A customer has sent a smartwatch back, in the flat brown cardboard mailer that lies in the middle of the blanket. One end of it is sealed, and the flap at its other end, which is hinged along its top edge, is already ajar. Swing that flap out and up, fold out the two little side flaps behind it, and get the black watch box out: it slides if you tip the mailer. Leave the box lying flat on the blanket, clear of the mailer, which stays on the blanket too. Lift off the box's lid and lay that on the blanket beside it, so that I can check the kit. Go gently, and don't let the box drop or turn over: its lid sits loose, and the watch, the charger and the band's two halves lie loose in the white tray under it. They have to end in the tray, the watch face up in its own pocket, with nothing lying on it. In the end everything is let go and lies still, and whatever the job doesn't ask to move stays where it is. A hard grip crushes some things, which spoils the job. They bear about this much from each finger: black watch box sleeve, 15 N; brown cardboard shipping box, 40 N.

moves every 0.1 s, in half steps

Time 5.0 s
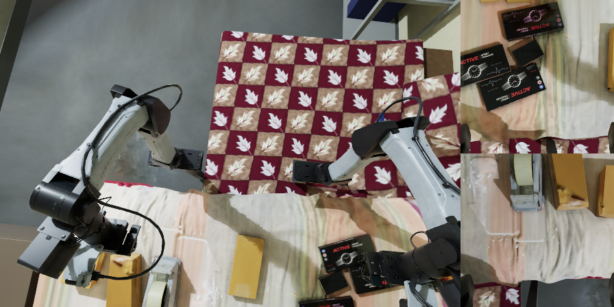C580 R432655220497589455401503512098 L594652202499588453400503509098

R516518497498496500491 L477516490502510496490
R533534491496494500491 L454532478501518494490
R547546490494492499500 L439542469501524490495
R536530497494496499500 L458532478501516492500
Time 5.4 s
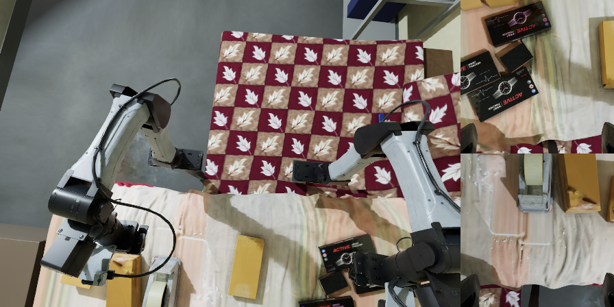C580 R437661218500589453400503507090 L586657199495589454402505521089

R534530499494496499491 L460532478501516490490
R539534492490496501491 L455536470501518488490
R547544492492494501500 L443544467503522488495
R534534497494498499500 L462536475503516490500
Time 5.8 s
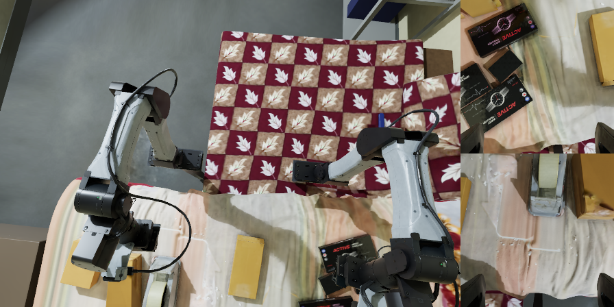C580 R444668216502587450400503501081 L577663195493590457406508533080

R532534495494498499491 L462536475501516490489
R535536491492498499491 L455536470499518488489
R545544492492494501500 L441544465501524486495
R532532495 L457538474503520488500
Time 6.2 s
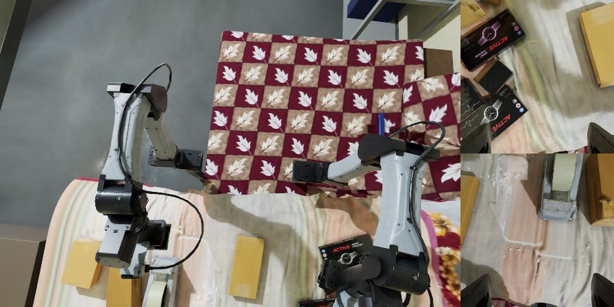C580 R450675215505585448400504497073 L567670191492591459410511543069

R532532497494498501491 L459536474501520488490
R535534491492498499491 L453536470499522486490
R543544492492496499500 L441544467501528486495
R532534495 L458538476501522488500
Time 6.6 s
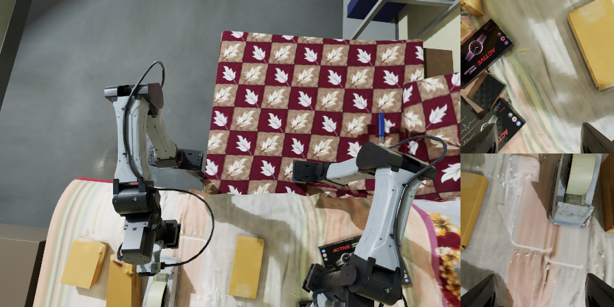C580 R457682213507583445400504492064 L559676187491592461417515553060

R532534495494498501491 L457536474501522488490
R535536491492496499491 L451536470499524488490
R541546492492494499500 L438544463499530486495
R530536497 L453528468497524488500
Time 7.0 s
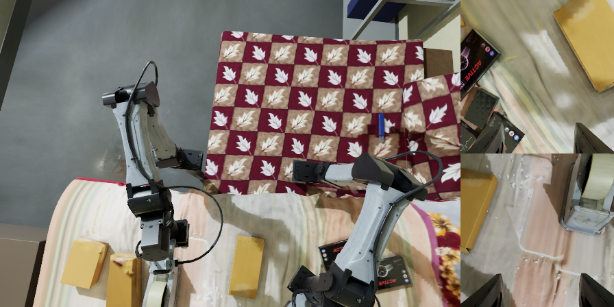C580 R464689212510581443401504488055 L550685184492593465425517564050

R532534495494498501491 L453520464495524490490
R535536489492498501491 L444514457493526491490
R543548490494496501495 L431522450493530491495
R530544495 L446516461493524493500
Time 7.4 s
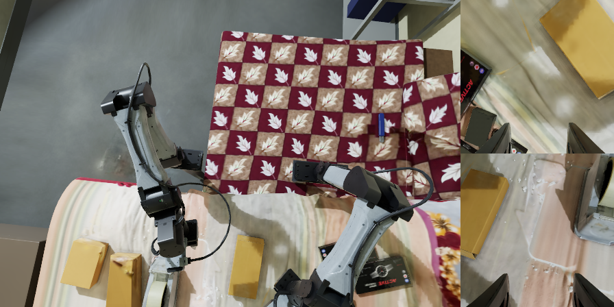C580 R471694210513578439402504483046 L542692180492595469435519574041

R530546495498498502491 L446516461493524493490
R533544491494496501491 L442514455491526493490
R541554492494494501500 L427522448491530491494
R530546497 L444518461493524493500
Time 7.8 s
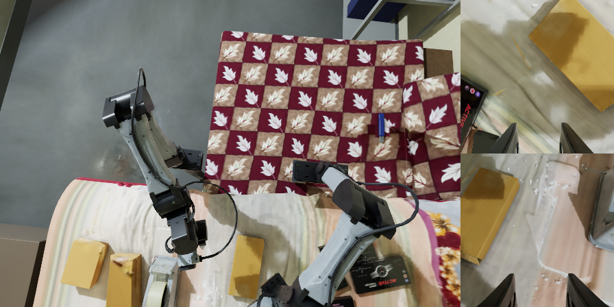C580 R477701208516576437402503479038 L533698176492595470446521581031

R530546497498496502491 L444520461493524493490
R535544491496496500491 L440518455493526493490
R543554490496494502500 L429526452493532491495
R530546497 L447522465495526492500
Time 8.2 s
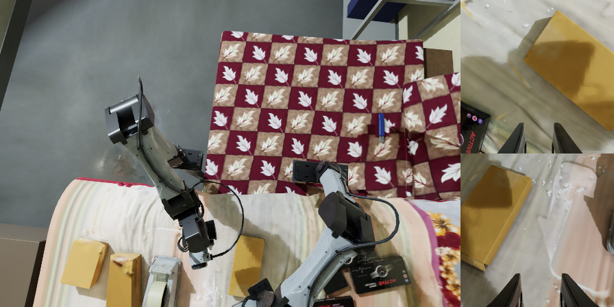C580 R484708206519574436403503474029 L523704171492595471457522587021

R530546497498496502491 L449528471497526490490
R537548491494496501491 L445528469495528490490
R543558492494494501500 L437536466495532490495
R542564496496494502491 L438550476499536488500
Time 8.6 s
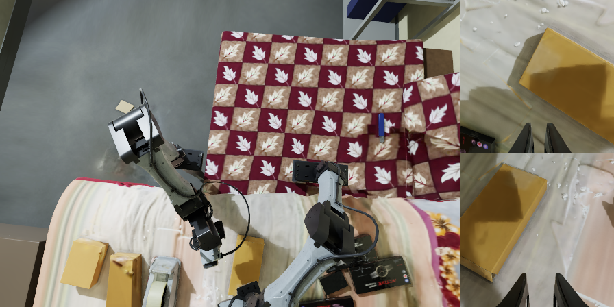C580 R491716204523571434405502469018 L515711168492596473470523593012

R540558494496494502491 L440556477499536488500
R541556492496494504500 L440558479497536488500
R541554490498496504500 L443560487497538488500
R541554488 L447564493499538488500
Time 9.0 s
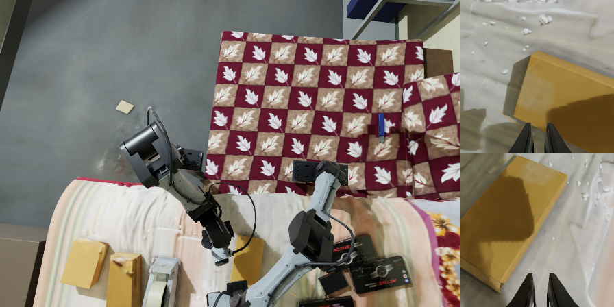C580 R499725203525571434406501465012 L506723167494597477488523597012

R545544482498500500500 L451564494499538488500
R552530471 L453566494499538488500
R553518465494502497500 L457562496497536488500
R547514466494504497500 L462554498497534490500
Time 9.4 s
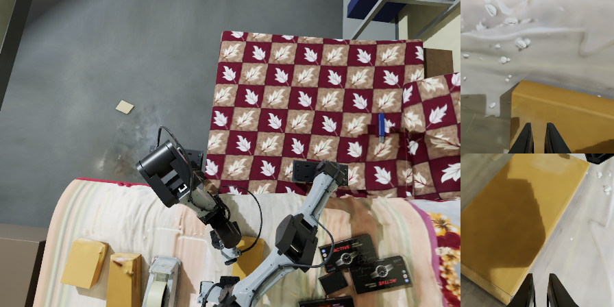C580 R505734201525572435407500463012 L500735168496598480507521598012

R539510468494504497500 L466542497497528492500
R535508471494504497500 L477520492495520494500
R534506473494504497500 L485506489496512498500
R532504475494502497500 L491496489494506499500
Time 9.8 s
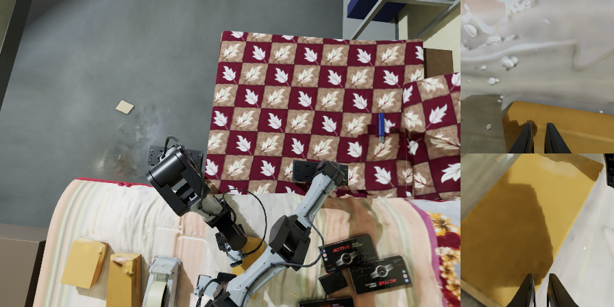C580 R509737198525572435407499464012 L497740168497598480516520597012

R530500477494502497500 L491494489494504501500
R528500477494502497500 L493498491
R526498480496504496500 L493498493
R526500480496504496500 L493498493
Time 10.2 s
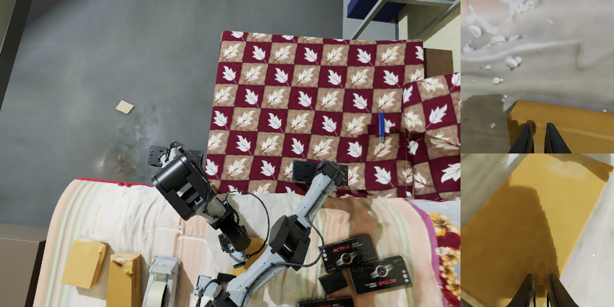C580 R512739197525571434407500464012 L497739168497598479517521596012

R526500480496502496500 L493500495
R521500484 L496500496
R517496486
R515492487496502496500
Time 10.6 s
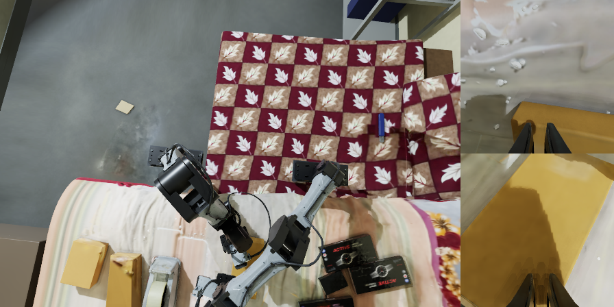C580 R513740196525571434407500464012 L497739167496598478517522596012

R515492487494502497500
R511494491
R504498496
hold
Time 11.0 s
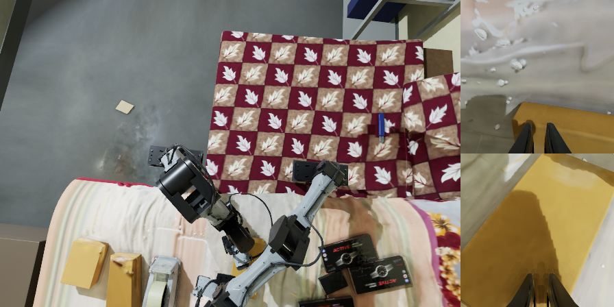C580 R515739195525570433407500465012 L497739167496597478517522596012

hold
hold
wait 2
R500516500 L500516502
R498532502 L498530502
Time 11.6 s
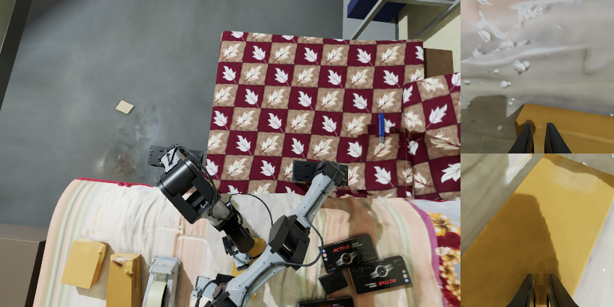C580 R515739194526568432406500465012 L496739166495597477517524596012

R495544507 L503546506
R491548511 L507558511506502495500
R491544511 L511558513507502493500
R489544513504500504500 L511552511506502495500
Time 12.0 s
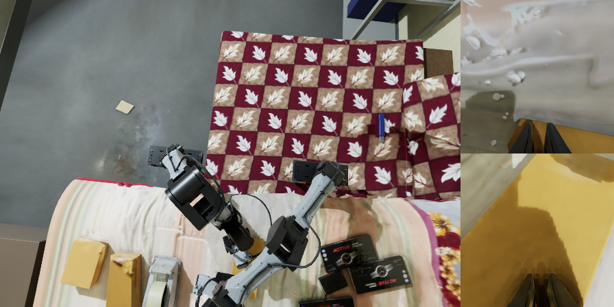C580 R516745193527567430406501465012 L495746166495597477518524596012

R489536515507500505500 L515538507
R486536519509500507500 L523528506
R486534519511498507500 L538516501512486495500
R486534519511498507500 L549502491516470497500
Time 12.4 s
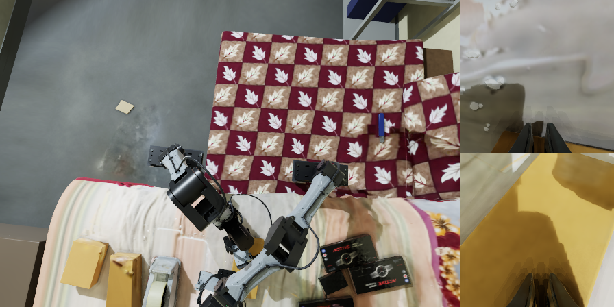C580 R516745193527565429406501466012 L498750168498598480518520596011

R486534519511498507500 L554492477518456500500
R486534521511498507500 L562494470518448502500
R484534522511498507500 L568498474518444504500
R484534522511498507500 L570504477518442504500
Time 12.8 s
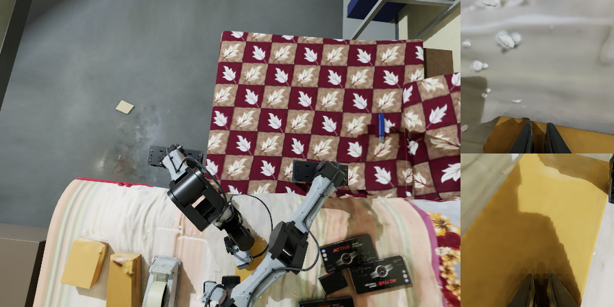C580 R517745192527565429406502466012 L504748165500599489497511599011

R482534522511498507500 L573506485520440504500
R484532522511498507500 L577510491522440502500
R484530522509498507500 L584512496524438502500
R484532522509498507500 L593514502526438500500
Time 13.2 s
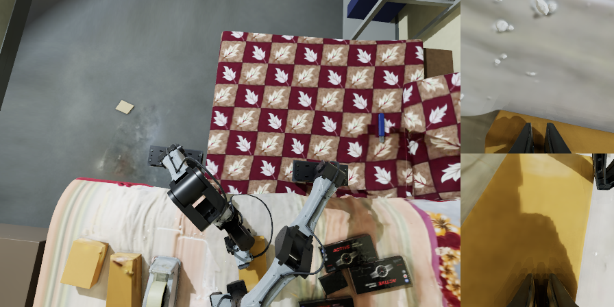C580 R517745192528565429406502465012 L509746163494600497472501596011

R482530522509498507500 L597514511528438499500
R482532522511498507500 L606514516528436497500
R482532522511498509500 L609516524530436497500
R482530522511500509500 L605518529530438497500
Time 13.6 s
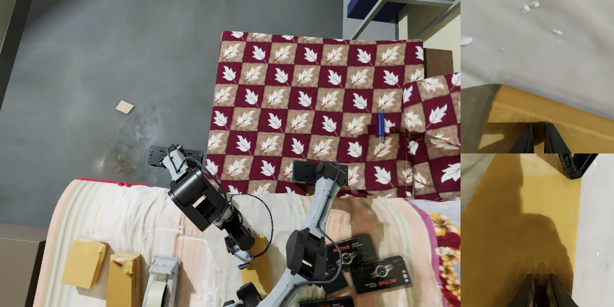C580 R518745193528565429406502465012 L519745163488599505448489584011

R482530522511500509500 L594518536528440501500
R482530520509498507500 L584518542528442503500
R480530520509500509500 L583518551528442503500
R482530522509498509500 L579518555529442505500
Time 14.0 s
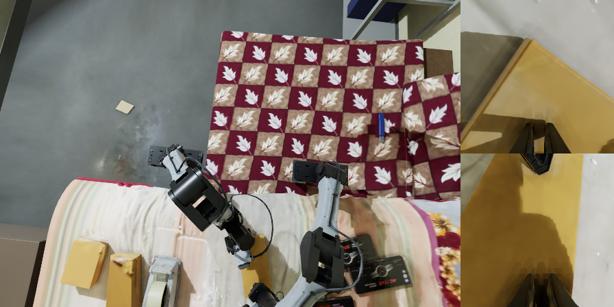C580 R518745193528565429406502465012 L527744165478597508429478567011

R482530522509498509500 L574518559529444505500
R480530520509500509500 L566518560526450504500
R480530520509500509500 L557518557524458502500
R480530520509500509500 L545518550522470498500
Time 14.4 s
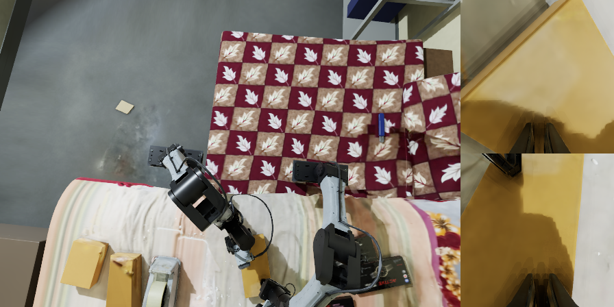C580 R518745193528565429406503465012 L534744169469595508418469549011

R480530520509500509500 L541518548522474498500
R480530520509500509500 L536518547520478498500
R478530520509500509500 L537518549520478498500
R478530520509500509500 L536518547518478498500
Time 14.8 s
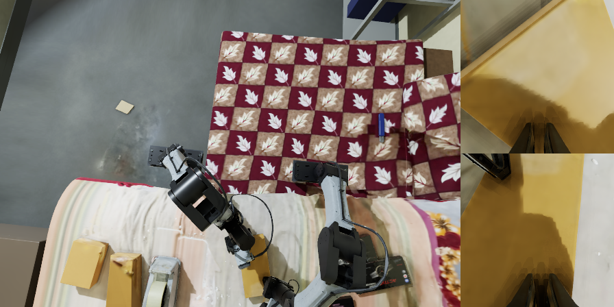C580 R518745193528565429406503465012 L535743171465593507416465541011

R478530520509500509500 L537518549518478498500
R480530520509500509500 L537518551518478498500
R480530520509500509500 L534518545518482496500
R480530520509500509500 L530518541518488494500
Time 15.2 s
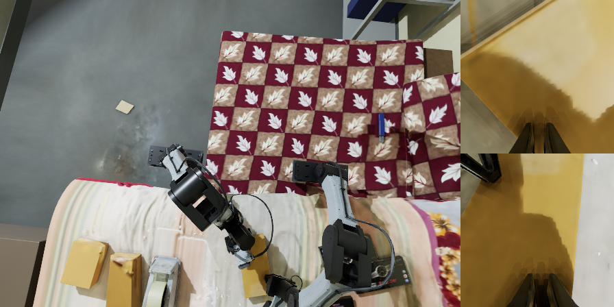C580 R518745193528565429406503465012 L537743173462592506414462534011

R480530520509500509500 L525518536515492493500
R480530520509500509500 L525518536515492493500
R478530520509500509500 L525518536515494493500
R478530520509500509500 L525518536515494493500
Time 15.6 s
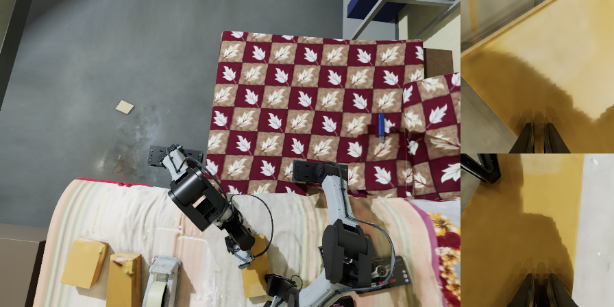C580 R518745193528565429406503465012 L537743173462592506414462533011

R480530520509500509500 L525518536513494493500
R480530520509500509500 L525518536513494493500
R480528518509500509500 L516494523515494493500
R480524518509500509500 L507470511515494493500
R483522516509500509500 L495460494507490487506
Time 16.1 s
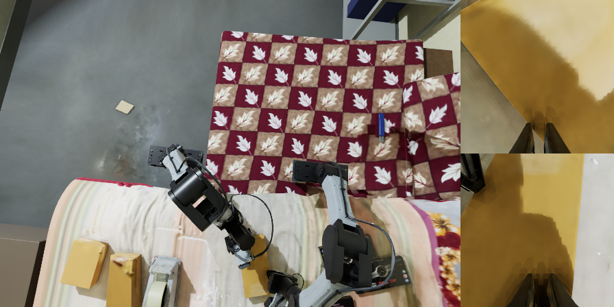C580 R518745193528565429406502465012 L539742176466593513412464529012

R483518516509500509500 L477456464491486487506
R485516515509500507500 L473466468486478479517
R485512513509498507500 L474476478485472471514
R485512513507500507500 L478478480483466465520
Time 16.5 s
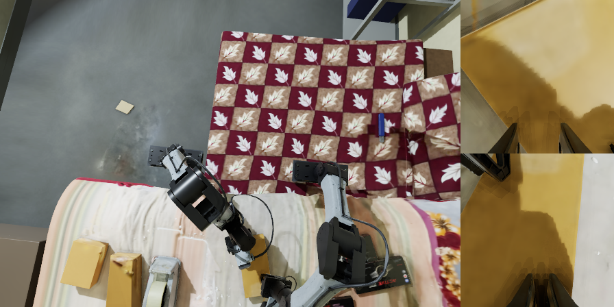C580 R518745193527566430406502465012 L534741174476597507406475524033

R487514515507498505500 L481474468477464464514
R487514515507498505500 L482470461473462464520
R485514515507500505500 L484472461473460464513
R487514515507500505500 L487478463475460464520
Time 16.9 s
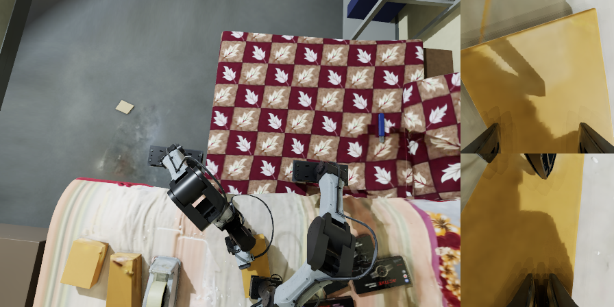C580 R518745193527566430406502465012 L529738170493599493401494513059

R487514515507498505500 L489486469476460462514
R485514515507498505500 L492496475478460460520
R485514515507498505500 L492496477476460460513
R487514515507500505500 L493494472474460462520
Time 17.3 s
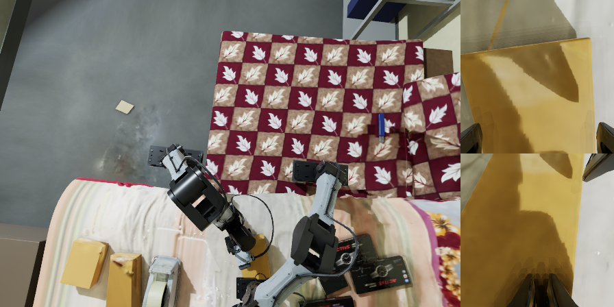C580 R518745193527566430406502465012 L524739168514598486401514498085

R487514515507500505500 L495494472472460462514
R485514515507500505500 L502506474476468474507
R485514513507500505500 L504514478481478486500
R485514513507500505500 L508514483487486491500
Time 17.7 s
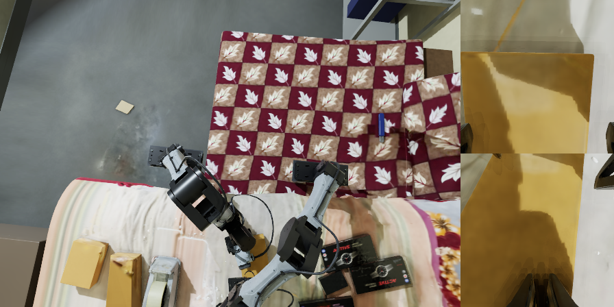C580 R518745193527566430406502465012 L523742167528594481405526485095

R485514515507498505500 L507510485491490495500
R487514515507498505500 L505508486492494497500
R487514515507498505500 L505508486492494499500
R487514515507500505500 L505510489494496499500
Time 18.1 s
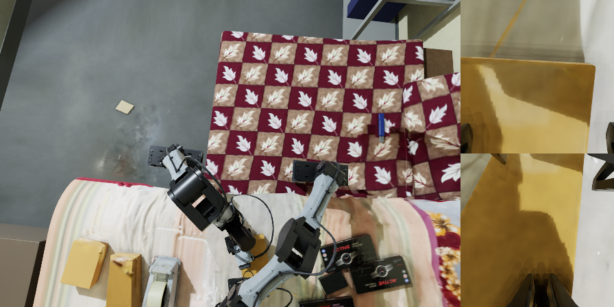C580 R518745193527566430406502465012 L523744165529594479405525483095

R487514515507500505500 L510514495496496496500
R485512515507498505500 L512518499498496496500
R485512513507500505500 L514516503499496494500
R485514515507498505500 L516514505501496494500
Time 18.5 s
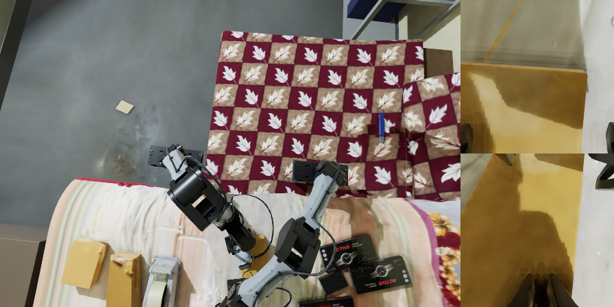C580 R518745193527566430406502465012 L522745164528593478405524482095

R487512515507498505500 L516512505501496494500
R487514515507498505500 L516508505501496494500
R487514515507498505500 L514504503499496494500
R487514515507500505500 L514504503499496494500
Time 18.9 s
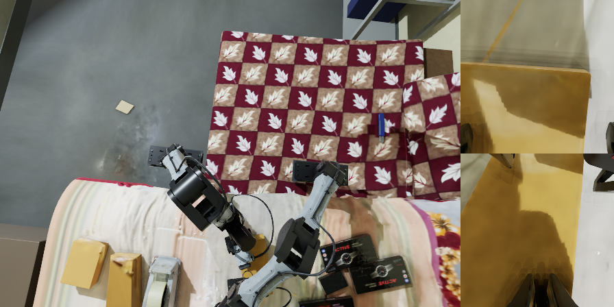C580 R518745193527566430406502465012 L522746164528593478405524482095

R487514515507500505500 L512504503499496494500
R485512515507500505500 L511506505
R485514513507500505500 L506504503
R485514513507500505500 L504502504
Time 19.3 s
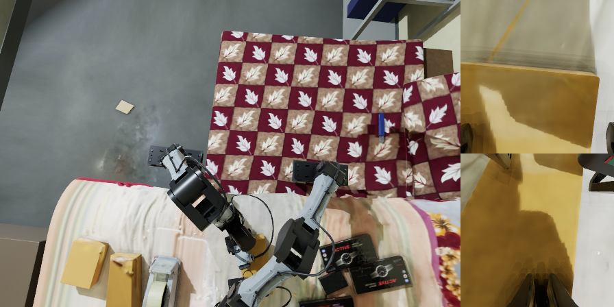C580 R518745193527566430406502465012 L523746164530593477405526480095

R485512515507498505500
R485514515507498505500
R487514515507498505500
R487514515507498505500
R487514515507498505500
R487512515507500505500
R489510511507500505500 L510500501
R493506507507500505500 L518500504502502502500
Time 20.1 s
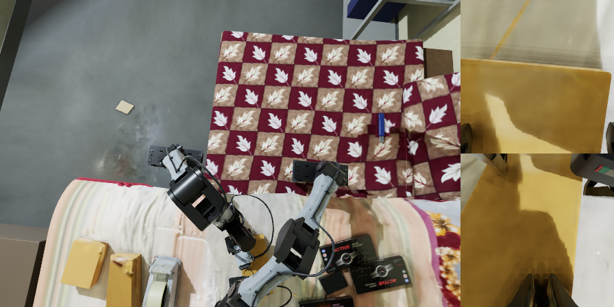C580 R518745193527567431406502465012 L524747166532592478406528480095

R493506507505498506500 L529494507504492502500
R493504507504498504500 L537488505507480505500
R493504507 L543486506507470507500
R493504507 L551486511509462509500
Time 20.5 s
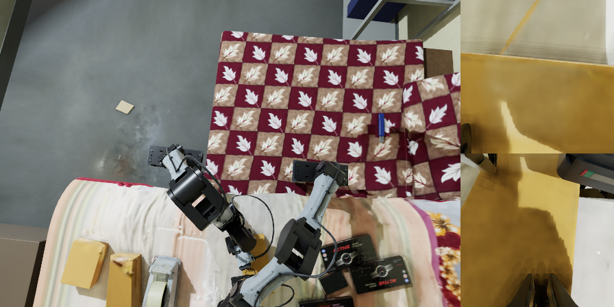C580 R518745193527567431406502465012 L527748167532593482407528476096

R493504507 L558486515511458507500
R493504507 L560488519511456507500
R490504505 L560488521511456505500
R490504505 L561488525511454505500
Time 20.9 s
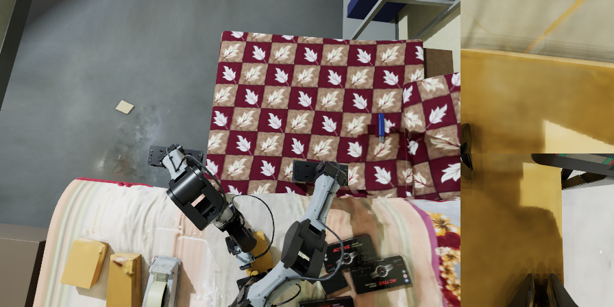C580 R518745193527568432407502464012 L533747170531595492412526461096

R490504505 L561490529511454505500
R490504503 L559490533511454505500
R490504503 L555492535512456505500
R490504503 L552492537512456505500
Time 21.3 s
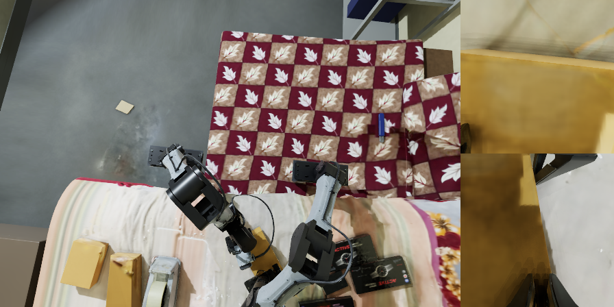C580 R518745193528568432407502464012 L539746173529596502420526446096

R490504503 L546492542511456507500
R490504503 L544492546511456507500
R488504503 L551494556514454505500
R488504501 L537494551513456509500
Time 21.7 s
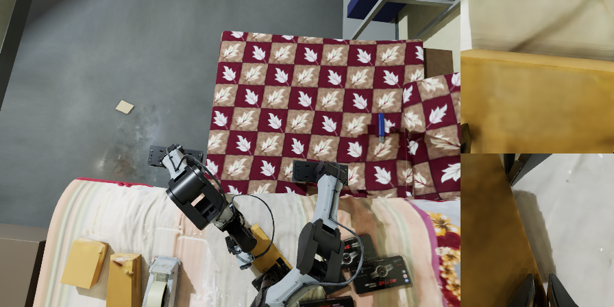C580 R518745194527569433407502464012 L545746179525596511431526433097

R490504501 L528494548511458509500
R490504501 L522492544509462509500
R490504501 L518492541509468507500
R490504501 L513492529507476505500
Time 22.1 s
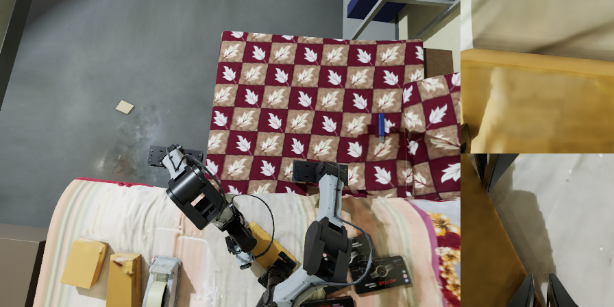C580 R518745194527569433407502464012 L548746184521596518441527423097

R490504501 L508492525507480507500
R490504501 L508492525507480507500
R490504501 L509492527507480507500
R490504501 L507492530507480507500
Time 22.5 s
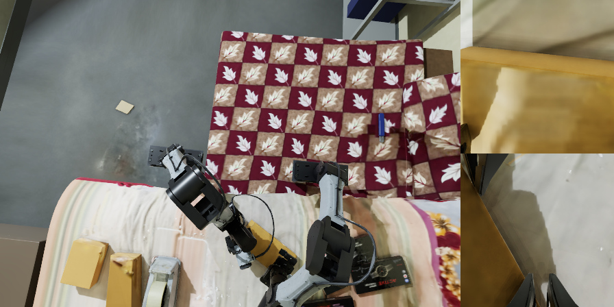C580 R518745194527569433407502464012 L549746187518596520446526420097

R490504501 L507492530507480507500
R490504501 L506492526507482507500
R490504501 L504492520505486506500
R490504501 L503492516505490506500
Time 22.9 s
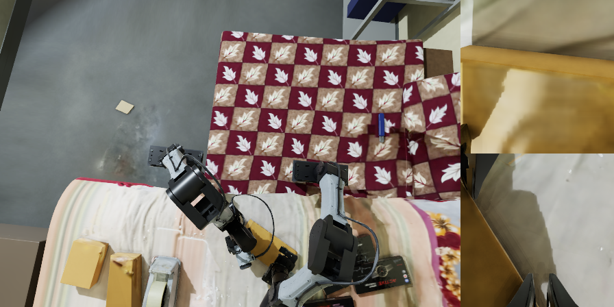C580 R518745194528569433407502464012 L550746189516596521450526417097

R490504501 L501492514504492504500
R490504501 L501492512505494506500
R490504501 L501492512505494506500
R490504501 L501492510504496504500
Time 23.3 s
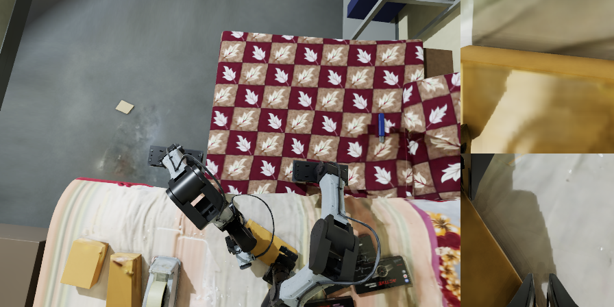C580 R518745194528569433407502464012 L550746189514596523452527416097

R490504501 L501494506
R490504501 L498492504
R490504501 L498494502
R496500500 L493492493
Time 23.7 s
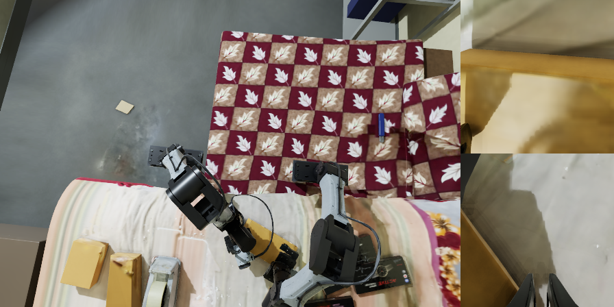C580 R517745194526569433407501465012 L551746192515596526453530417097

L493492491494500505500
L493492491
L495494490
L495494488
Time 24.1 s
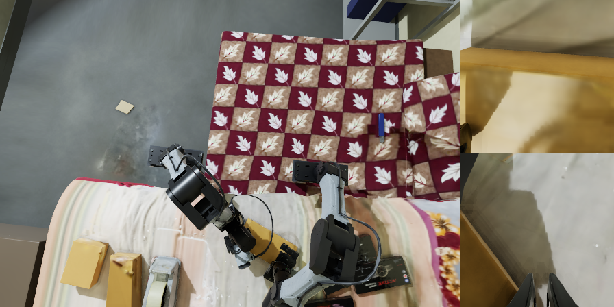C580 R517745194526569433406501465012 L551746192514596526453529417097

L495494488
L497494490
L497496492
L499498494
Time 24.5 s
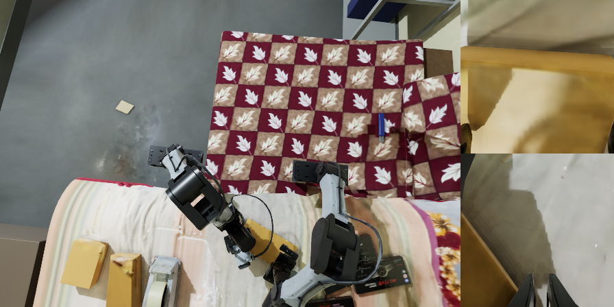C580 R517745194526569433407500465012 L550745191513596524453527416097

hold
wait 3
R505474510500502500500 L495476490
R510450521498506500500 L490452483
R526448542494512497500 L486438481498502502500
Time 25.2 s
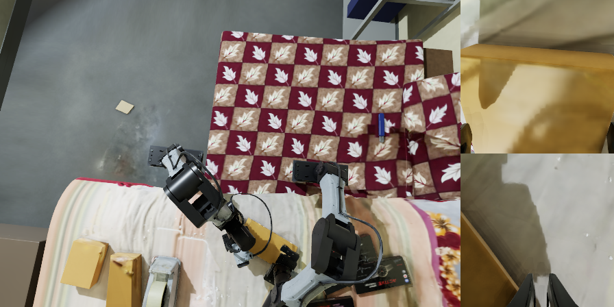C580 R514745197521572434406497466012 L550741191513596526453529417097

R549452556489516491500 L484438481494504505500
R560458563487522487500 L485442491495506507500
R546460538487520485500 L488462495496506504500
R544462538486522483500 L484476497495514511492
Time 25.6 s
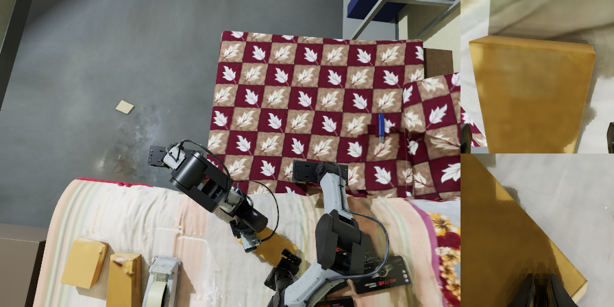C580 R520744208517571431405494470012 L549734189512597523452526416095

R546462544486526483500 L482486500493520515492
R556462559484528483500 L482488504494526519500
R556460537486522479500 L487492513499522514500
R559464535486522475500 L486498517499526516494
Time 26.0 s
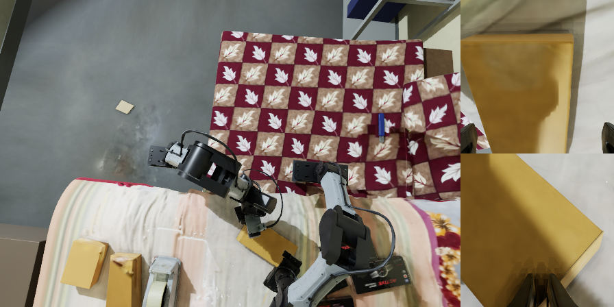C580 R523744219510569428403490478012 L547731188506598517443517420088

R564468538484526475500 L484500518498528518494
R568470542484526475500 L484498518498530518500
R560486523485522473500 L482496518494534523494
R548498498485518473500 L478496518492538527494
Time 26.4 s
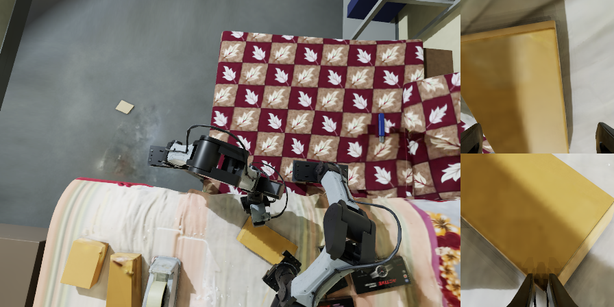C580 R527745226505566425402490485012 L545731189498599511431507428080

R537512487488514477500 L476496524493542529491
R533520483492508481500 L476496524495544531493
R524518478499506484500 L476496524495546531491
R514520473503504488500 L476498522493546531494
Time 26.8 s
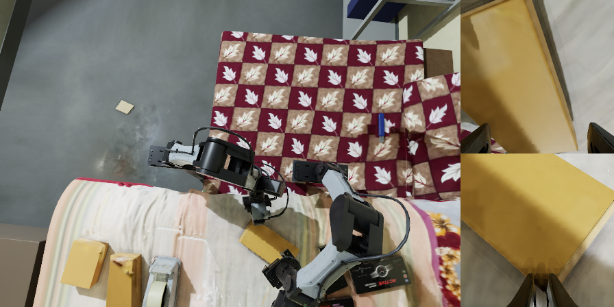C580 R529746225506559420401495489012 L542730190485599506419491443068

R503520464507506489500 L474496522491548533491
R490520457507506491500 L474496522491548533493
R480520454510506495500 L474496522491548533491
R470524455510506499500 L472496523491548533494
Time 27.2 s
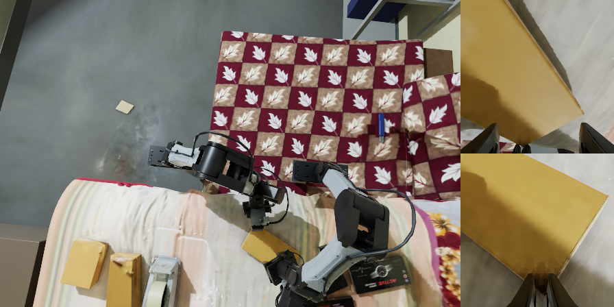C580 R529745219507558419400500492012 L538729192470595504411474462056

R466528459510506501500 L472494525491548533491
R462528459510506503500 L470494525491546535494
R467528471511506505500 L470492523489546535491
R500500500500500500500 L500500500500500500500
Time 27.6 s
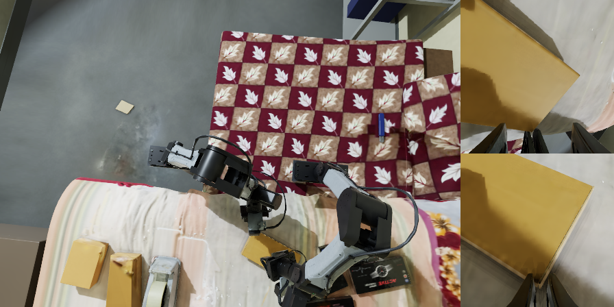C580 R526746216505560420400500494012 L535728194458591506411460481045

R500500500500500500500 L500500500500500500504
R504500504 L502500498500496498506
R506496499
R508496499
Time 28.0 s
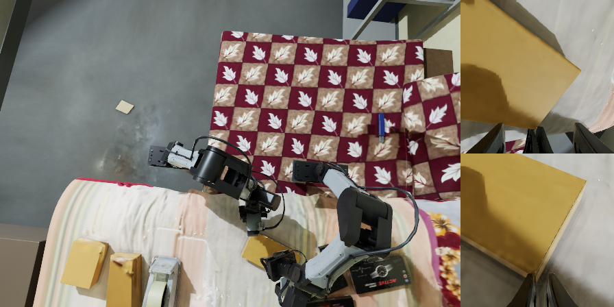C580 R524747216504560420400498494012 L536728194458591505411460480049

R510494499
R516490497
R522486496497500492500
R520486494497500492500
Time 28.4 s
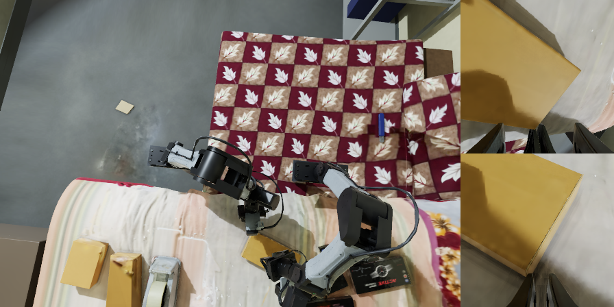C580 R523748217503561421400496494012 L536728193458591505411460480049

R518482498497500492518 L494508505499516508480
R516478503497500492518 L491514507497530514480
R517476508497500492509 L485520511496544520490
R517472512497500492500 L483530514496550524500
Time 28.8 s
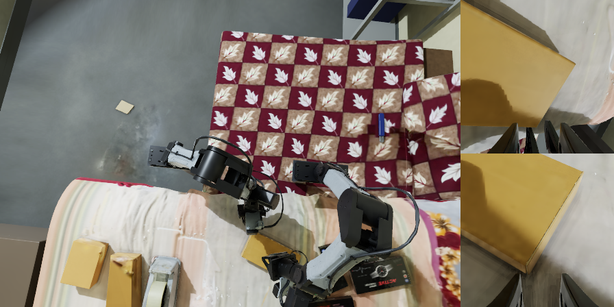C580 R523748218503562421400495493029 L535728194454588508411454493030

R519472510494512499500 L481536516498554526500
R519472506490524503500 L479532512497554528500
R530470497484534501500 L477526508495554531500
R528482495480542502500 L477526508493554531500
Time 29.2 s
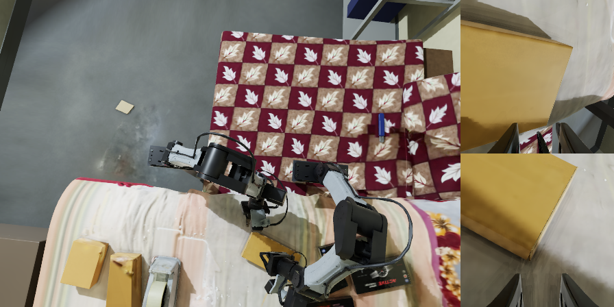C580 R524747221488562423402482501029 L533732196447583518418445515030

R518496494478544504500 L479530508495552529500
R517498492476544500500 L481534508495548529500
R521498484477532488500 L488542503496532522500
R522500480478520480500 L494546501497520516500
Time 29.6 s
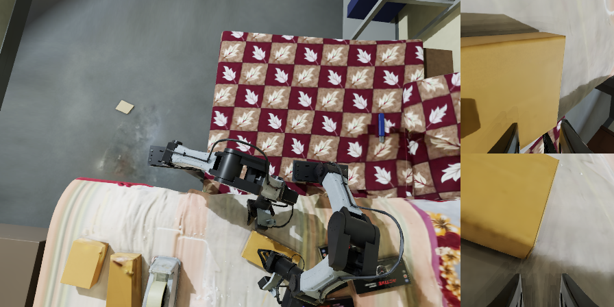C580 R525749220469557423405474519029 L531736198444578527429438533030

R514500483482510484500 L498544500503510510500
R509498485487506491500 L496534498503506506500
R509496489489504493500 L498530496503504506500
R511492491491504495500 L499526494503502506500
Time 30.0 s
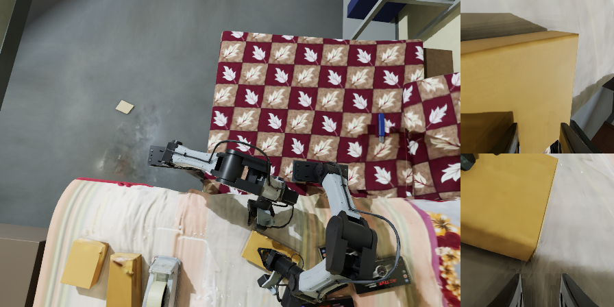C580 R525750220469555423405478522029 L532740198443577528431437535030

R511490491491502495500 L501530494504502504500
R509492491491502495500 L503534494
R505492491492502497500 L507540493
R505494493494502497500 L510544495
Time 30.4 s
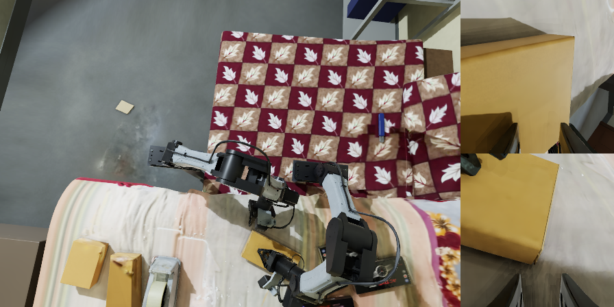C580 R526750219469554422405479523029 L532740197440575529433434534029

R506496495 L512546497
R502498498 L510544497
L510544499501504494500
L510544499501504494500
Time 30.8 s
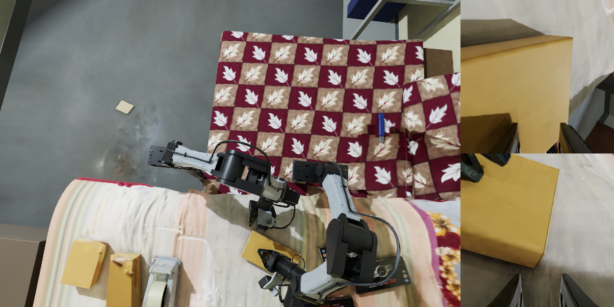C580 R526749219469553421405480524029 L532740197439574529434432534029

L510544499501504494500
L510544499501504492500
L510544499501504492500
L510544499501502492500
L510544499501502492500
R489508493504498496500 L510544499501502492500
R483514486507498491500 L510544499501504492500
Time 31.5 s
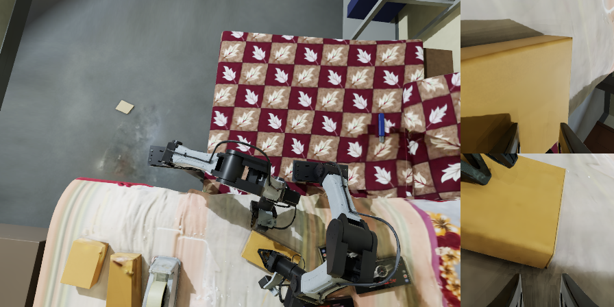C580 R527750218472553420404486524029 L532740197439573529435432534029

R469512489510496499500 L510544499501504492500
R471502491511498505500 L510544499501502492500
R483490492508496503500 L510544499501502492500
R484492495508498503500 L510544499501504492500
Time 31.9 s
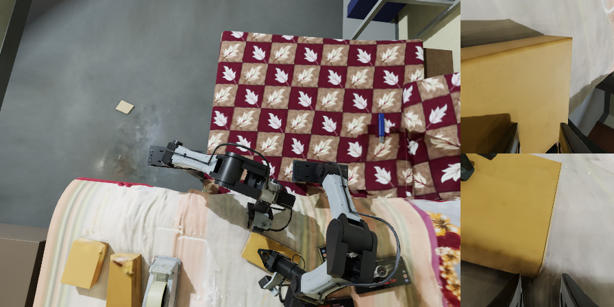C580 R525752216473554420404486523029 L532740197439573529435432534029

R480492500508498503500 L510544499501502492500
R480492504508498503500 L510544499501502492500
R476494504508498501500 L510544499501502492500
R478494504508500501500 L510544501503504492500
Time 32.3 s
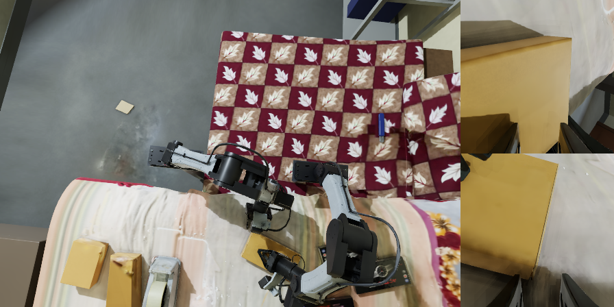C580 R524752216474554420404486523029 L532740197438573529435432534029

R476494506508500503500 L510544501503504492500
R476494506508500503500 L512544501503504492500
R474494506508500503500 L512544501503502492500
R476494506508500503500 L512544501503502492500
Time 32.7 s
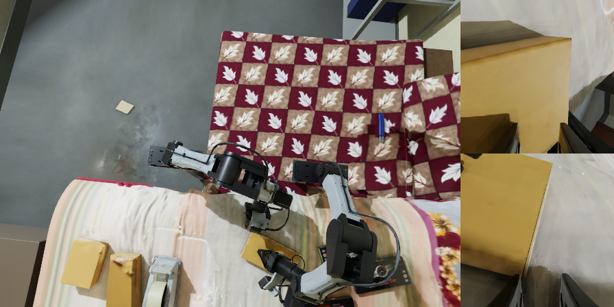C580 R522752217473554420404486523029 L531740196438573529435432534029

R476496504508500501500 L512544501503502492500
R478496504508500501500 L512544501503502492500
R478496506508500501500 L512544501503502492500
R480496504508500503500 L512544501503502490500
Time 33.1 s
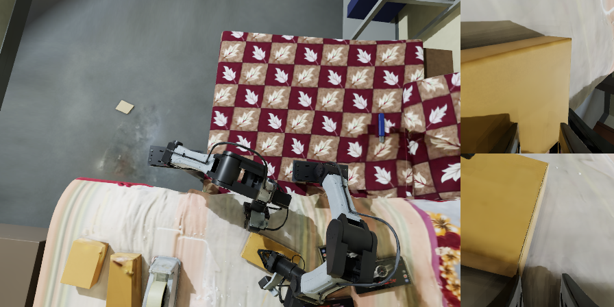C580 R521752217473554420404486523029 L531740196438573529435432534029

R480496504508500503500 L512544501503502492500
R482496504508500503500 L512544501503502492500
R482496504508500503500 L512544501503502492500
R482496504508500503500 L512544501503502492500
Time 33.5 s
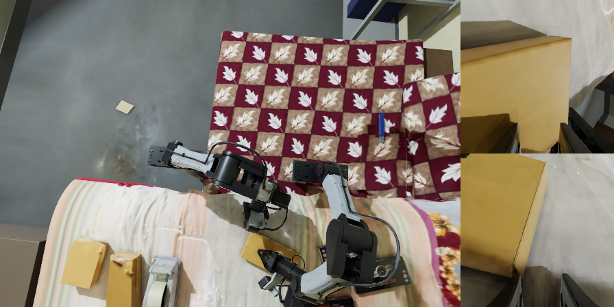C580 R520752217473555421404486523029 L531740196438573529435432534029

R486496503508500501500 L512544503503502490500
R494498503 L512544503503502490500
L512544503503502490500
L512544503503502490500
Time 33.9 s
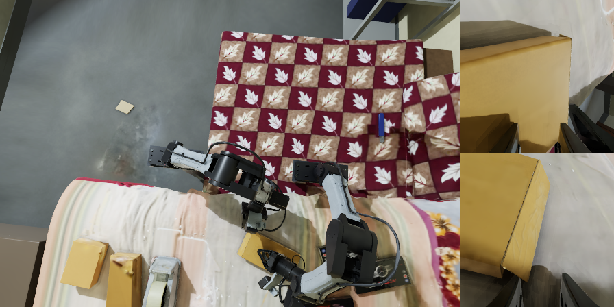C580 R519752217473557422404485523029 L531740196438573529435432534029

L512544503503502490500
L512544503503502490500
L512544503503502490500
R501498494498498498500 L512544503503504490500
R501498488 L512544503503504490500
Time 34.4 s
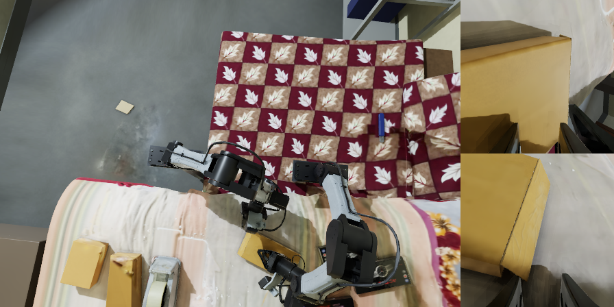C580 R519752217473557422404484522029 L531740196438573529435431534029

R497498486 L512544503501504490500
R495498486 L512544503501504490500
R487498493 L512544503501504490500
R480498500 L512544503501504490500
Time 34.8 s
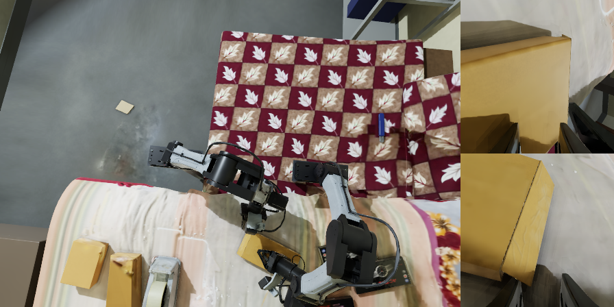C580 R518752217474558422403485521029 L531740196438573529435431533029

R478488502 L512544503501504490500
R482478502 L512544503501504490500
R493470495 L512544505501504490500
R503464492494500497500 L512544505501504490500
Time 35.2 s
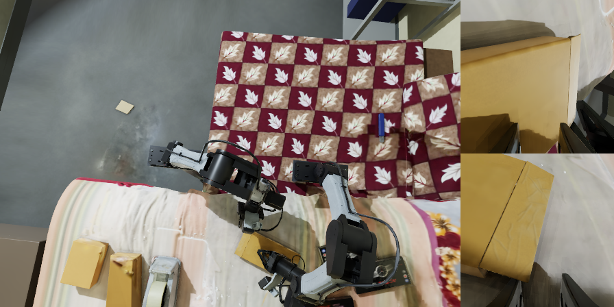C580 R516750218474558423403484521029 L531740196438573529436431533029

R511466487494500497500 L512544505501504490500
R513470487494500499500 L512544505501504490500
R511478487494502499500 L514544505501504490500
R513480487492502497500 L512544505501504490500
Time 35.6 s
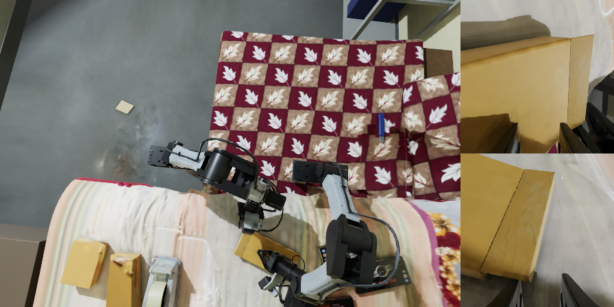C580 R515748218474559424404482520029 L531740196438572529436431533029

R517480486491502495500 L512544505501504490500
R517480486491502495500 L512544505501504488500
R519480484491502495500 L512544505501504490500
R521480484489502493500 L514544505501504490500
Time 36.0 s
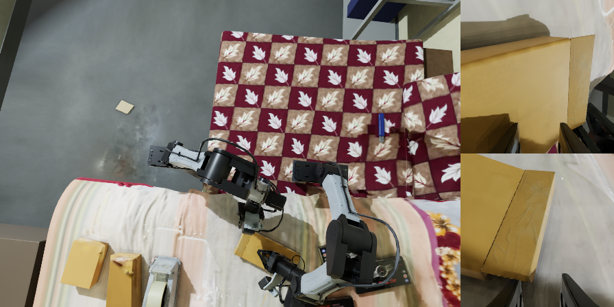C580 R516747217474559424404483520029 L531740196437572529436431533029

R517482486491502495500 L514544505501504488500
R507486491492502497500 L514544505501504488500
R503490492494500499500 L514544505501504490500
R501492494 L514544505501504490500
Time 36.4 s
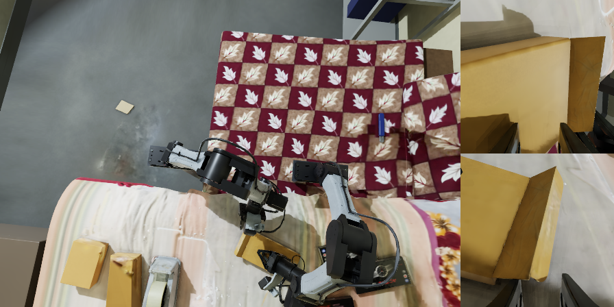C580 R517746217474558422403484520029 L531740196437572529436431533029

R502494496 L514544505501504488500
R500496498 L512544505501504488500
L514544505501504488500
L514544505501504488500
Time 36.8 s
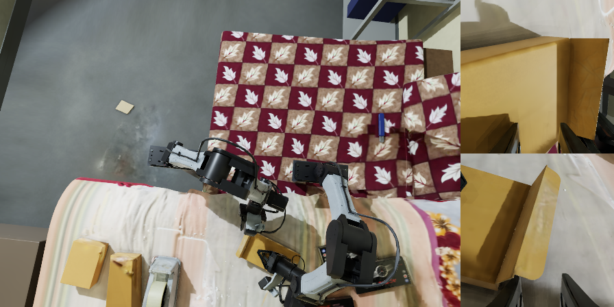C580 R517745216474556421403485521029 L531740196437572529436431533029

L514544505501504488500
R498504502 L514544505501504488500
R498504502 L514544505501504488500
R498504502 L514544505501504488500
R498504502 L514544505501504488500
R498504502 L514544505501504488500
R498504502 L514544505501504488500
R498504502 L514544505501504488500
R498504502 L514544505501504488500
R498504502 L514544505501504488500
R498504502 L514544505501504488500
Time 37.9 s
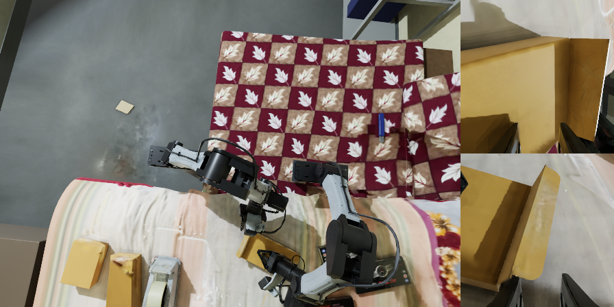C580 R517745216474556421403485521029 L531740196437572529436431533029

R502518518 L514544505501504488500
R503530532 L514544505501504488500
R487530533512490497500 L514544505501504488500
R469530533522478494500 L514544505501504488500
R452522524530466497500 L514544505501504488500
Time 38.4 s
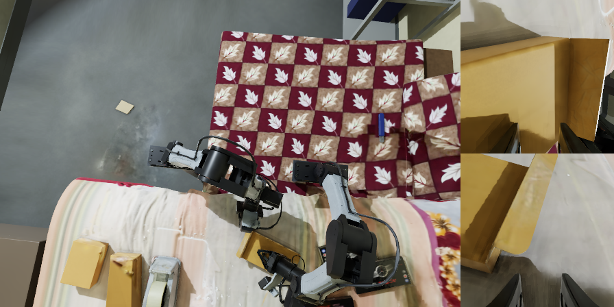C580 R515748219483560422402492516029 L531740196437572529436431533029

R459508512532458499500 L514544505501504488500
R470508501527450506500 L514544505501504488500
R478518504521444510500 L514544505501504488500
R486524503517438512500 L514544505501504488500
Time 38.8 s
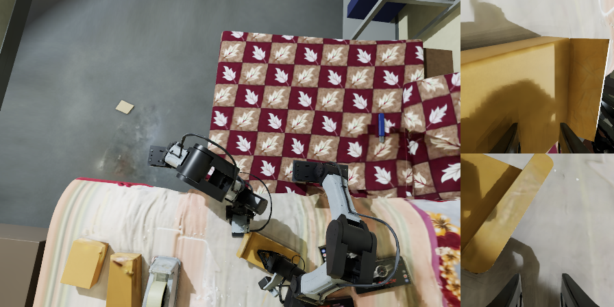C580 R511746216502566425400499496029 L531740196437572529436431533029

R488524503517436512500 L514544505501504488500
R494522499515434511506 L514544505501504488500
R500520500515434509506 L514544505501504488500
R506520503513432507505 L514544505501504488500
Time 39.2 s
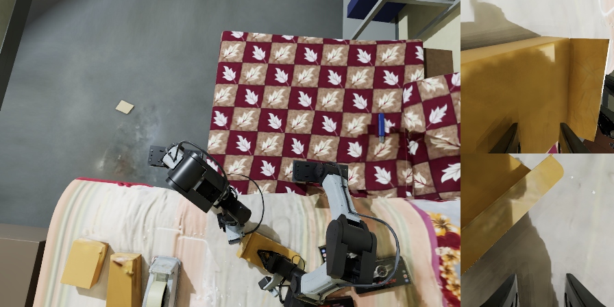C580 R507747212520569431405498470035 L531740196437572529436431533029

R511520505512432503500 L514544505501504488500
R515520507506434495500 L514544505501504488500
R517522508499436490500 L514544505501504488500
R516534519497438490500 L514544505501504488500
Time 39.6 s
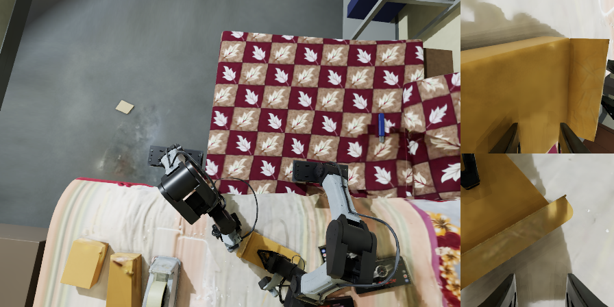C580 R508744206542563435415502447037 L531740196437572529436431533029

R509548529499438490500 L514544505501504488500
R513548531497440488500 L514544505501504488500
R515544531497440486500 L514544505501504488500
R519544532497440484500 L514544505501504488500
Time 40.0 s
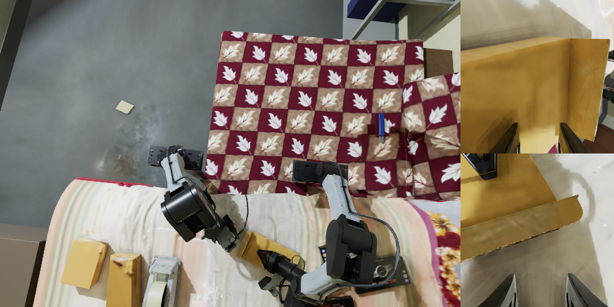C580 R508748205560555442430503429037 L531740196437572529436431533029

R524534524492440479500 L514544505501504488500
R526526522495454484500 L514544505501504488500
R526524526494454482505 L514544505501504488500
R526522522492452481505 L514544505501504488500
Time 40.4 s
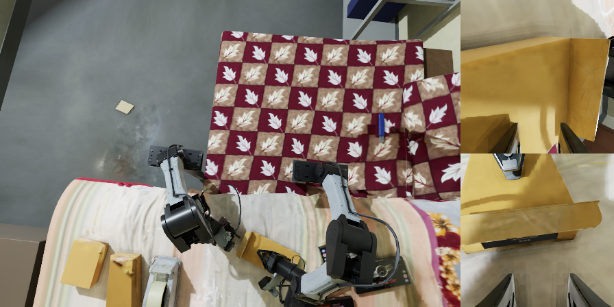C580 R510749204575544452445503417040 L531740196437572529436431533029

R518524518497462484500 L514544505501504488500
R515520527501470490500 L514544505501504488500
R517516531503478494500 L514544505501504488500
R512518525506484497500 L514544505501504488500
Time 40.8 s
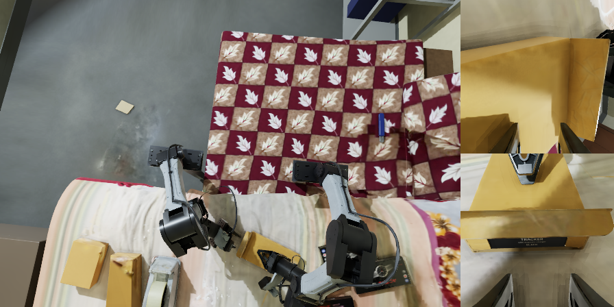C580 R511749204582539459454502411041 L531740196437572529436431533029

R508520521508490497500 L514544505501504488500
R506522518508492499500 L514544505501504488500
R503520516508494499500 L514544505501504488500
R503512510 L514544505501504488500
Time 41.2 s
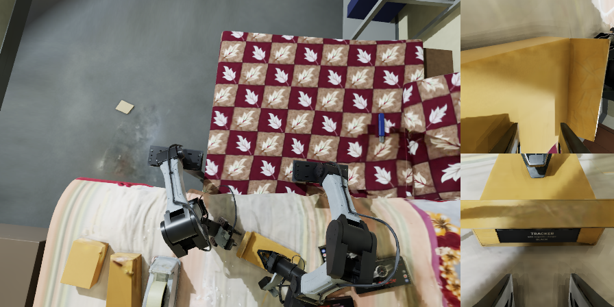C580 R512751206584539462458504410041 L531740196437572529436431533029

R503506506 L514544505501504488500
R500504504 L514544505501504488500
R500504502 L514544505501504488500
R500504502 L514544505501504488500
R498504502 L514544505501504488500
R498504502 L514544505501504488500
R498504502 L514544505501504488500
R498504502 L514544505501504488500
R514500495506498503500 L514544505501504488500
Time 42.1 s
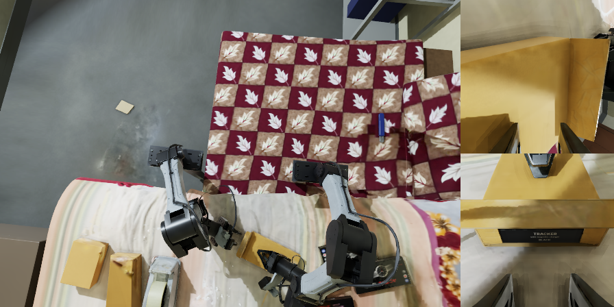C580 R512751206585539464459505409041 L531740196437572529436431533029

R525496488509498505500 L514544505501504488500
R530490479509498505500 L514544505501504488500
R523490484 L514544505501504488500
R521486484 L514544505501504488500
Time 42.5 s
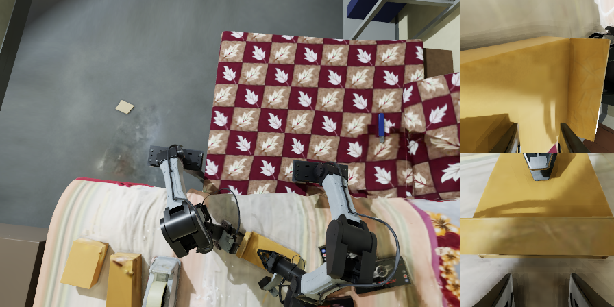C580 R515752205585543468461509408041 L531740196437572529436431533029

R519486486 L514544505501504488500
R521484486 L514544505501504488500
R517484486 L514544505501504488500
R517482484498506500500 L514544505501504488500
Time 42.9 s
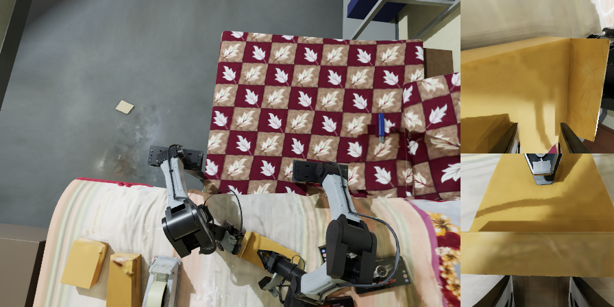C580 R518752204585544469462509408041 L531740196437572529436431533029

R516480482498506500500 L514544505501504488500
R520478482498506500500 L514544505501504488500
R518478480496506500500 L514544505501504488500
R514478483496506498500 L514544505501504488500
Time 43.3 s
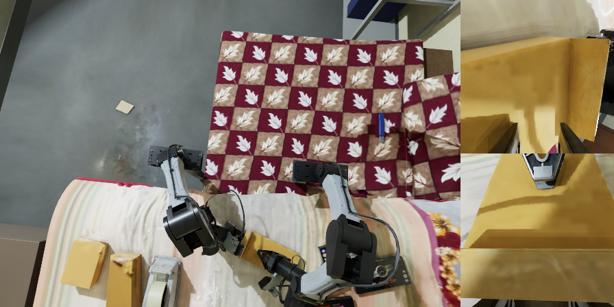C580 R519752204584545470462509408041 L531740196437572529436431533029

R510478483496506498500 L514544505501504488500
R509478485496506498500 L514544505501504488500
R509478485494506499500 L514544505501504488500
R507478485494506499500 L514544505501504488500
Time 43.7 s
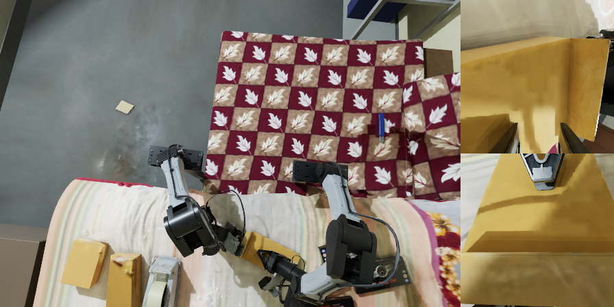C580 R520752204584545469461510408041 L531740196437572529436431533029

R507478485496504498500 L514544505501504488500
R505478488496504498500 L514544505501504488500
R505478489494502499500 L514544505501504488500
R505482491494500497500 L514544505501504488500
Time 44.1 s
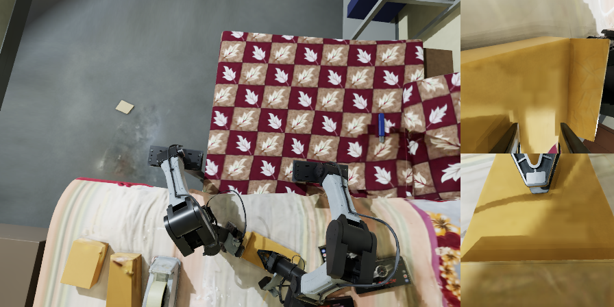C580 R520752203583545468459510409041 L531740196437572529436431533029

R505484493494500497500 L514544505501504488500
R505484493494498497500 L514544505501504488500
R505486493494498499500 L514544505501504488500
R506488495 L514544505501504488500
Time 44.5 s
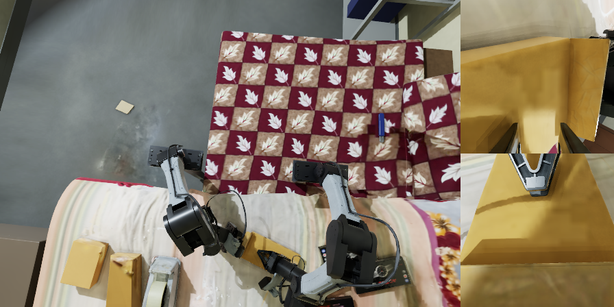C580 R520751202583545467459509409041 L531740196437573529436431534029

R504490496 L513544507503504488500
R504494498 L513544509503504488500
R504496498 L513544509503504488500
R504496500 L513544509503504488500
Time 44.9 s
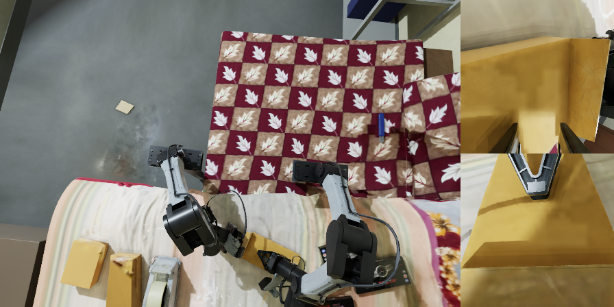C580 R520750202583544467459509409041 L531740195437573528436431534029

R504496500498498498516 L513544509503504490500
R502496500498498498516 L513544509503504490500
R502498498498498498508 L513544511503504488500
L511544511503504488500
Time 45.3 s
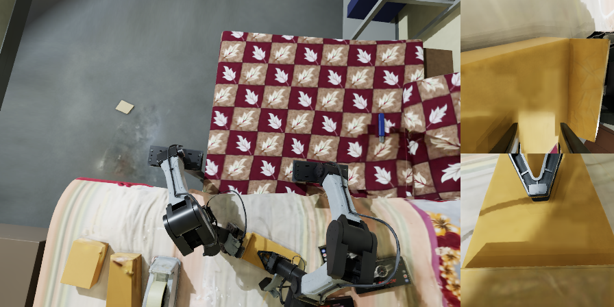C580 R520750202583544466459509409057 L531740195437573528436431534029

L511544511503504488500
L513544511503504488500
R502500500500498500509 L513544511503504488500
R502500500500498500509 L513544511503504488500
L513544511503504488500
R504500502 L513544511505504488500
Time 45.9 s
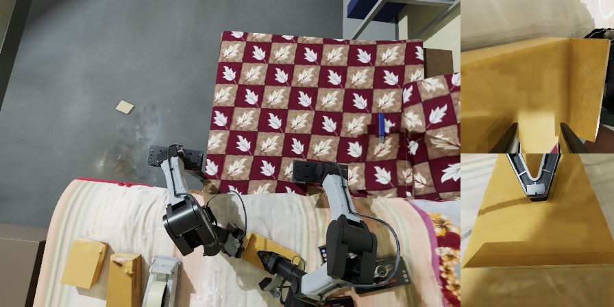C580 R520750202583544466458508410063 L531740195437573528436431534029

R504500502 L511544511503504488500
R504500502 L511544511503504488500
R500500504 L513544511503504488500
R498500504 L513544511503504488500
R495502507500498498505 L513544511505504488500
R491502509500498498505 L511544511503504488500
R485504511500498500505 L511544511503504490500
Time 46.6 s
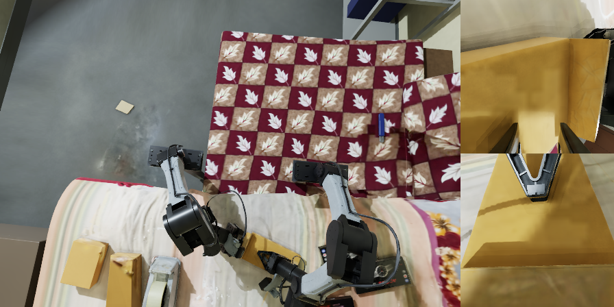C580 R520750202583544466458508409063 L531740195437573528436431534029

R483506514500498500505 L513544511505504488500
R485506515500496500505 L511544511505504488500
R487508515502498500505 L511544511503504490500
R491506513 L511544511503504490500
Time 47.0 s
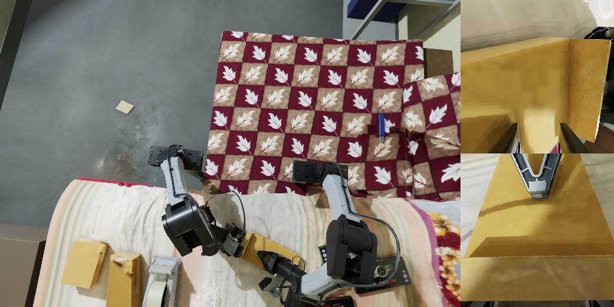C580 R519750202583544466459508409065 L531740195437573528436431534029

R491506509 L513544511503504488500
R493506507 L511544513505504488500
R493506507 L511544511505504488500
R493506507 L513544511505504488500
R493506507 L513544511503504488500
R495506507 L511544511503504490500
R495506507 L511544513505504488500
R493510507502500500484 L511544513505504488500
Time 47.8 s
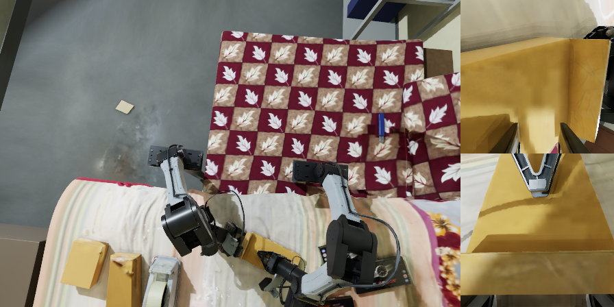C580 R519749202584543466460507409062 L531740195437573528436431534029

R495512507502500500484 L511544511505504488500
R504516504504502502491 L513544511503504488500
R514520499506502503500 L513544511503504490500
R512520499506502503500 L513544513505504488500
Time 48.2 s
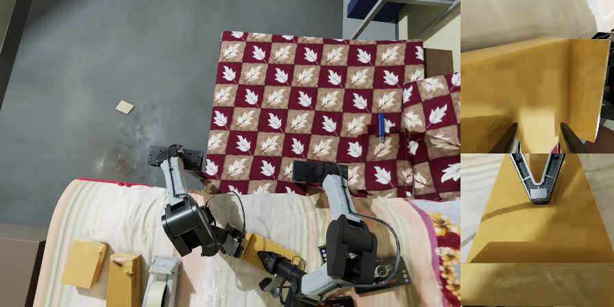C580 R520749202584542467460507408050 L531740195437573528436431534029

R512518499 L511544513505504488500
R500516502502502502526 L511544513503504488500
R495516507502502502526 L511544513503504488500
R491514511504502500528 L513544513505504488500
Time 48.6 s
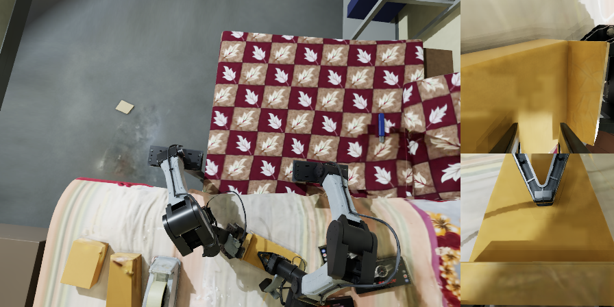C580 R521748201584542467461506408079 L532740194437573527436432535029

R485518511506502501516 L514544517507504487500
R481520516506504501514 L514544517507504487500
R482520520506504501507 L514544517507504487500
R482522528506504503500 L514544517507504487500
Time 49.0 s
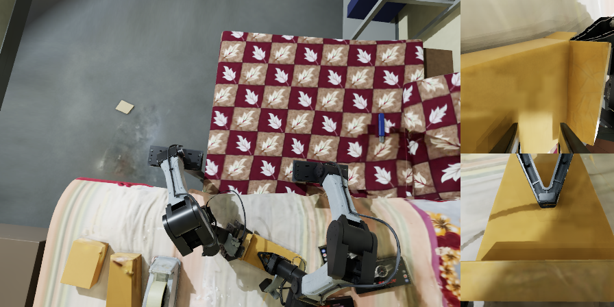C580 R520748202585541467461506408097 L532740194437573527436432535029

R485524532506504503500 L514544517507504487500
R484526524509504505500 L514544519507504487500
R483532516511504507500 L514544519507504487500
R476534500513504507500 L514544519507504487500
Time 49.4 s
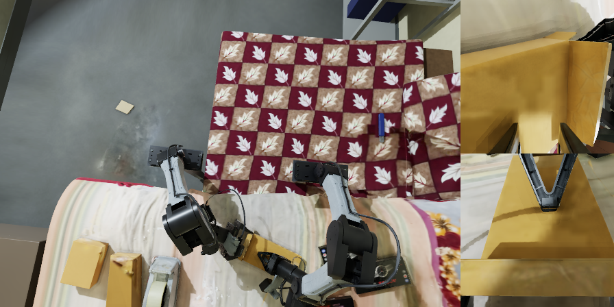C580 R520747202585540466461505408097 L532740194437573527436432535029

R470534485511504507500 L514544519507504487500
R470528481509502505500 L514544519507504487500
R468526485506504503500 L514544519507504487500
R474526502506504503500 L514544519507504487500
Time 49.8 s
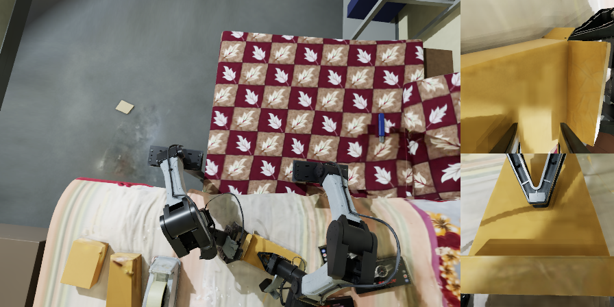C580 R519748200586541468462507408097 L531740194437573527436432535029

R477526510507506505500 L514544519507504487500
R466520523515514507493 L513514515511502485500
R453514534523520510493 L515484513516498482500
R441508540531528511500 L513456507516494482500
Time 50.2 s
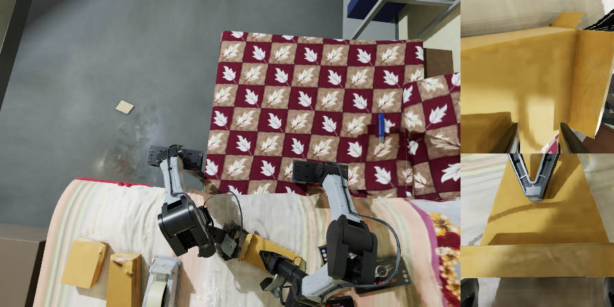C580 R517746203585542468461509408091 L534739196442575531431434531029

R450510525525526510500 L502460496509494491500
R451512519529528509493 L512444477505496506540
R452516523533532511493 L529430467503496516540
R448508525537534511500 L544420456502496524525
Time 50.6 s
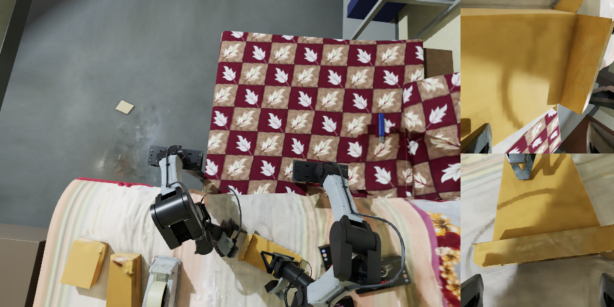C580 R513743205581547465453517413084 L539733195443574536429434523070

R455512518529530509500 L525438462496500524507
R463514515533534511500 L500460474492502521500
R463518515543540514500 L485480493495504514500
R467510513548546516492 L484484499499502512500
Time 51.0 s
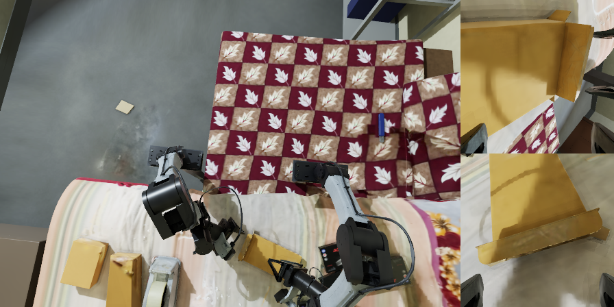C580 R511740207574556463442527424082 L543729191439572533432431525074

R473500509545548514492 L484484499501502510500
R476498502543548514493 L484484501501502510500
R477496492543550512500 L486488499501500508500
R482490484539552512494 L490492499
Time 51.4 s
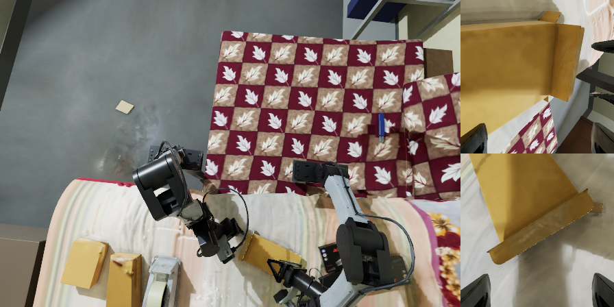C580 R510736209564568465427538443073 L542727191437570533435429525074

R484492483539552512500 L494496501
R487496485539552512494
R487500485539552512500
R487504485539552514500
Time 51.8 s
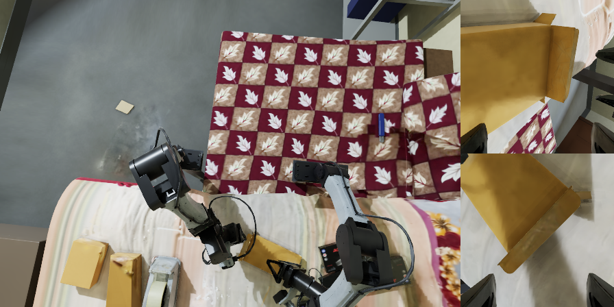C580 R511732209553579469416544467066 L541727191436569533435428525074

R489506485537550515500
R490510483536550515500
R493516485537550515500
R493530489542550516500
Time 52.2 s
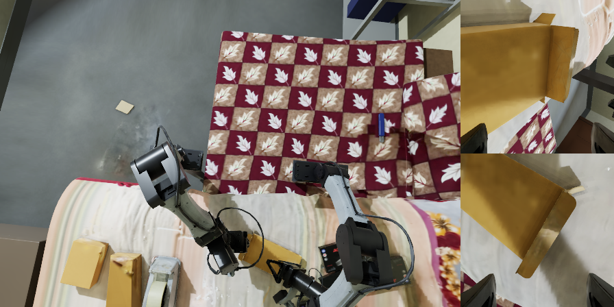C580 R513727207545586475411545492066 L541727191436569533436428525074

R491546491544550518500
R489554495544548518500
R490554497542546518500
R488550497532538517500
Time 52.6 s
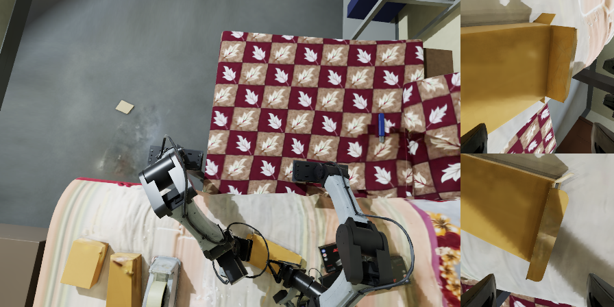C580 R515728205538591485410540518066 L541727191436569533436428525074

R490548499532536517500
R488550501536536519500
R488552501530532517500
R484550501519524514500
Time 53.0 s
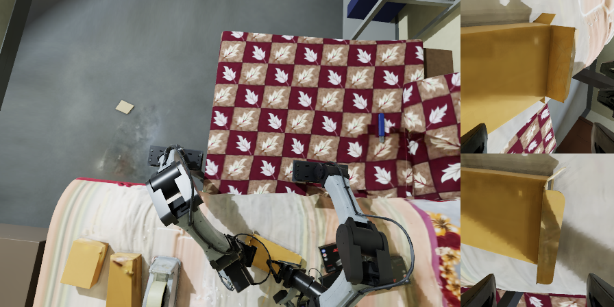C580 R517729204534594491413535534066 L541727191436569533436428525074

R481548508515516513500
R479546510513510515500
R479546510511508515500
R477548510511506515500
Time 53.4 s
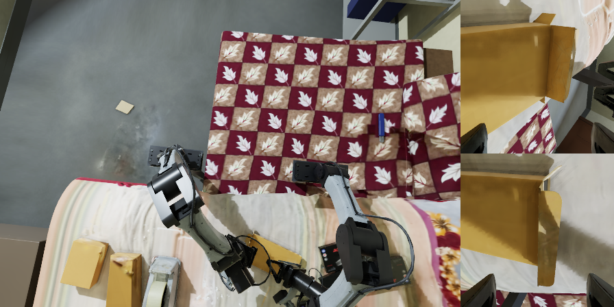C580 R516731204532594494413532539066 L541727191436569533436428525074

R479540510509506511500
R484524505505504508500
R490510501
R492508501
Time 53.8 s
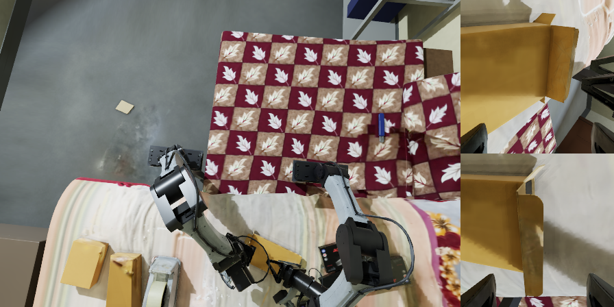C580 R515734205529596495413528541066 L541727191436569533435428525074

R492506503
R494506503
R496504504
R496504504
R496504504
R498504504
R498504504
R498504504
R498502504
hold
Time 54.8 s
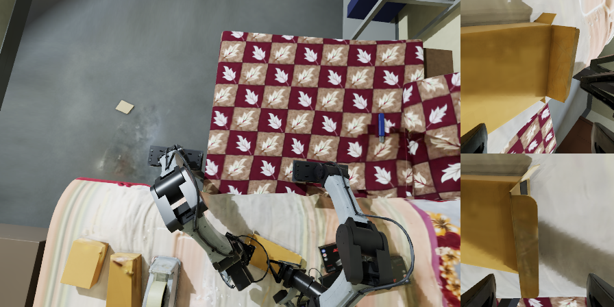C580 R515735205528596496413527541066 L541727191436569533435428525074

hold
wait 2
R509516493498500500495
R519532486498500500495
R526546480498502500491
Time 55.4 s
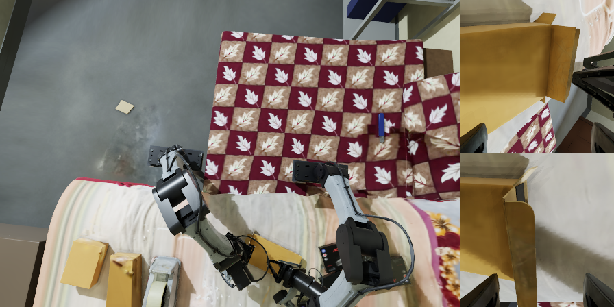C580 R515739205527596497413526542060 L541727191436569533435428525074

R532544475496502500493
R533518471492502499491
R529496469490502497491
R524484472489502495491
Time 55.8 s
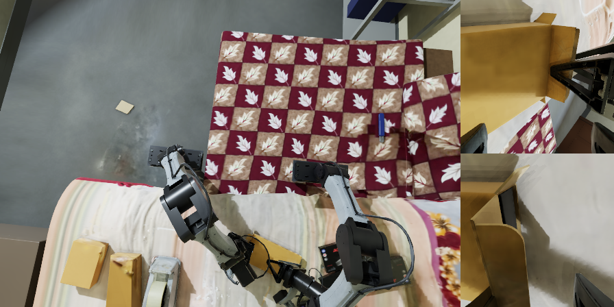C580 R516745205526597498413524543046 L541727191436569533435428525074

R522484472489500495491
R520486476492500497491
R518488478492500497491
R518488478492500497491
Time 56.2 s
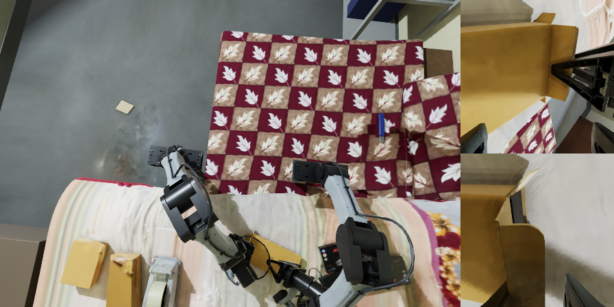C580 R517745204526596497413525543033 L541727191436569533435428525074

R514490481492500497491
R512490481494500499491
R512490483494500499491
R495474490499500506491
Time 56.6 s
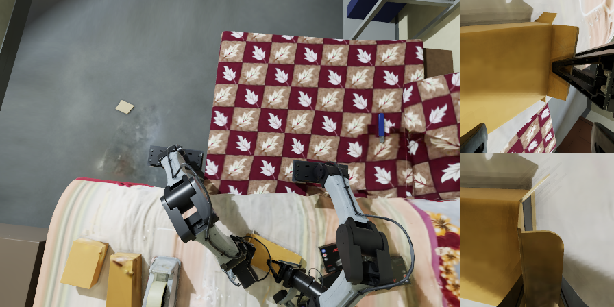C580 R518744203527596496413526542019 L541727191436569533435428525074

R478460502503498512491
R455456510501494512492
R439452512497492508494
R425454517492486505495
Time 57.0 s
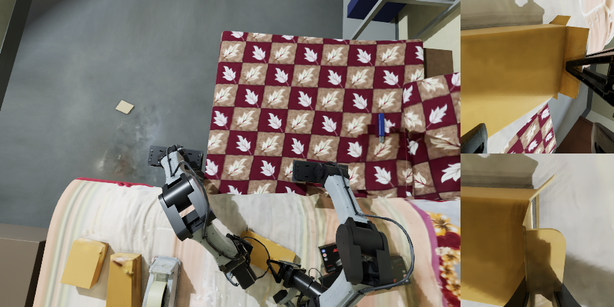C580 R512742206520598500411518542014 L541727191436569533435428525074

R411460520492482503495
R420470521492482503506
R422476523492478503500 L480500522500492504500
R424476523492478501500 L460502546499484508500
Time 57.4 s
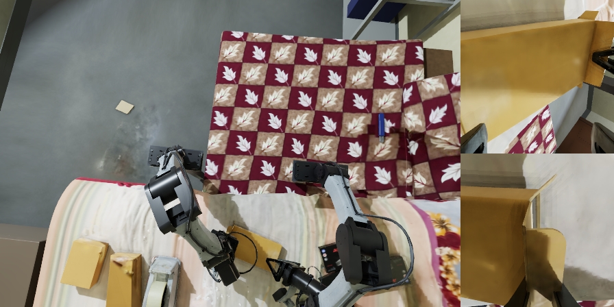C580 R499740211516599502408515537014 L540730193436569533435428524074

R424476521490478499500 L447490559501478512500
R423476519490478499500 L439466558501472516500
R424478523490476499500 L437460554502468520500
R426480523492476501500 L441466558506468520500
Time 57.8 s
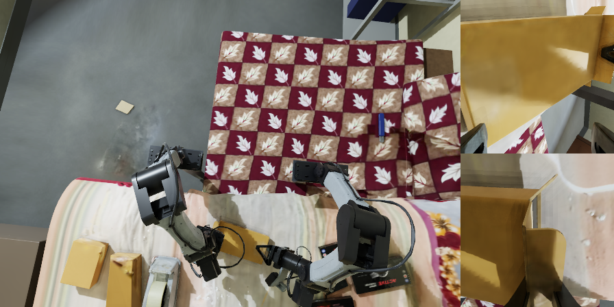C580 R486739215516599502406514530014 L531731203428567521437425522074

R424482525492476501500 L444474563512466517500
R420482527490474501500 L444480563514466517500
R424484529492476501500 L451482559517468514500
R430484525492476501500 L468492541521476508500
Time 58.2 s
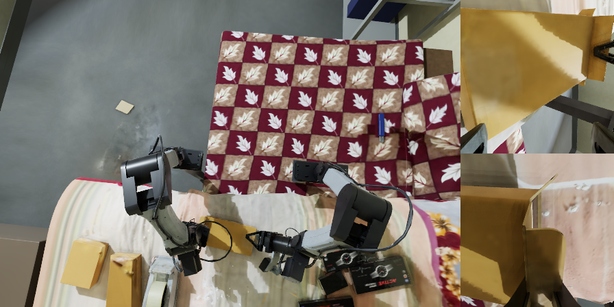C580 R474738219515599502404514523014 L522731213421560511441420515074

R438486524492476501500 L482502520518484504500
R442486525494478501500 L488504501510490503500
R452488523494480501500 L490510499504494502500
R463488517494484501500 L494516505
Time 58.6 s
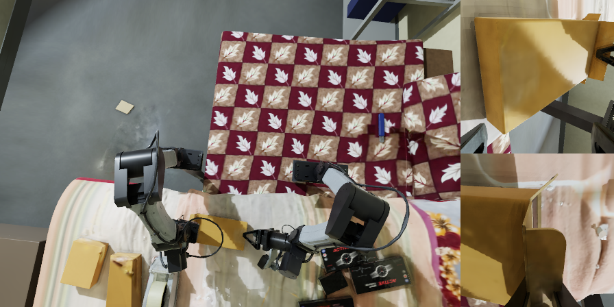C580 R465737221514599501402514517014 L520732214419558509442419508074

R477490516496486500500 L494520505
R487490511496490498500 L496522502
R491490511498492498500 L496522500
R493490511498494498500 L496520500
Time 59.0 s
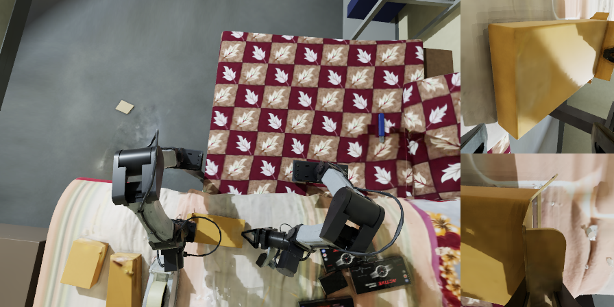C580 R464737221514599500402514513014 L519735214419558510442419507074

R495490511 L496520500
R497490510 L496520500
R497492508 L498518500
R499496506 L500512500
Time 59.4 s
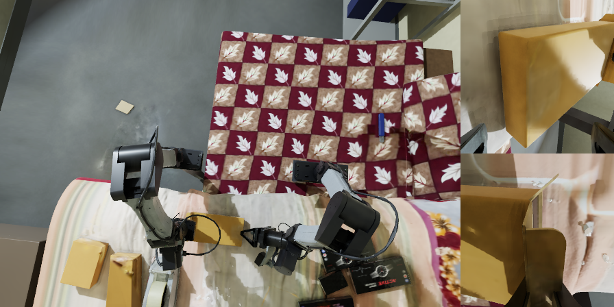C580 R463736222514599499402514511014 L518737215419558510442419506074

R500500504 L502506500
hold
hold
hold
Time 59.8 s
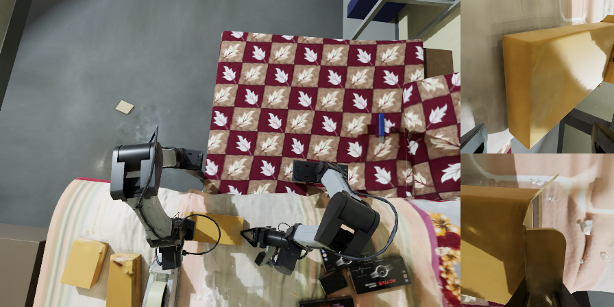C580 R463736223514599500402514511014 L518738214419558509442419506074

hold
hold
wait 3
L490502499496500500500
L480506500492500501500
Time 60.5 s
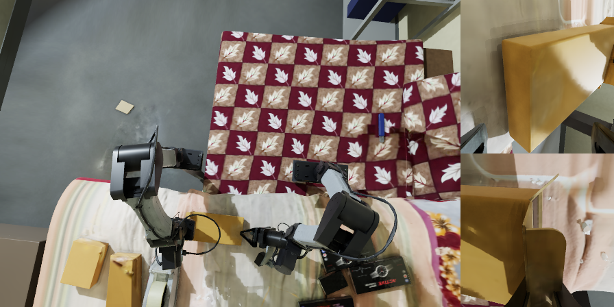C580 R463736223514599500402514511014 L517738214419558508442419509074

L472508503490500501500
L474510504492498499500
R510500499 L470506503
R518502498 L468502501
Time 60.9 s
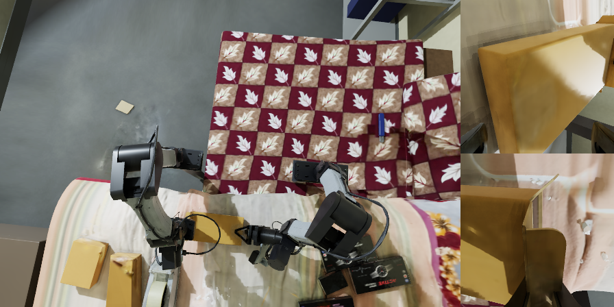C580 R463736223514599500402514511014 L512739215419558506443419513074

R520502498 L470498497
R526504498 L471492489
R528504495 L470486483
R528504493 L468484479
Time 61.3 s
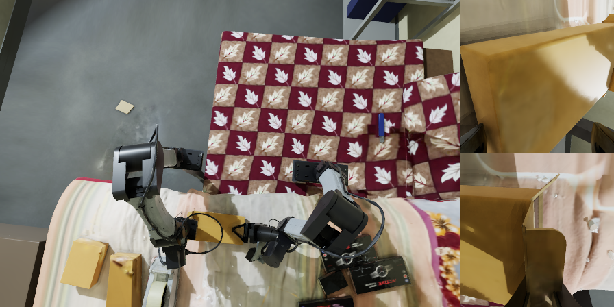C580 R464736223512599500401512511014 L510740217421561506440421510075

R526504494 L468482481494500505500
R524504494 L464478481495502507500
R523504492 L460474484495502507500
R524504494499502494500 L454472482493504509500
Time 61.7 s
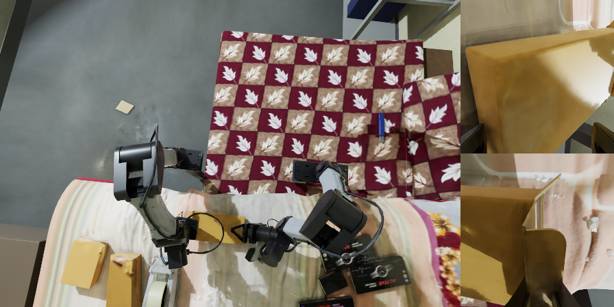C580 R464736223510599500401510511014 L510741216422562504438422508075

R524502494499502494500 L452470484493506509500
R526502494501502492500 L454468484493506511500
R526502494501502490500 L455468486493508513500
R526502494501502490500 L457466486493508513500
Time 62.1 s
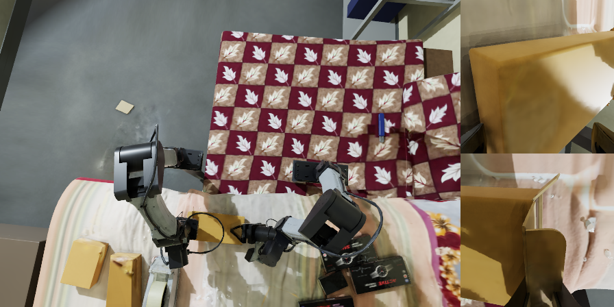C580 R464736223509600500401509511014 L509741216423563503437423507075

R526502494501502490500 L457466488493510513500
R526502494501502490500 L457466486491510513500
R526502494501502490500 L457466488491510513500
R526502494501502490500 L457466488491510515500
R526502494501502490500 L457466488491510515500
R524498494502500480500 L455450488492508505500
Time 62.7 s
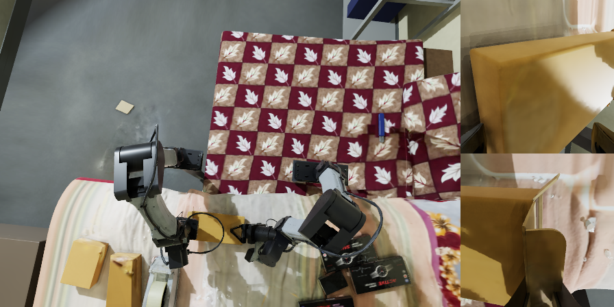C580 R464736223509600500401509511014 L509742216423564504436423506075

R519496492503500472500 L451436490495508494500
R517492492504498461500 L447418489493508491500
R513490493504498459500 L445402487489508493500
R511488487502496456500 L440390479485506491500
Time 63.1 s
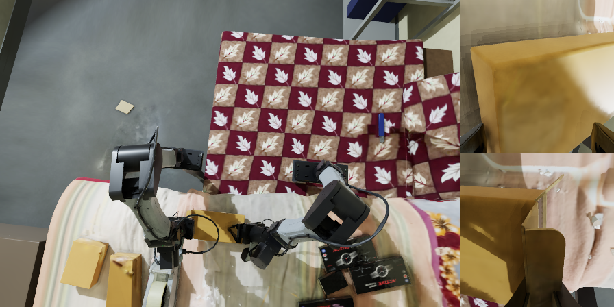C580 R464736224522598503403521512014 L508739218436576508423436503075

R511488487498496452500 L438386480485506489500
R510488483495494448500 L432384478483504488500
R510486483493494446500 L428382477481504488500
R513488485493494444500 L424384479481502486500
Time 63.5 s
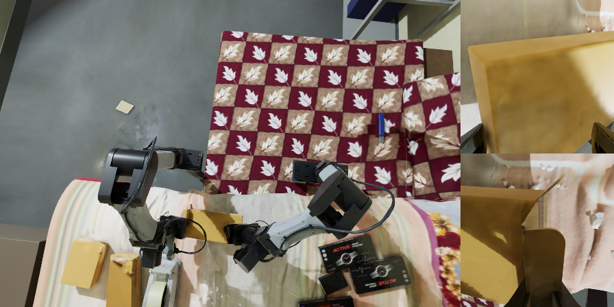C580 R461736225540592504409539513014 L505731219454589509411454506075

R512484481489492443500 L422384479481502486500
R512482477487492441500 L418388479483500486500
R512482479485492441500 L412396482485500487500
R514484481485492441500 L410412486487500485500
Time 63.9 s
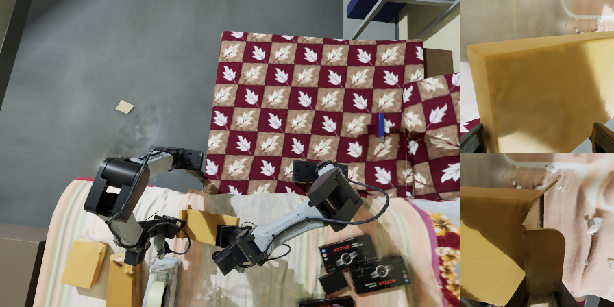C580 R458736225559581503420558513014 L499720218475597505404474508075

R518484482485492441500 L411422490488500483500
R518482482483492441500 L409428490489500485500
R520482480481494444500 L409434488487498491500
R522480482479494452500 L417446490488498499500
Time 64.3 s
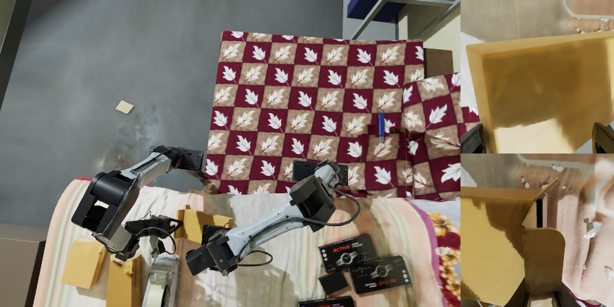C580 R456737224574568503433573513014 L493713218496600503401496509076

R539470482480496462500 L441452489491498509500
R551462483481496470500 L461454492493500517500
R561456486486496475500 L473452492496502520500
R567452488488496477500 L479448494496502520500
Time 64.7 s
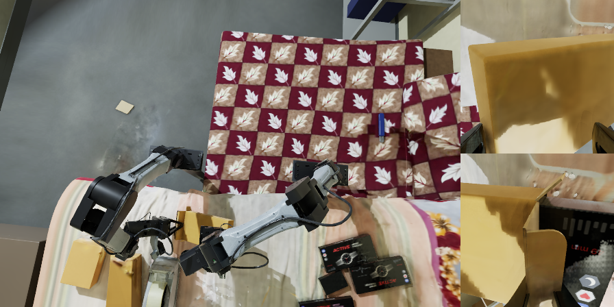C580 R457736223577564502436577509014 L493711216501600500400501508076

R559454491490498479500 L474448496498502522500
R551458491492500477500 L466450505498504524500
R541464492494502476506 L461458512502506524500
R539466492494502476500 L461460514502506524500
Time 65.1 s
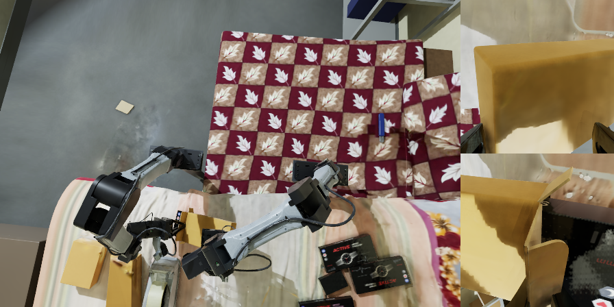C580 R460735223577564502436577507012 L494710215501600498400501507076

R539466492494502478500 L461462514502506524500
R539466492494502478500 L461462514502506524500
R539466492494502478500 L461462514502506524500
R537466493492502477500 L459462514502506524500
R537466493492502477500 L459462514502506524500
R551454489494502476500 L473450511504504524500
R565442486496500476500 L487436507506502522500
R577432485498500474500 L496426504508502521500
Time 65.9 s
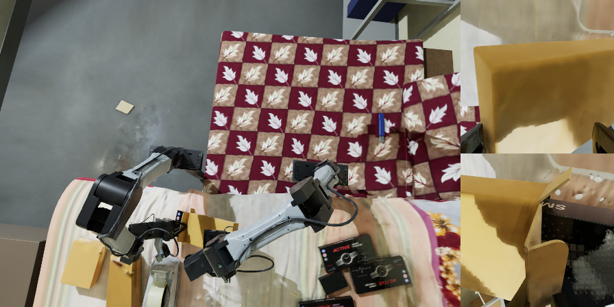C580 R462733222577564504436577507012 L497708214502600499400502506076

R579428485500500474500 L496422502508502523500
R575428483500500474500 L494422501506502526500
R575428481500500474500 L494420499506502526500
R574426477498500474500 L492418497504502526500
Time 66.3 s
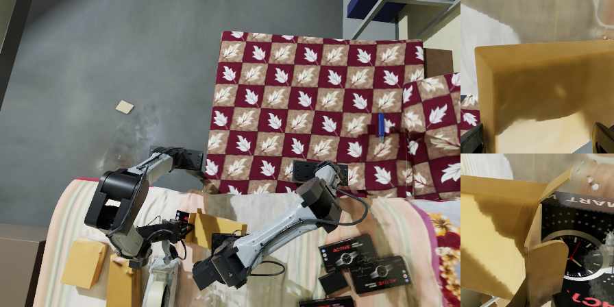C580 R470728223579561508438578510012 L504702214505600503400505503076

R572424471496500476500 L491416493504502526500
R571422469496500476500 L491416493503500528500
R571420469496500476500 L491416495503500528500
R558432475494500476500 L480430500503502528500
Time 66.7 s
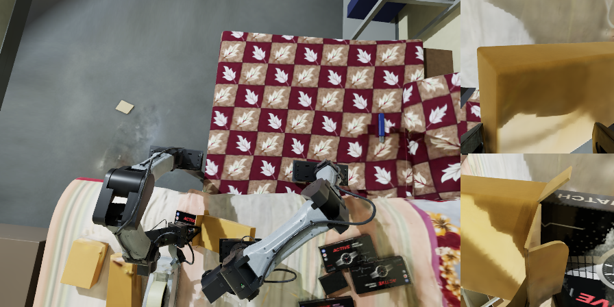C580 R477723221579560511439578511012 L510696212506600505400506501076

R544442476492500479500 L466444503503504528500
R532450479492502479500 L459456508503506528500
R532452477490500479500 L459460512502504526500
R532454477488500479500 L461464514502504526500
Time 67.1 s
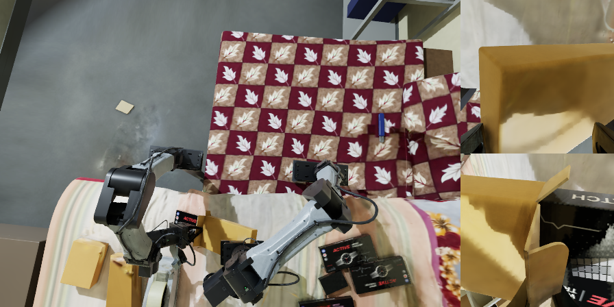C580 R478722221579560512439578513012 L511694211505600505400505501076

R532454477488500479500 L461464514504504526500
R532454477488500479500 L461464514504504526500
R532454477488500479500 L461464514504504526500
R544472476488500483500 L479486512505502530500
R558490475489498489500 L495510511505502536500
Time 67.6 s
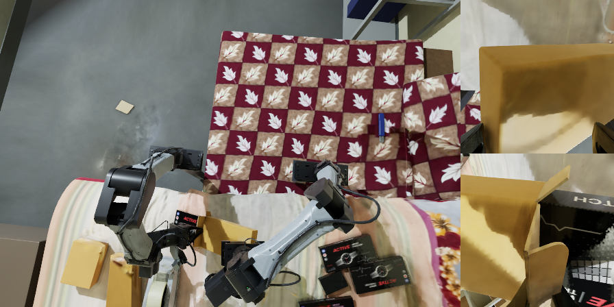C580 R478723219578561510438578511012 L512695210502600503400502500076

R569504482493498493500 L511528515507502537500
R572512497501498494500 L516538523511504537500
R571518504505498493500 L512542525511506535500
R569522504507498491500 L508542525511508537500
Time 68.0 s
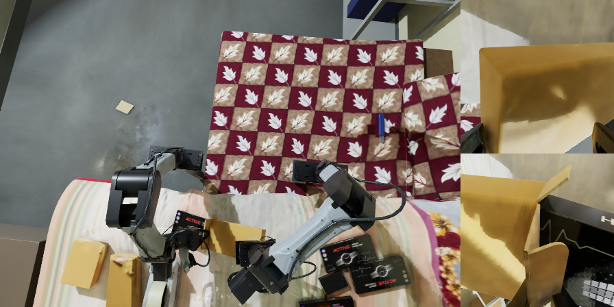C580 R484730217572569508431572507012 L521706209494600502400494497076

R567528506509500491500 L502540526511508537500
R567536508511500491500 L498536526512508539500
R567534510511498491500 L492522525511508537500
R565534510513498491500 L488506525510510539500
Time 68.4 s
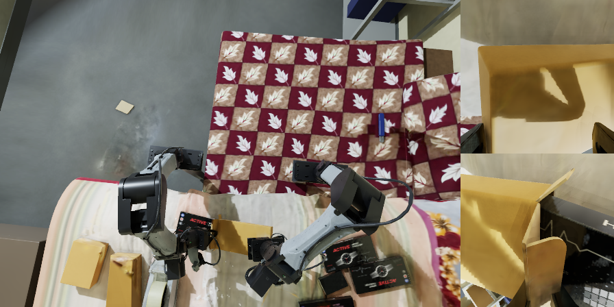C580 R490736216570571509428570507012 L530720209491599505401491496076

R567524510511498491500 L484484520507510537500
R567518508511500489500 L483470516505510538500
R569512508509500489500 L483462510503510536500
R567510508511500491500 L483460508503510536500
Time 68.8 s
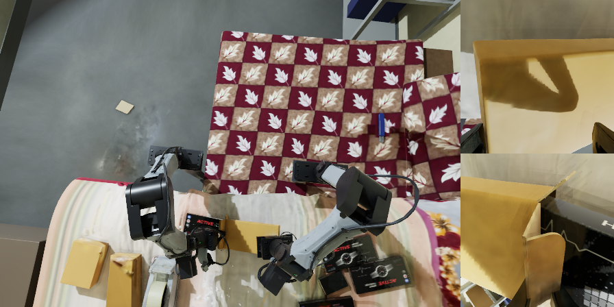C580 R498739215570571508428570506012 L538723210489599507401489496076

R571508510511500493500 L488462505503510536500
R575506507511500493500 L494462505501510538500
R581504505512500495500 L502462502499510538500
R584500500510500497500 L506462497499510538500
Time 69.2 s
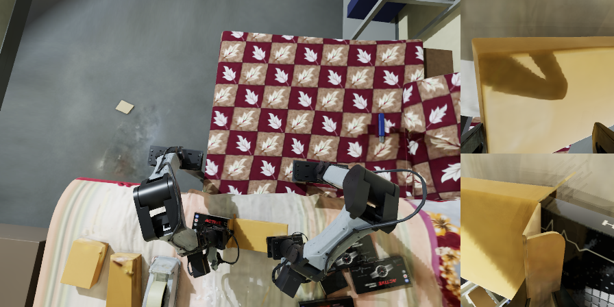C580 R506741216569572510427568508012 L546724210485599509401486495076

R588496494509500505500 L515472493498510546500
R589494490509498513500 L525482492499510552500
R579490489507498513500 L518484494499512552500
R579488485503498516500 L517488492497514553500
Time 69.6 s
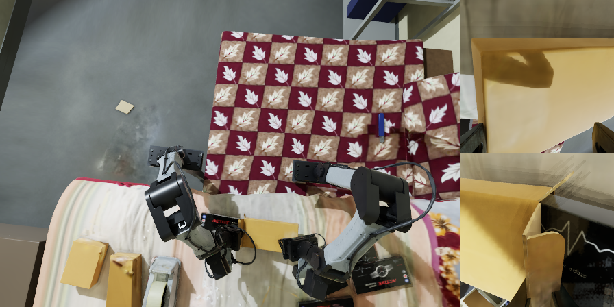C580 R516741216560579513420559511012 L556726209472595511404473493076

R581488481502500520500 L521494490495514555500
R579488481499498516500 L519498492495512553500
R575492481499498516500 L516508495497512551500
R565498484499500516500 L508512495495512551500
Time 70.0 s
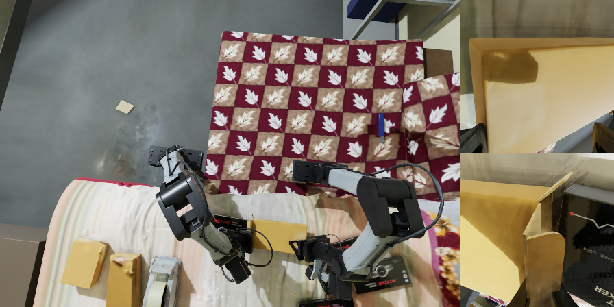C580 R524741215548586516413547512012 L566729208458590512409458492076

R561502484499500514500 L501512494494512549500
R549500485499500510500 L489500495494510543500
R543502484499500506500 L481496494492510539500
R540502480496500504500 L479494490491506537500
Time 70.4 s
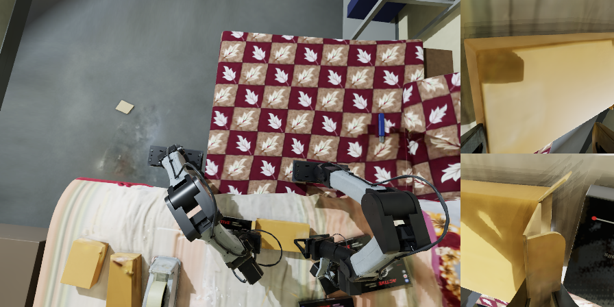C580 R527742215540590517408538512012 L571734208449585514414449495076

R541502482496500504500 L481494488493504535500
R541500482496500502500 L479492488493502533500
R541498482496500502500 L478488484493500533500
R540498480 L478486482493500531500
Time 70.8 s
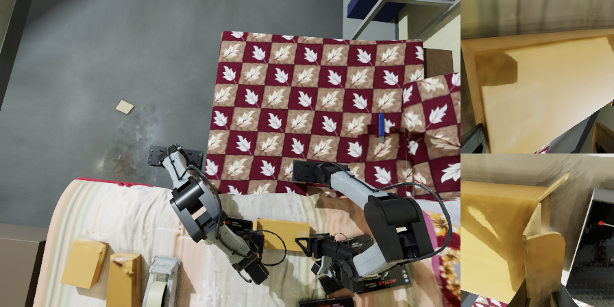C580 R528743215534592518406532511012 L572737209444581515418444495076

R543498482496502498500 L480490482493500531500
R543496482498502498500 L482490482493500529500
R541496484 L478486482492500527500
R541496484497504494500 L476482482494500523500
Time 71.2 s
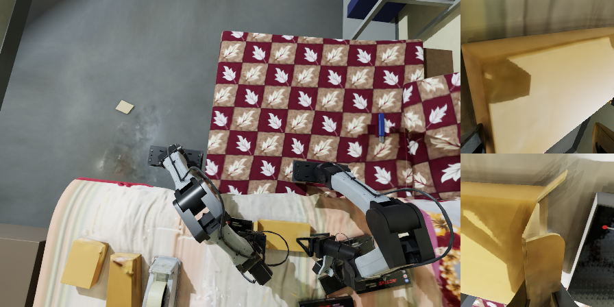C580 R529744215530594518405529511012 L573739209440579515420440496076

R539496486497504492500 L474478482494500521500
R539496486497504492500 L474478482494498521500
R539496486497504490500 L474478482494498521500
R539496486497502490500 L474478482494498521500
R537496487497502490500 L474478482494498521500
R539494486497502490500 L474478482494498521500
R545478488497500488500 L481456490493494517500
R553460489497496484500 L489434495493490513500
R574456495496488482500 L509430511493484513500
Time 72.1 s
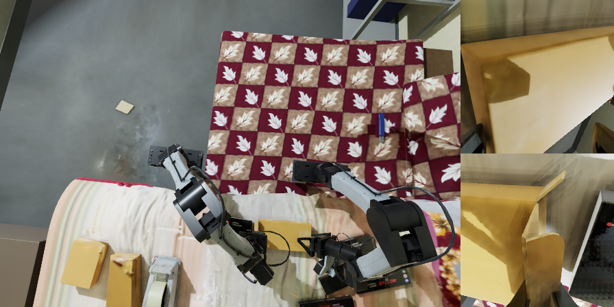C580 R530742215530594518405529510012 L574736209441579514420441495076

R590458500496482482500 L526438524491476513500
R601468505497476484500 L534458537493474515500
R597484509499474486500 L530468539495478516500
R585492508501478486500 L517472533495484516500
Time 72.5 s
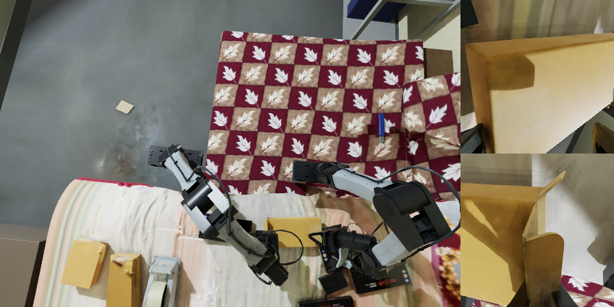C580 R539739216529593521404529500012 L584733215440580505420441484076

R577498505501482486500 L508478523492488517500
R571500504499486486500 L503482516492490517500
R567500504499488486500 L499484512492492517500
R559498505501490486500 L491484507491494515500
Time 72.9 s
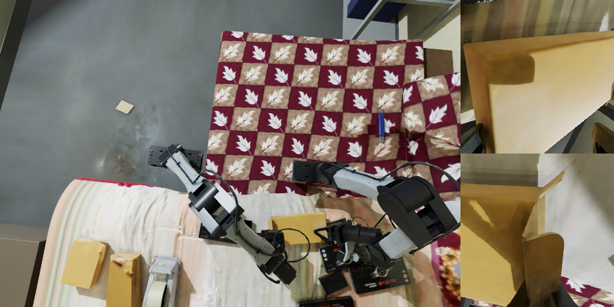C580 R544741217527593523405529494012 L589734218440580502422441480076

R553498503501492488500 L486488503492496517500
R550502501501494488500 L482492500492496517500
R550504501501494488500 L484494499493496517500
R547506506501494488500 L482498502496496518500
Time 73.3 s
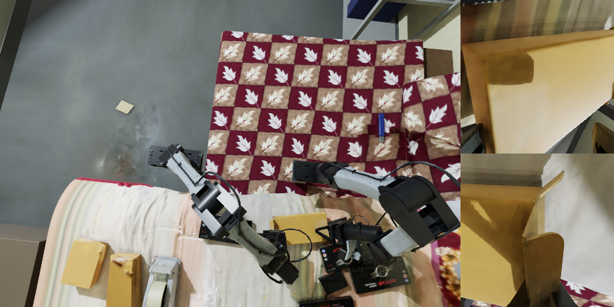C580 R546742217527593523405529493012 L590735219440580500421441481076

R547506506501494488500 L482500504496496520500
R545504506501494488500 L480496500496496518500
R545500504499496488500 L478490498493496517500
R544496502499496488500 L478488496495496516500
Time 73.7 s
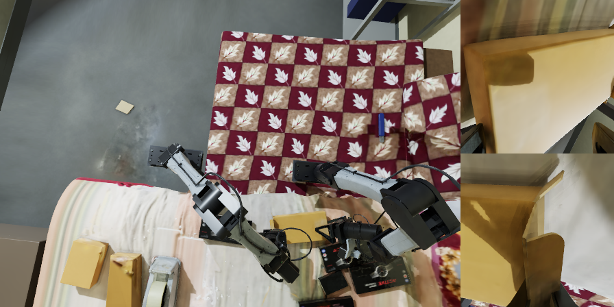C580 R546743217526594524405529492012 L591736220439579500422440480076

R544494502499496488500 L478488496495496516500
R544494502499496488500 L478488496495496516500
R544494502501496488500 L478488496495496516500
R545494504501496488500 L480488496495496516500
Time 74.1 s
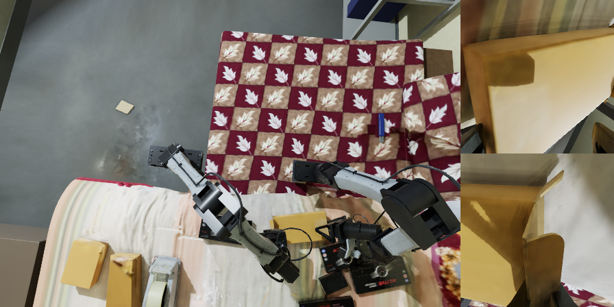C580 R546743217526594524404528492012 L591736220439579500423440481076

R545494504501496486500 L480486496495496514500
R545494504501498486500 L480486496495496514500
R545494504501498486500 L480488496495496514500
R534498503501498486500 L494492497495496514500
R522502502501498486500 L508498499495496514500
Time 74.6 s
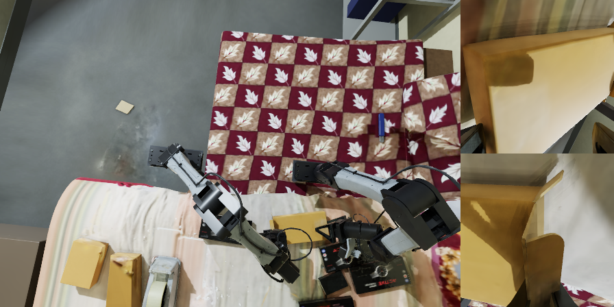C580 R546744217526594523405528491012 L591736220437578499424438480076

R522502504501498486523 L516474499495498512500
R520496504503498488523 L524446498497500508500
R514488505503500494535 L512426483490504499500
R508484503502500496524 L503418468481508486500
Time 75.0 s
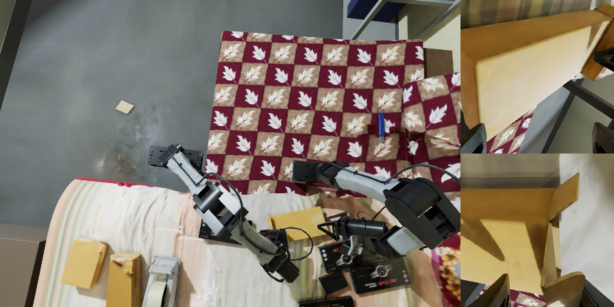C580 R548744217531592524406534491052 L590730223431572502429433477076

R506484501500500498511 L501430468480508484500
R493460491 L481456470484512477494
R480434482 L466478475486514475494
R477414472494500497500 L454486480487516471500
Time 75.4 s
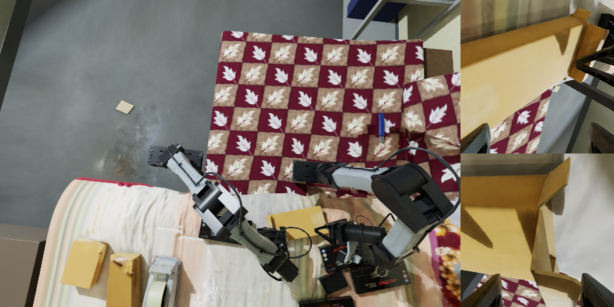C580 R546741220527592529405531492057 L583723220437578502423437491070

R465416465487504489506 L447490491493514470495
R443432465483510490506 L445494491495514466495
R430456478485512493500 L453494492495512468500
R419478489488512497506 L457494490495510466500
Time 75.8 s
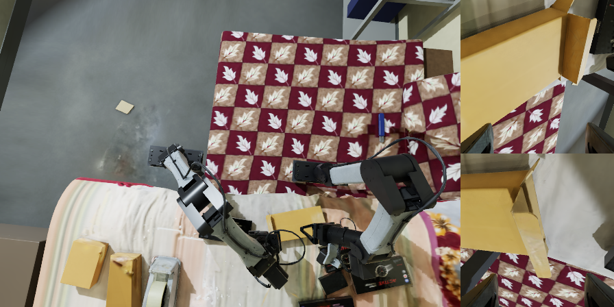C580 R537732217534592522407536495064 L571723220447584507416446505066

R415490494488512499506 L459496488493510467500
R409492496488512501500 L457496486491510465500
R409488492486514499507 L452494480489504469500
R407488490484514499507 L447490473489500473500
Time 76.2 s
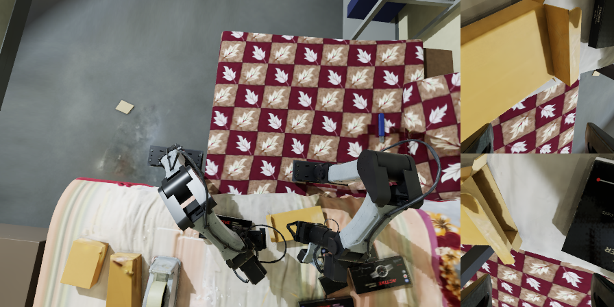C580 R524732219537591517407537501073 L560724222458590513411457516066

R407490490484514501500 L445486467488496477500
R407492490486512503506 L438482456486492483509
R409494492486512503506 L429482450487490487509
R409496492484512501500 L425484453491488491505
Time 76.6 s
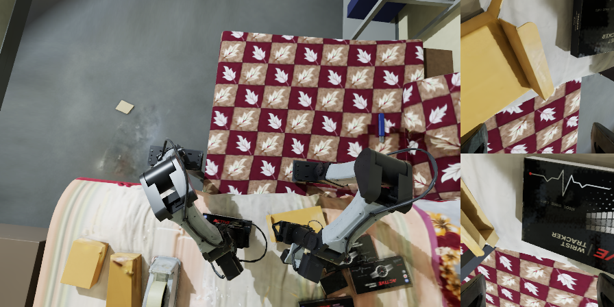C580 R510731220539591510408539508080 L547724221463592512410462520074

R435496490486508503500 L452484458491486493500
R433496492488508503506 L450484456489486493510
R427498493486510503506 L438484456489488493510
R409496496486512503500 L417482451488490495505
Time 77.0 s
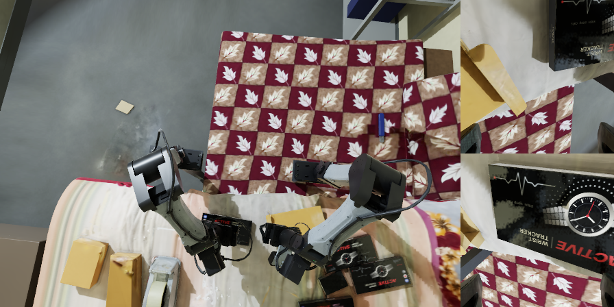C580 R499730221540591504409540512086 L537724219465593513409463518084

R435496492488508503500 L444482457488490495500
R437500492488506503505 L444484457488488495510
R431508494488506503505 L434490456488490495510
R424510499488508503500 L423490453488492497505
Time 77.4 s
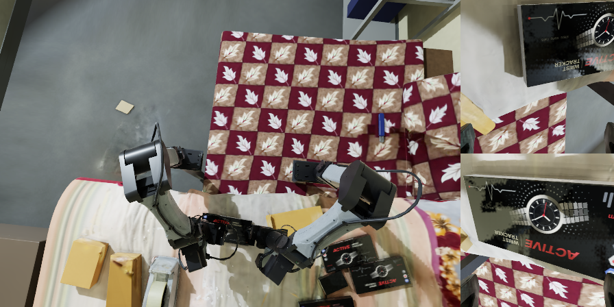C580 R489731221541591498410541517091 L526724218465593513409464518093

R436518498490504503500 L440504457488490497500
R450526499492500503500 L458512460488490497500
R458532500494496503500 L473516464488490497500
R472524501 L481504466488492497500
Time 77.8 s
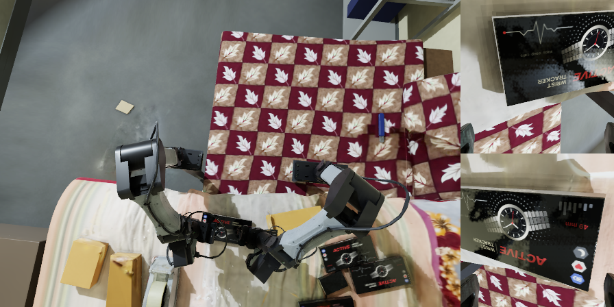C580 R481734221541591494410541517091 L520729217465593513409463516093

R482518504 L487502467488494497500
R490514503 L489506467488494497500
R490514503 L489510469488494497500
R490512501 L491508471488494497500
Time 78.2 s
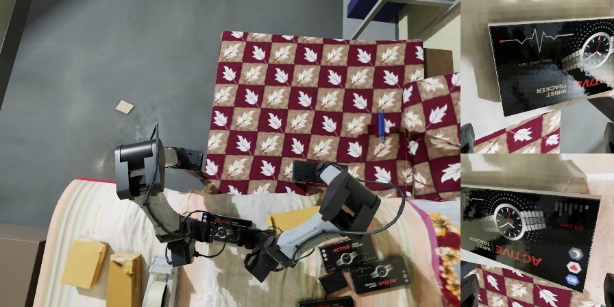C580 R481734221541591494410541515091 L518731216464593512409463516093

R490512501 L496508474488494497500
R492510503 L498512476489496495500
R496508502 L502516482491496493500
R496504500 L503516484491496493500
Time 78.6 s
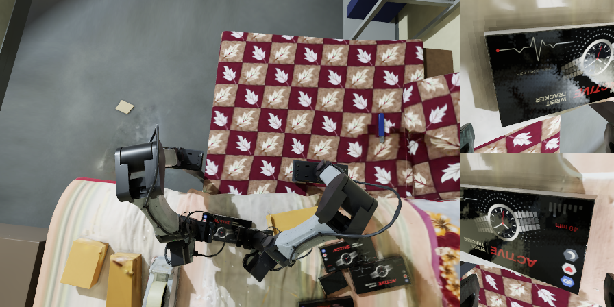C580 R480735221541591495410541515091 L517733215464592511409462516093

L502506482491496495500
L504502482491494495500
L506500481491494495500
L506500481491494493500
L506500481491496493500
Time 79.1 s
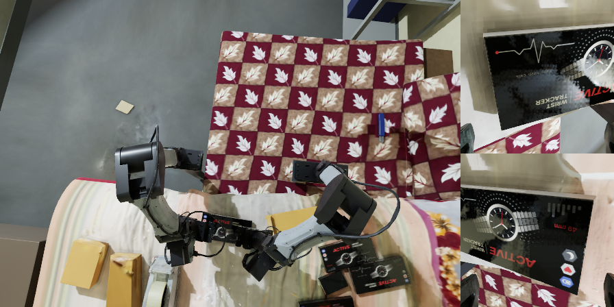C580 R480736221541591495410541515091 L517734215464593511409462516093

L504500482491496495500
L503498484491496495500
L501498486494496497500
L499496490
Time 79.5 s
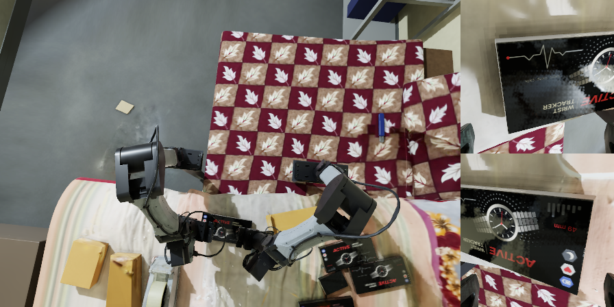C580 R480736221540591495410541515091 L518735213466594508407466515093

L495494492
L493494495
L494494497
L494494497
L496494496
L496494496
L496494496
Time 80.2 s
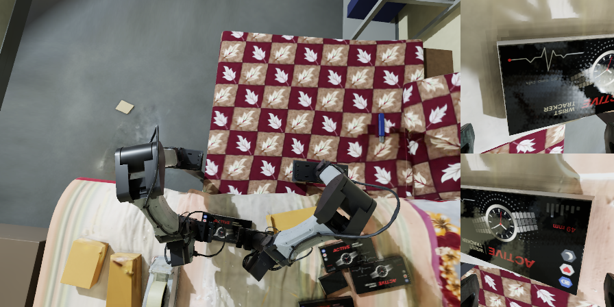C580 R480736221540591494410540515091 L518735213467594507407466515093

L496494496
L498496498
hold
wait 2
R504514500 L494516501
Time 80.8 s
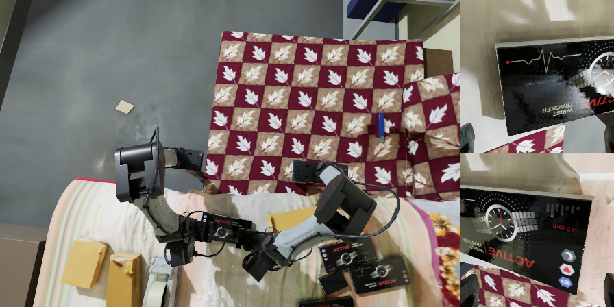C580 R480736221540591494410540515091 L517734212466594506407466516093

R506526499500502500500 L488532503
R506528501 L493538507
R507526509 L501546516508500495500
R507522507 L503544516506500495500
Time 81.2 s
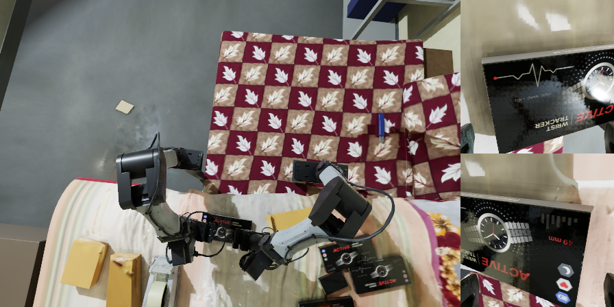C580 R480740220540591493410541515091 L514737211464593504408464517093

R507520505 L503542516506500495500
R507516507 L506540520507500493500
R509516509 L510540519507498493500
R509516509 L510538517507498493500
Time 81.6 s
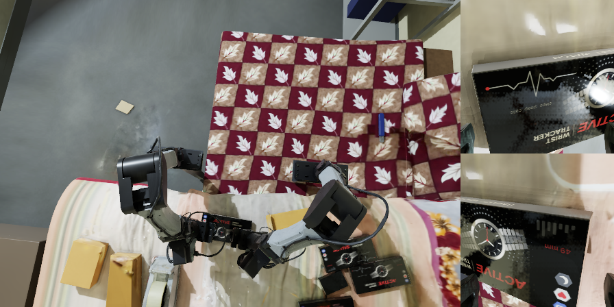C580 R480742220540591493410541516091 L513740211463593504409463517093

R509516509 L510538517505498493500
R509516509 L512540517507498493500
R509512507 L512534517507500493500
R507508509 L516530517507500493500
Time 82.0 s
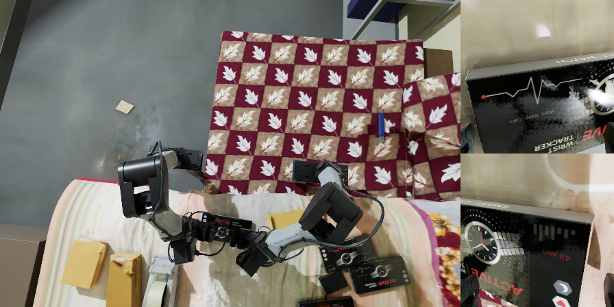C580 R480744220540591493410541516091 L512743212464593505408464517093

R507504509 L513522515506500495500
R507504507 L513520515506500495500
R507502507 L513520515506500495500
R507502507 L513520515505500493500
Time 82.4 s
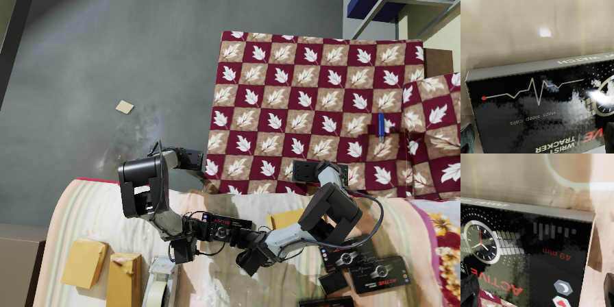C580 R481744220540591494410540516091 L512743212464593505408464517093

R507502505 L513518515506500495500
R504500502 L511514513
L509510511
L505506506
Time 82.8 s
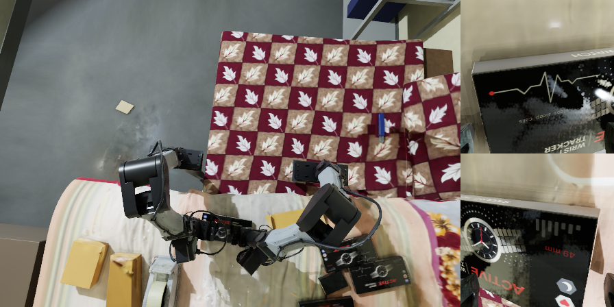C580 R481744221540591494410540516091 L514745213466594507408465516093

hold
hold
hold
R502500500500500500486 L500500500500500500486
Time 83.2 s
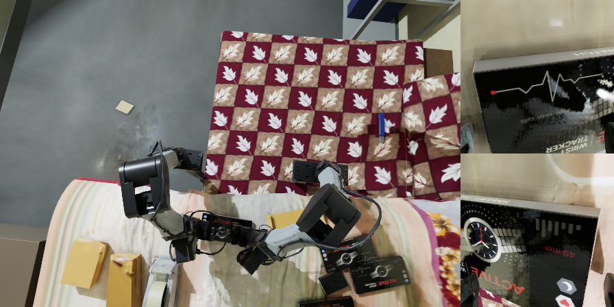C580 R481744221540591494410540516087 L514746213466594507408465516090

R502500500500500500486 L498500500500500500486
R504500500500500500477 L496500500500500500478
R504500498500500500484 L494500501500500500484
R506500497500500500477 L492498501500500500477
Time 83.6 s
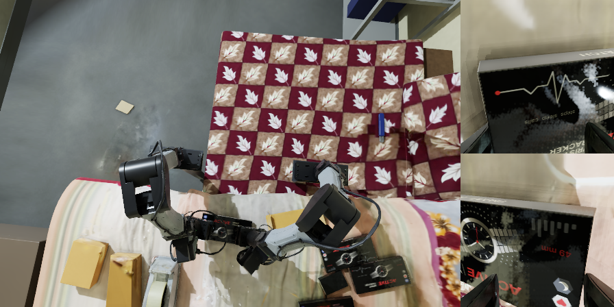C580 R480745221537592494409538517058 L515746213468595506407468516061

R512498499500500496484 L486494501500500502484
R518496498501500492492 L482490504503502506492
R524492500501498488500 L474488506503502510500
R524482498501496488500 L474478504503502510500
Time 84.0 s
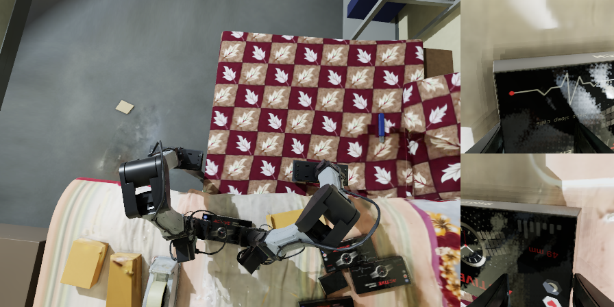C580 R479746221535594493408535518047 L516747213470595505406470515050

R524474496501496488500 L474470502503504510500
R523466492501496488500 L474462500503504510500
R525456484497496488500 L473454494501504510500
R524448472493498489500 L472444484497502512500
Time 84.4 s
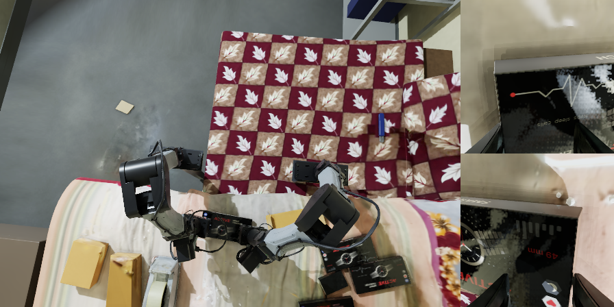C580 R479745224535594498408534519046 L516747215472595508406471514050

R523442466489498487500 L472438478495502512500
R521440466489498487500 L472432476493502513500
R521440466489498489500 L470428475493502515500
R521448466489498489500 L470436475491502515500
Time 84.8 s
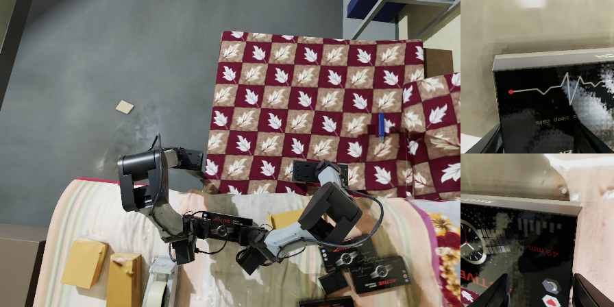C580 R479741223535594499408534519046 L516743215472596510405471514050

R521456466489498487500 L470446475491502515500
R521462468489498487500 L472452474491502515500
R521464468489498487500 L472452474491502515500
R521464468489498487500 L472452474491502515500
R521464468489498487500 L472452474491502515500
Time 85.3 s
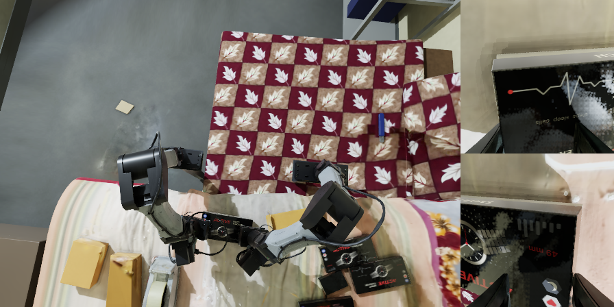C580 R479739222535594497408535519046 L516742214472596509405471514050

R520468472489498487500 L470456479491502515500
R519478484493498489500 L471466487495502512500
R519484490497496488500 L471472495497504512500
R519484492497496488500 L471474495499504512500
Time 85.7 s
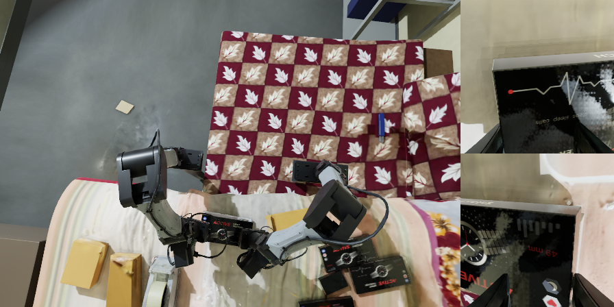C580 R479738220535593495408535519046 L516740213472596506405471514050

R519484490497496488500 L471474495499504512500
R519484492497496490500 L472476497499504512500
R522486494497496490500 L474478498499504512500
R522486494497496490500 L474478498499504512500
R526466472497496490500 L480458476499504512500
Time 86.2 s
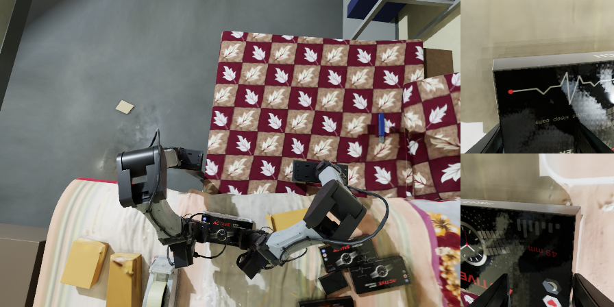C580 R479737220535594495408535519046 L516740212472596507405471514050

R532446451497496490500 L484438455499504512500
R537444424495496488500 L489436429497504514500
R538458416495496488500 L491446421497504514500
R541486418501496488500 L491470421499506512500
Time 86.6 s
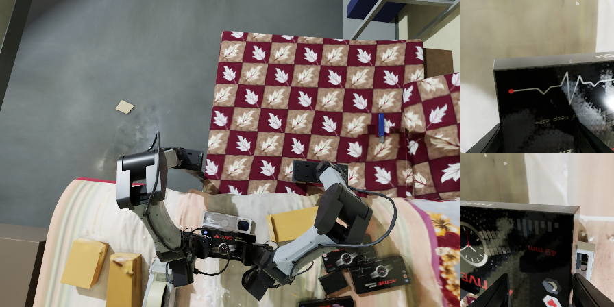C580 R481728207535593491409536518046 L519730199471596503405470512050

R537504426505496489500 L489494425503508512500
R534512451507494489500 L486514453507510509500
R536518451505494489500 L487530463509512509500
R537526442505494489500 L488538461511510507500
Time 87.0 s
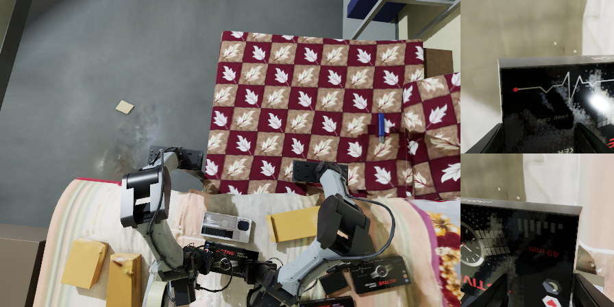C580 R483729195535593491409536518046 L520729186470595500406470513050

R534524457505494489500 L488536475511510507500
R531536469505494489500 L485548487513510509500
R530546473505494489500 L483558492513510509500
R529562471505494489500 L483576490513508509500
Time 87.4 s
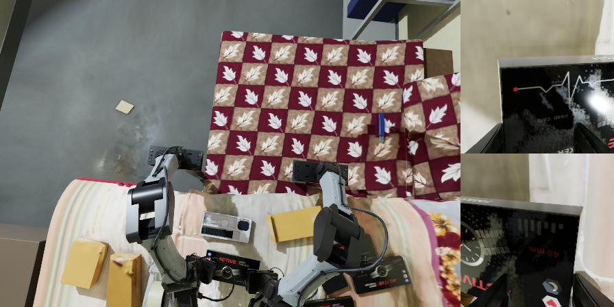C580 R485734188535593492409536519046 L522733178470595500406470514050

R530566475505494489500 L484580495513508509500
R527554483503494492500 L482568504513508509500
R527544485503494490500 L481558508513508509500
R525538488501494490500 L481552510511506509500
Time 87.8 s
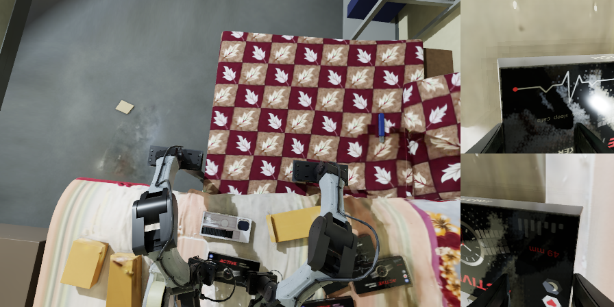C580 R486742185536593493409536519046 L523741175470595501406470515050

R525538490501494490500 L479550512511506509500
R524534496503494492500 L480548518511506509500
R524528498503494492500 L480542518511506509500
R524526498501494492500 L480540520511506509500
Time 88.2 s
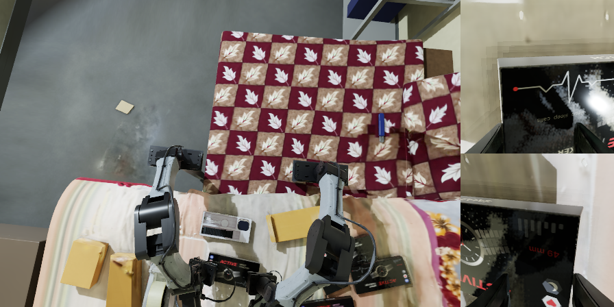C580 R486746183536593493409536519046 L523745173470595501406470515050

R524528500501494492500 L480542522513506509500
R522530502501494492500 L478544524513506509500
R522530504503494492500 L478546526513506509500
R522524504503494492500 L478538528513506509500
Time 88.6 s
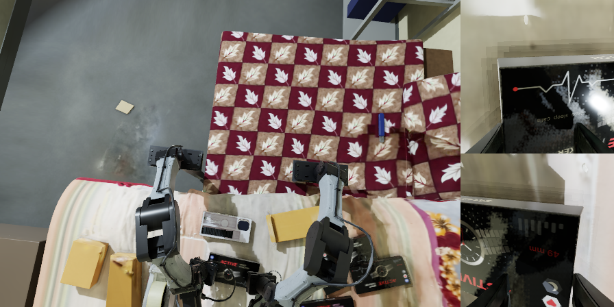C580 R486748183536593492409537519046 L523747173470595501406470515050

R523520506503494492500 L478534528513506509500
R522516504501494492500 L478528528511506507500
R522516504501494492500 L478528528511506507500
R523516506503494492500 L478528528511506507500
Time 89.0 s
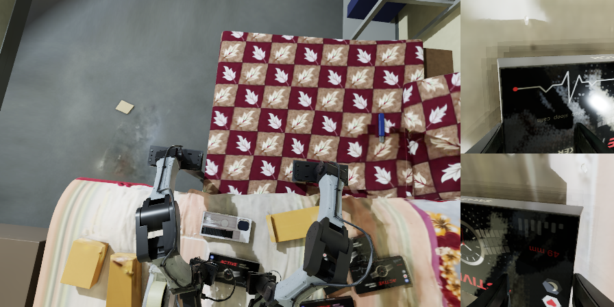C580 R486748183536593492409537519046 L523748173470595501406470515050

R523516506503494492500 L478528528513506507500
R523516506503494492500 L479528530513506507500
R523516506503494492500 L478528528511506507500
R523514506503494492515 L481526530513506507514
R521512506503494492515 L481524530513506507514
R517512507503494494523 L486524527511504505523
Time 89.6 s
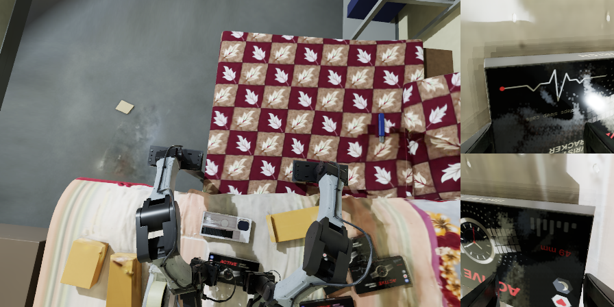C580 R488748182539592493410540518065 L521747173467594502407467515067

R507512509502496498515 L494526523510504503516
R501512508502496502522 L500526520508504499523
R493512509502498504516 L508526517508502497516
R479476510503498506508 L521488514508502495508
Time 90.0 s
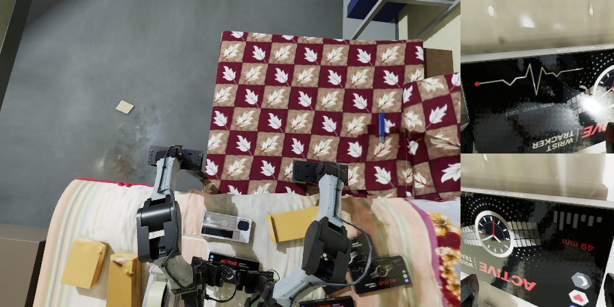C580 R490747183543590494412543517091 L519746175463593505409463516094

R465438509503500508500 L535452509505500493500
R456400504499500508500 L542416500501500494500
R452370484489500507500 L541388484494500497500
R448364479485502507500 L544380476492498499500
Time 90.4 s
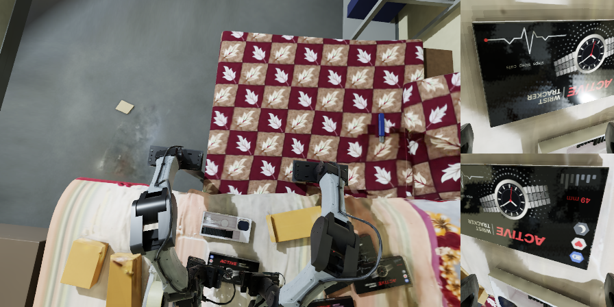C580 R488733186543590499411543518091 L522733177464593509408463516094

R444374485489502507500 L544386480494500497500
R455422492493500509500 L537434489495500494500
R465462493493500509500 L527474489495500494500
R472492499495500511500 L524504498499500494500
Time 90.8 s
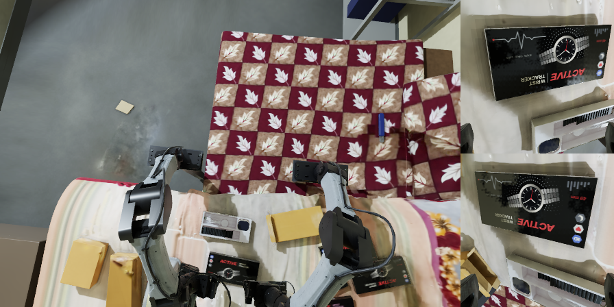C580 R485720184544590495412544516091 L524720175463593506409463517094

R472500505499502510500 L524512502503498492500
R472498505499502510500 L524512502503498492500
R472498505499502510500 L524512500503498492500
R474498504499502510500 L520512498501498494500
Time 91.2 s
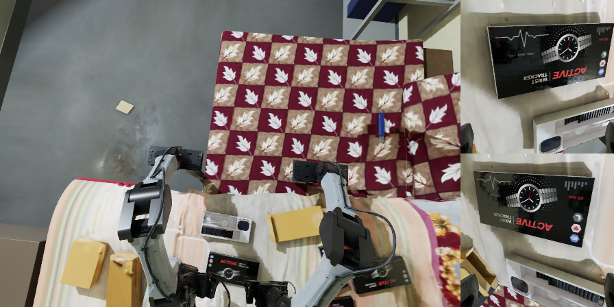C580 R484720184543590495411543516091 L525720175464593506409463517094

R478500502499502508500 L516512499499498494500
R486506505501502506500 L512512501
R493508507 L508510503
R497508508 L507510505
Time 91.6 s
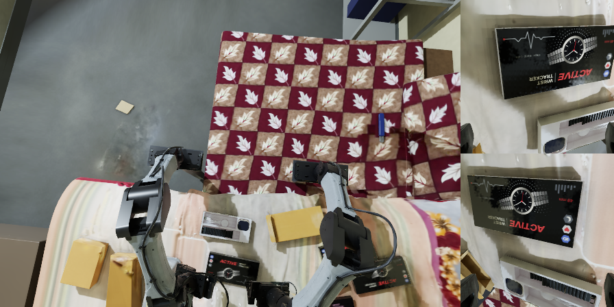C580 R482719184540591494410541516091 L527720174465594506408465516094

R498506504 L505508506
R500504504 L503508506
L503506506
L500506504
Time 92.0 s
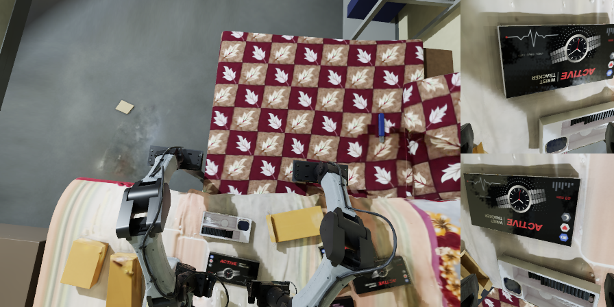C580 R482720185540592494410540516091 L527721175466594506408465516094

hold
hold
hold
hold
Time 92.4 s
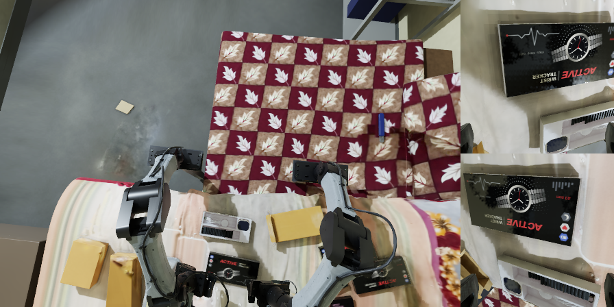C580 R482720185540592494410540516091 L527721175466594506407466516094

hold
hold
hold
hold
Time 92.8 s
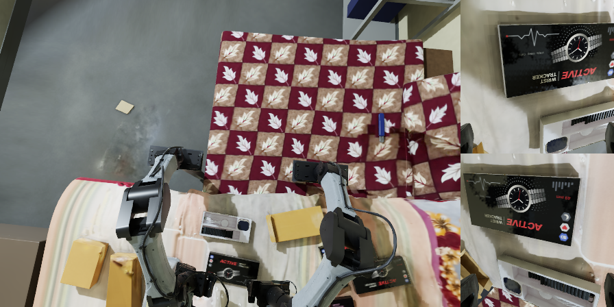C580 R482720185540592495410540516091 L527721175466594506408466516094

hold
hold
hold
hold
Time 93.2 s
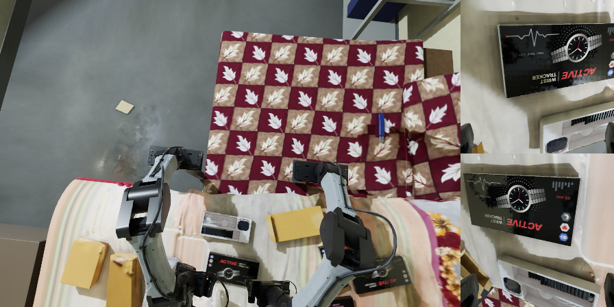C580 R482720185540592494410540516091 L527721175466594506408465516094

done
